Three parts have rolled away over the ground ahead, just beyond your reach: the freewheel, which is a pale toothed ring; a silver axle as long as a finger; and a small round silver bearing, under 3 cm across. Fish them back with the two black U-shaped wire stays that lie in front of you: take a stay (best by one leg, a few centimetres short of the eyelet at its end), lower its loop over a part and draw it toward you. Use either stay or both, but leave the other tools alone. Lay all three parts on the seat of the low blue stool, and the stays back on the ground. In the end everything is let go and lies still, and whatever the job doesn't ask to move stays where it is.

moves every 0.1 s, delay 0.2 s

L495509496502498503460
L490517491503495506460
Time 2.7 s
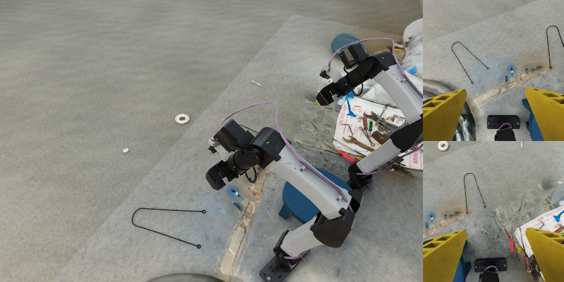C547 R612664460469587538579501562094 L505666370470589536575499566094

L484525486506493510476
L478523485508491515500
L472521486510491518500
L468520488511491520500
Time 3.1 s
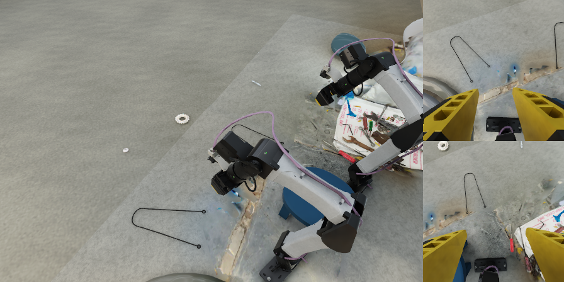C547 R612664460469587538579501562094 L505675366468588534571499570053

L472509493509494517500
L472508494509494518500
L470508494510494520500
L476507494508495516500
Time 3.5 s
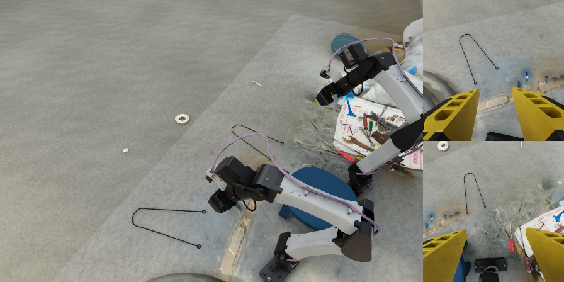C547 R612664460469587538579501562094 L499686360454581536563502578052

L476509493508495517500
L472508493509495519500
L472516488510493520500
L471515488510493520500
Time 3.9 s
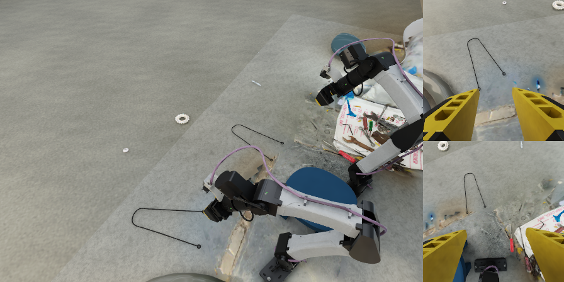C547 R612664460469587538579501562094 L494695356442574535556504583052

L470509491510494521500
L469504492510494522500
L470501492510494522500
L471500492510494521500
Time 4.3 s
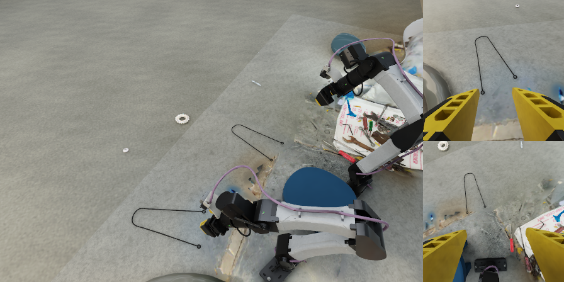C547 R612664460469587538579501562094 L489708350432565533548505588052

L473499493509494519500
L475498493509495519500
L476496493508495518500
L477497493508495517500
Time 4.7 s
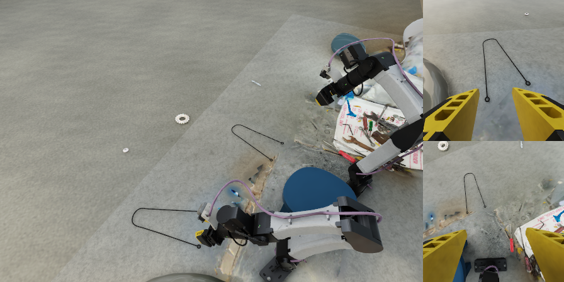C547 R612664460469587538579501562094 L484716346423556531541505591052

L478497494507495516500
L479499494507496515500
L481501494506496513500
L483500495506496511500
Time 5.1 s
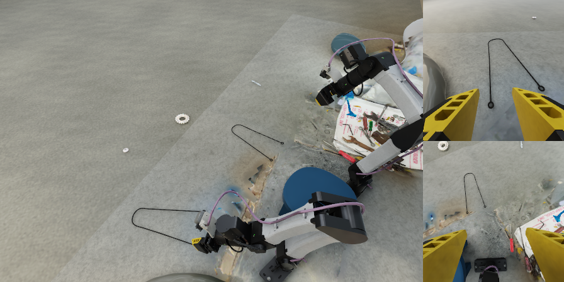C547 R612664460469587538579501562094 L480724344419551529535503594052

L485497497505497510500
L487490498504498510500
L489491498503499508500
L492494498503499506500
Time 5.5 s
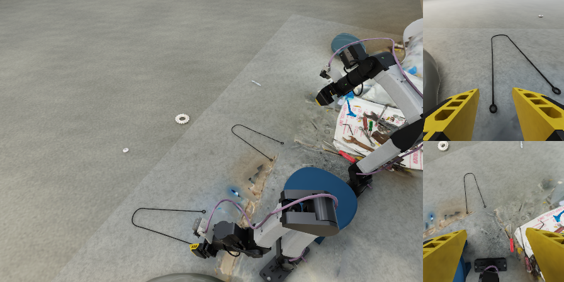C547 R612664460469587538579501562094 L478730342417549527532501595052

L494499499502499503500
L495501499502500502500
L495500499
L495501499502500502500
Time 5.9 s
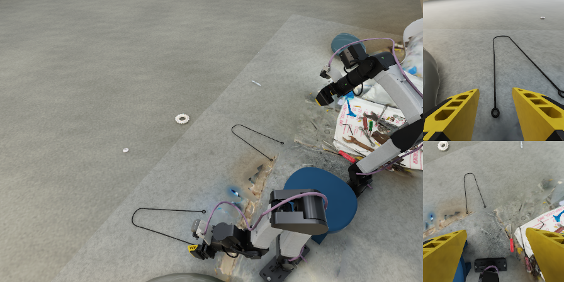C547 R612664460469587538579501562094 L477731342417548527531501595052

L495500500
L495497500502500502500
L495494500502500503500
L494492500502500504500
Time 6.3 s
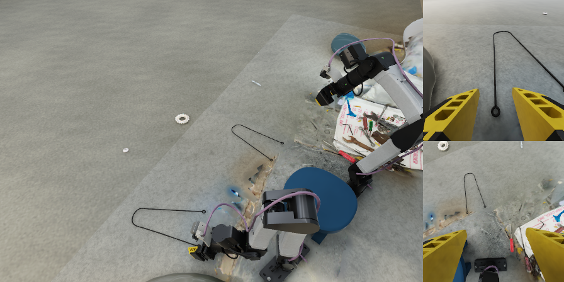C547 R612664460469587538579501562094 L477734341418550527531500595052

L494492500502500503500
L495493500502500503500
L495493500502500503500
L495493501502500503500
L495494501501500503500
L496495501
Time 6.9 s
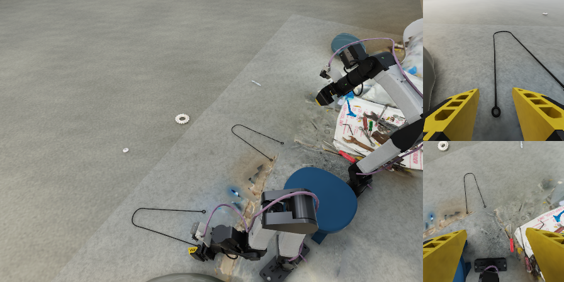C547 R612664460469587538579501562094 L476733341417549527531500595052

L498497500
L499500500
hold
hold
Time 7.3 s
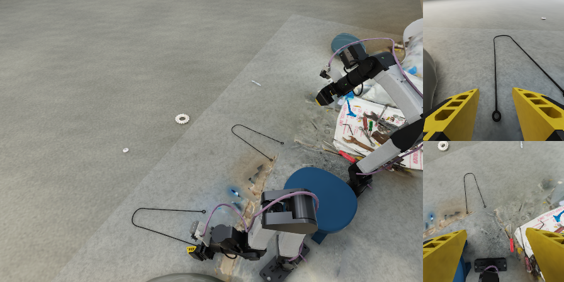C547 R612664460469587538579501562094 L475732342416547528531500595052

L500503501
L499506501500500498500
L499508501
L499508502500500497500
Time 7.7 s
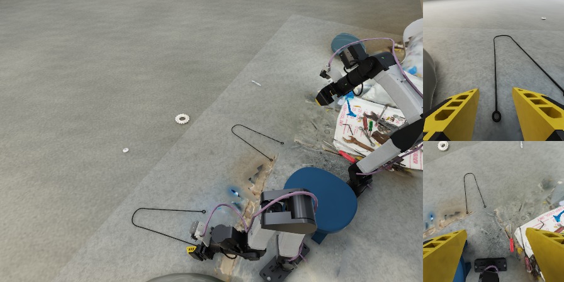C547 R612664460469587538579501562094 L475733342416548528531499595052

L500509502499501497500
L500507503499501497500
L501509503499501496500
L502511502499501496500
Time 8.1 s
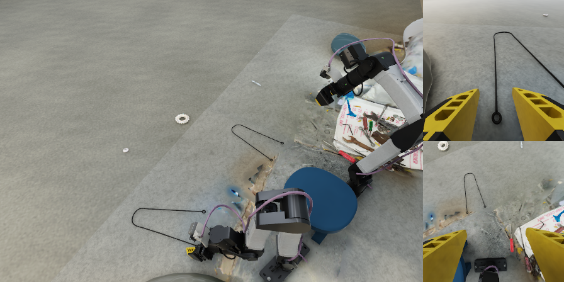C547 R612664460469587538579501562094 L475735342417549527531499595052

L503514501499501495500
L504515502499501494500
L503512503499501495500
L502511502499501496500
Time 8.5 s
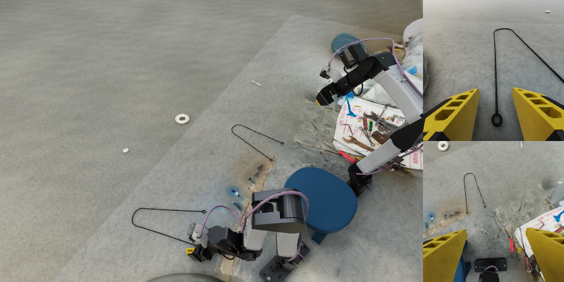C547 R612664460469587538579501562094 L474737342419552527531498595052

L504514501499501495500
L505515501499501494500
L504512502499501496500
L505515502499501494500
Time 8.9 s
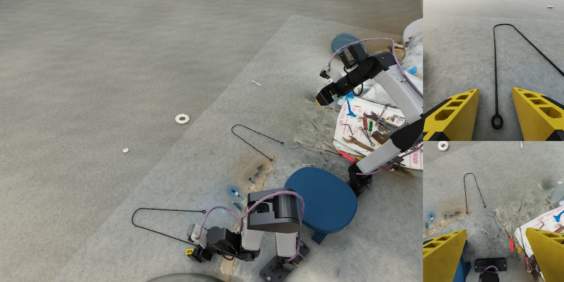C547 R612664460469587538579501562094 L474739342420553527531498595052

L507518502499501493500
L500500500500500500500
L500500500
hold
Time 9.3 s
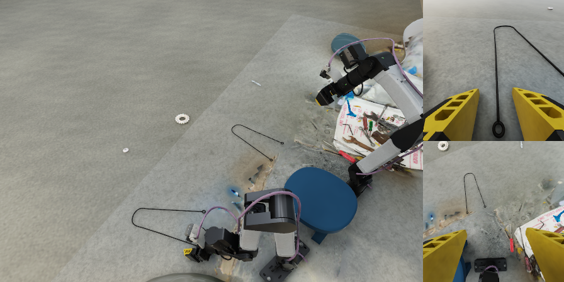C547 R612664460469587538579501562094 L472739342419552527531498595052

hold
L502505500500500499460
L502509500500500499460
L502509500500500499467
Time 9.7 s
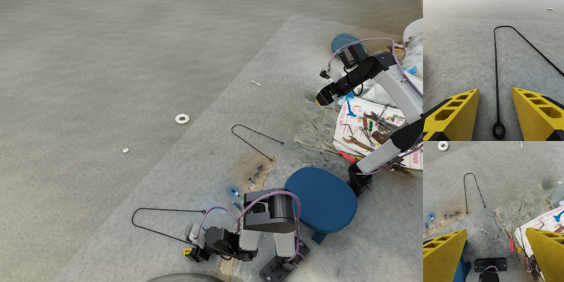C547 R612664460469587538579501562094 L472739342419552527531498595043

L503508500500500499486
L505508500
L505508500499500497500
L506506500499500496500
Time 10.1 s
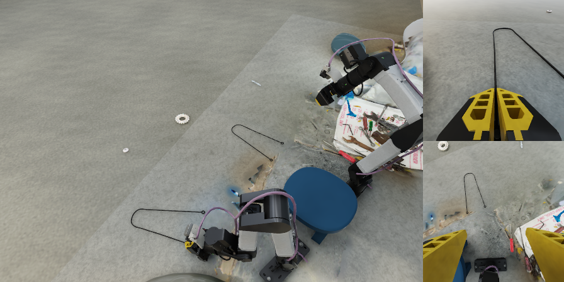C547 R612664460469587538579501562094 L471739342418549528531498595003

L506505500499500496498
L505490499500500500498
L505476499500500504498
L504463512500502508498
L502455525500504510498
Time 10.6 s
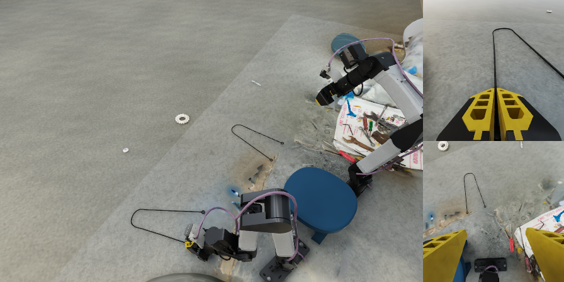C547 R612664460469587538579501562094 L471738342418549528531498595003

L502467537500506506498
L502481542499506501498
L498490540498504497498
L497494524498500497498
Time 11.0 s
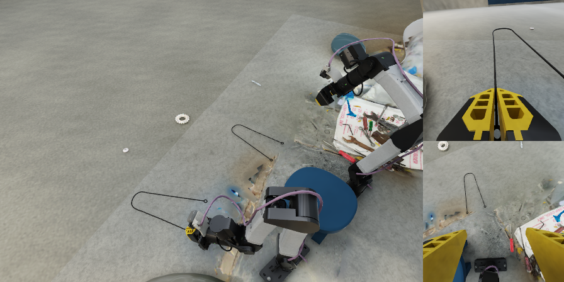C547 R612664460469587538579501562094 L472726351416541535539500592003

L496490524499500499498
L496488528499501499498
L494484536499502500498
L495484529
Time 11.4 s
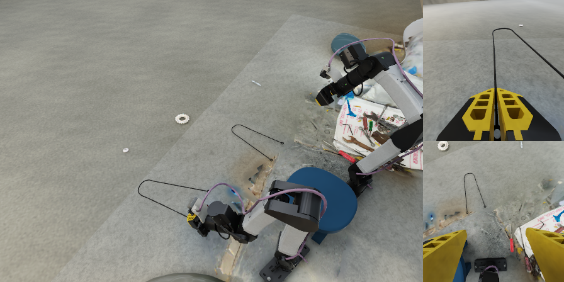C547 R612664460469587538579501562094 L473726363421547539544501590003

L495487527499501500498
L497491528498501498498
L495489537498502498498
L496490530
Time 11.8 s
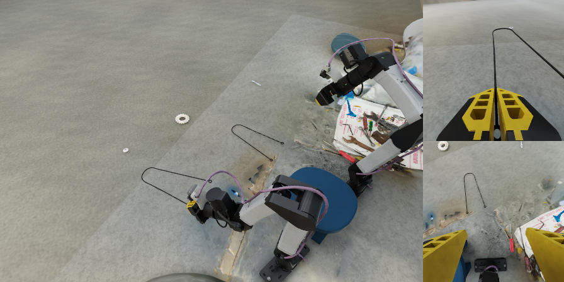C547 R612664460469587538579501562094 L472723374423547544550501587003

L497493528498502498497
L498495529498502498498
L496492537498503498498
L497491530
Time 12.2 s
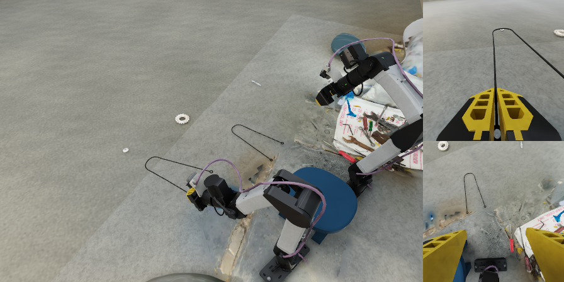C547 R612664460469587538579501562094 L472720386428550547555500584003

L497490530499502499498
L497491531498502498498
L496490539498503498498
L498491530498503499498
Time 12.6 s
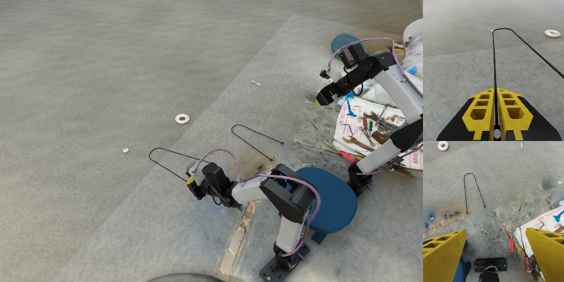C547 R612664460469587538579501562094 L472719396431552551560500580003

L499492530498503499498
L499493531498503498498
L497491540498504498498
L498491531499503499498
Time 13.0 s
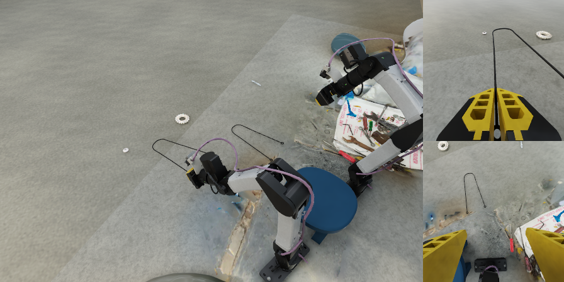C547 R612664460469587538579501562094 L471717408436554554564499577003

L500490531499504499498
L500492532498504498498
L498491541498505497498
L499492532499504498498
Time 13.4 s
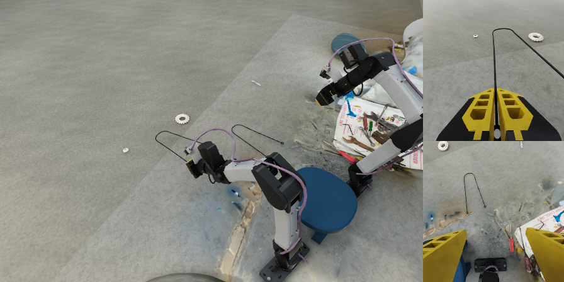C547 R612664460469587538579501562094 L471715418440556557568499573003

L503492533499505498498
L503493534498505497498
L501492541498506497498
L502489545498507497498
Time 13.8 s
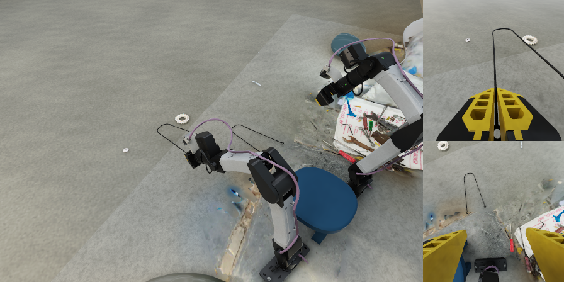C547 R612664460469587538579501562094 L470713429443558559571499570003

L505490545498508497498
L505493537498507497498
L505495536497507496498
L505496537497507496498
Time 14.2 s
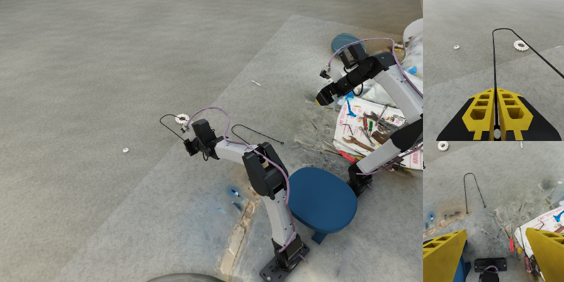C547 R612664460469587538579501562094 L469709445449559563576497564003

L504496529497506497497
L506498529497506497497
L507501530496507497498
L505501524497505498498
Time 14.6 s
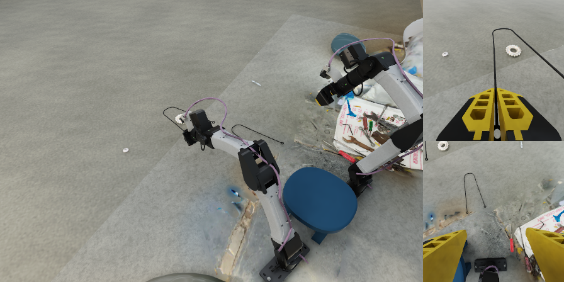C547 R612664460469587538579501562094 L468708454454561564579496561003

L507508521496505497498
L508513517495505497498
L504514520496505497498
L505511514496504498498
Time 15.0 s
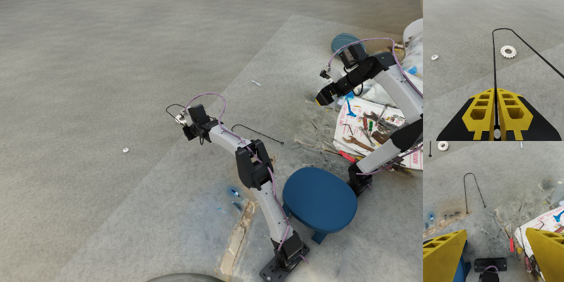C547 R612664460469587538579501562094 L468709463459564565582494557003

L506511508496503499498
L506509505497503499498
L505507506498503500498
L503506507499503501498
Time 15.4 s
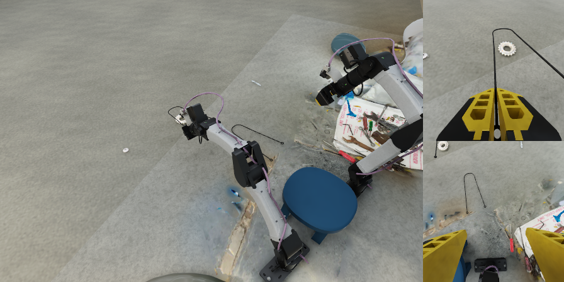C547 R612664460469587538579501562094 L469714465462568563582494556003

L503506507499503501498
L503506507499503501498
L503505508499502501498
L503502507
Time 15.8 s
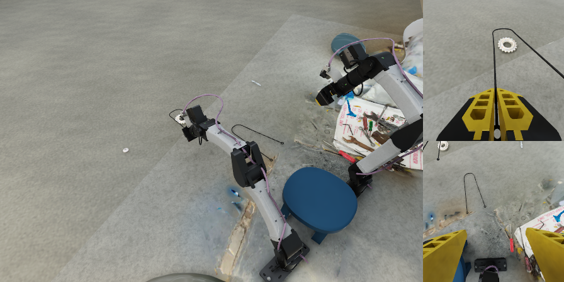C547 R612664460469587538579501562094 L469717466463569562583493556003

L504500506
L504497505
L503496505
L503496505
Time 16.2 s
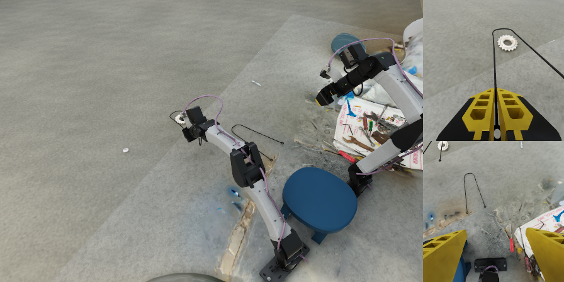C547 R612664460469587538579501562094 L469719466464570562583493556003

L503496505
L503497505
L502499503
hold
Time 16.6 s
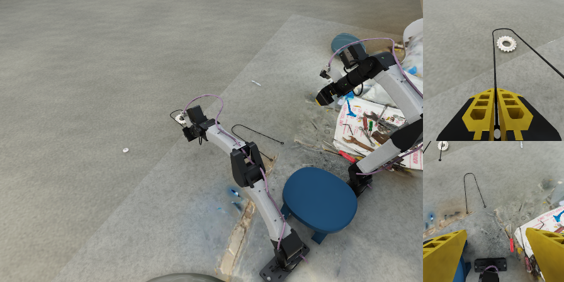C547 R612664460469587538579501562094 L469718468464569563583494555003

L499501499
L498501498
L498500499
hold
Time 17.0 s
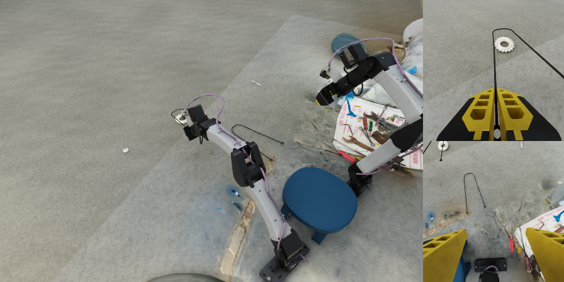C547 R612664460469587538579501562094 L470718468464569563584494554003

hold
L502507501499501499498
L504514502498501498498
L503519502497501498498
L502522501497501498498
L505517498497501498498
L508511495497501498498
L512510488495501497497
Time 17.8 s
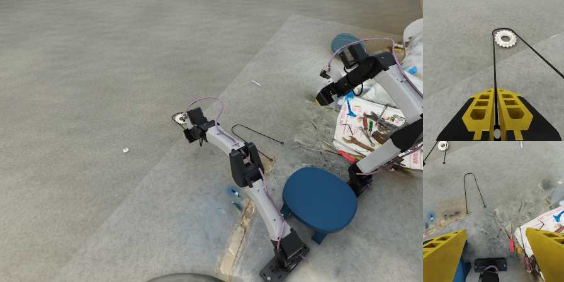C547 R612664460469587538579501562094 L470723468465571561584494554003

L517510482493501496498
L524507470490501494497
L530505460487501492497
L533505454486501491497
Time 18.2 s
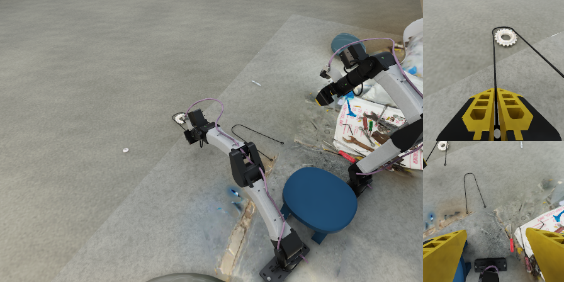C547 R612664460469587538579501562094 L471725467466571561584495554003

L533507451486500491497
L534509449486500491497
L535511448486500491497
L535513447486500491497
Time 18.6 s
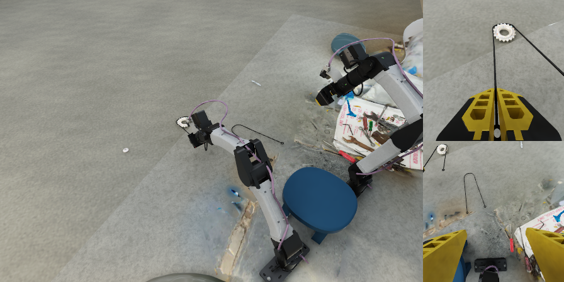C547 R612664460469587538579501562094 L477723458468576557584495554003

L535513447486500491497
L535513446486500491497
L536513445486500491497
L537514444486500491497
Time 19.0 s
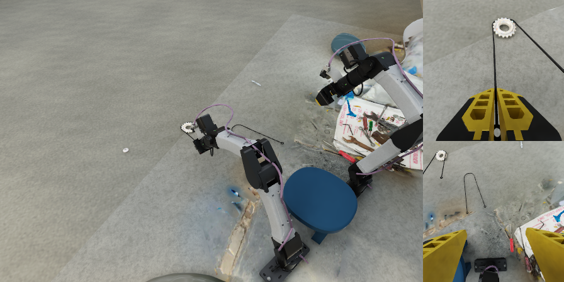C547 R612664460469587538579501562094 L485722446471580552584495554003

L536514444486501491497
L529514455487501492497
L528514457488500492497
L527515458488500493497
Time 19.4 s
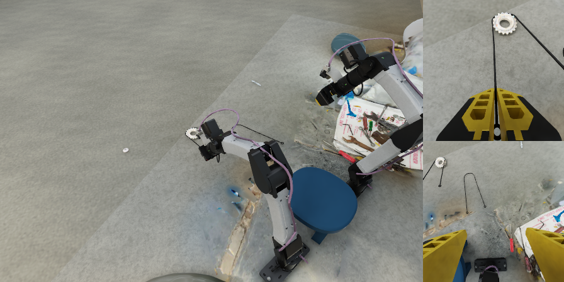C547 R612664460469587538579501562094 L491722436474584548584495555003

L529515456488500493497
L525513461489500493497
L524514464489500493497
L522514466489500493497
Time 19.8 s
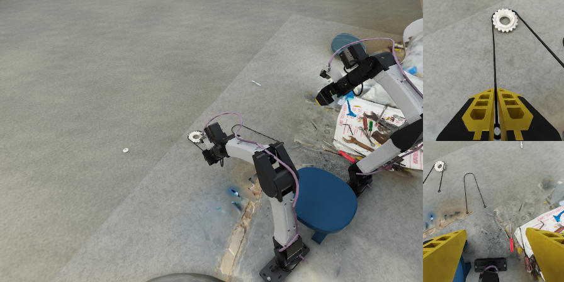C547 R612664460469587538579501562094 L495723430475585546584495555003

L522513466490500493497
L522513467490500493497
L522513467490500493497
L521513468490500494497
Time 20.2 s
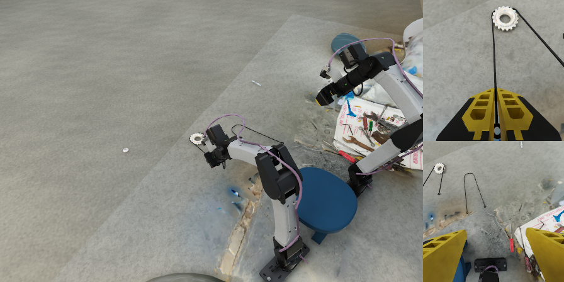C547 R612664460469587538579501562094 L497723427476586545584495555003

L521513467490500494497
L519513470490500494497
L518512473490500494497
L516512475490500494497
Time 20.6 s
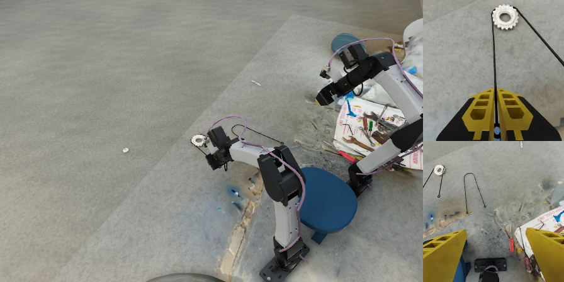C547 R612664460469587538579501562094 L498723425476586545584495555003

L516512475491500494497
L516512476491500494497
L517512476491500494497
L515511478491500494497
L513511481492500495497
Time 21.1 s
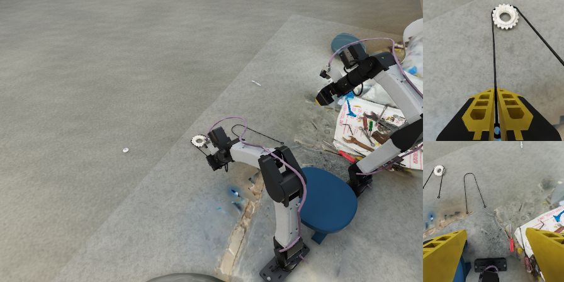C547 R612664460469587538579501562094 L499723424476587544584495555003

L510511485493500495497
L509512487493500496497
L507511489494500496497
L506510490495500496497
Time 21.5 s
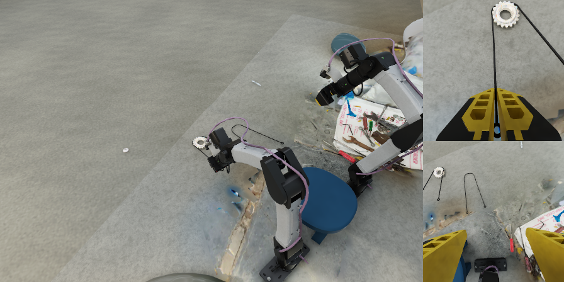C547 R612664460469587538579501562094 L500723421478588542584495555003

L505509492496500497497
L503507495497500498497
L501504499
L498501502
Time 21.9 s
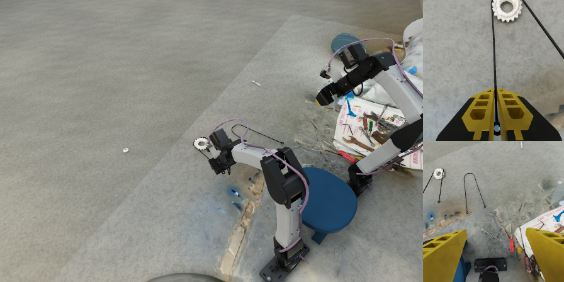C547 R612664460469587538579501562094 L502725418481591537583495555003

L497499505
L496499506
L496499506
L496499506
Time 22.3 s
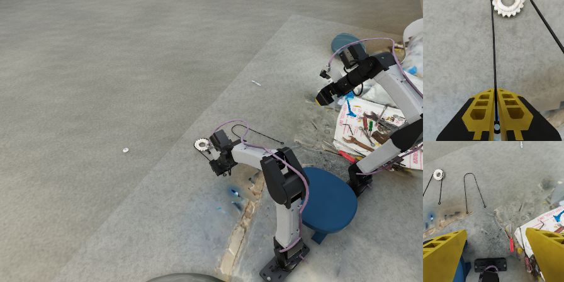C547 R612664460469587538579501562094 L503726417482592536583495555003

L496498506
L496498506
L497498505
L497497505
L497497505
L497496504
L497496504
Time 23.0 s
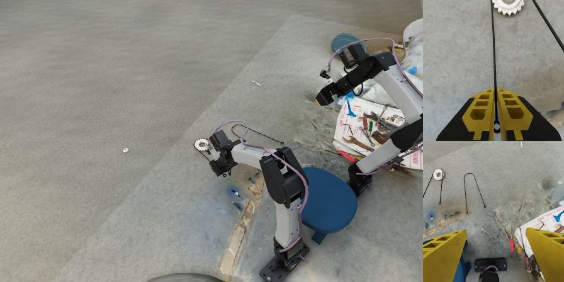C547 R612664460469587538579501562094 L503727417482592535583495555003

L498495504
L498495504
L494496509
L489497513503500502497
L489478513507500504497
L491459511511500507497
L477446508513498509497
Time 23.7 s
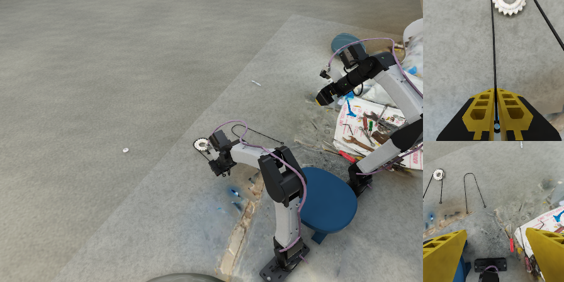C547 R612664460469587538579501562094 L502728418482592535583495555003

L461436506516496512497
L448445505514494512497
L443458505512494511497
L445470506509495510497
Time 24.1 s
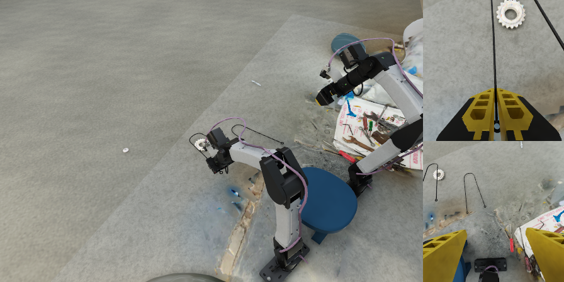C547 R612664460469587538579501562094 L497721418478589539582496557003

L460480508507497508497
L460487508505497507497
L457487507505497507497
L447484507506496508497
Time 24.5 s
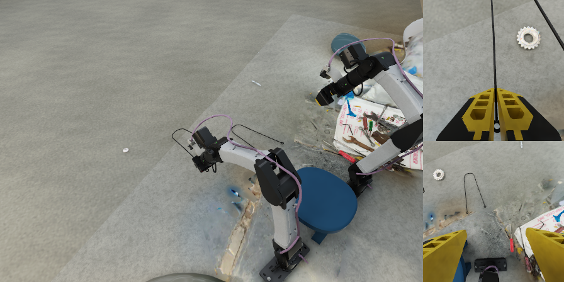C547 R612664460469587538579501562094 L482718417470586541578497563003

L456482505506496508497
L457483504506496508497
L456483506506497508497
L448483507506496509497
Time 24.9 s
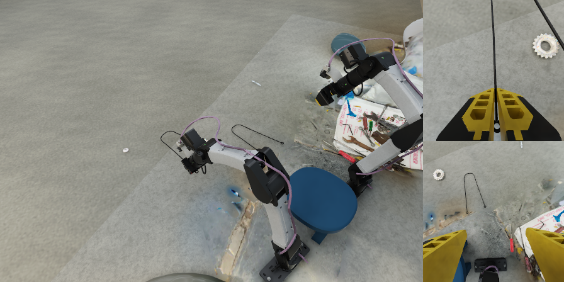C547 R612664460469587538579501562094 L471719416466586539575499567003

L455483504505496508497
L456483502505496508497
L455483503504496508497
L448484504504495508497
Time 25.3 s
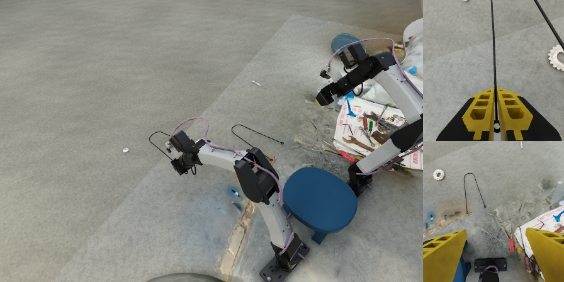C547 R612664460469587538579501562094 L460720416463584539572500569003

L458485501504496507497
L458487498503495507497
L457488497502495507497
L450487501503495508497
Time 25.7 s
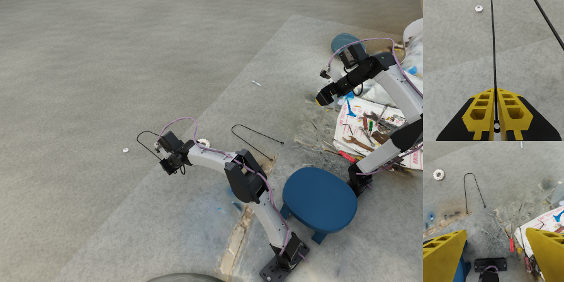C547 R612664460469587538579501562094 L448720417459583538569501572003

L452494498502494507497
L459500496501495505497
L467503496500495504497
L473502497500496504497
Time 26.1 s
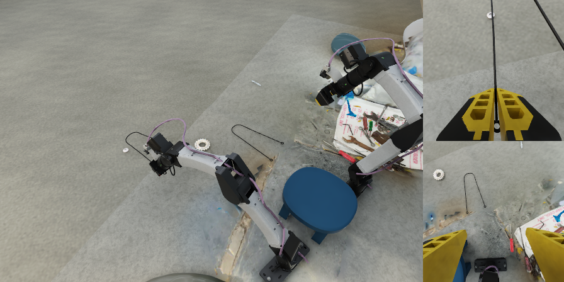C547 R612664460469587538579501562094 L435722417455581537566502575003

L479499498500497503497
L483496499500498504497
L485493499501498504497
L487493498501498504497
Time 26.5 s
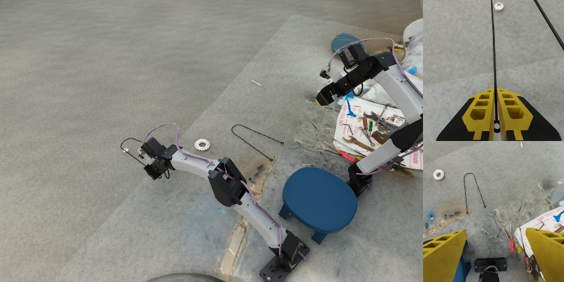C547 R612664460469587538579501562094 L430729417456583534564503577003

L486493499501498504497
L485493499501498505497
L485493499501498505497
L486492499501498505497
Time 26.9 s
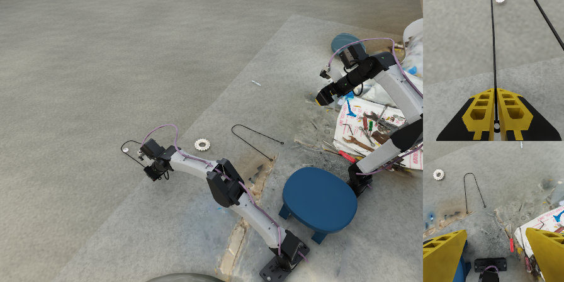C547 R612664460469587538579501562094 L430732417457584533564503577003

L486488499502499505497
L486485499502499506497
L487483499503499506497
L487483500503499506497
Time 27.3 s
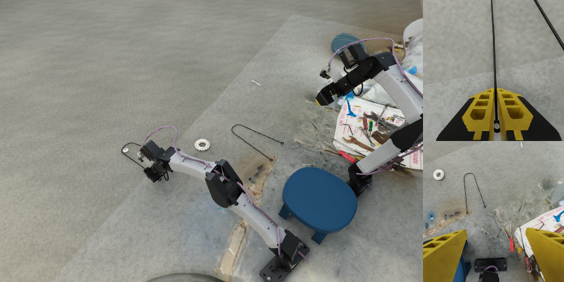C547 R612664460469587538579501562094 L429734416458585532564503577003

L487483500503499506497
L488483501503499506497
L489484502503499505497
L492486503502499504497
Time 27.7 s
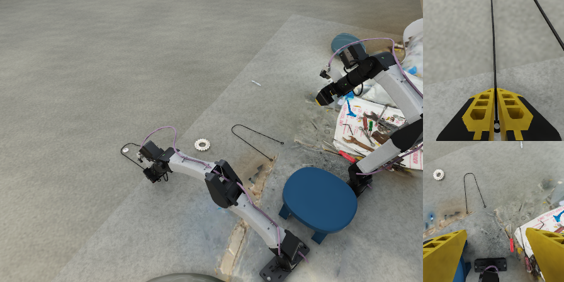C547 R612664460469587538579501562094 L428734415456584532563503577003

L496489503502500503497
L499496502
L502502500
L503503499
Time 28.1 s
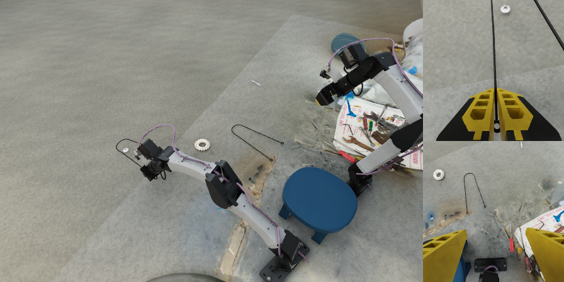C547 R612664460469587538579501562094 L425730416453581534563504578003

L503503499
L503503499
L503501499
hold
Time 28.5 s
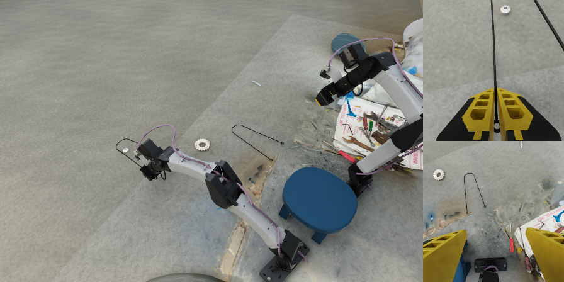C547 R612664460469587538579501562094 L426730416453582534563504578003

L501497501
L499494501
L499494501
L499494501
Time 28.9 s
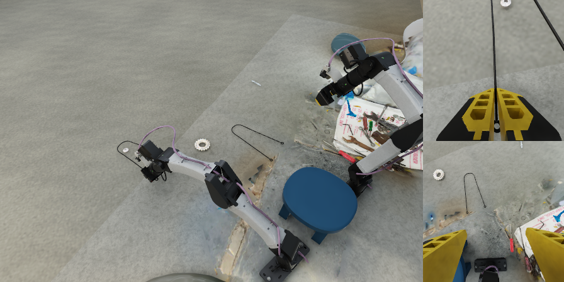C547 R612664460469587538579501562094 L426732416454582533563504578003

L499494501
L499494501
L499494501
L499494501
L499495501
L499504500499499500497
L498512500499499499497
L501519498498499497497
L504525497497500496497
L513524491495500494497
L521521486494500492497
L530516479493500490497
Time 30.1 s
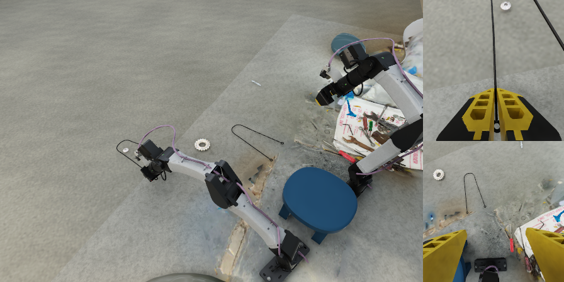C547 R612664460469587538579501562094 L426732416453582533563504578003

L533502476494499492497
L535492474495499493497
L536494473495499493497
L534498473495499493497
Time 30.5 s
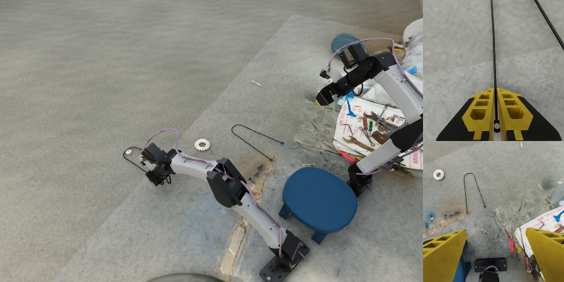C547 R612664460469587538579501562094 L434733410460587529563503578003

L534503473495499492497
L535506472495499492497
L536506471495499492497
L536505470495499493497
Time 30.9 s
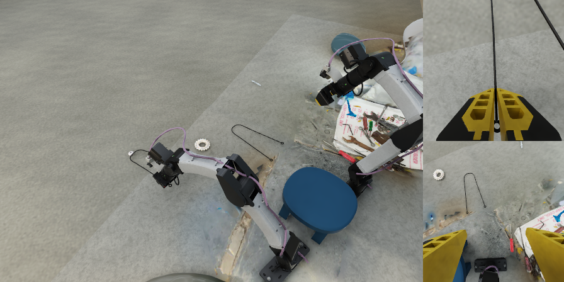C547 R612664460469587538579501562094 L444728403463589526563503578003

L535504471495499493497
L535505471495499493497
L536507471495499493497
L538510469495499492497
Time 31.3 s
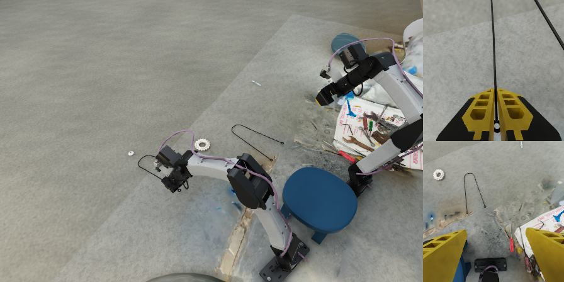C547 R612664460469587538579501562094 L456725395467591524563503578003

L539513469495499492497
L538514470495499492497
L538515470494499492497
L537515471495499493497
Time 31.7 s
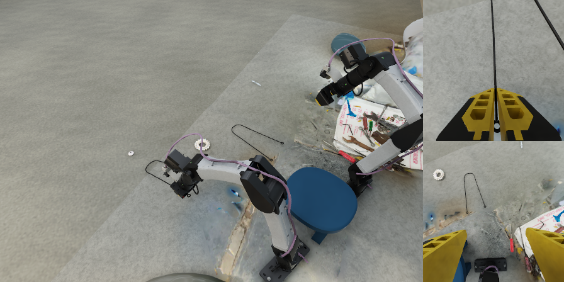C547 R612664460469587538579501562094 L466723386470593521562502578003

L536515471495499493497
L528515477495499493497
L524514481496499494497
L523516482495499493497
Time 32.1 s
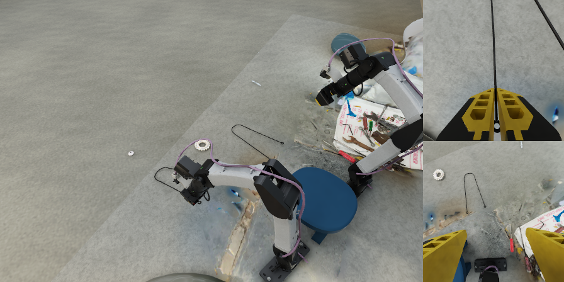C547 R612664460469587538579501562094 L475723380473594519562502578003

L525517480495499493497
L523516482495499493497
L519516484495499493497
L512516489496499494497
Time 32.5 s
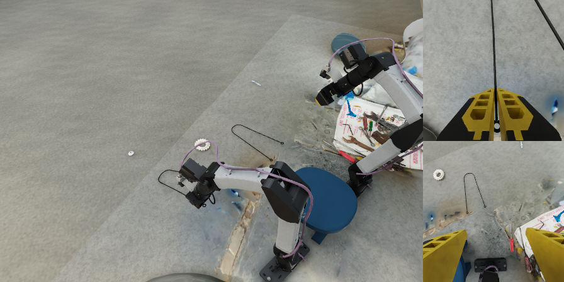C547 R612664460469587538579501562094 L480723377473594519562502579003

L507515492496499495497
L504515494497499496497
L502514496497499496497
L500514498498499497497
L499514498498499497497
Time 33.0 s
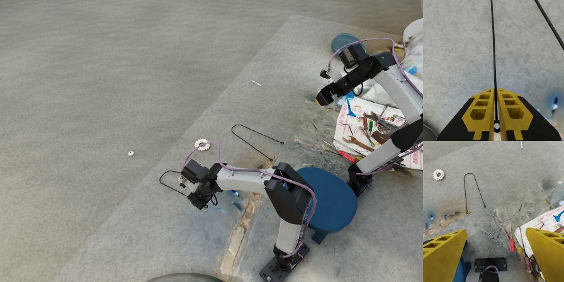C547 R612664460469587538579501562094 L481723376473594519562502579003

L500514497497499497497
L501515497497499496497
L502515496497499495497
L503515496497499495497
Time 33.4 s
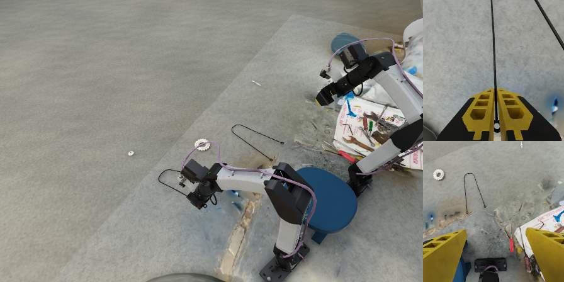C547 R612664460469587538579501562094 L480723377471594520562502579003

L503515496497499495497
L503515496497499495497
L503514496497499495497
L503511497497499496497
L504509496498500497497
L505508496498500497497
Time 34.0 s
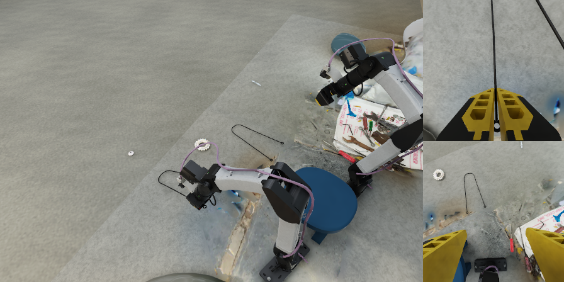C547 R612664460469587538579501562094 L479725377472594519561502579003

L506507496498500497497
L506507496498500497497
L506506496498500497497
L506506496498500497497
L506505496498500497497
L505505496498500497497
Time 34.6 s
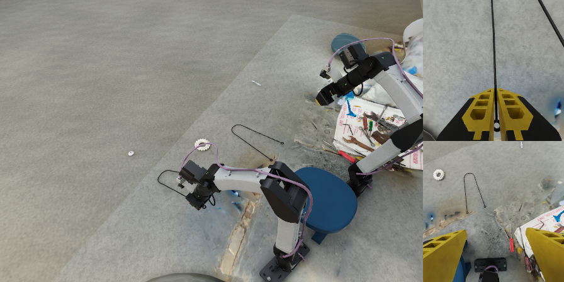C547 R612664460469587538579501562094 L479725377473594519561502579003

L505504496
L504503497
L504503497
L504502497
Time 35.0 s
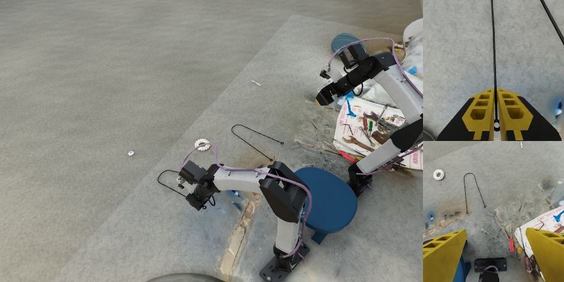C547 R612664460469587538579501562094 L479726377473595518561502579003

L504502497
L504502498
L504502497
L504502498
L504502498
L503507498500500501498
L503511498502500504498
L502514499503500506497
L496508503505500510497
L489500508508500513497
L485496511509500516497
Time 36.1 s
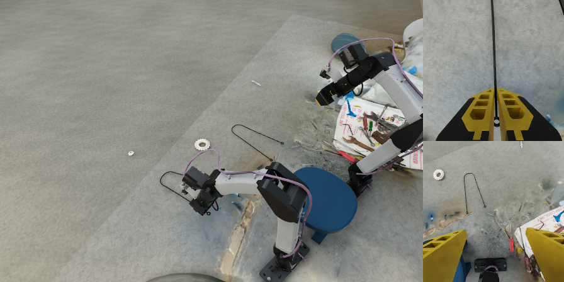C547 R612664460469587538579501562094 L484734374476596516561502579003

L483490512509500515497
L482488513509500515497
L481486514509500515497
L482487514508500515497
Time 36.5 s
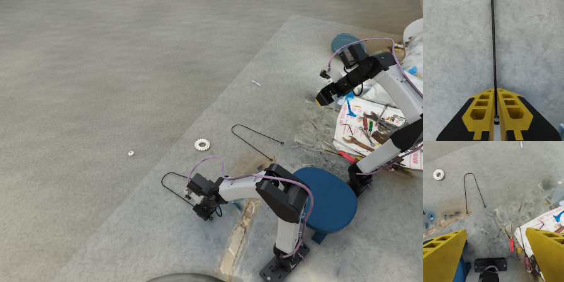C547 R612664460469587538579501562094 L485738373473594519561502579003

L481487514509500515497
L481487514509500515497
L481489514509500515497
L482489514508500514497
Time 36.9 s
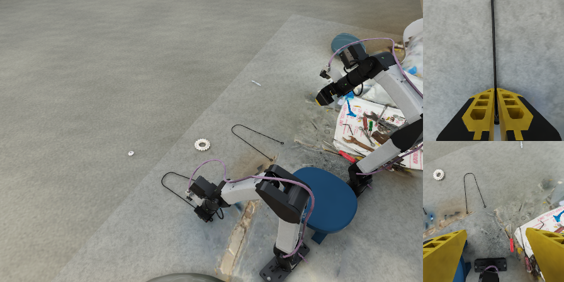C547 R612664460469587538579501562094 L485740373468592521561503579003

L482489514507500513497
L482489514506500512497
L482489514506500511497
L481489513506500511497
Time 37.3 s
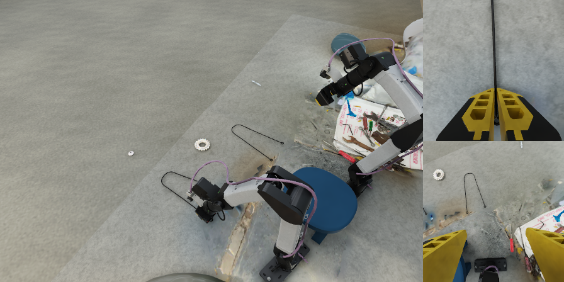C547 R612664460469587538579501562094 L485740373466591523561503579003

L481489513506500511497
L482489514506500511497
L482489514506500511497
L482489514506500511540
L482488513506500511540
L485480513509501514536
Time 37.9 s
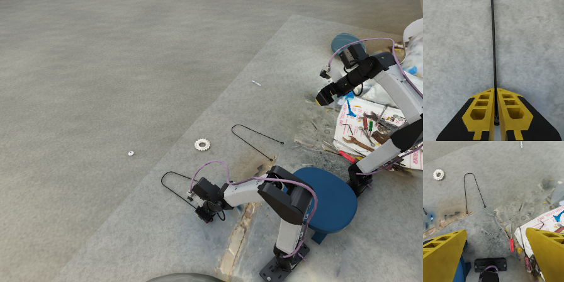C547 R612664460469587538579501562094 L485740373465591523561504579010

L489473511512501516511
L492469510516501520505
L491464512519502524500
L486463515522502527500
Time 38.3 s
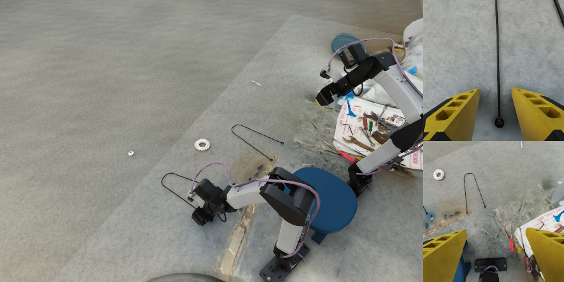C547 R612664460469587538579501562094 L485739371458587525560506580051

L482461518524502529500
L479460519525502529500
L479460519524502529500
L480460518523503528500
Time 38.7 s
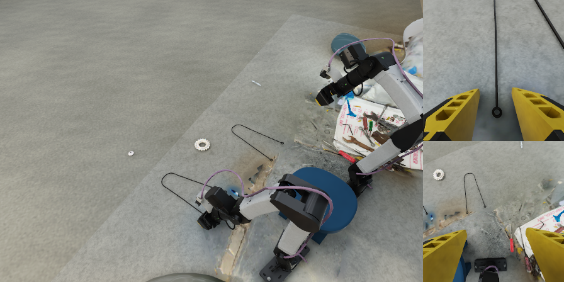C547 R612664460469587538579501562094 L488739370446576535559505581051

L480460518523503527500
L480461518522503526500
L481461517521502525500
L483461516520502525500
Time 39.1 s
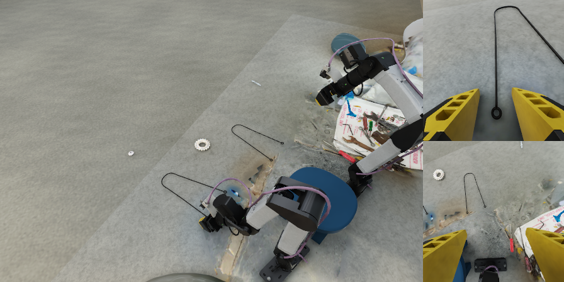C547 R612664460469587538579501562094 L488739370437563544559502581051

L485462514519502524500
L485462513516502521500
L485462513513502517500
L485462513511502515500
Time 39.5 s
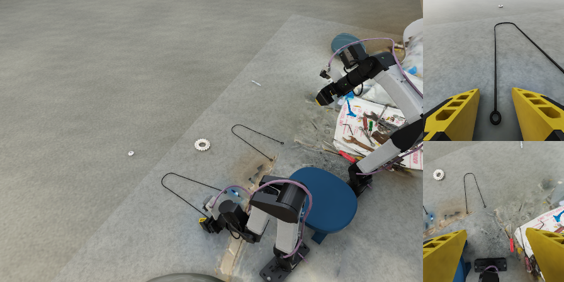C547 R612664460469587538579501562094 L488739370430552550559501581051

L485463513510502514500
L485463513510502514500
L485463512510502514500
L486464512510502513500
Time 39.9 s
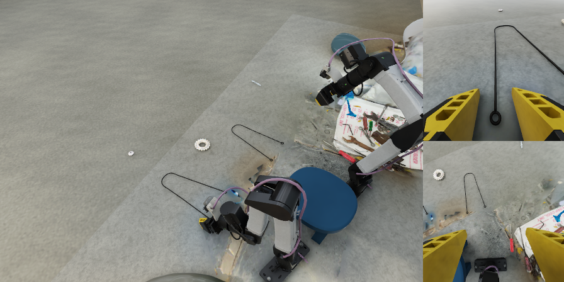C547 R612664460469587538579501562094 L488739371430551550559501581051

L487467510509501512500
L488471509507501511500
L490477506505500509500
L494486504503500506500
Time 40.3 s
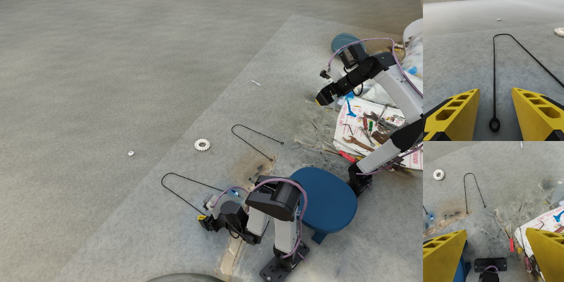C547 R612664460469587538579501562094 L486734372428544554560500580051

L497493501502500503500
L499498500
hold
L501503499
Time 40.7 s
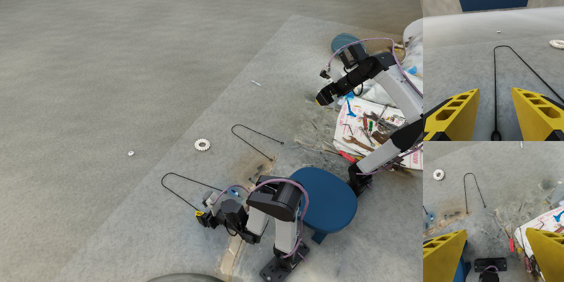C547 R612664460469587538579501562094 L484729374426537556560501580051

L501503499
L501504499
L501504499
L501503499
L501503499
L501503499
L501503500
L501503500
L501503500
L501503500
L502506499498500498500
L504508498498500497500
L504509498498500497500
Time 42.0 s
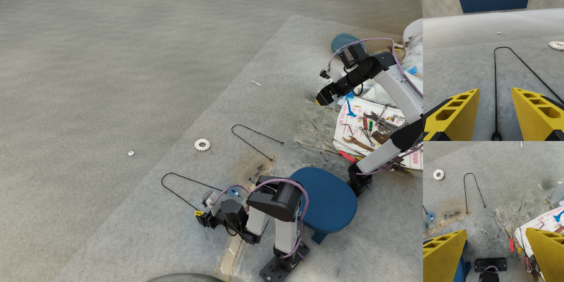C547 R612664460469587538579501562094 L484729374425536556560500580051

L505510497498500497500
L506512496498500497500
L506511496498500497500
L506510496498500497500
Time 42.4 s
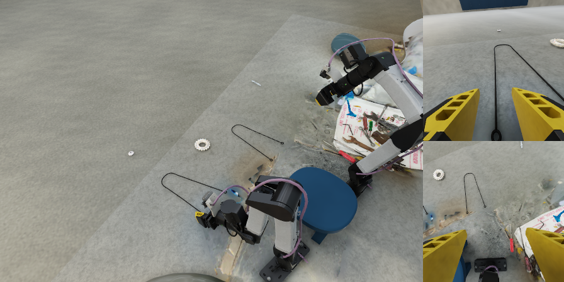C547 R612664460469587538579501562094 L484731373426539555560500580051

L505507497498500498500
L505507496
L506510495498500497500
L507511495497500496500
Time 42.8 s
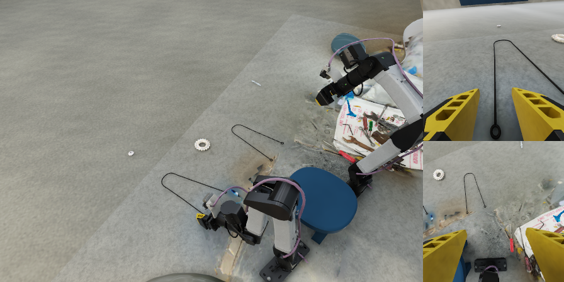C547 R612664460469587538579501562094 L486733373427542555560500580051

L506509496498500497500
L506510496498500497500
L505512497498500497500
L504511497498500497500
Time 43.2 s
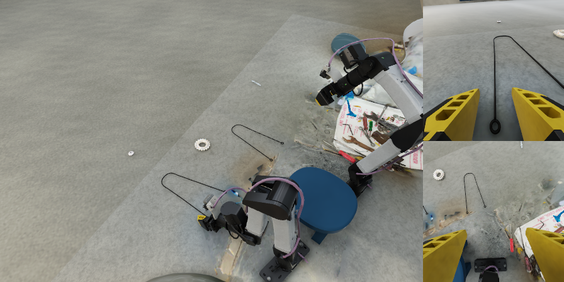C547 R612664460469587538579501562094 L487736372429545554560499580051

L503509498498500498500
L501507499499500499500
L501508499499500498500
L501510499498500498500
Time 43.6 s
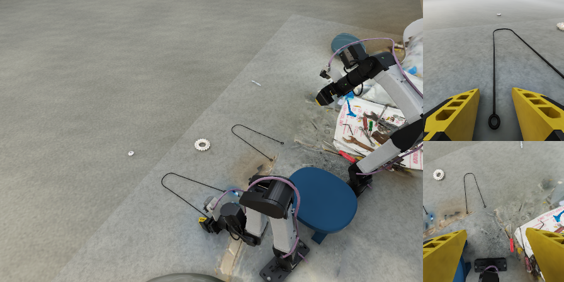C547 R612664460469587538579501562094 L488739371430548553560499580051

L502513498497500496500
L503514497497500496500
L504517497496500494500
L500500500500500500500
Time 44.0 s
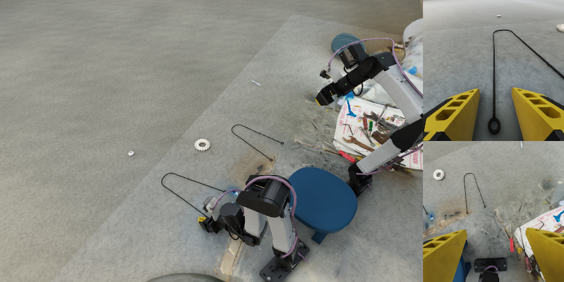C547 R612664460469587538579501562094 L487739372430546554560499580051

L500500500
hold
hold
L501505499500500500460
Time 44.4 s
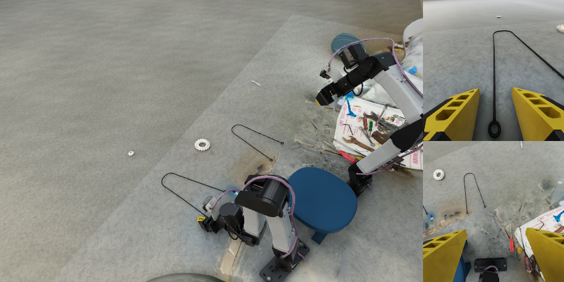C547 R612664460469587538579501562094 L486739372429546554560499580051

L501509499500500500460
L501509499500500500467
L502508499499500498487
L503509497498500497500
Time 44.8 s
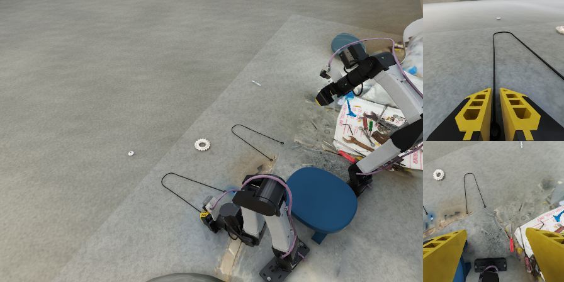C547 R612664460469587538579501562094 L486739373428543555560499580003

L503509497498500497500
L503507497498500497500
L503505497498500497498
L503491497500499500498
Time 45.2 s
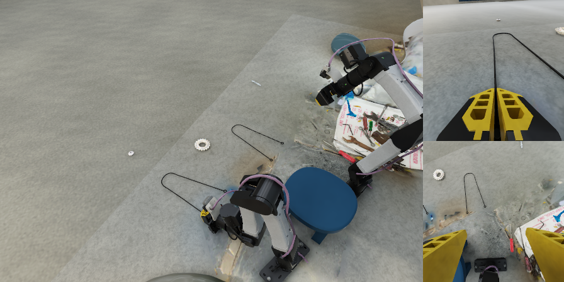C547 R612664460469587538579501562094 L486739373428543555561499580003

L503478498501499503498
L493464504503500507498
L481453512506500511498
L468461520505500509498
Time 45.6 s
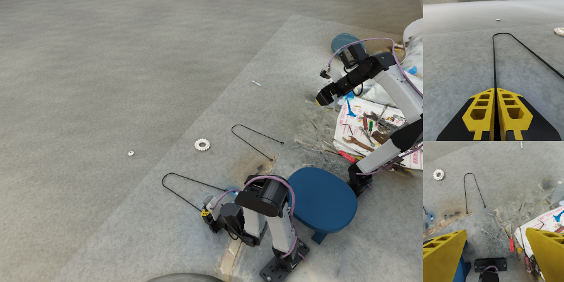C547 R612664460469587538579501562094 L486737372429544555561499580003

L461471525503501506498
L460481526501501503498
L463486526
L465492526499502499498
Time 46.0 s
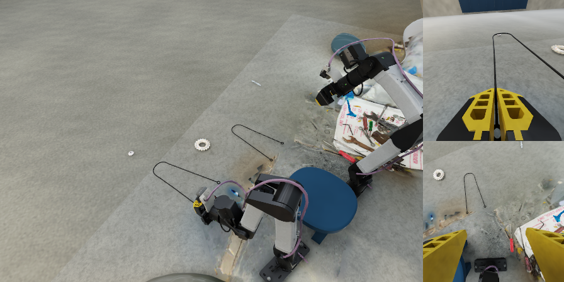C547 R612664460469587538579501562094 L477727378426536557561500580003

L465493526
L463490527499503500498
L463489528499503501498
L464488528499503501498
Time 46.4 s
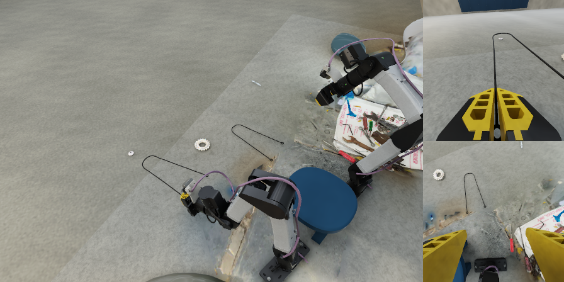C547 R612664460469587538579501562094 L464725385427538556561499579003

L465488529499503501498
L464488529499504501498
L466488527499504501498
L466488528499504501498
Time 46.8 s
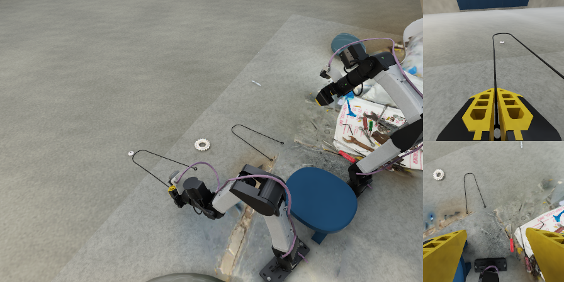C547 R612664460469587538579501562094 L452723393428539557561499579003

L466488528499504501498
L469489527499503501498
L473497524499503501498
L477503521498503500498
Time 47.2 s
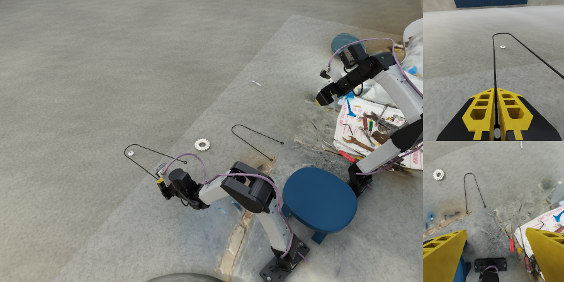C547 R612664460469587538579501562094 L440721401430541558563498578003

L479507519498503499498
L483505518498503500498
L489497514499503502498
L493496511500503503498
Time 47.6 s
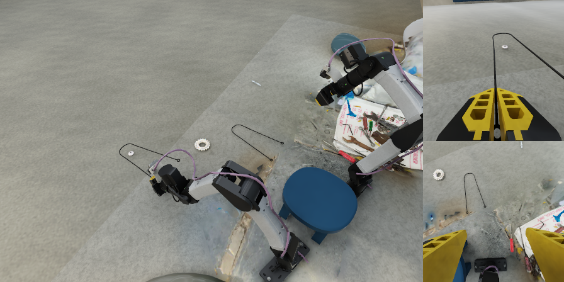C547 R612664460469587538579501562094 L433725405432545557563498577003

L494496509500503503498
L494497510501503503498
L494498510501502503498
L495496510501502504498
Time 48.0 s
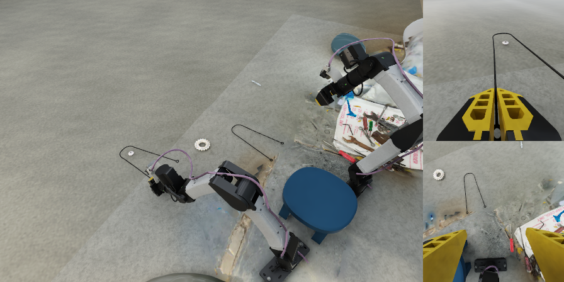C547 R612664460469587538579501562094 L431729406434549557564497577003

L494495510501502504498
L493494510501502504498
L493491510501502505498
L494489510502502505498
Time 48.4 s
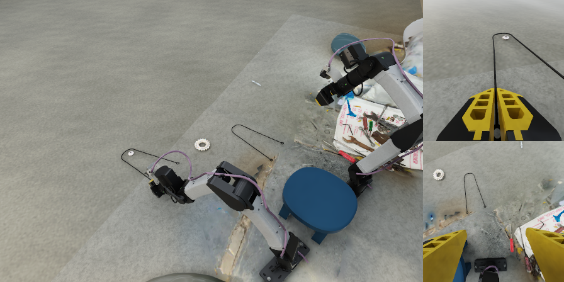C547 R612664460469587538579501562094 L431733407435551556564497577003

L494488509502502505498
L494486509502502506498
L494486509502502506498
L495487509502502506498
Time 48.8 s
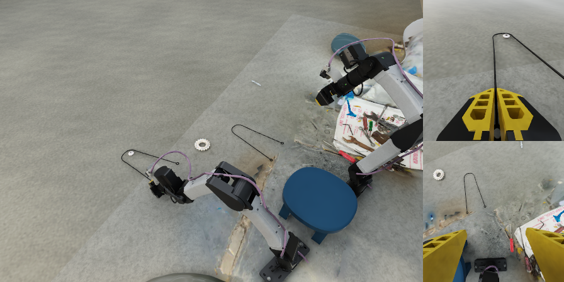C547 R612664460469587538579501562094 L431733407435551556564497577003

L495487507502502505498
L496489506502501504498
L498492505501501503498
L499495504
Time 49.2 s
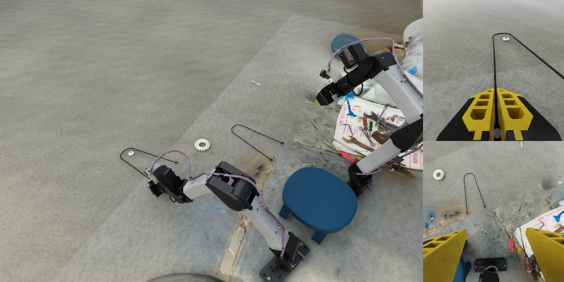C547 R612664460469587538579501562094 L430732408434550557564497577003

L500498502
hold
hold
hold
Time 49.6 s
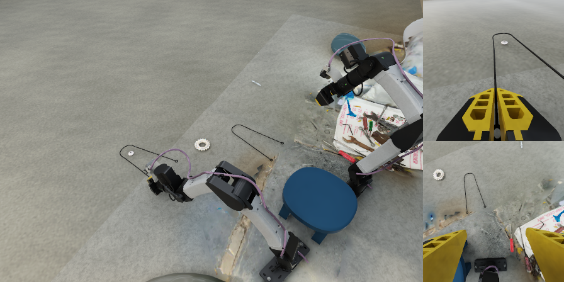C547 R612664460469587538579501562094 L429730409434548558565498576003

hold
L502508503500501499498
L504515506499501498498
L511517501498501496498
L517516496497501495498
L525509487497500495498
L531505479497500494498
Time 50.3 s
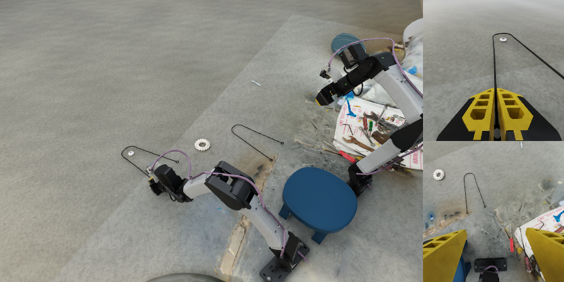C547 R612664460469587538579501562094 L431734410435549558566498575003

L537499473496499493497
L539496469495499492497
L541497468495499492498
L541497468496498492497
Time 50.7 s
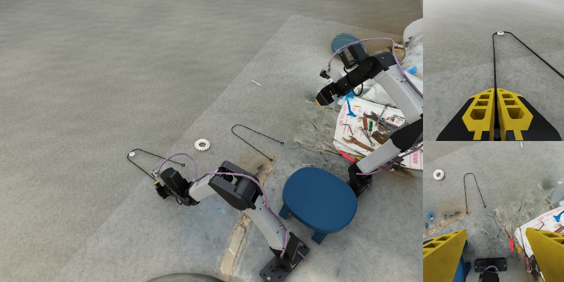C547 R612664460469587538579501562094 L440734405437552557566497575003

L540499466496498493497
L539500465496497493498
L539501464496497493498
L540501465496497493498
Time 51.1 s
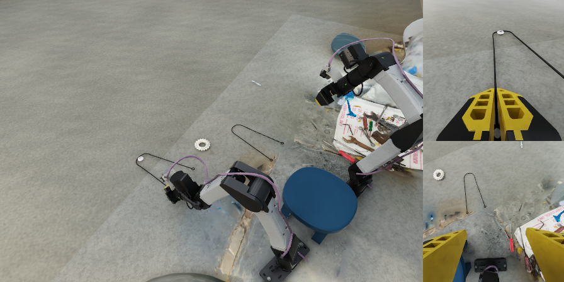C547 R612664460469587538579501562094 L451732397439556556566497575003

L541503465496497493498
L541505465496497493498
L542507465496497493498
L542509466496497493498
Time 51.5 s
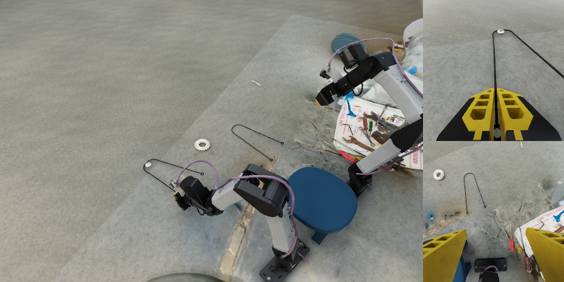C547 R612664460469587538579501562094 L462731389440559554565496576003

L543511466496497493498
L540512468496497493498
L532512473496497493498
L528512476496497493498
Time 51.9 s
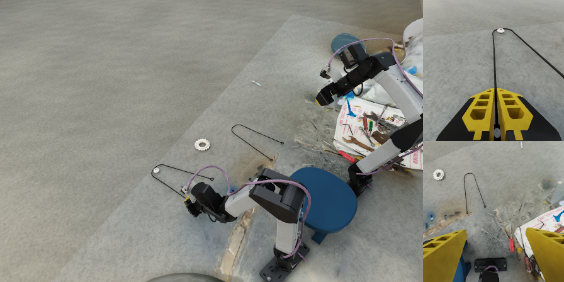C547 R612664460469587538579501562094 L472731382441561553564496577003

L527513477496498493498
L527514477496498493498
L525514479496498493498
L523514481496498493498
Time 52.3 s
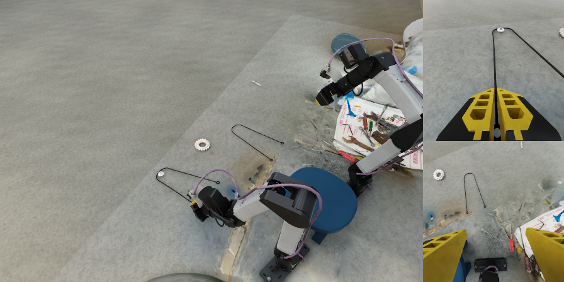C547 R612664460469587538579501562094 L477731378441561552563495577003

L521515484496498494498
L514511488497498496498
L507507492499498498498
L506507493499498497498
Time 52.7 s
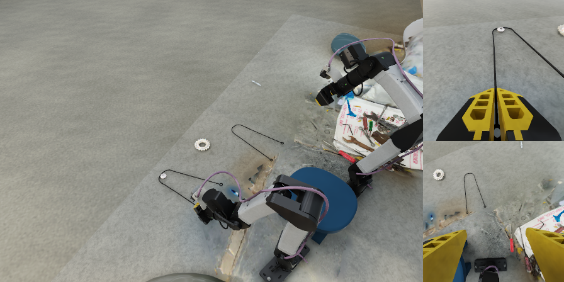C547 R612664460469587538579501562094 L480731376441562552563495578003

L506507493498498497498
L506507493498498497498
L506507493498498497498
L506507493498498497498
L506507493498498497498
L506507493498498498498
L506507493498498498498
L506506494499499497498
L505506495499499497498
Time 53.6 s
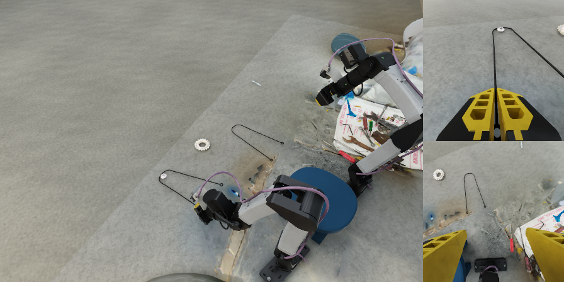C547 R612664460469587538579501562094 L481731376441562552563495578003

L504506495499499497498
L504506496499499497498
L503506496499499497498
L503506497
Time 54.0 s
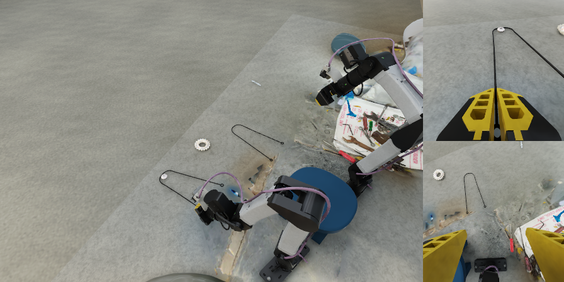C547 R612664460469587538579501562094 L481731375440562552562495578003

L503505497
L502505497
L502505497
L502505498
L502504498
L502504498
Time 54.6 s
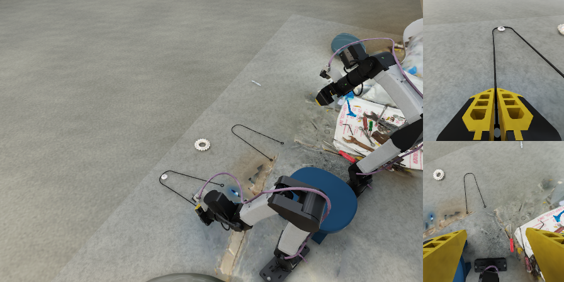C547 R612664460469587538579501562094 L481731375441562552562494578003

L502504498
L501503499
L501503499
L501502499
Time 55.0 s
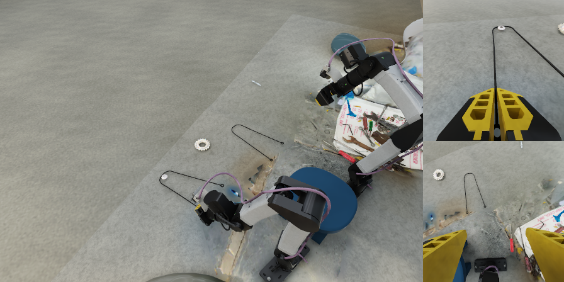C547 R612664460469587538579501562094 L482732375441563551562494578003

L501502499
L494494503500500502498
L488484507502500505498
L475470513504500509498
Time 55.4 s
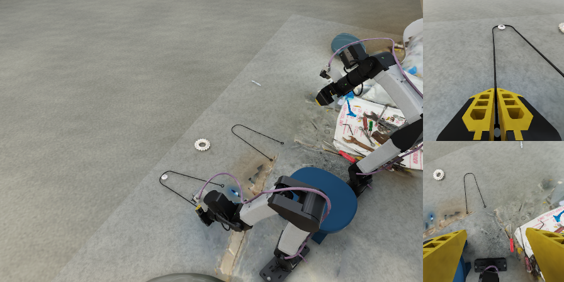C547 R612664460469587538579501562094 L482732374441563551562494578003

L463454520506500513498
L460451506507497518498
L462450490509495521498
L471457487509496521498
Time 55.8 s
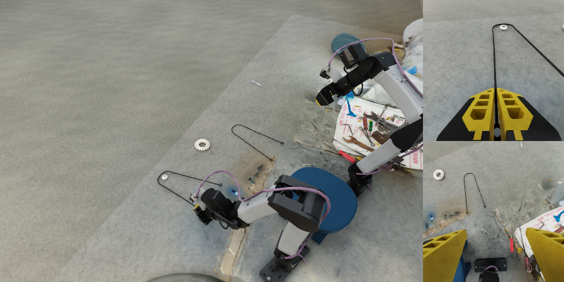C547 R612664460469587538579501562094 L478729375440564548560495580003

L478459483509497522498
L482459483508498524498
L483458479508498525498
L482458477508498525498
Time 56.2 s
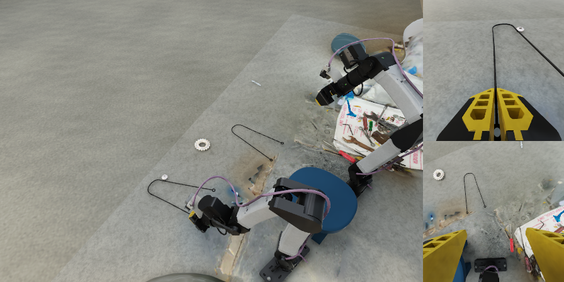C547 R612664460469587538579501562094 L476731363434563541550497586003

L482458478507499525498
L481457482507500525498
L480466488506502522498
L480472495505504519498
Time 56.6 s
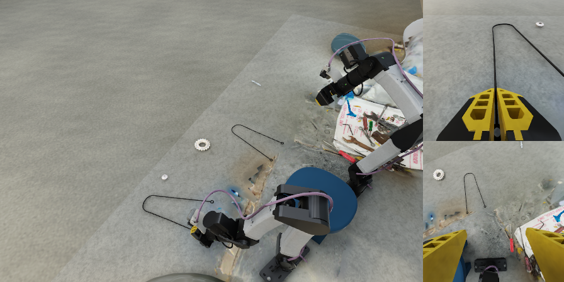C547 R612664460469587538579501562094 L477734349428561533540498592003

L479478500504505517498
L481481502504506515498
L482479504503506515498
L484482505502505513498
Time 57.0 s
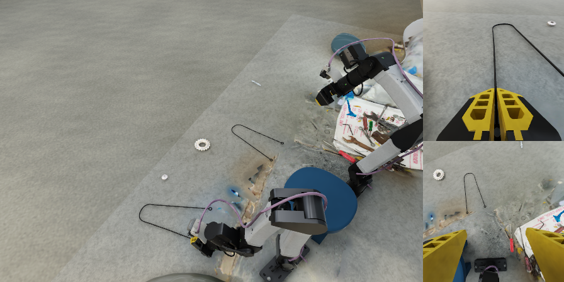C547 R612664460469587538579501562094 L476736344426559532537497593003

L485485507502505511498
L485487507501504510498
L486488507501504508498
L487490507501504507498
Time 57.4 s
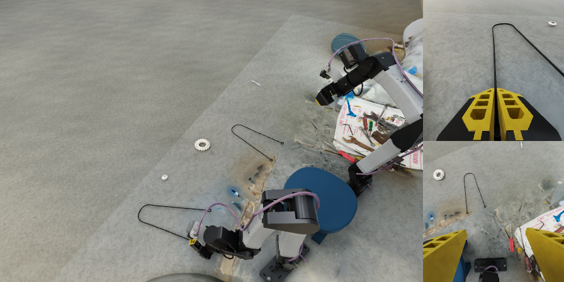C547 R612664460469587538579501562094 L475737344425558533538496592003

L488492507501504506497
L488495507501504505498
L488493507501504505497
L488491507501504506497
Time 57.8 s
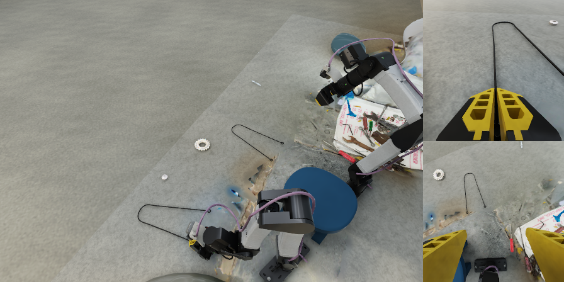C547 R612664460469587538579501562094 L475738344426558533538496592003

L489489507501504506497
L489488507501504506498
L489488507501504506498
L489488507501504506498
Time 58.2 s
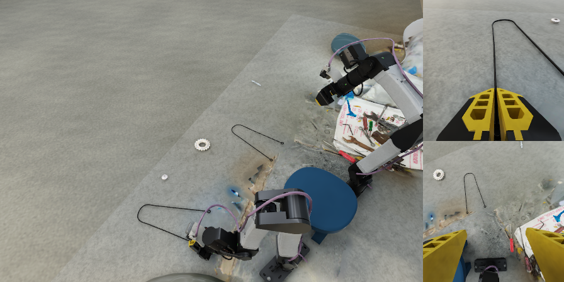C547 R612664460469587538579501562094 L475739344426559533538496592003

L490488506501504506498
L492489506501503506498
L493489505501503506498
L493489504501502506498
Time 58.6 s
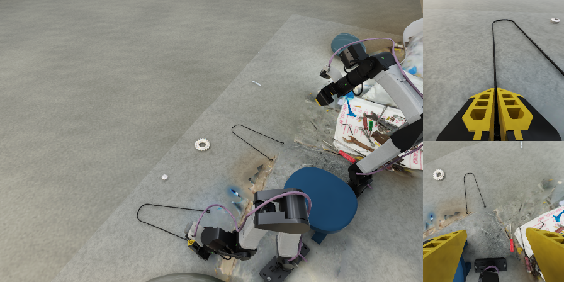C547 R612664460469587538579501562094 L474739344426559534539496592003

L493489504501502506498
L493489503501501505498
L494490502501500505498
L495493501501500504498
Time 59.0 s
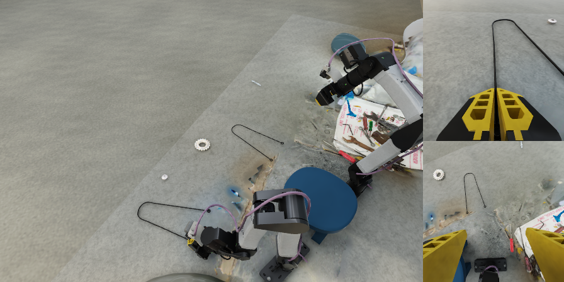C547 R612664460469587538579501562094 L474739345426558536541496591003

L497495500
L499498500
hold
L502502500
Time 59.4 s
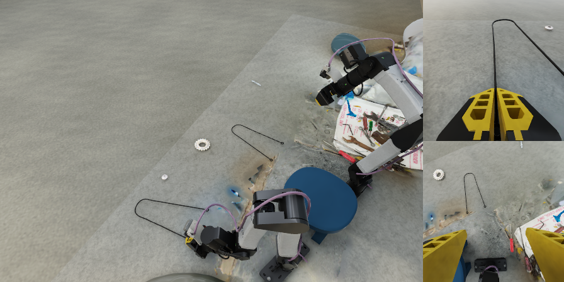C547 R612664460469587538579501562094 L472736345424554536542498591003

L502502500
L502502500
L502502499
L502502499
L502502500
L502502500
L502502500
L501502499
L501502499500499499540
L502501499500500499540
L502490500500500502540
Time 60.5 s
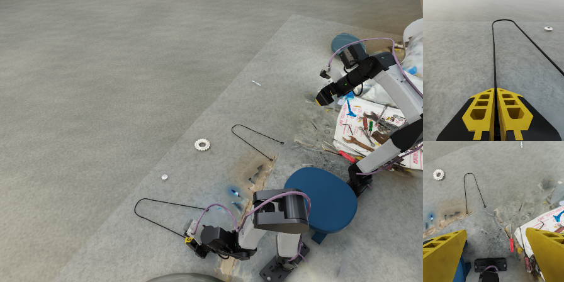C547 R612664460469587538579501562094 L472736345424553536542498591016

L502479499500500506515
L498462507500501510507
L495453514499501512500
L490468525498502504500
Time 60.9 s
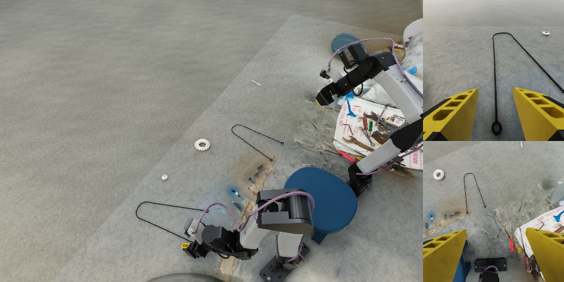C547 R612664460469587538579501562094 L471730345420548537542500591055

L485486532496501496500
L480500534494500490500
L486508520494497489500
L488514517493497487500
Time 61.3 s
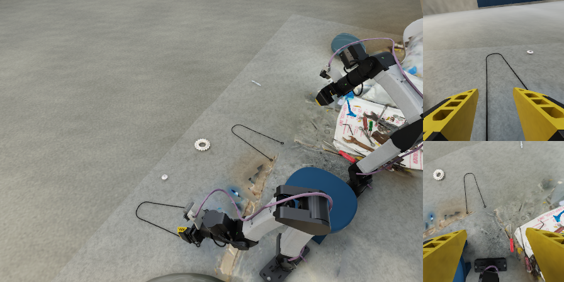C547 R612664460469587538579501562094 L467718358420542543549503587055

L488516520493497486500
L483513529492498486500
L488509522494499490500
L489510520493498489500
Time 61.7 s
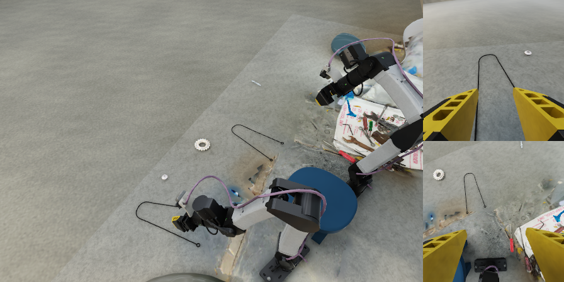C547 R612664460469587538579501562094 L462720368425551542551502586055

L489512521493498488500
L485511527492499487500
L485508533492500487500
L486509532491500487500
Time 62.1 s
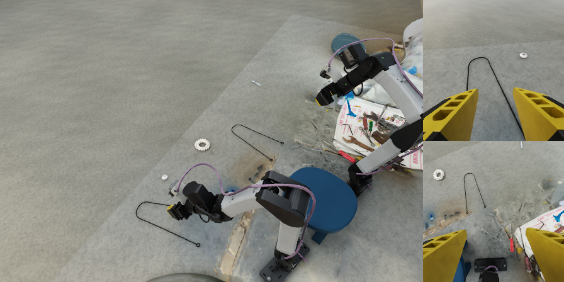C547 R612664460469587538579501562094 L458720376430557542552502585055

L489511525491499487500
L490513524491500487500
L490514524490500486500
L492513519491499488500
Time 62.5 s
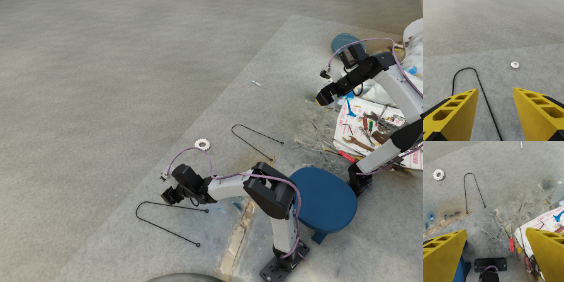C547 R612664460469587538579501562094 L452720390436564543556500583055

L493511522491500488500
L493512523490500487500
L494511515491500489500
L496512515491500489500
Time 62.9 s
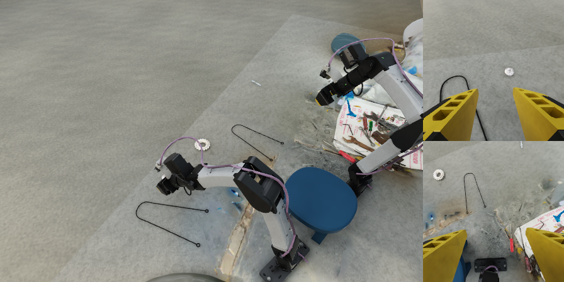C547 R612664460469587538579501562094 L446720402444572541558499581055

L498515514490500488500
L497514511492500490500
L499516511492500490500
L503519507491500489500
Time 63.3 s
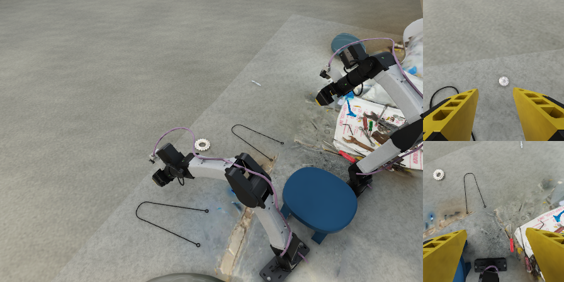C547 R612664460469587538579501562094 L441721410449576540560498580055

L499518509491500490500
L502516504492500491500
L506518499493500492500
L507519496493499493500
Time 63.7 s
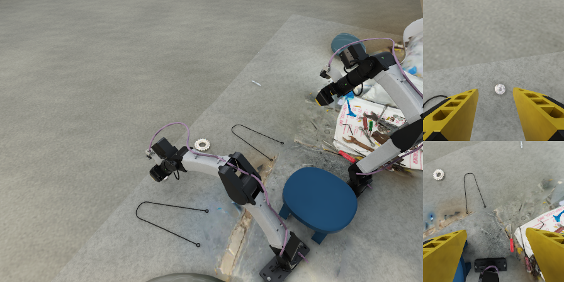C547 R612664460469587538579501562094 L440723415453580538560497580055

L505519497494499494500
L503517498494499494500
L503515499494500495500
L503514498494500495500
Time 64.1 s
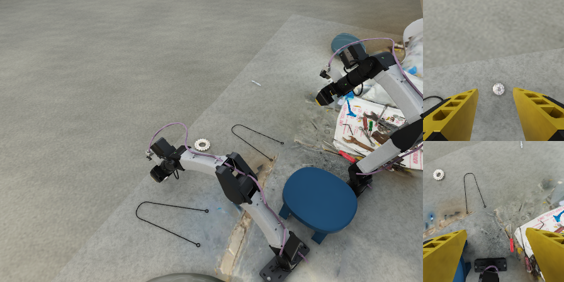C547 R612664460469587538579501562094 L440728415457583536560497580055

L504514498495500495500
L504512497495500496500
L504510496495500496500
L504508496495499497500
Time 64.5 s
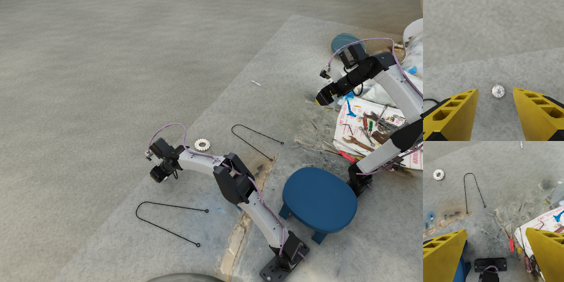C547 R612664460469587538579501562094 L440730416459584534560497580055

L504506496496499497500
L504506496496500497500
L504506496496500497500
L503506496496500498500
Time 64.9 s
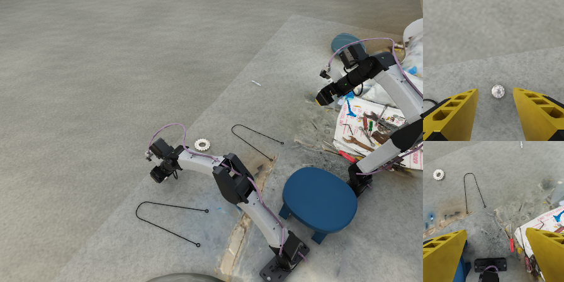C547 R612664460469587538579501562094 L440730416460585534560497580055

L503505497497500499500
L502503497
L500501498
hold
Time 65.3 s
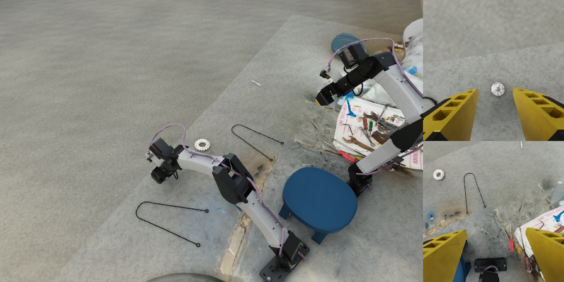C547 R612664460469587538579501562094 L441732416462587532560497580055

hold
L501503500
L502506501499500499500
L503507501
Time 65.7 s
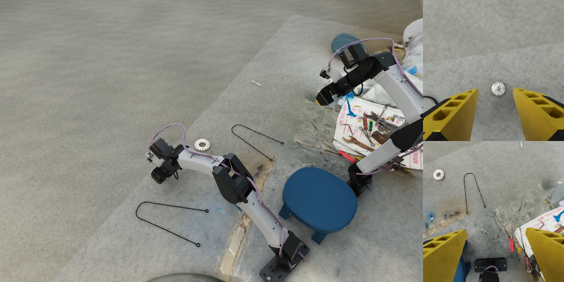C547 R612664460469587538579501562094 L441732415461587531560498580055

L504509502
L504510502499501498500
L504510501
L503512501
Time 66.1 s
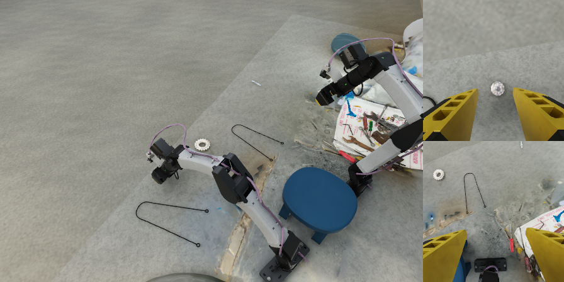C547 R612664460469587538579501562094 L441733416462587531560498580055

L503512501499501498500
L503510501
L502511501
L502511501499501498500
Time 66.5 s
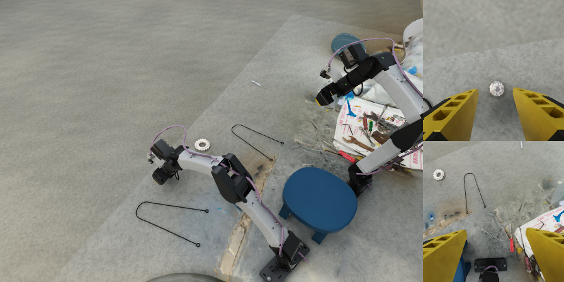C547 R612664460469587538579501562094 L442736416463588530560498580055

L501510501
L501511501
L500509502
L500505502500500499500
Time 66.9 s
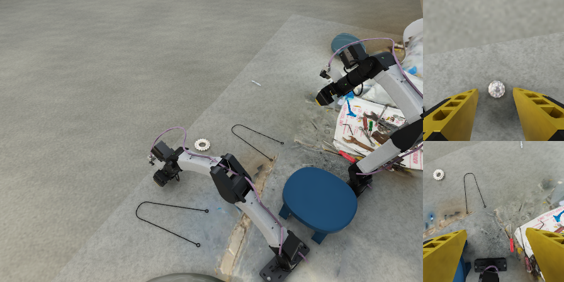C547 R612664460469587538579501562094 L442739415465589529560498580055

L499506502
L499508503
L500508502
L500511502500501498500
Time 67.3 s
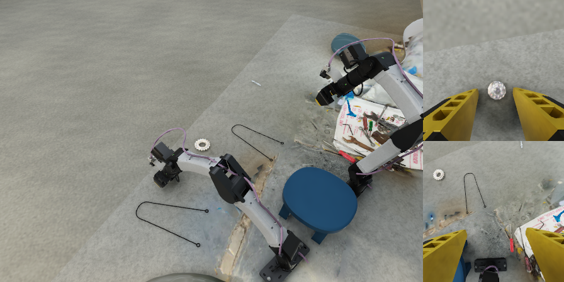C547 R612664460469587538579501562094 L442740416465589528560498580055

L500500500500500500500
hold
hold
L502501499
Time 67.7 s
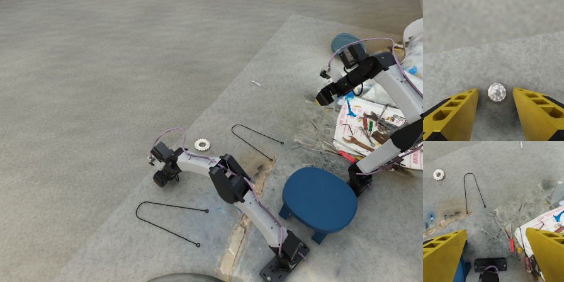C547 R612664460469587538579501562094 L442740416465589528560499580055

L502501499500500500460
L501501499500500500460
L502501499500500499463
L502501499500500499475
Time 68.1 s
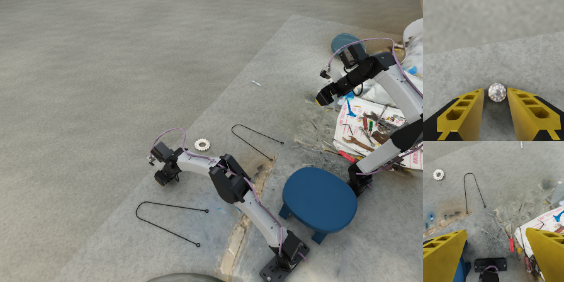C547 R612664460469587538579501562094 L442740416464589528560499580026

L502501499500500499475
L502501499500500499475
L504489499501501500490
L506477498502501502490
L518462495503504503490
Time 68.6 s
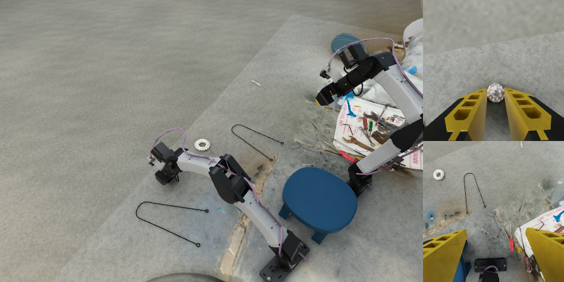C547 R612664460469587538579501562094 L442740416464589528560499580026

L528447493504507505490
L532443496505510506490
L530443502507512508490
L528451504507513508490
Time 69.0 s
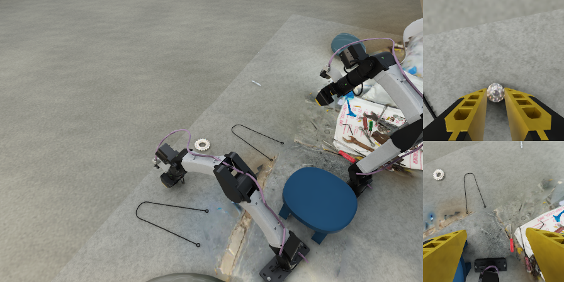C547 R612664460469587538579501562094 L452735409468591526563500578026

L531462502506513506490
L532466501505513505490
L533465501506514505490
L519467505507510506490
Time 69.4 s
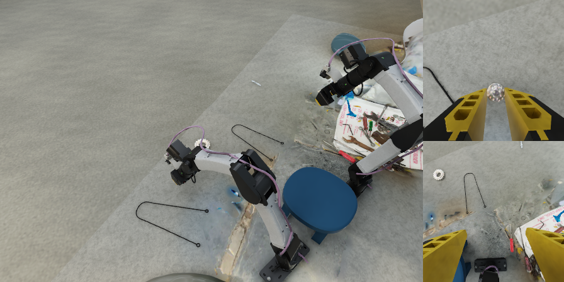C547 R612664460469587538579501562094 L465728406471591530571499570026

L519466505507510506490
L522467504506511505490
L532468500505513504490
L523470503505510504490
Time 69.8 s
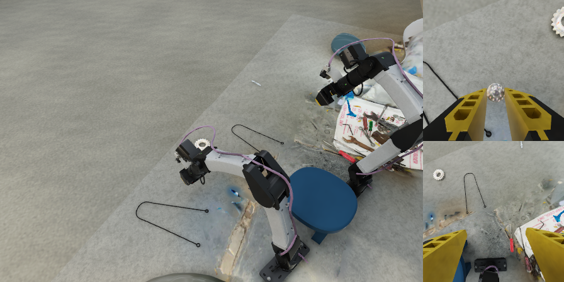C547 R612664460469587538579501562094 L475723404473590534577499563026

L525471502505510504490
L528472499505511503490
L537473495504512502490
L526474500504510502490
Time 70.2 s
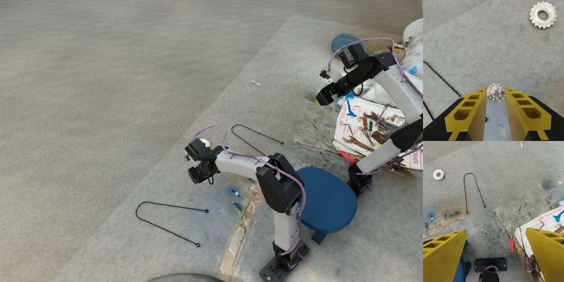C547 R612664460469587538579501562094 L483718403475590537582500557026

L526473501504510502490
L530475499504511502490
L539475494503512501490
L530477497504510501490
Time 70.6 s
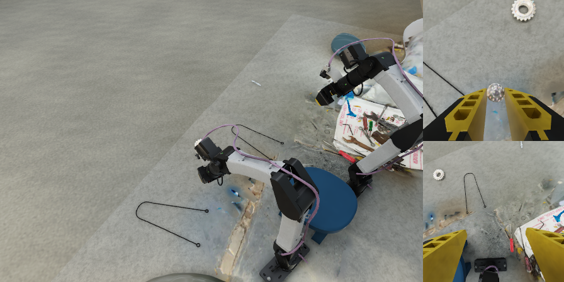C547 R612664460469587538579501562094 L494714400479589539588500548026

L528475498504510501490
L531478496503510501490
L539478493502512500490
L531479496503510500490
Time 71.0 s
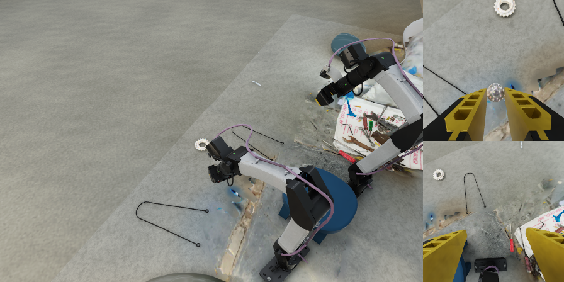C547 R612664460469587538579501562094 L504709397482589541592500540026

L530478496503509500490
L533480495502510500490
L540479492502511500490
L530481495503509500490
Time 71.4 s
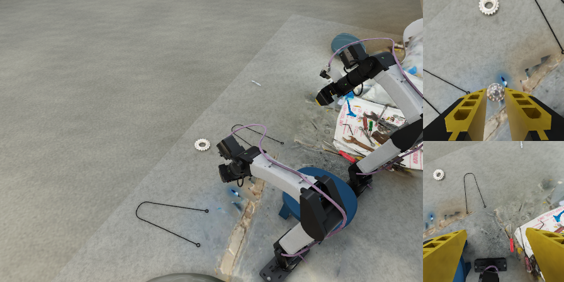C547 R612664460469587538579501562094 L514705395486590542595500532026

L530481493503509500490
L533482493502509499490
L540480490502511499490
L531481494502509499490
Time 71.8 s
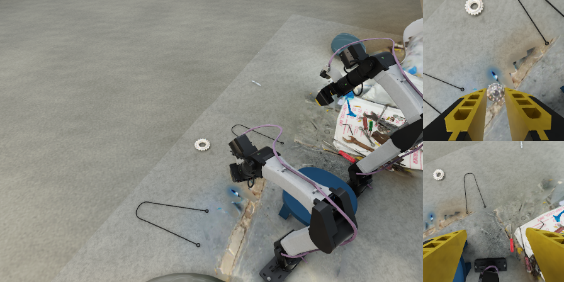C547 R612664460469587538579501562094 L525701392490590543597500523026

L530483491502508499490
L533485490502508498490
L540482488503510498490
L530483491503507499490
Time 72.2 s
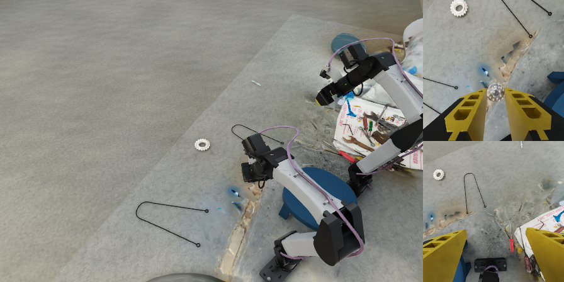C547 R612664460469587538579501562094 L536698389495590544599499512026

L529485490503506498490
L532487489502506497490
L538486486503508497490
L528487489503505498490
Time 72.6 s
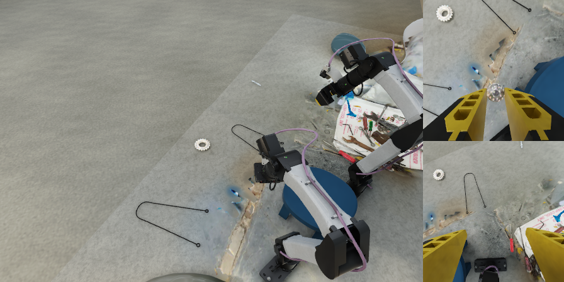C547 R612664460469587538579501562094 L545695386500589545600499502026

L527489487504504498490
L529491486504505497490
L537490483504507497490
L538489481505507496490
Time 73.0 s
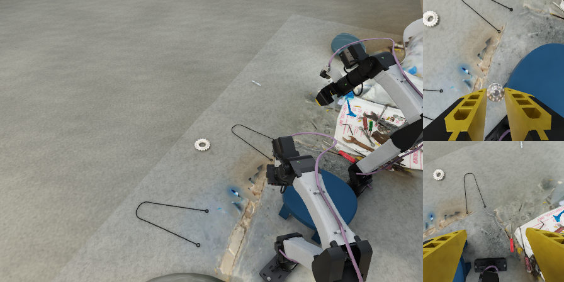C547 R612664460469587538579501562094 L558693381507588546600496491026

L537491481506506496490
L528494484505503496490
L527495485506503496490
L527495485507503495490
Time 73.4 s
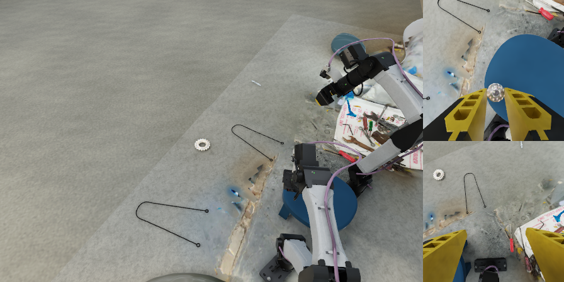C547 R612664460469587538579501562094 L572692373518586548597494475026

L529496485507503495490
L529494487507502495490
L523499493505499498490
L518505498503497500490
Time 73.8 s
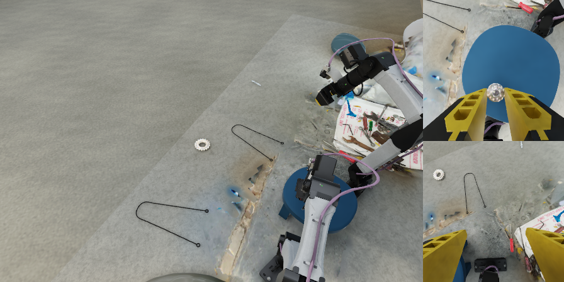C547 R612664460469587538579501562094 L582693365526584547593492464026

L512508502502495501490
L508504506502494500490
L505502508502494500490
L504500509502495500490
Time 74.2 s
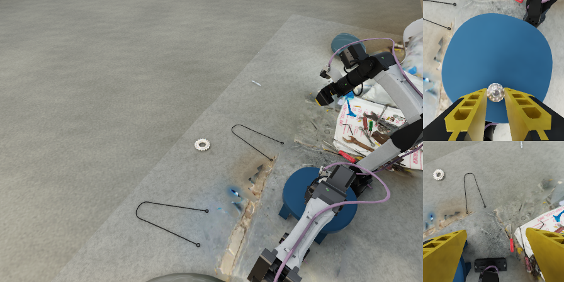C547 R612664460469587538579501562094 L587698361525586544591494460026

L503501509502496501490
L503501508502497501490
L503500508502497500490
L503500508502498500490
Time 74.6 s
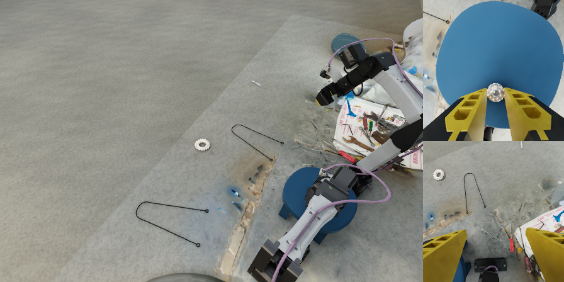C547 R612664460469587538579501562094 L587702362520589542593497463026

L504500508502498500490
L504498507502498500490
L504495507503498499490
L503494507503498499490
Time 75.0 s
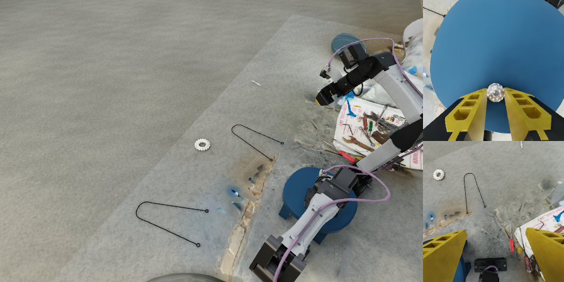C547 R612664460469587538579501562094 L587704362517590539593499463026

L503494507503498498490
L503494507503498498490
L503494507503498498490
L503494506503498498490
L503494505503499499490
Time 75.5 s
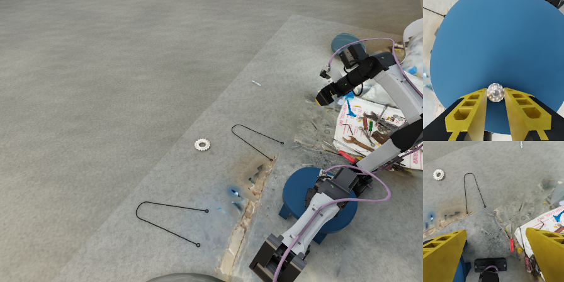C547 R612664460469587538579501562094 L588704362517590540593499463026

L502494504
L501494503
L501495502
L501495501
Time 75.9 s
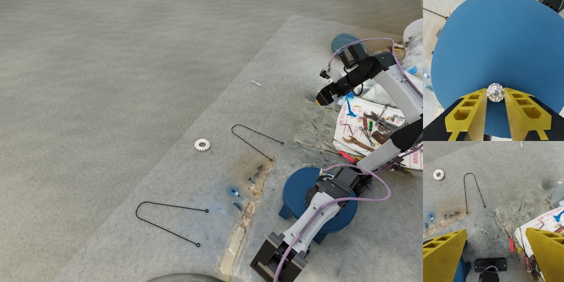C547 R612664460469587538579501562094 L588704363516590541593499465026

L501496501
L500498500
hold
hold
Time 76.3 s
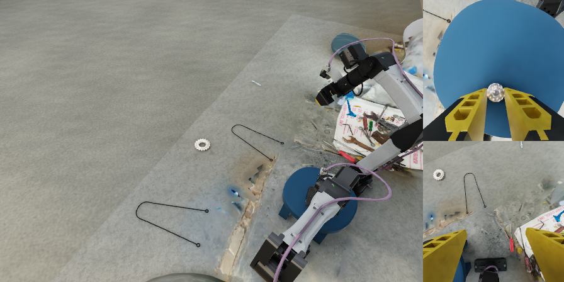C547 R612664460469587538579501562094 L588703364517589542594499465026

hold
L500501499499500500530
L500500499499500500530
L499488501503500496526
L498476503508500492500
L491469512510498490500
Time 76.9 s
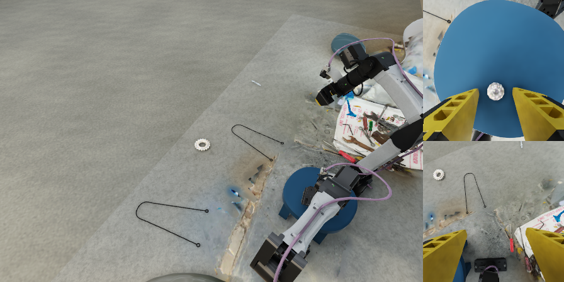C547 R612664460469587538579501562094 L589702364517589543594499465055

L484468520510496490500
L479479528505496495500
L482489531501499499500
L492496523499504500500
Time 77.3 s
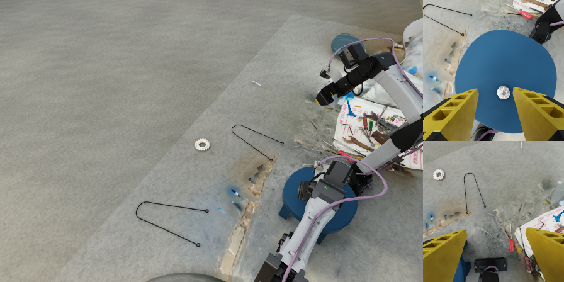C547 R612664460469587538579501562094 L583693369521582554596493473055

L493498525499505500500
L490497528500503500500
L483496534501500501500
L481496537501499501500
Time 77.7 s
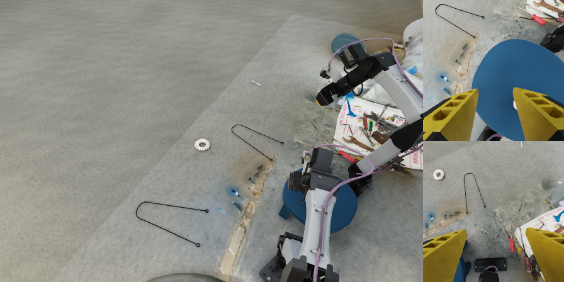C547 R612664460469587538579501562094 L575692378515584553598495481055

L481498537501500501500
L480498538502499501500
L488496527503501500500
L487497528504501500500
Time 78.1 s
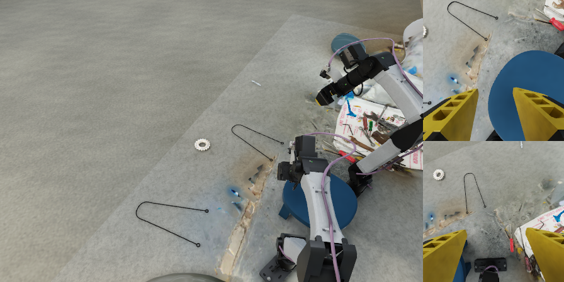C547 R612664460469587538579501562094 L567693388508586550599497488055

L483498530503499500500
L476500536503497500500
L484500528503499499500
L484501527504499499500
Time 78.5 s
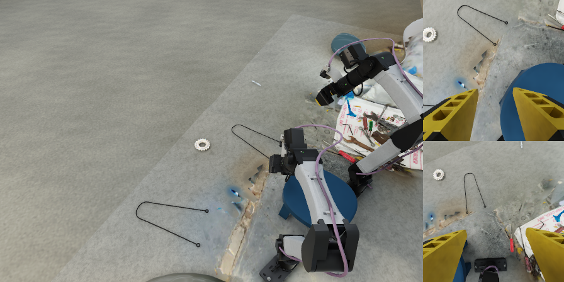C547 R612664460469587538579501562094 L559694398503586551600500494055

L481501529505499499500
L474503535505497500500
L482502528504498500500
L482502528505499500500
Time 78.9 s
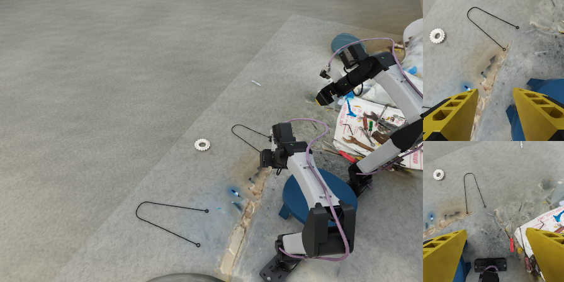C547 R612664460469587538579501562094 L551696405499586551600501500055

L479502529506498500500
L470505534506496500500
L479504527505498499500
L479504527505498499500
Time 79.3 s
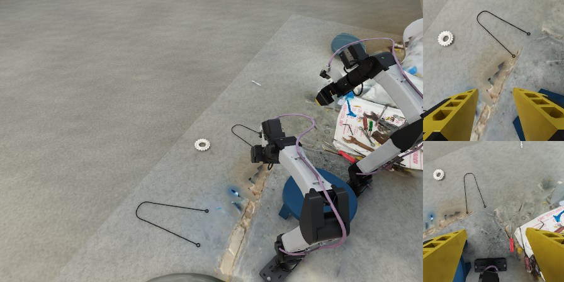C547 R612664460469587538579501562094 L544699413495585553600502506055

L478503529506498499500
L471506534507496499500
L479506526506498499500
L479506526506498499500
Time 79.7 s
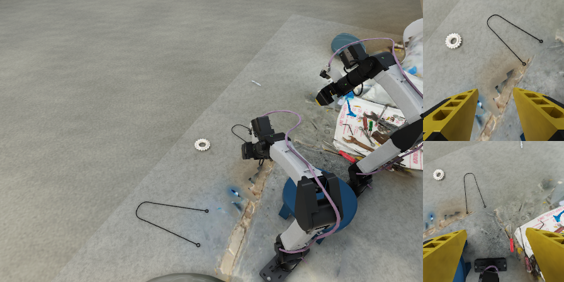C547 R612664460469587538579501562094 L537701419492584554599502511055

L477505528507497499500
L470507534507496499500
L477506526506497499500
L477506526506497499500
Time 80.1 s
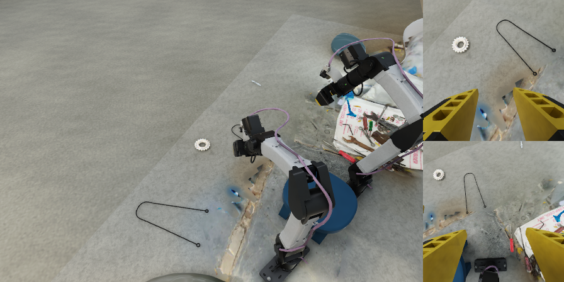C547 R612664460469587538579501562094 L527705427488582556598503518055

L476506528506496499500
L469508534507494499500
L476508525506496499500
L475509524505495499500
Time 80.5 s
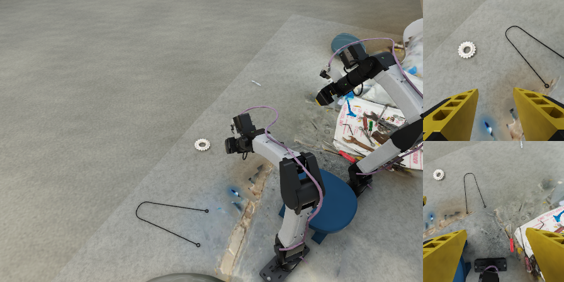C547 R612664460469587538579501562094 L520707435485580558597503522055

L472507526506495499500
L466509532507493499500
L474509523505495499500
L474510522505494499500
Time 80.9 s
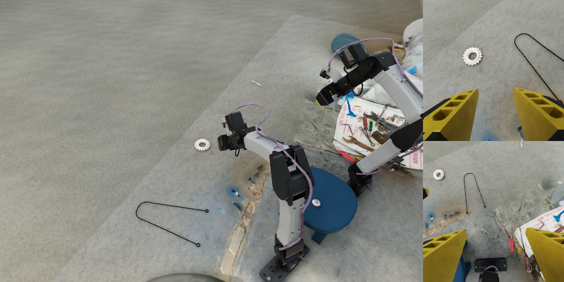C547 R612664460469587538579501562094 L511710443481578560596502528055

L473509525505494499500
L465510531506493500500
L472510522504494500500
L472513520504494500500
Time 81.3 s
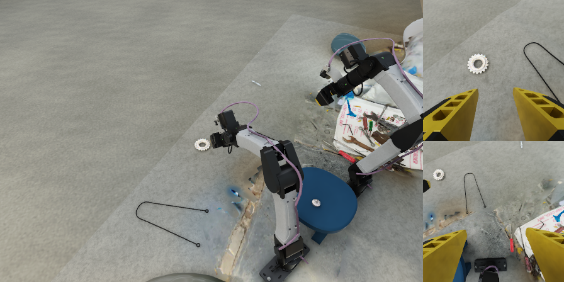C547 R612664460469587538579501562094 L504713450478576561594500533055

L471513522504493499500
L465514529505492500500
L472513520504494499500
L475519515502494499500
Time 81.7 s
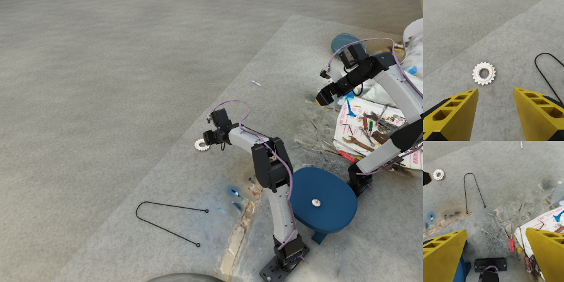C547 R612664460469587538579501562094 L497716456474574562592500538055

L478521514501495498500
L478523517501495499500
L480525513500495498500
L485523506499496498500
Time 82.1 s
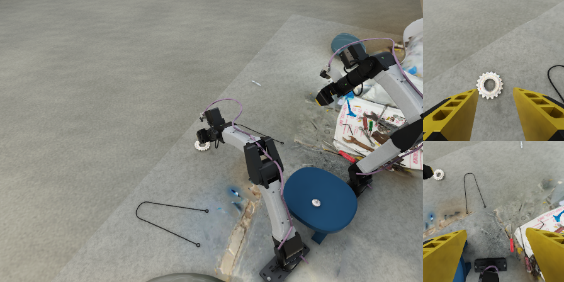C547 R612664460469587538579501562094 L489719463471572563590499543055

L489521503499497497500
L492520500498498497500
L494520500498498497500
L495521499498499497500
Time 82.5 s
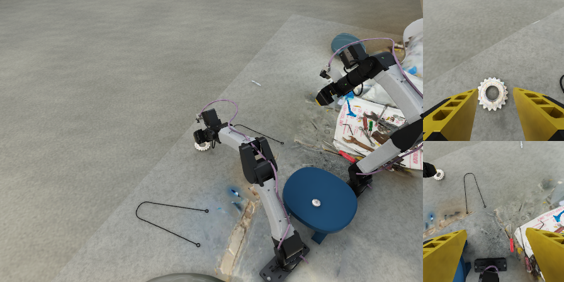C547 R612664460469587538579501562094 L485724466469572562589499546055

L495522498497499497500
L495522498497499497500
L495521498498499498500
L496519498498499498500
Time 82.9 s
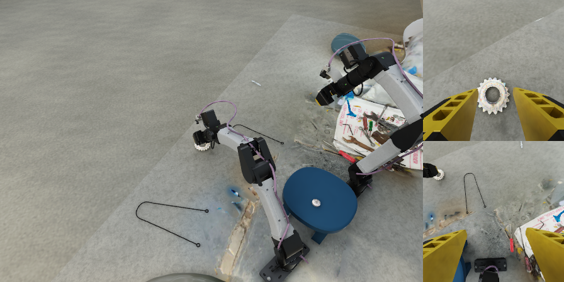C547 R612664460469587538579501562094 L485727467469573561588498547055

L496516497498499498500
L496514497
L496513498
L496512498
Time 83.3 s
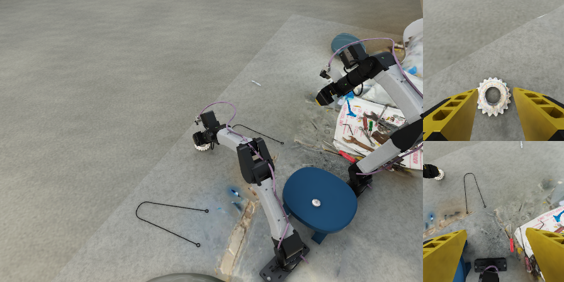C547 R612664460469587538579501562094 L484729467469574560588499547055

L496512498
L497511497
L499507498
L500502499
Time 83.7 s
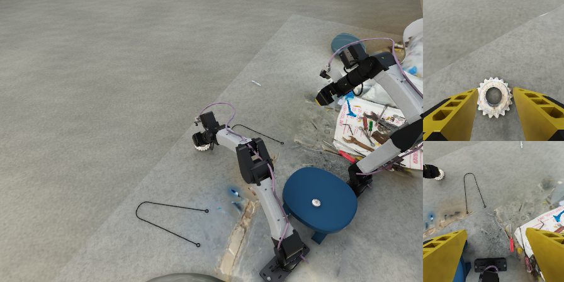C547 R612664460469587538579501562094 L483731466469575559588498548055

hold
L502500501
hold
L502502499500500499539
L503505498499500499539
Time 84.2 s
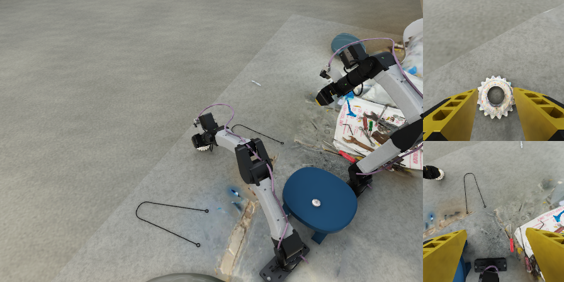C547 R612664460469587538579501562094 L483732466469575559588498548055

L504506497499500499520
L504508495498501499500
L505511494497501498500
L505511494497501498500
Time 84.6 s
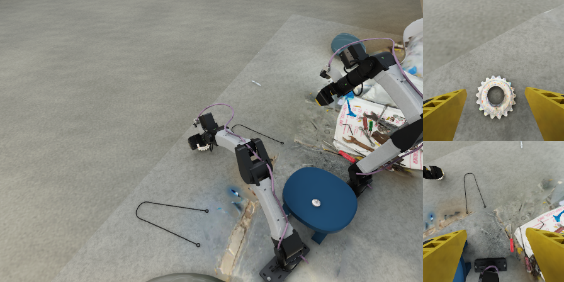C547 R612664460469587538579501562094 L483732466469575558587498548093

L505512495497501498500
L506515494497501498500
L506516494496501498500
L505518494496501498500
L504518496497501498500
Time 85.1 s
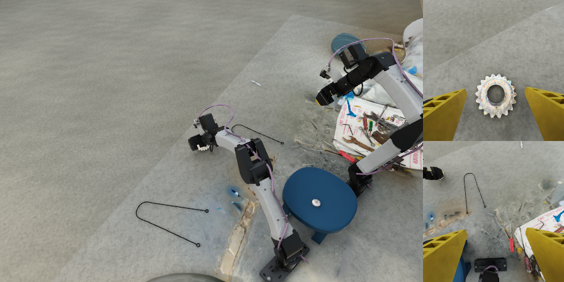C547 R612664460469587538579501562094 L483734465470576557587498548093

L504518496497501498500
L504518497497501498500
L504517497497501498500
L504515497497501499500
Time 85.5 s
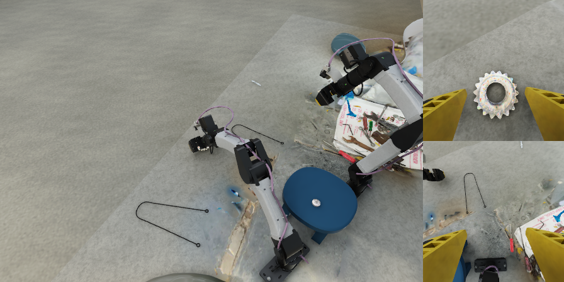C547 R612664460469587538579501562094 L484736465471577556587498548093

L503514498
L503513499
L503513499498501499500
L503514499
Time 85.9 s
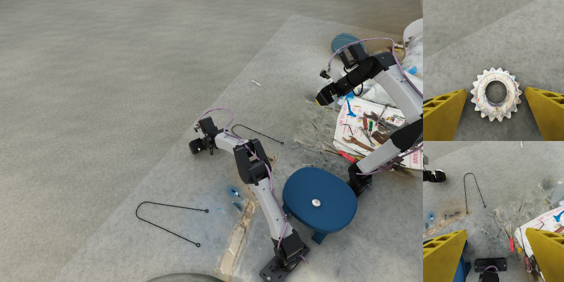C547 R612664460469587538579501562094 L484740464471579555587498549093

L503515499
L503517499498501499500
L503520498497501498500
L504522497496501498500
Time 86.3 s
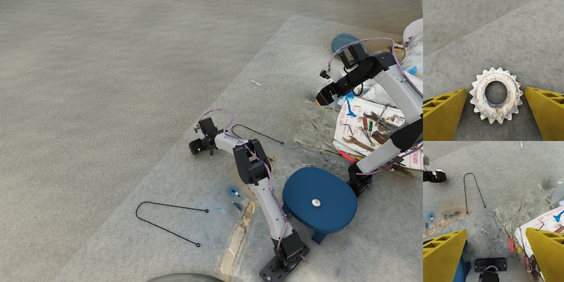C547 R612664460469587538579501562094 L484740465471578555587498549093

L504524496496501497500
L505524495495501497500
L500500500500500500500
L500500500
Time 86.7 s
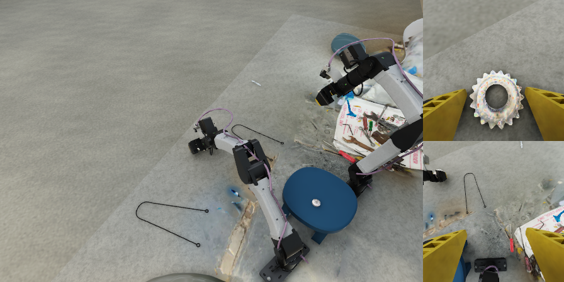C547 R612664460469587538579501562094 L483740466470577556587498549093

hold
hold
L501501499500500500460
L501501499500500500460
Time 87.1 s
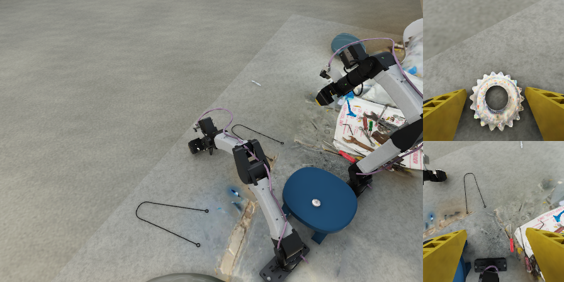C547 R612664460469587538579501562094 L483740466470577556587498549093

L501501499500500500460
L501501499500500500460
L501501499500500500460
L502489498501501501490
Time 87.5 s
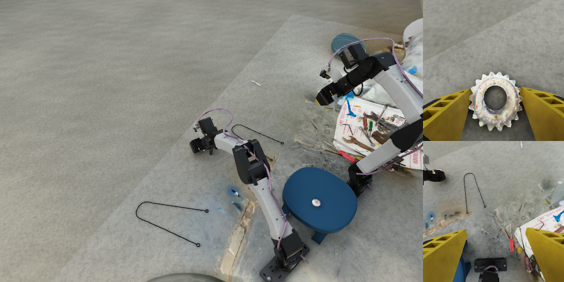C547 R612664460469587538579501562094 L483740466470577556587498549077

L504477497503501501490
L514462489504503502490
L524447481504505502490
L530442479505506503490
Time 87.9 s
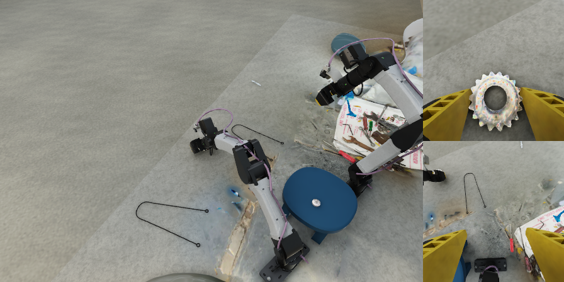C547 R612664460469587538579501562094 L484740464470577556587498549077

L530437484508508504490
L530438490509509505490
L532443492510510505490
L533447491509510505490
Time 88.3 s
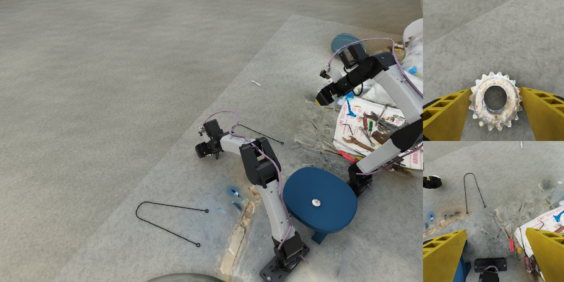C547 R612664460469587538579501562094 L492734453474581553588498547077

L533450488509510505490
L521455496509508505490
L521454497509508505490
L524455495509508505490
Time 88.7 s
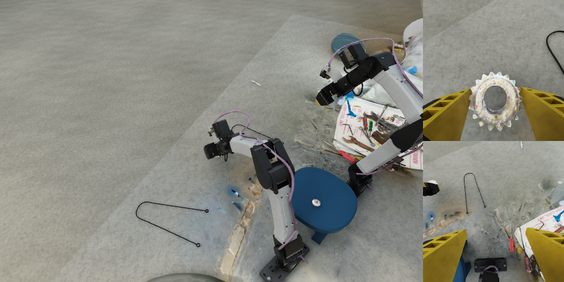C547 R612664460469587538579501562094 L504726444479581555592497540077

L531456486507509505490
L525459493508508504490
L525458493508508504490
L526460489507508504490
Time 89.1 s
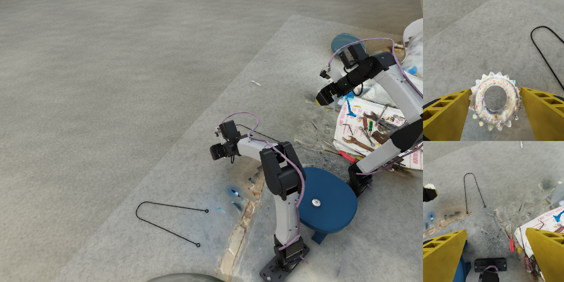C547 R612664460469587538579501562094 L511720439481580557594497535077

L533462481505509503490
L525465488506508503490
L526464489506509503490
L528466486505509503490
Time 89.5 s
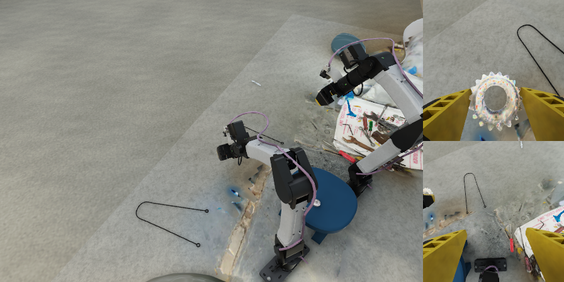C547 R612664460469587538579501562094 L519714433484579559595497530077

L534467479504509502490
L527470486504508502490
L527469486505508502490
L528471483504508502490
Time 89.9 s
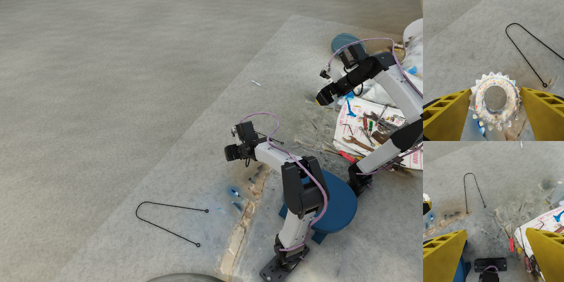C547 R612664460469587538579501562094 L526710428487579560597497525077

L534470476503509502490
L527472483504507502490
L526472484505507502490
L527476481504507501490
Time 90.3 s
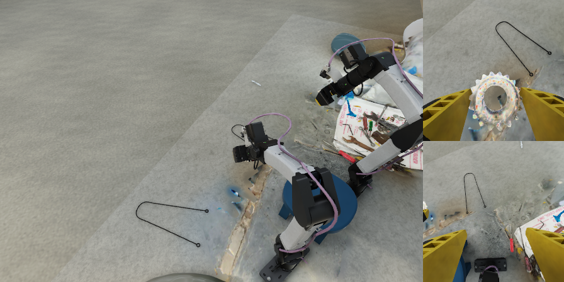C547 R612664460469587538579501562094 L536704421491579561598497518077

L533476475503508501490
L526477482504506501490
L526476482504506501490
L527479479504505500490
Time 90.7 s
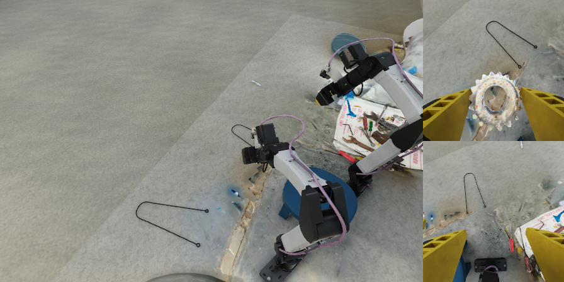C547 R612664460469587538579501562094 L544699415495578562599497511077

L532480474503506500490
L524481480504504500490
L523482481505504500490
L525484479505504500490
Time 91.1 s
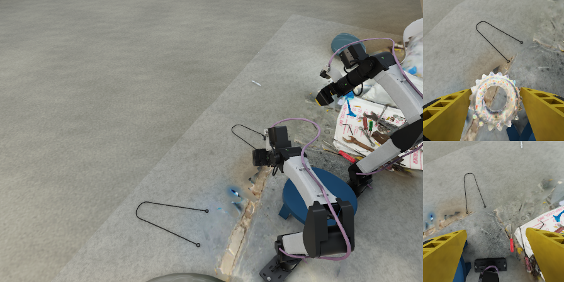C547 R612664460469587538579501562094 L554696408501578563600496503077

L531485474505505500490
L524484481505504499490
L522486482506502499490
L523490480506502499490
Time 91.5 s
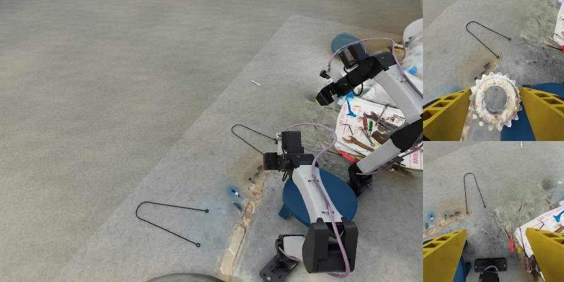C547 R612664460469587538579501562094 L562694402505577563600495497077

L531491475507504498490
L523489482507502498490
L520489484508500498490
L522492484508500498490
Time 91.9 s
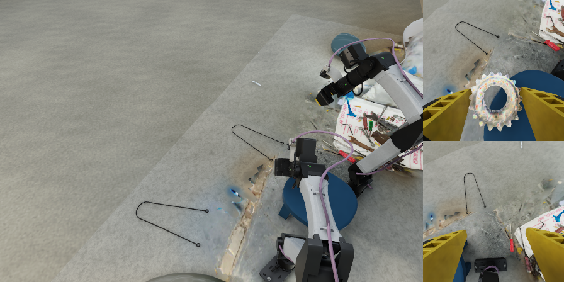C547 R612664460469587538579501562094 L573693393512575565599493489077

L524494482509501498490
L522499484507501499490
L515503489505499500490
L510506493503497501490
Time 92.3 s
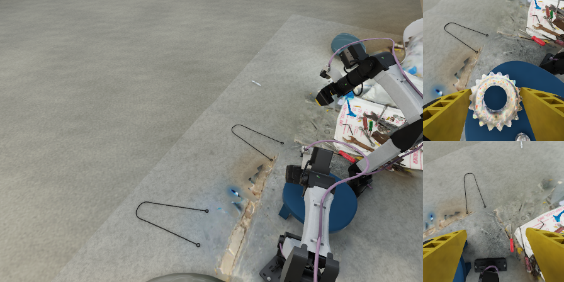C547 R612664460469587538579501562094 L581694387517574566598493483077

L508505495503497501490
L504498500504496500490
L500499503503496501490
L497500505503496502490
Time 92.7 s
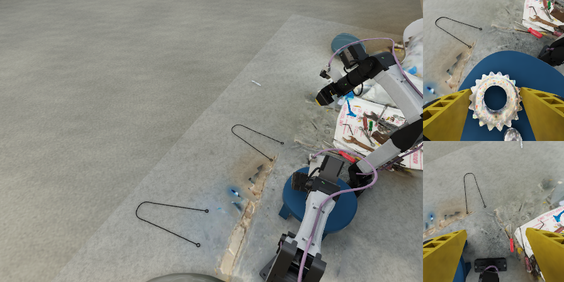C547 R612664460469587538579501562094 L586699382517575564598494481077

L497502505502497502490
L498502504502498502490
L499500505502498502490
L500499505503499502490
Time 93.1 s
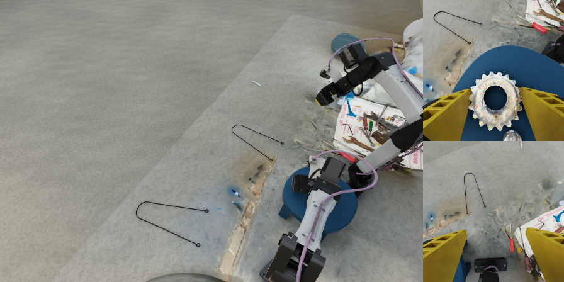C547 R612664460469587538579501562094 L586703382514578561598496483077

L499500505503498502490
L500499504503499501490
L500499504
L500499503
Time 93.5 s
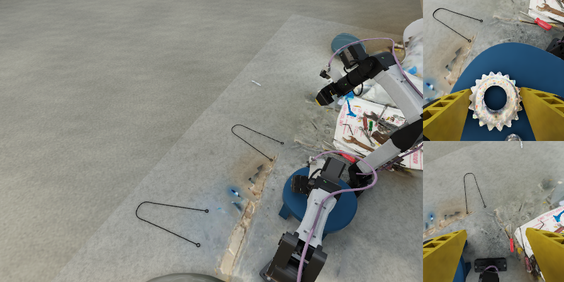C547 R612664460469587538579501562094 L586704382512579561599498484077

L500499503
L500499502
L500498502
L499499502
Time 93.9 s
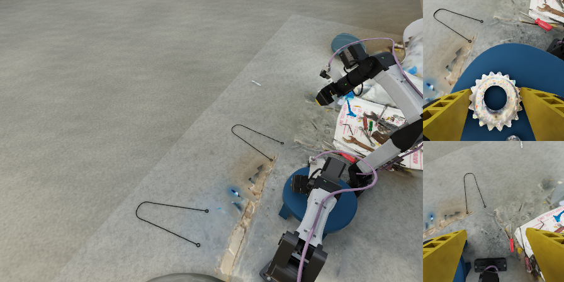C547 R612664460469587538579501562094 L586704383512578561599498484077

hold
hold
hold
hold
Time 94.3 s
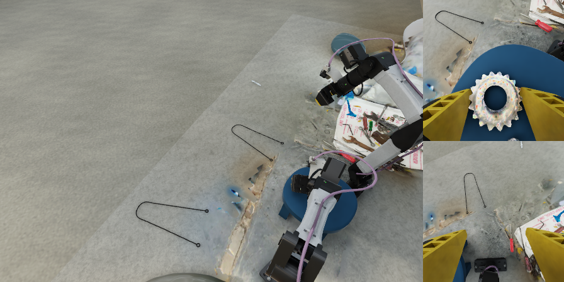C547 R612664460469587538579501562094 L586704383511578562599498484077

R494510502503498502460 L500498500500500500518
R489519504505497504460 L500498500500500500518
R482530506508495507477 L498486500504499498517
R476529510512493510500 L496474499507499495500
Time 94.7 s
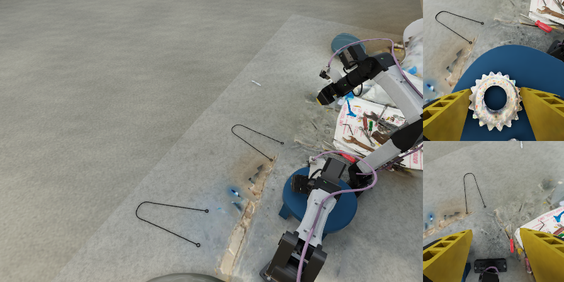C547 R612668459469587538578501562055 L586704383512577562599498484093

R478515511512494510500 L496475499507499495500
R478508513513495511500 L488470498506496495500
R477506515513495511500 L480467498504494495500
R478513511512494510500 L474462496504492495500
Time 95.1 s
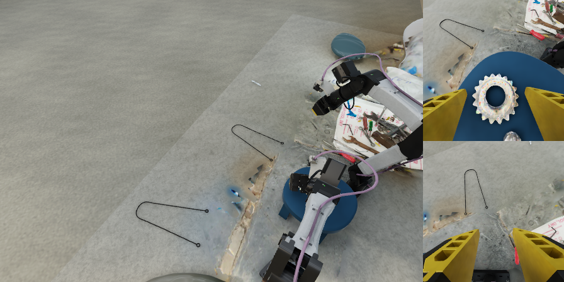C547 R607678460462583541575502566053 L585698383514572568599494485093

R477516511512494510500 L469466492500491496500
R477515511512494510500 L466475489496492498500
R477512511513494510500 L465485488493492499500
R476512512513494511500 L466489486491493499500
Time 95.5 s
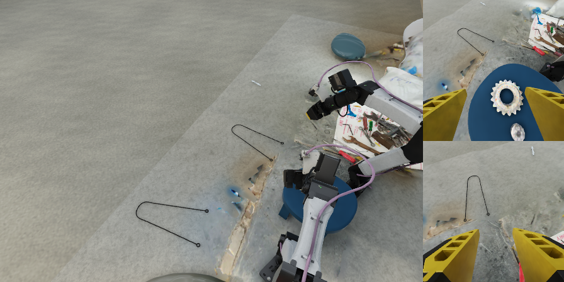C547 R603686461456578544573502569053 L575688383509567573599490497093

R475513513514493512500 L467489485490494499500
R479508511513494511500 L476489487492497499500
R478507511513494511500 L477489488492497499500
R476507512515493511500 L476490488491497498500
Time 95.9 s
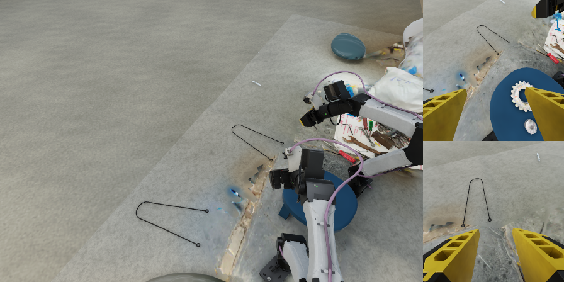C547 R598697463449572547569502572053 L559682381495571570598490517093

R479504510513494510500 L480491490493498498500
R479507509512494509500 L478489490493497498500
R478507511512494509500 L478489489493497498500
R481508509511494508500 L479488491494497497500
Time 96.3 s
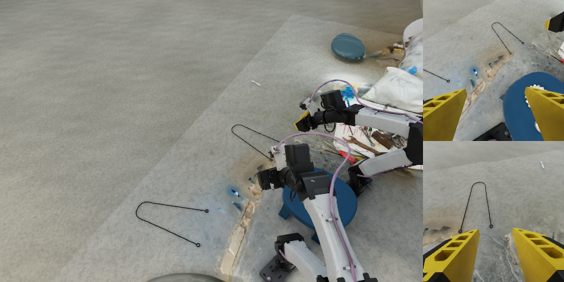C547 R594702465443565550566501575053 L550680379489575565596491527093

R483509508510495508500 L477487492494497497500
R482505508511495508500 L476487491494497497500
R482506508511495508500 L472485491494495497500
R482507507510495508500 L471484491494494497500
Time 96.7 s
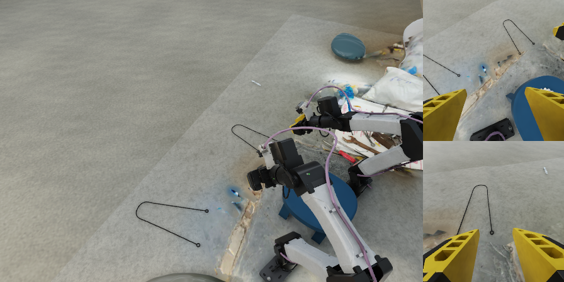C547 R591708466438559552564500577053 L539677377483579558592492538093

R484505506510495508500 L471485491494494497500
R484504506510495508500 L469485491494493497500
R486499505509495507500 L481488493496497497500
R486501505508495506500 L480487493496496497500
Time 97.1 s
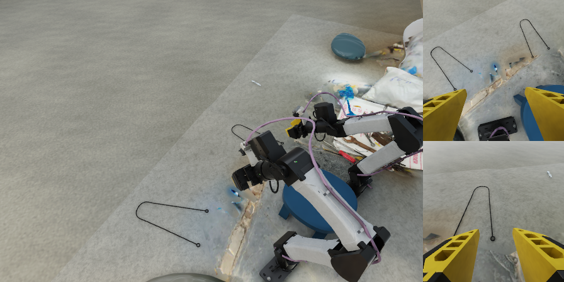C547 R587714468434553553561499579053 L526673375476584550586495550093

R486504504508495506500 L477487493496495497500
R486510503508495505500 L468485492495491497500
R489507501506496504500 L479490494496495497500
R489509502506496504500 L484492494496496497500
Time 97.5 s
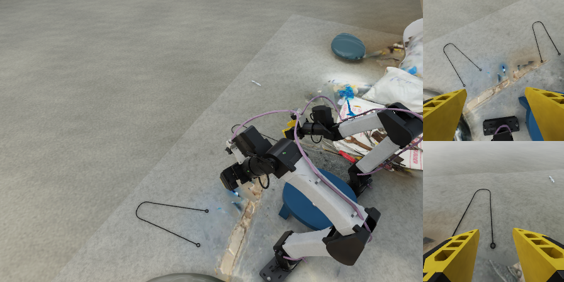C547 R584717469430548553559498581053 L515669373472586543581497558093

R488511503506496504500 L488493493496496498500
R489518502504496503500 L486491493496495498500
R491515500504496503500 L488493494497496498500
R492507501504497503500 L495496494497498498500
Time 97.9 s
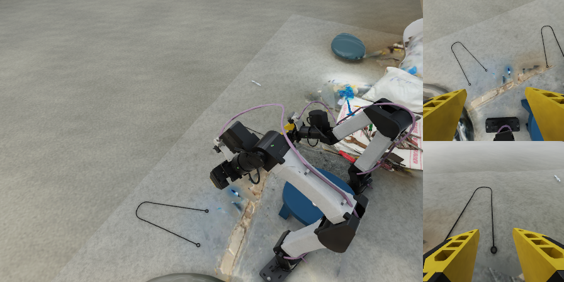C547 R582725470429548551557498582053 L507666372470587538576498564093

R493504501504497503500 L501498495
R494505500502497502500 L503499497
R495506499 L503498498
R495506499501498500500 L503498498
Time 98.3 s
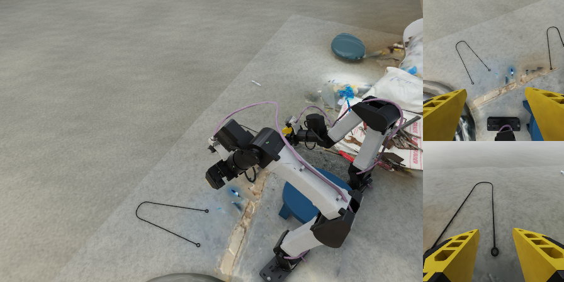C547 R581729470427547551556498583053 L505666371469588536575499566093

R496505499 L503497498
R496506499501498500500 L502498499
R496505500
R496503500
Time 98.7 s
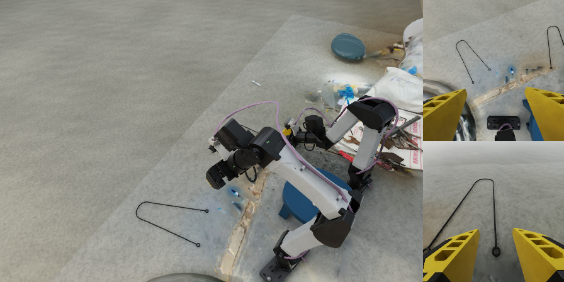C547 R580732470427548549556499583053 L505665371470588535575499566093

R496499501
R496497501502498501500
R496497501
R496497501
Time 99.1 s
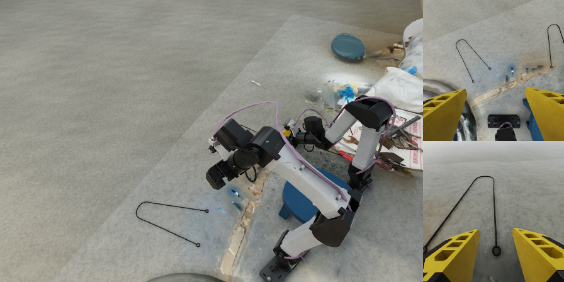C547 R580733470428549549556499583053 L505666370470589534575499566093

R496497501
R497497501
R498498500
hold
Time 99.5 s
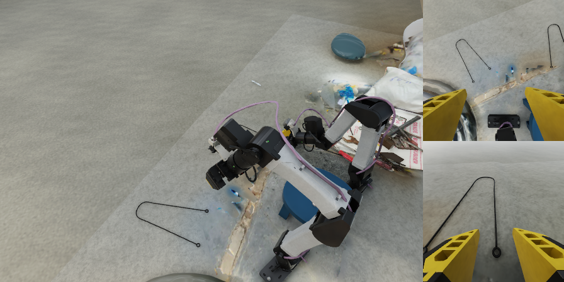C547 R580733470427548549555498584053 L505666370470589534575499566093

hold
hold
R499503502
R498506503499501499500
R498507503
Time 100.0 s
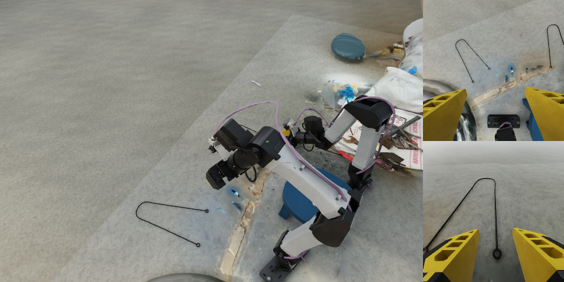C547 R579733470426547548554498584053 L506666370471589535575499566093

R499507503
R500507504499501499500
R500507505
R500507504498501499500
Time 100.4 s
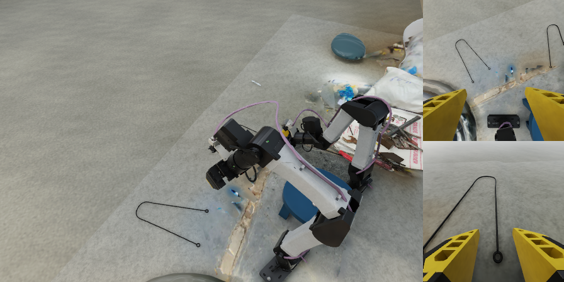C547 R578735470427548548554498584053 L506665370471589535575499566093

R501508503
R502508502498501498500
R502509501498501498500
R502509501498501498500
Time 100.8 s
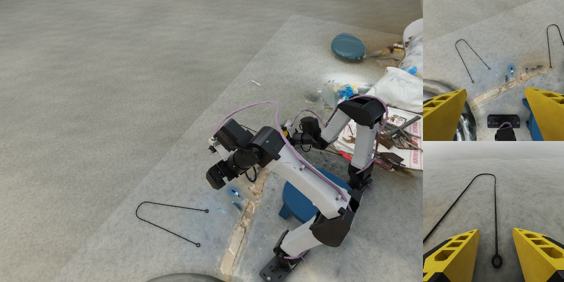C547 R578737471427550547554499584053 L506665370471589535575499566093

R503510501497501498500
R503511500497501498500
R503511500497501498500
R503512500497501497500
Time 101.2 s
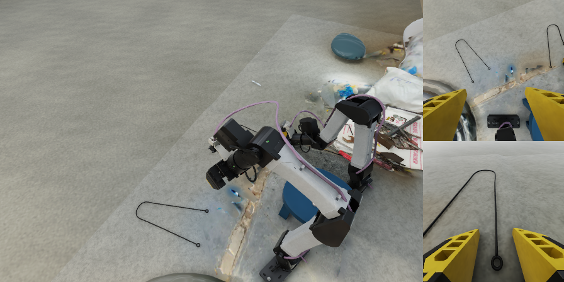C547 R577739472427551546554500584053 L506665370471589535575499566093

R505514499496502497500
R500500500500500500500
R500500500
hold
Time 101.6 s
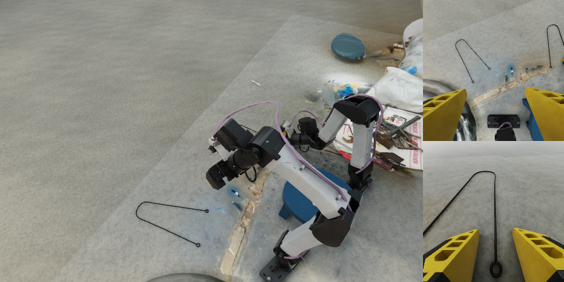C547 R576739473427550546553499585053 L506665370471589535575499566093

hold
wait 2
R501505499499500500460
R501509499499500500460
R501509499500500500467
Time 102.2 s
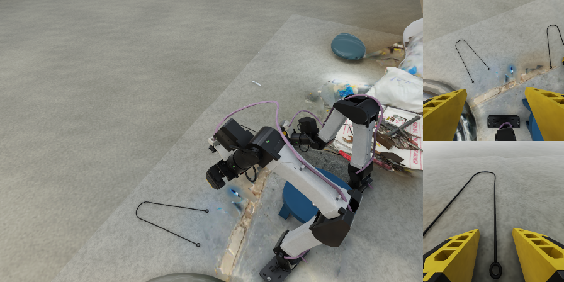C547 R576739473427550546553499585033 L505665370470589535575499566093

R502508499499501499487
R504508499
R504508498498501498500
R504506498498501498500
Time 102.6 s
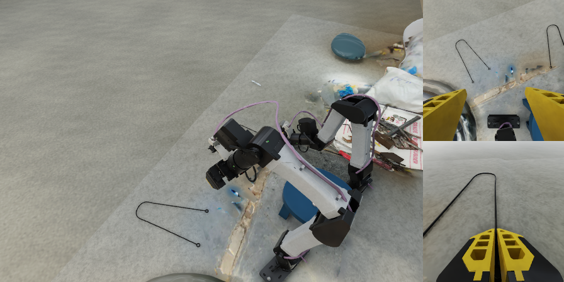C547 R576739473425548546552499585003 L505665370470589535575499566093

R504504498498501498498
R504490499501501500498
R504476499503501502498
R506463512506504503498
R507453526509506506498
R509461541507508505498
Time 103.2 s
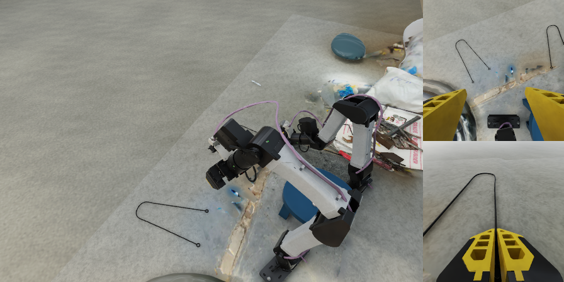C547 R576736472425548547552499585003 L505665370470589535575499566093

R510473549505510503498
R510481550502510502498
R507489533501506501498
R509497532499506500498
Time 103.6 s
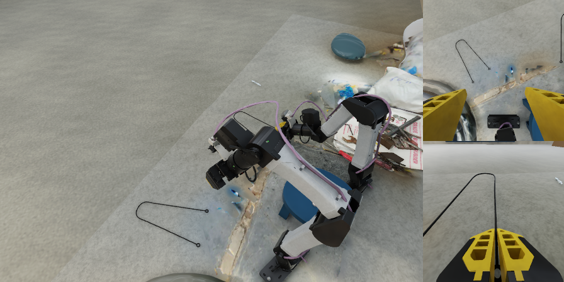C547 R578726486428541556559495580003 L505665370470589535575499566093

R510499535498507500498
R510496545499509500498
R508492535500507501498
R509492535501507501498
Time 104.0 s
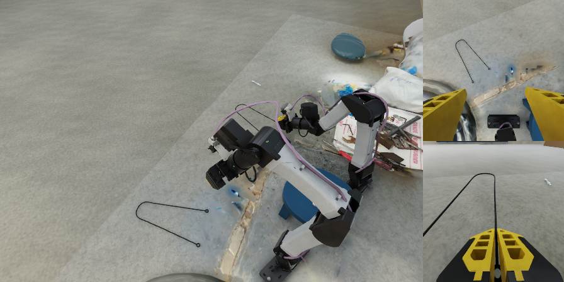C547 R580726496432543559564496577003 L505665370470589535575499566093

R510494537500508501498
R511494546499510501498
R511493536500509501498
R511492536499509501498
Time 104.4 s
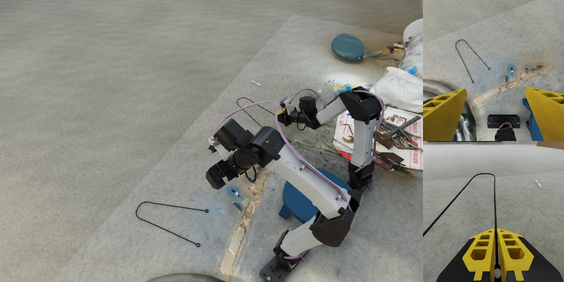C547 R581725507436543563568495573003 L505665370470589535575499566093

R511494537499509501498
R512494546498510502498
R512494536499509502498
R514494536499510502498
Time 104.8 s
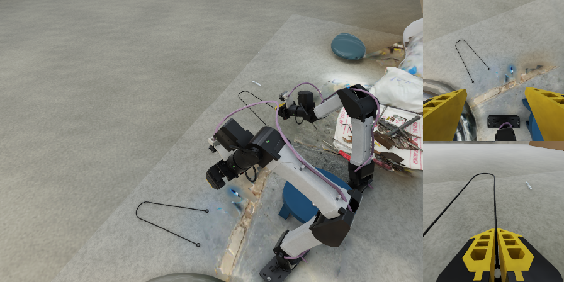C547 R583724517439543567572495569003 L505665370470589535575499566093

R513494538498510502498
R513493546499511502498
R512493536499509502498
R514494535499509502498
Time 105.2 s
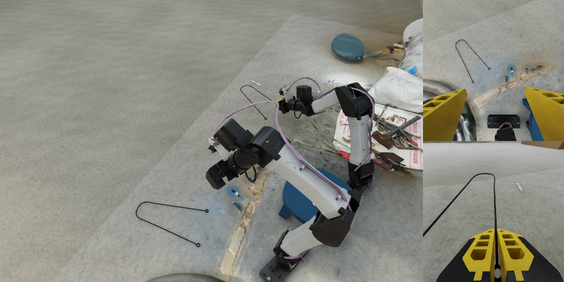C547 R585723528444544571577495564003 L505665370470589535575499566093

R514495538498510502498
R513494544498511502498
R515493548499512502498
R517494547498512501498
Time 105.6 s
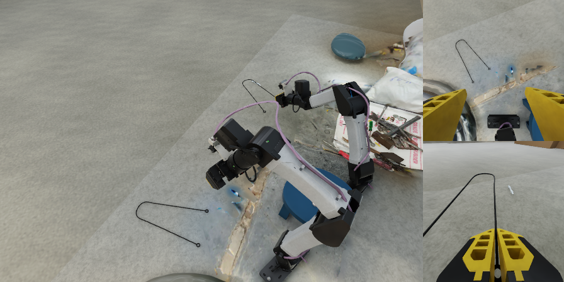C547 R587722540449544574581496558003 L505665370470589535575499566093

R516496540498511501498
R516506534496510501498
R514513528496509501498
R512516526496508501498
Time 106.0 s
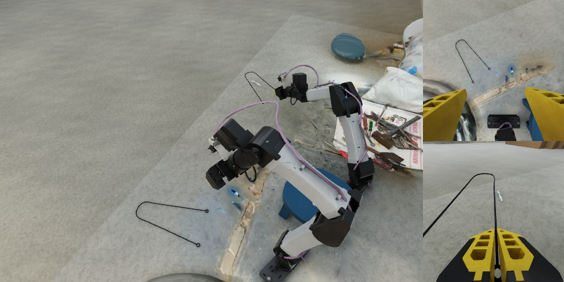C547 R589721553456544578586496551003 L505665370470589535575499566093

R512515521496507501498
R511511515497506501498
R510506512498505501498
R509503510499504502498
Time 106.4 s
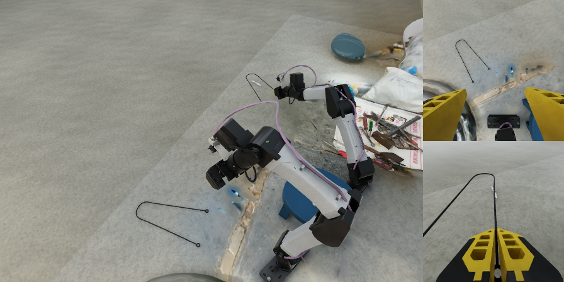C547 R591728560460549577588497547003 L505665370470589535575499566093

R508502510500504502498
R508503509500504502498
R507503509500504502498
R507502509500504502498
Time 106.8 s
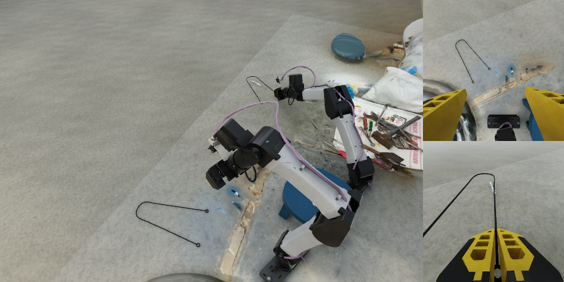C547 R591732561461552576588497547003 L505665370470589535575499566093

R507499509501504502498
R507496508502504502498
R507493508502504503498
R507492508502504503498
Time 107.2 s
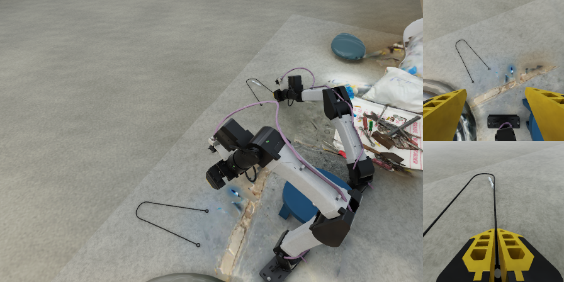C547 R591734561462553576589498546003 L505665370470589535575499566093

R507492508502503503498
R506492508502503503498
R506493508503503502498
R504495506502502502498
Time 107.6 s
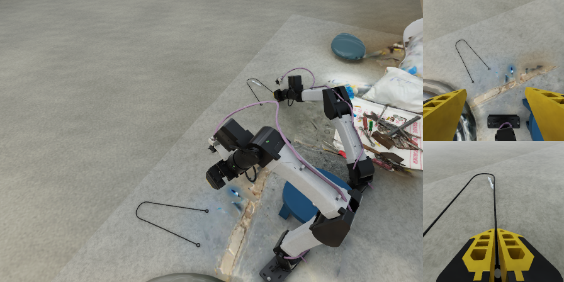C547 R592734561462553576589498545003 L505665370470589535575499566093

R501497503
R499498502
R498497501
R498498501
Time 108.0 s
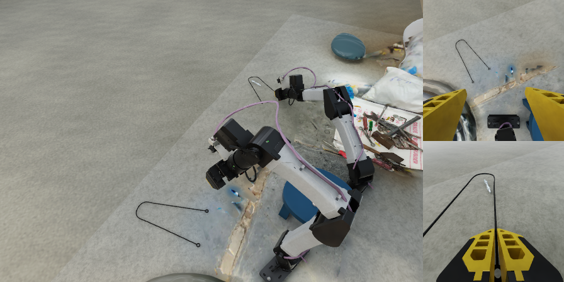C547 R594733563463552577590499543003 L505665370470589535575499566093

R499498500
hold
hold
hold
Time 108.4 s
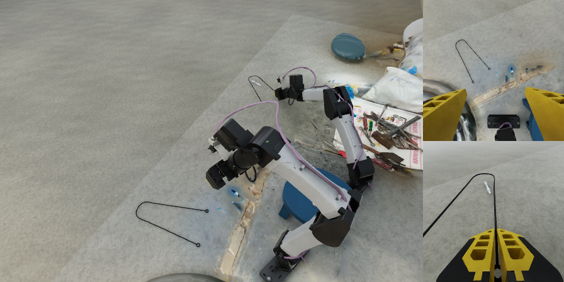C547 R593732563463551578590499543003 L505665370470589535575499566093

hold
R503507504500501499498
R507514508
R507522508499501499498
R507528505497501499498
R508520494495501498498
R508509486495500498498
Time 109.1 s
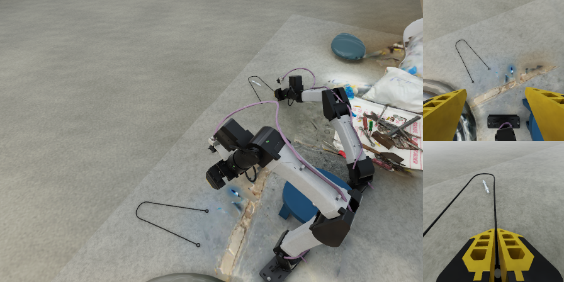C547 R594736565464551578591499542003 L505665370470589535575499566093

R509502478494500498498
R511501471492500497498
R514497465490501497498
R516495462490501496498
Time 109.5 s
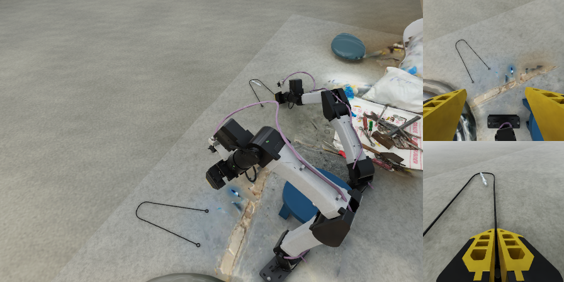C547 R596740562464553577591500542003 L505665370470589535575499566093

R517494458489501496498
R519493456489501496498
R520494455490501496498
R520494454490501497498
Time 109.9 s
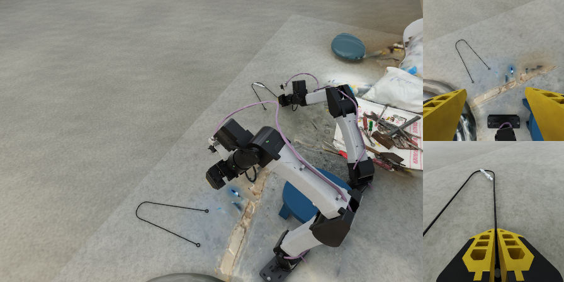C547 R599739553465557574591501542003 L505665370470589535575499566093

R519496454490501497498
R519498454490501497498
R518499453490501497498
R518501452490501497498
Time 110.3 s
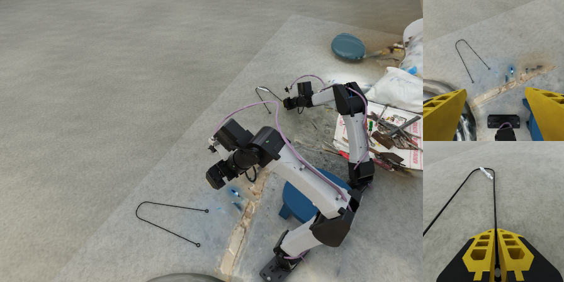C547 R604737540467563570591502541003 L505665370470589535575499566093

R519502451490501497498
R519503451490501497498
R519504450491501497498
R519505450491501497498
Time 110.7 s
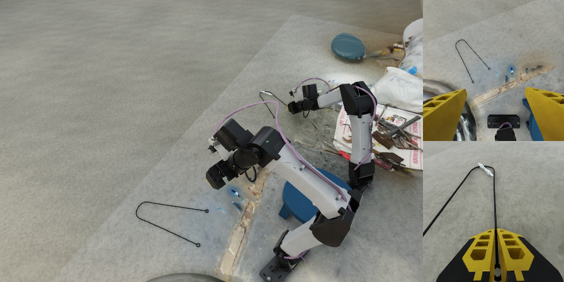C547 R608736530469567568592503540003 L505665370470589535575499566093

R519505449491501497498
R518505450491501497498
R519505449491501497498
R519506449491501497498
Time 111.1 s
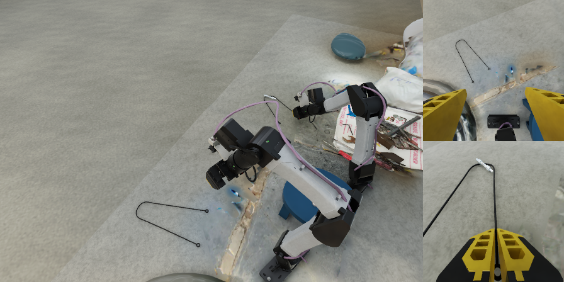C547 R612735517470570565592503539003 L505665370470589535575499566093

R519507449491501497498
R518508448491501497498
R518508448491501497498
R518509447492501497498
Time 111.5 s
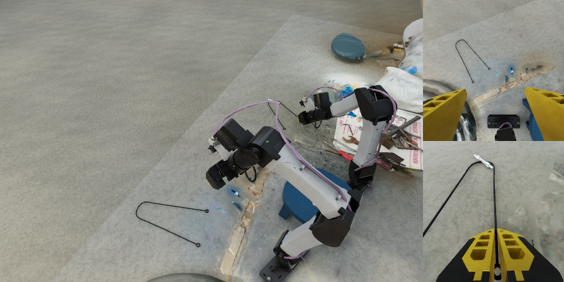C547 R617735504471572563593504538003 L505665370470589535575499566093

R518510447492501497498
R518511448492502498498
R514511460493501498498
R513511463493501498498
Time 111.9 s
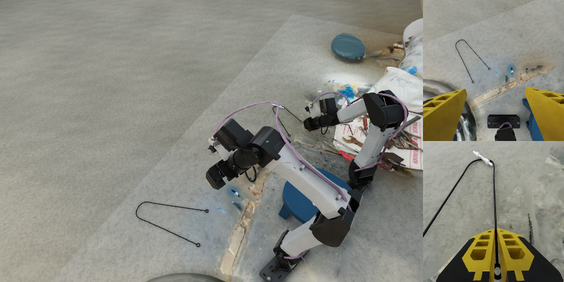C547 R621735493472574561593504537003 L505665370470589535575499566093

R511511464493501498498
R512512462493501498498
R510512467493501498498
R507510478494501498498
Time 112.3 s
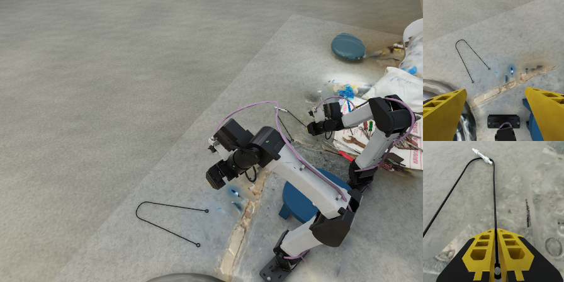C547 R623735486473575561593504536003 L505665370470589535575499566093

R504509485495501498498
R503509489495501498498
R502508492495501498498
R502507495496501499498
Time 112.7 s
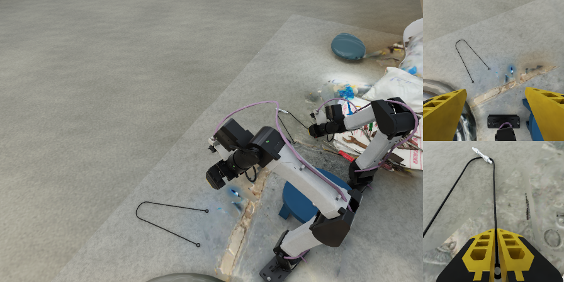C547 R624735483473575561593504535003 L505665370470589535575499566094

R501507498496501499498
R500506500497501499498
R500505501497501499498
R500505499497501499498
R500505497497500499498
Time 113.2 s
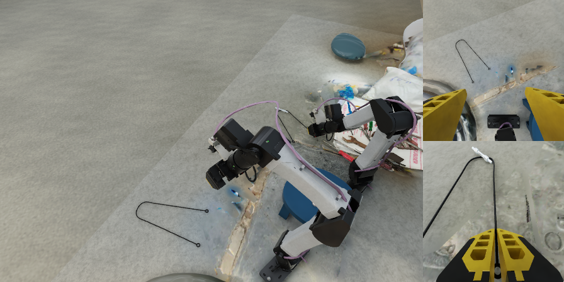C547 R624736485474575561594505535003 L505665370470589535575499566094

R501504495497500499498
R501504494497500499498
R501505493497500499498
R501505494497500499498
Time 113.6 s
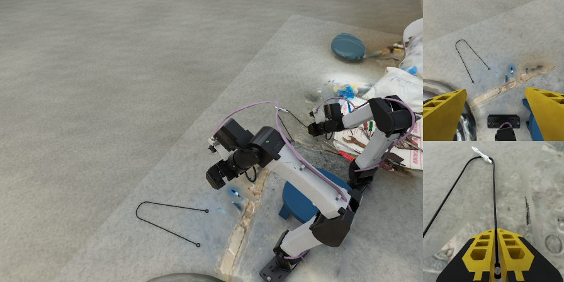C547 R624736486474575561594504535003 L505665370470589535575499566094

R501504494497500499498
R501504494497500499498
R501504494497500499498
R501504494497500499498
R501504494497500499498
R500504494497500499498
R500504494
R501504494
R501505494
R501504495
R501504496
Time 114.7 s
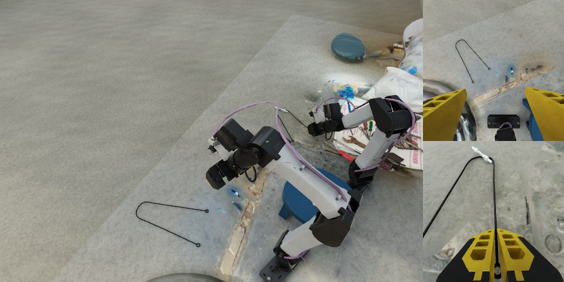C547 R623736486474575561594504534003 L505665370470589535575499566094

R501504496
R501504496
R501504496
R501504496
R501504496
R501503496
R501503497
R501503497
R501503497
R501503497
R501503498499500500540
R501502498499500500540
R499486505506500501533
R497464518515500503509
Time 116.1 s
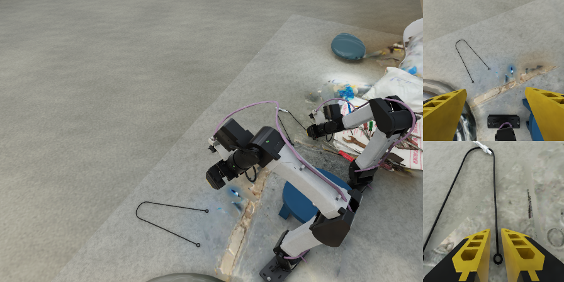C547 R625740480476581554594505534042 L505665370470589535575499566094

R490450530520496504500
R484442538522492503500
R477453548517488501500
R471462556513484499500
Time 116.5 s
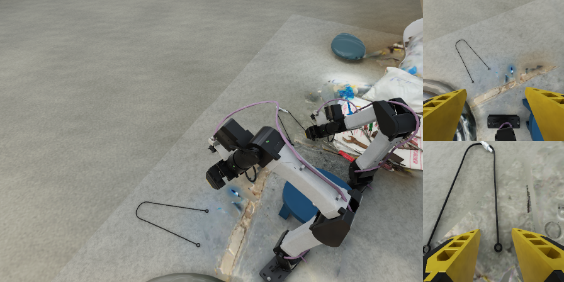C547 R624734482475577558594504535050 L505665370470589535575499566094

R471473553509483498500
R471483548505482497500
R471486545504481497500
R474485540505483498500
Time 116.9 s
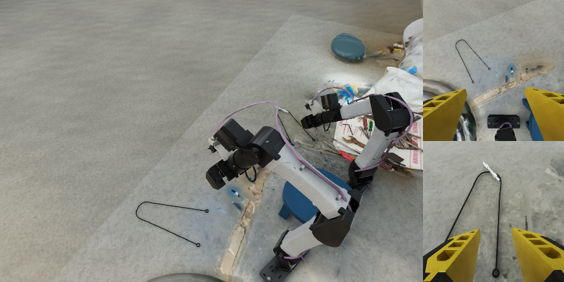C547 R618729495470576557588500547050 L505665370470589535575499566094

R473485541505483498500
R472486542504482497500
R475486537505485498500
R475486537505484498500
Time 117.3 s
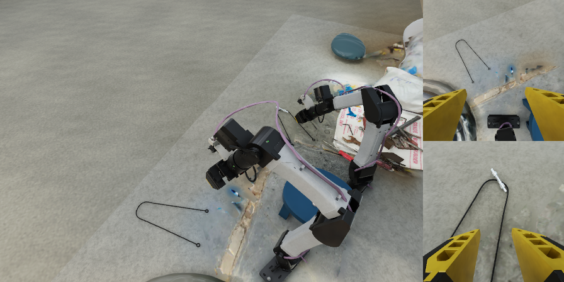C547 R612729505465580550581498559050 L505665370470589535575499566094

R475488536503483498500
R472489543503482497500
R471489543503482498500
R473492536502483498500
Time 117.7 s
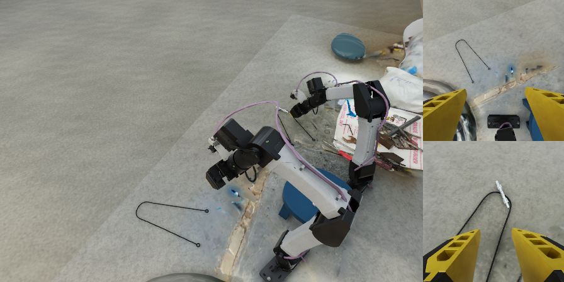C547 R607728514463582544573496568050 L505665370470589535575499566094

R474495532501483498500
R481496522502487499500
R483500519501489499500
R485502517501490500500
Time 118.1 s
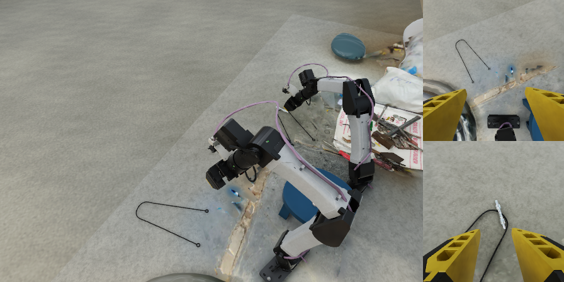C547 R600728525461584537563495578050 L505665370470589535575499566094

R483501523502490500500
R485503519502492501500
R487503514502493502500
R489503511503494502500
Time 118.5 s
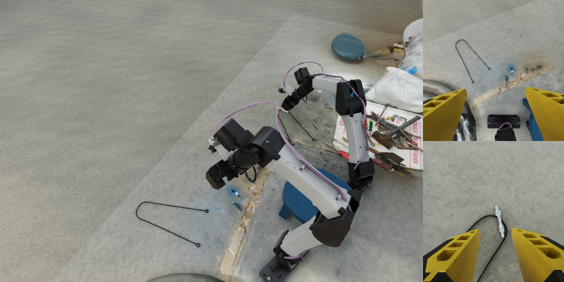C547 R598731529462588530556497582050 L505665370470589535575499566094

R489502513504495503500
R489500515504495503500
R488500516505496503500
R488498516505496504500
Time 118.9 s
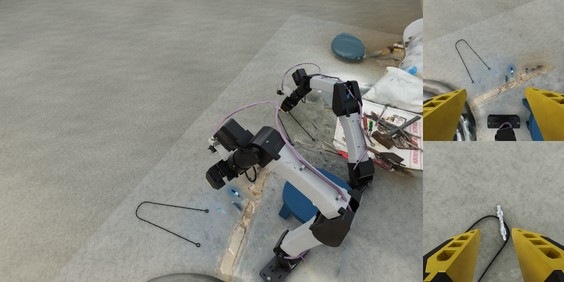C547 R598734528463589525555499584050 L505665370470589535575499566094

R489497514506496504500
R489495514506497504500
R490493514507497504500
R490492514507497504500
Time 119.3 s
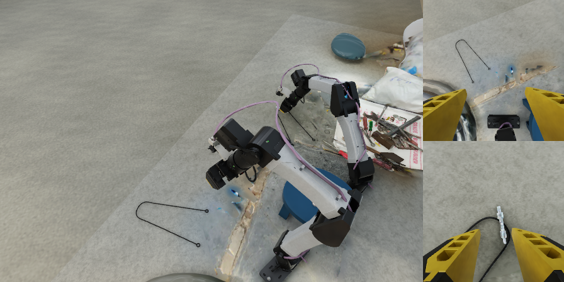C547 R597736529463590524554500584050 L505665370470589535575499566094

R490492514507497504500
R490492514507497504500
R490493514506497504500
R493495511505498503500
R496497507503499502500
R499499502
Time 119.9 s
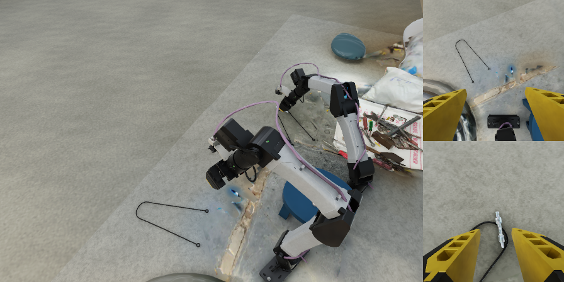C547 R595735531460588526552498585050 L505665370470589535575499566094

hold
hold
hold
hold
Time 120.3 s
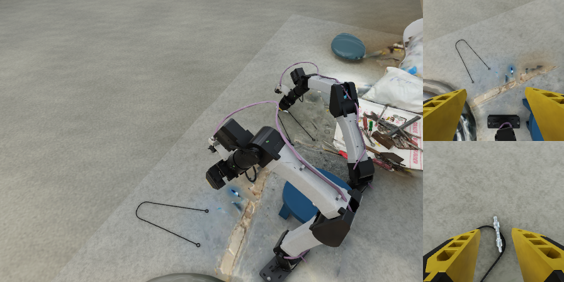C547 R594734533459587528551497586050 L505665370470589535575499566094

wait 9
R499503500500500500494
R497504502500500500494
R496504503
R494506504
R492506506501499500500
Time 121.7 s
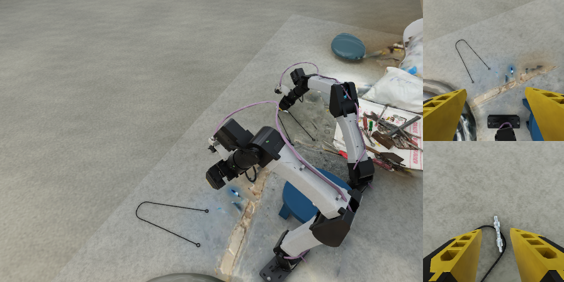C547 R594735532459587527551497586045 L505665370470589535575499566094

R491502508
R491500509503499500500
R492499509503499500500
R494500507
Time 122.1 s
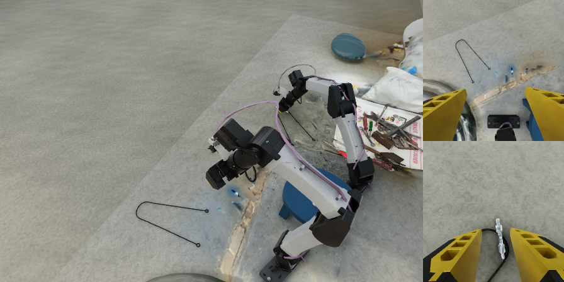C547 R593738533459587526550498586045 L505665370470589535575499566094

R494502508
R494503507
R494502508
R496503507502500500500
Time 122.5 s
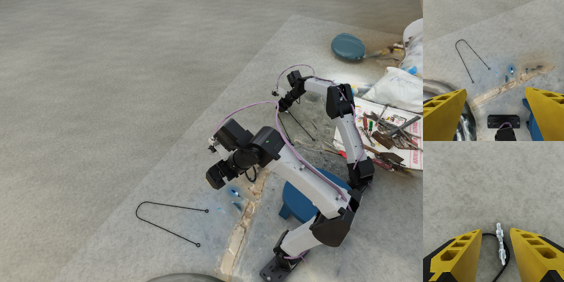C547 R591739534459587526550498587045 L505665370470589535575499566094

R497503507501500500500
R498503507
R498504506
R499505504
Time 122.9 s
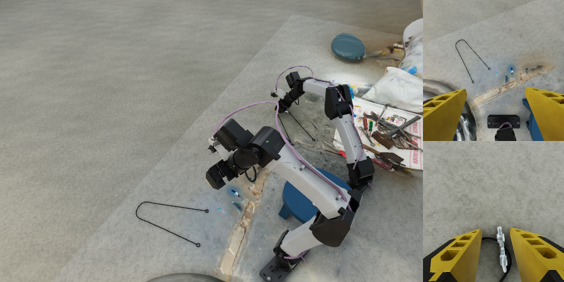C547 R591742534459587526549498587045 L505665370470589535575499566094

R499505504
R499507504500500500500
R499510503
R499510503
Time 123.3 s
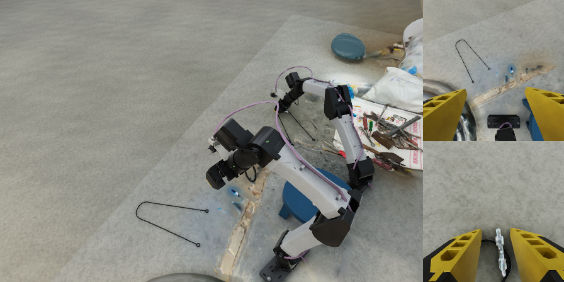C547 R591742534458587526549498587045 L505665370470589535575499566094

R499511502499500499500
R500500500500500500500
hold
hold
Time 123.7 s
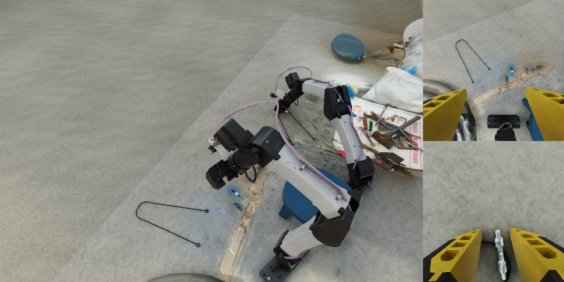C547 R590743535458587526549498587045 L505665370470589535575499566094

hold
R500501499500500500460
R501501499500500500460
R502501500500501499478
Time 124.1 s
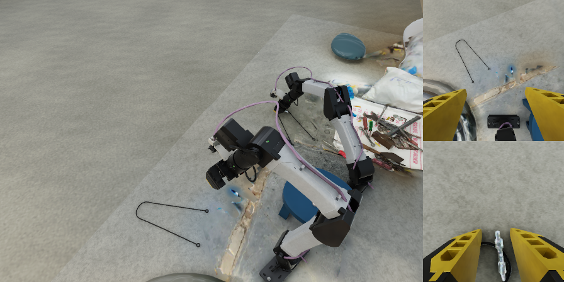C547 R590743535457587525549499587023 L505665370470589535575499566094

R503500500500501498491
R503500500500501498491
R503500500500501498491
R503488498501500499491
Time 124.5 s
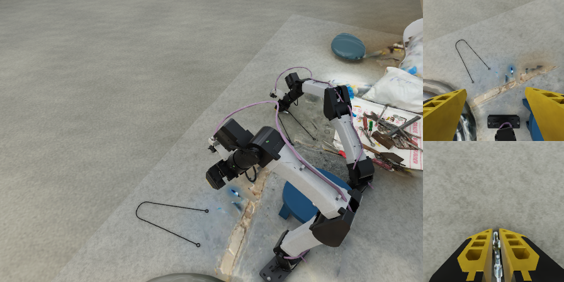C547 R590743535457586526549498587010 L505665370470589535575499566094

R502475496503500500491
R502460482504497501491
R500445471506494502491
R497442466507491503491
R492443469509489504491
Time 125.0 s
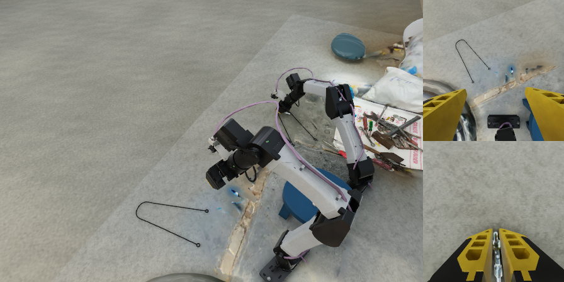C547 R592742530459588523549500587010 L505665370470589535575499566094

R490451470509488504491
R489465481508490505491
R489469479506490505491
R489467477506489505491
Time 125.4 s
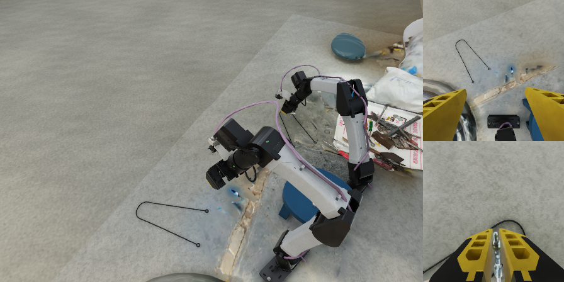C547 R593730515459589520541498591010 L505665370470589535575499566094

R490463468506488505491
R489463477507490506491
R489462476506490506491
R490465473505489506491
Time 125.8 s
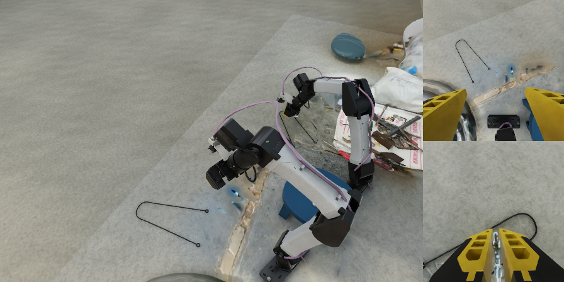C547 R593727505458589517534498594010 L505665370470589535575499566094

R491467464504488505491
R491470472504490505491
R490469471504489506491
R491469469503489506491
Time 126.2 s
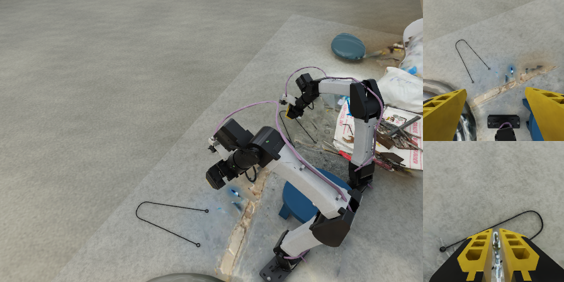C547 R593722495457589515527497596010 L505665370470589535575499566094

R492469461502488505491
R491471470503490505491
R491471470503490505491
R492472467502490505491
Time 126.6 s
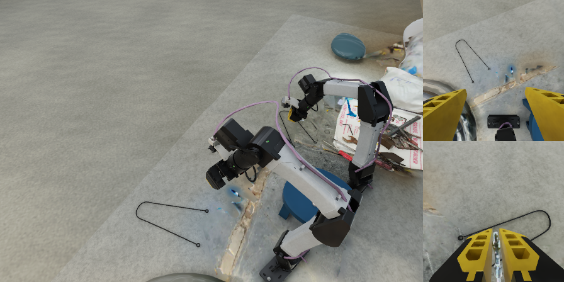C547 R593717484455589511519497598010 L505665370470589535575499566094

R493472459501488505491
R493474468501490505491
R493473468501490505491
R493474465501490505491
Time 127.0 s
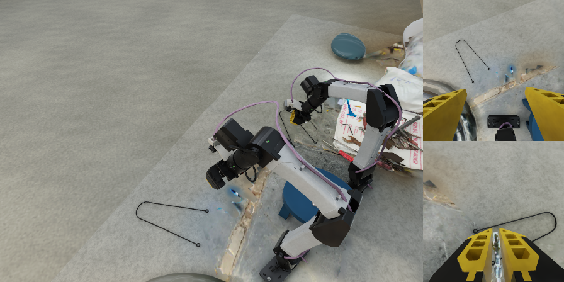C547 R593713475455589508512497599010 L505665370470589535575499566094

R494474457500489505491
R494476466501491505491
R494475466501491505491
R494476464500490505491
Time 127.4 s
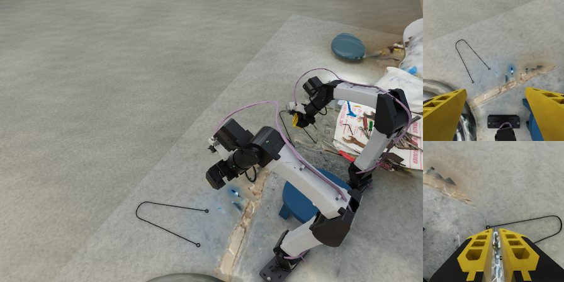C547 R593708463454589504503497600010 L505665370470589535575499566094

R495475456499489504491
R495477466500491504491
R496478465499491504491
R496479462499490504491
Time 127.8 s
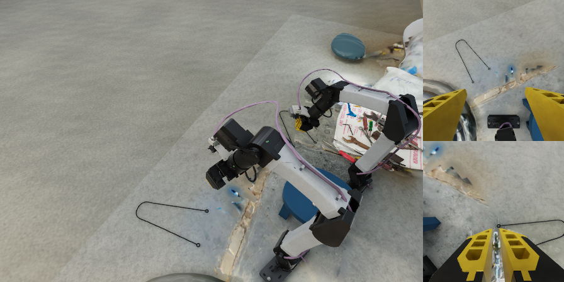C547 R593703452454589500495497600010 L505665370470589535575499566094

R497478455499489504491
R497480464499491505491
R498481464499492505491
R498483462498492505491
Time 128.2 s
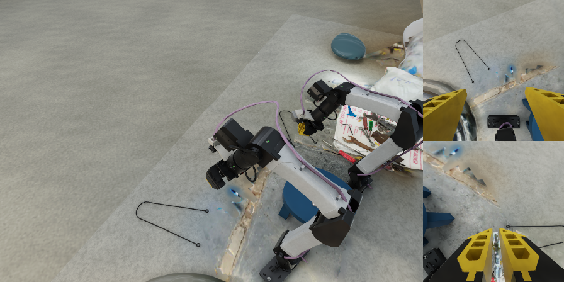C547 R593699441454589496486497599010 L505665370470589535575499566094

R498481454497490505491
R498482465498493505491
R499483464497493505491
R500486461496493504491
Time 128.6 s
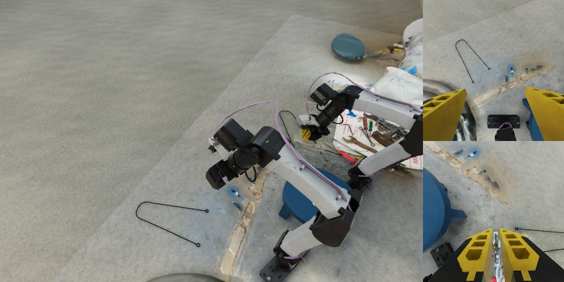C547 R593696430453588492476496597010 L505665370470589535575499566094

R500485453496491505491
R500485464496494505491
R501486464496495505491
R501488461496494505491
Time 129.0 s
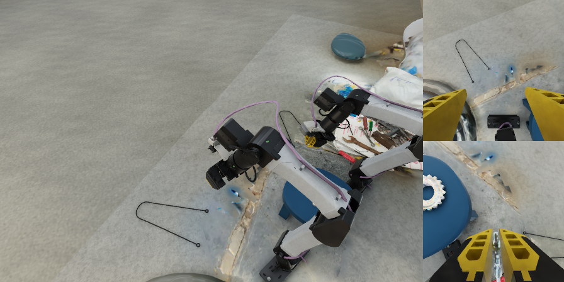C547 R594694420453588488468497595010 L505665370470589535575499566094

R501489453496492505491
R501488466496495505491
R502490468496497505491
R502492466496496505491
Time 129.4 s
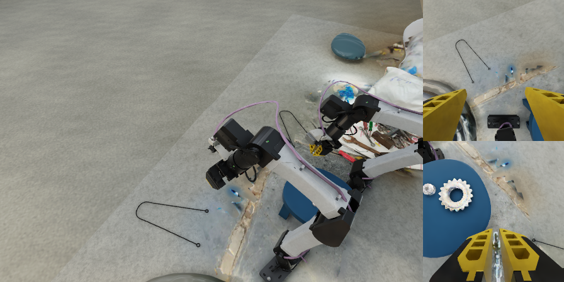C547 R595692407453586481459497591010 L505665370470589535575499566094

R502492461497494506491
R501490460497495508491
R499490461497496508491
R497491472497499507491
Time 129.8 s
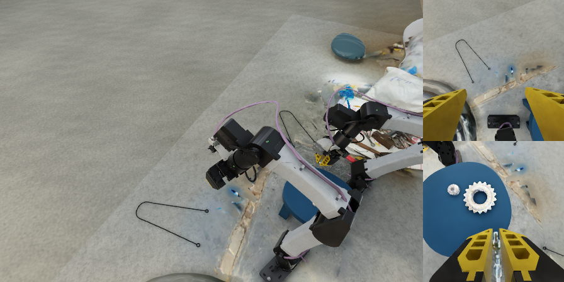C547 R598692395454585475451499587010 L505665370470589535575499566094

R495490472496499507491
R495490469496499508491
R497491460496496509491
R497490459495497510491
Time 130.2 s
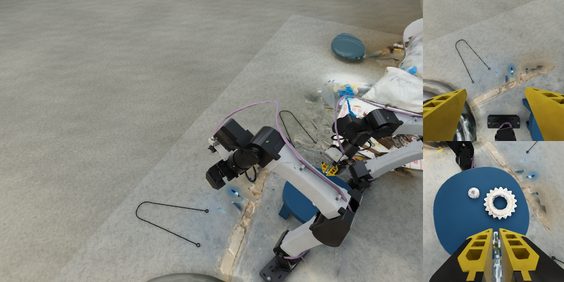C547 R600693384453583470444498583010 L505665370470589535575499566094

R493496466497500507491
R491500472498502504491
R489503478499503502491
R489502482498503502491
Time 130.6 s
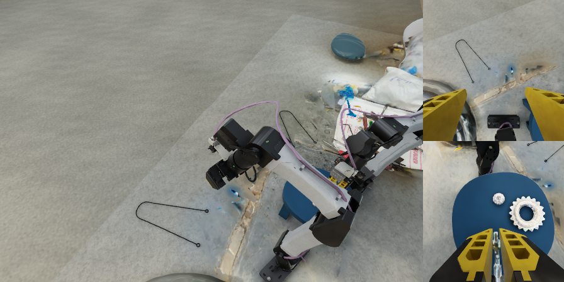C547 R603696370456583465434497575010 L505665370470589535575499566094

R489501488498503502491
R489499491498503502491
R490499493498503502491
R491498493498502502491
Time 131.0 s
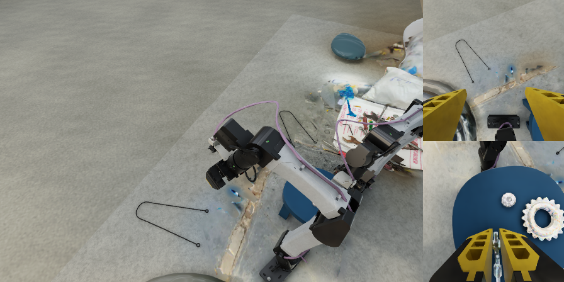C547 R603700367460586468435498576010 L505665370470589535575499566094

R492498493498501502491
R492498493498501502491
R492498492497500501491
R493496492497500502491
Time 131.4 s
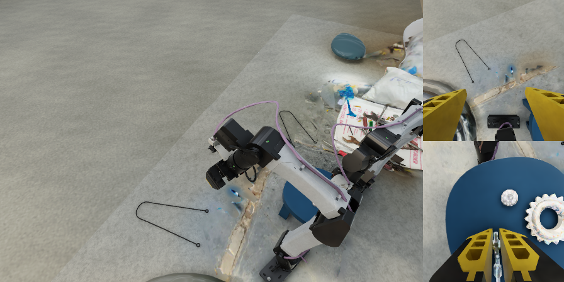C547 R603704367463588471436498577010 L505665370470589535575499566094

R493494492497500503491
R493493493496500503491
R493493493496500503491
R493493493496500503491
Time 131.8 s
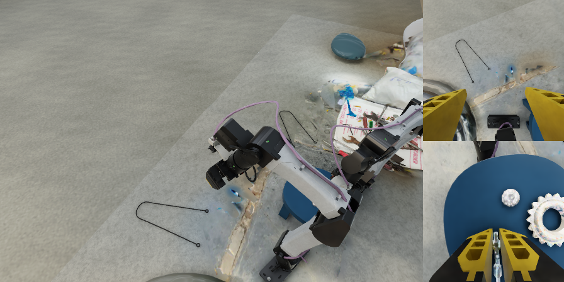C547 R603704367463588472436498577010 L505665370470589535575499566094

R493493494497500503491
R494493495497500503491
R496494496497500502491
R497495497
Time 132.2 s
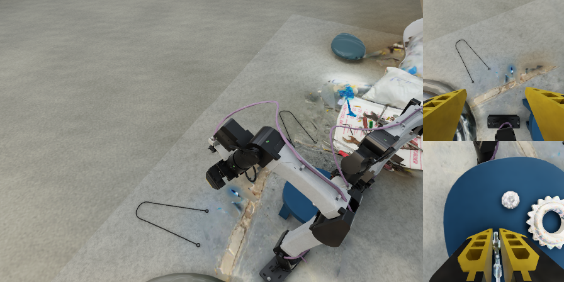C547 R601704366462588471436498577010 L505665370470589535575499566094

R498495498
R499496498
R499496498
R499496498
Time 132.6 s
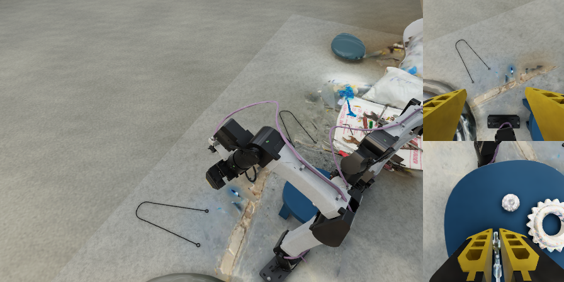C547 R601704365462588470436498577010 L505665370470589535575499566094

R499496499
R499496499
R499496499
R499497500
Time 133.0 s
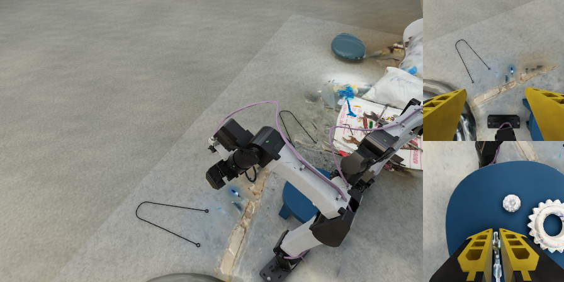C547 R601704365462587470435499576010 L505665370470589535575499566094

hold
hold
hold
R500500500500501500525
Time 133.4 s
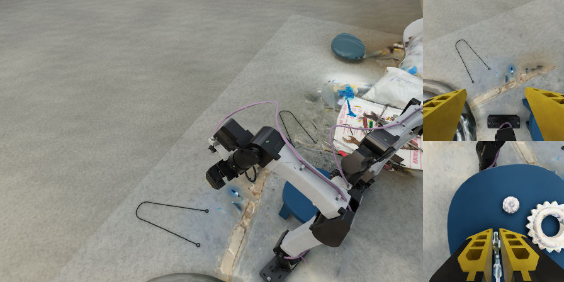C547 R601703365462587469435499576010 L505665370470589535575499566094

R500500500500500500525
R500489501498501504519
R499479502496501507500
R496463509495505509500
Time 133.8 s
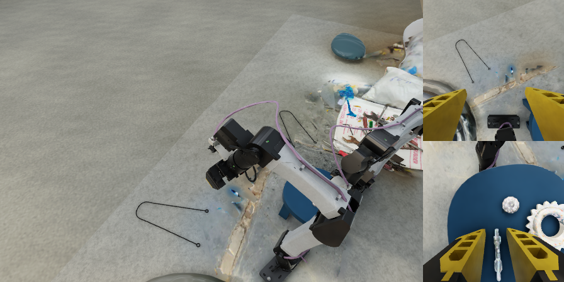C547 R601703365461587469436499577033 L505665370470589535575499566094

R494455515495508509500
R491457525498513503500
R491464533501516496500
R492473537504518490500
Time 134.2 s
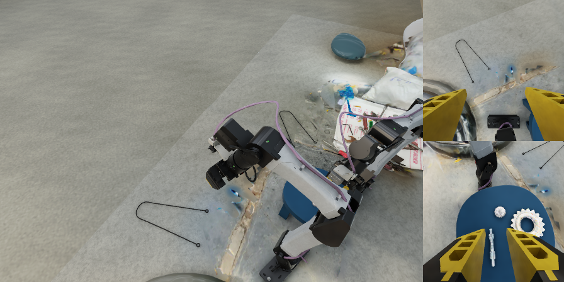C547 R597687368447578466443497582033 L505665370470589535575499566094

R493481536506518486500
R497490531506515484500
R500493529505513485500
R504500520504509488500
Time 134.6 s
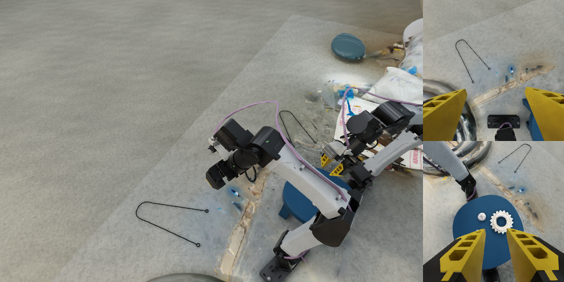C547 R591674379445581479461498592033 L505665370470589535575499566094

R508505511503504492500
R509508504503501494500
R507508503502500495500
R505507502502500496500
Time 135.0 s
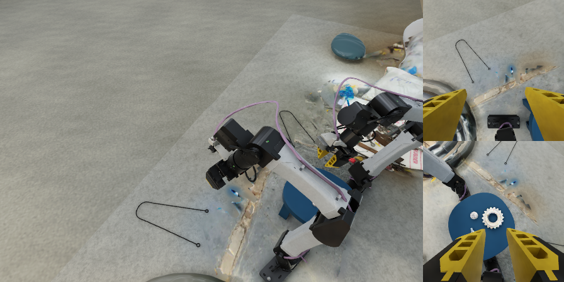C547 R591673384450585484468499595033 L505665370470589535575499566094

R504506502502500497500
R503505501502500497500
R502505501
R501504500
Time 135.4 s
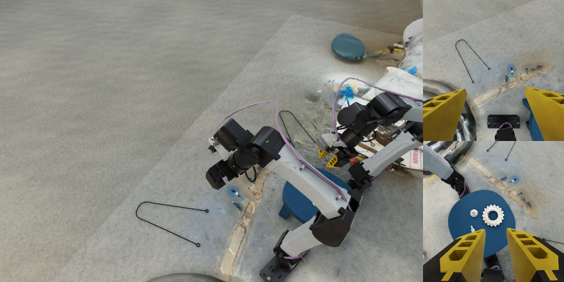C547 R592673384452586485468499595033 L505665370470589535575499566094

R500503500
hold
hold
hold
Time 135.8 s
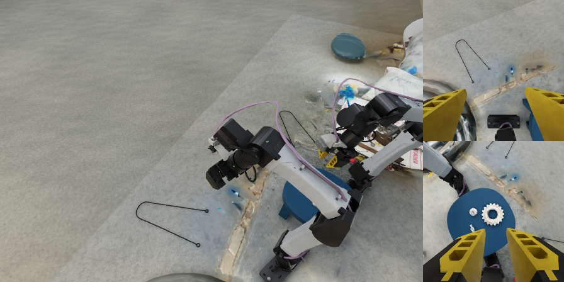C547 R592674384453587485468499595033 L505665370470589535575499566094

hold
hold
hold
hold
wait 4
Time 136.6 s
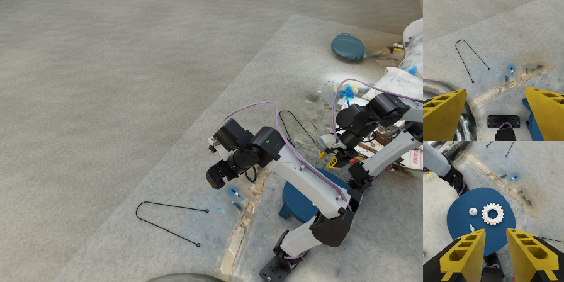C547 R592674384453587486468499595033 L505665370470589535575499566094

hold
hold
hold
hold
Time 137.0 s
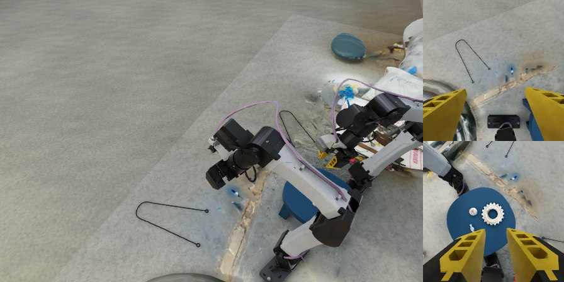C547 R592674384453587486468499595033 L505665370470589535575499566094

done
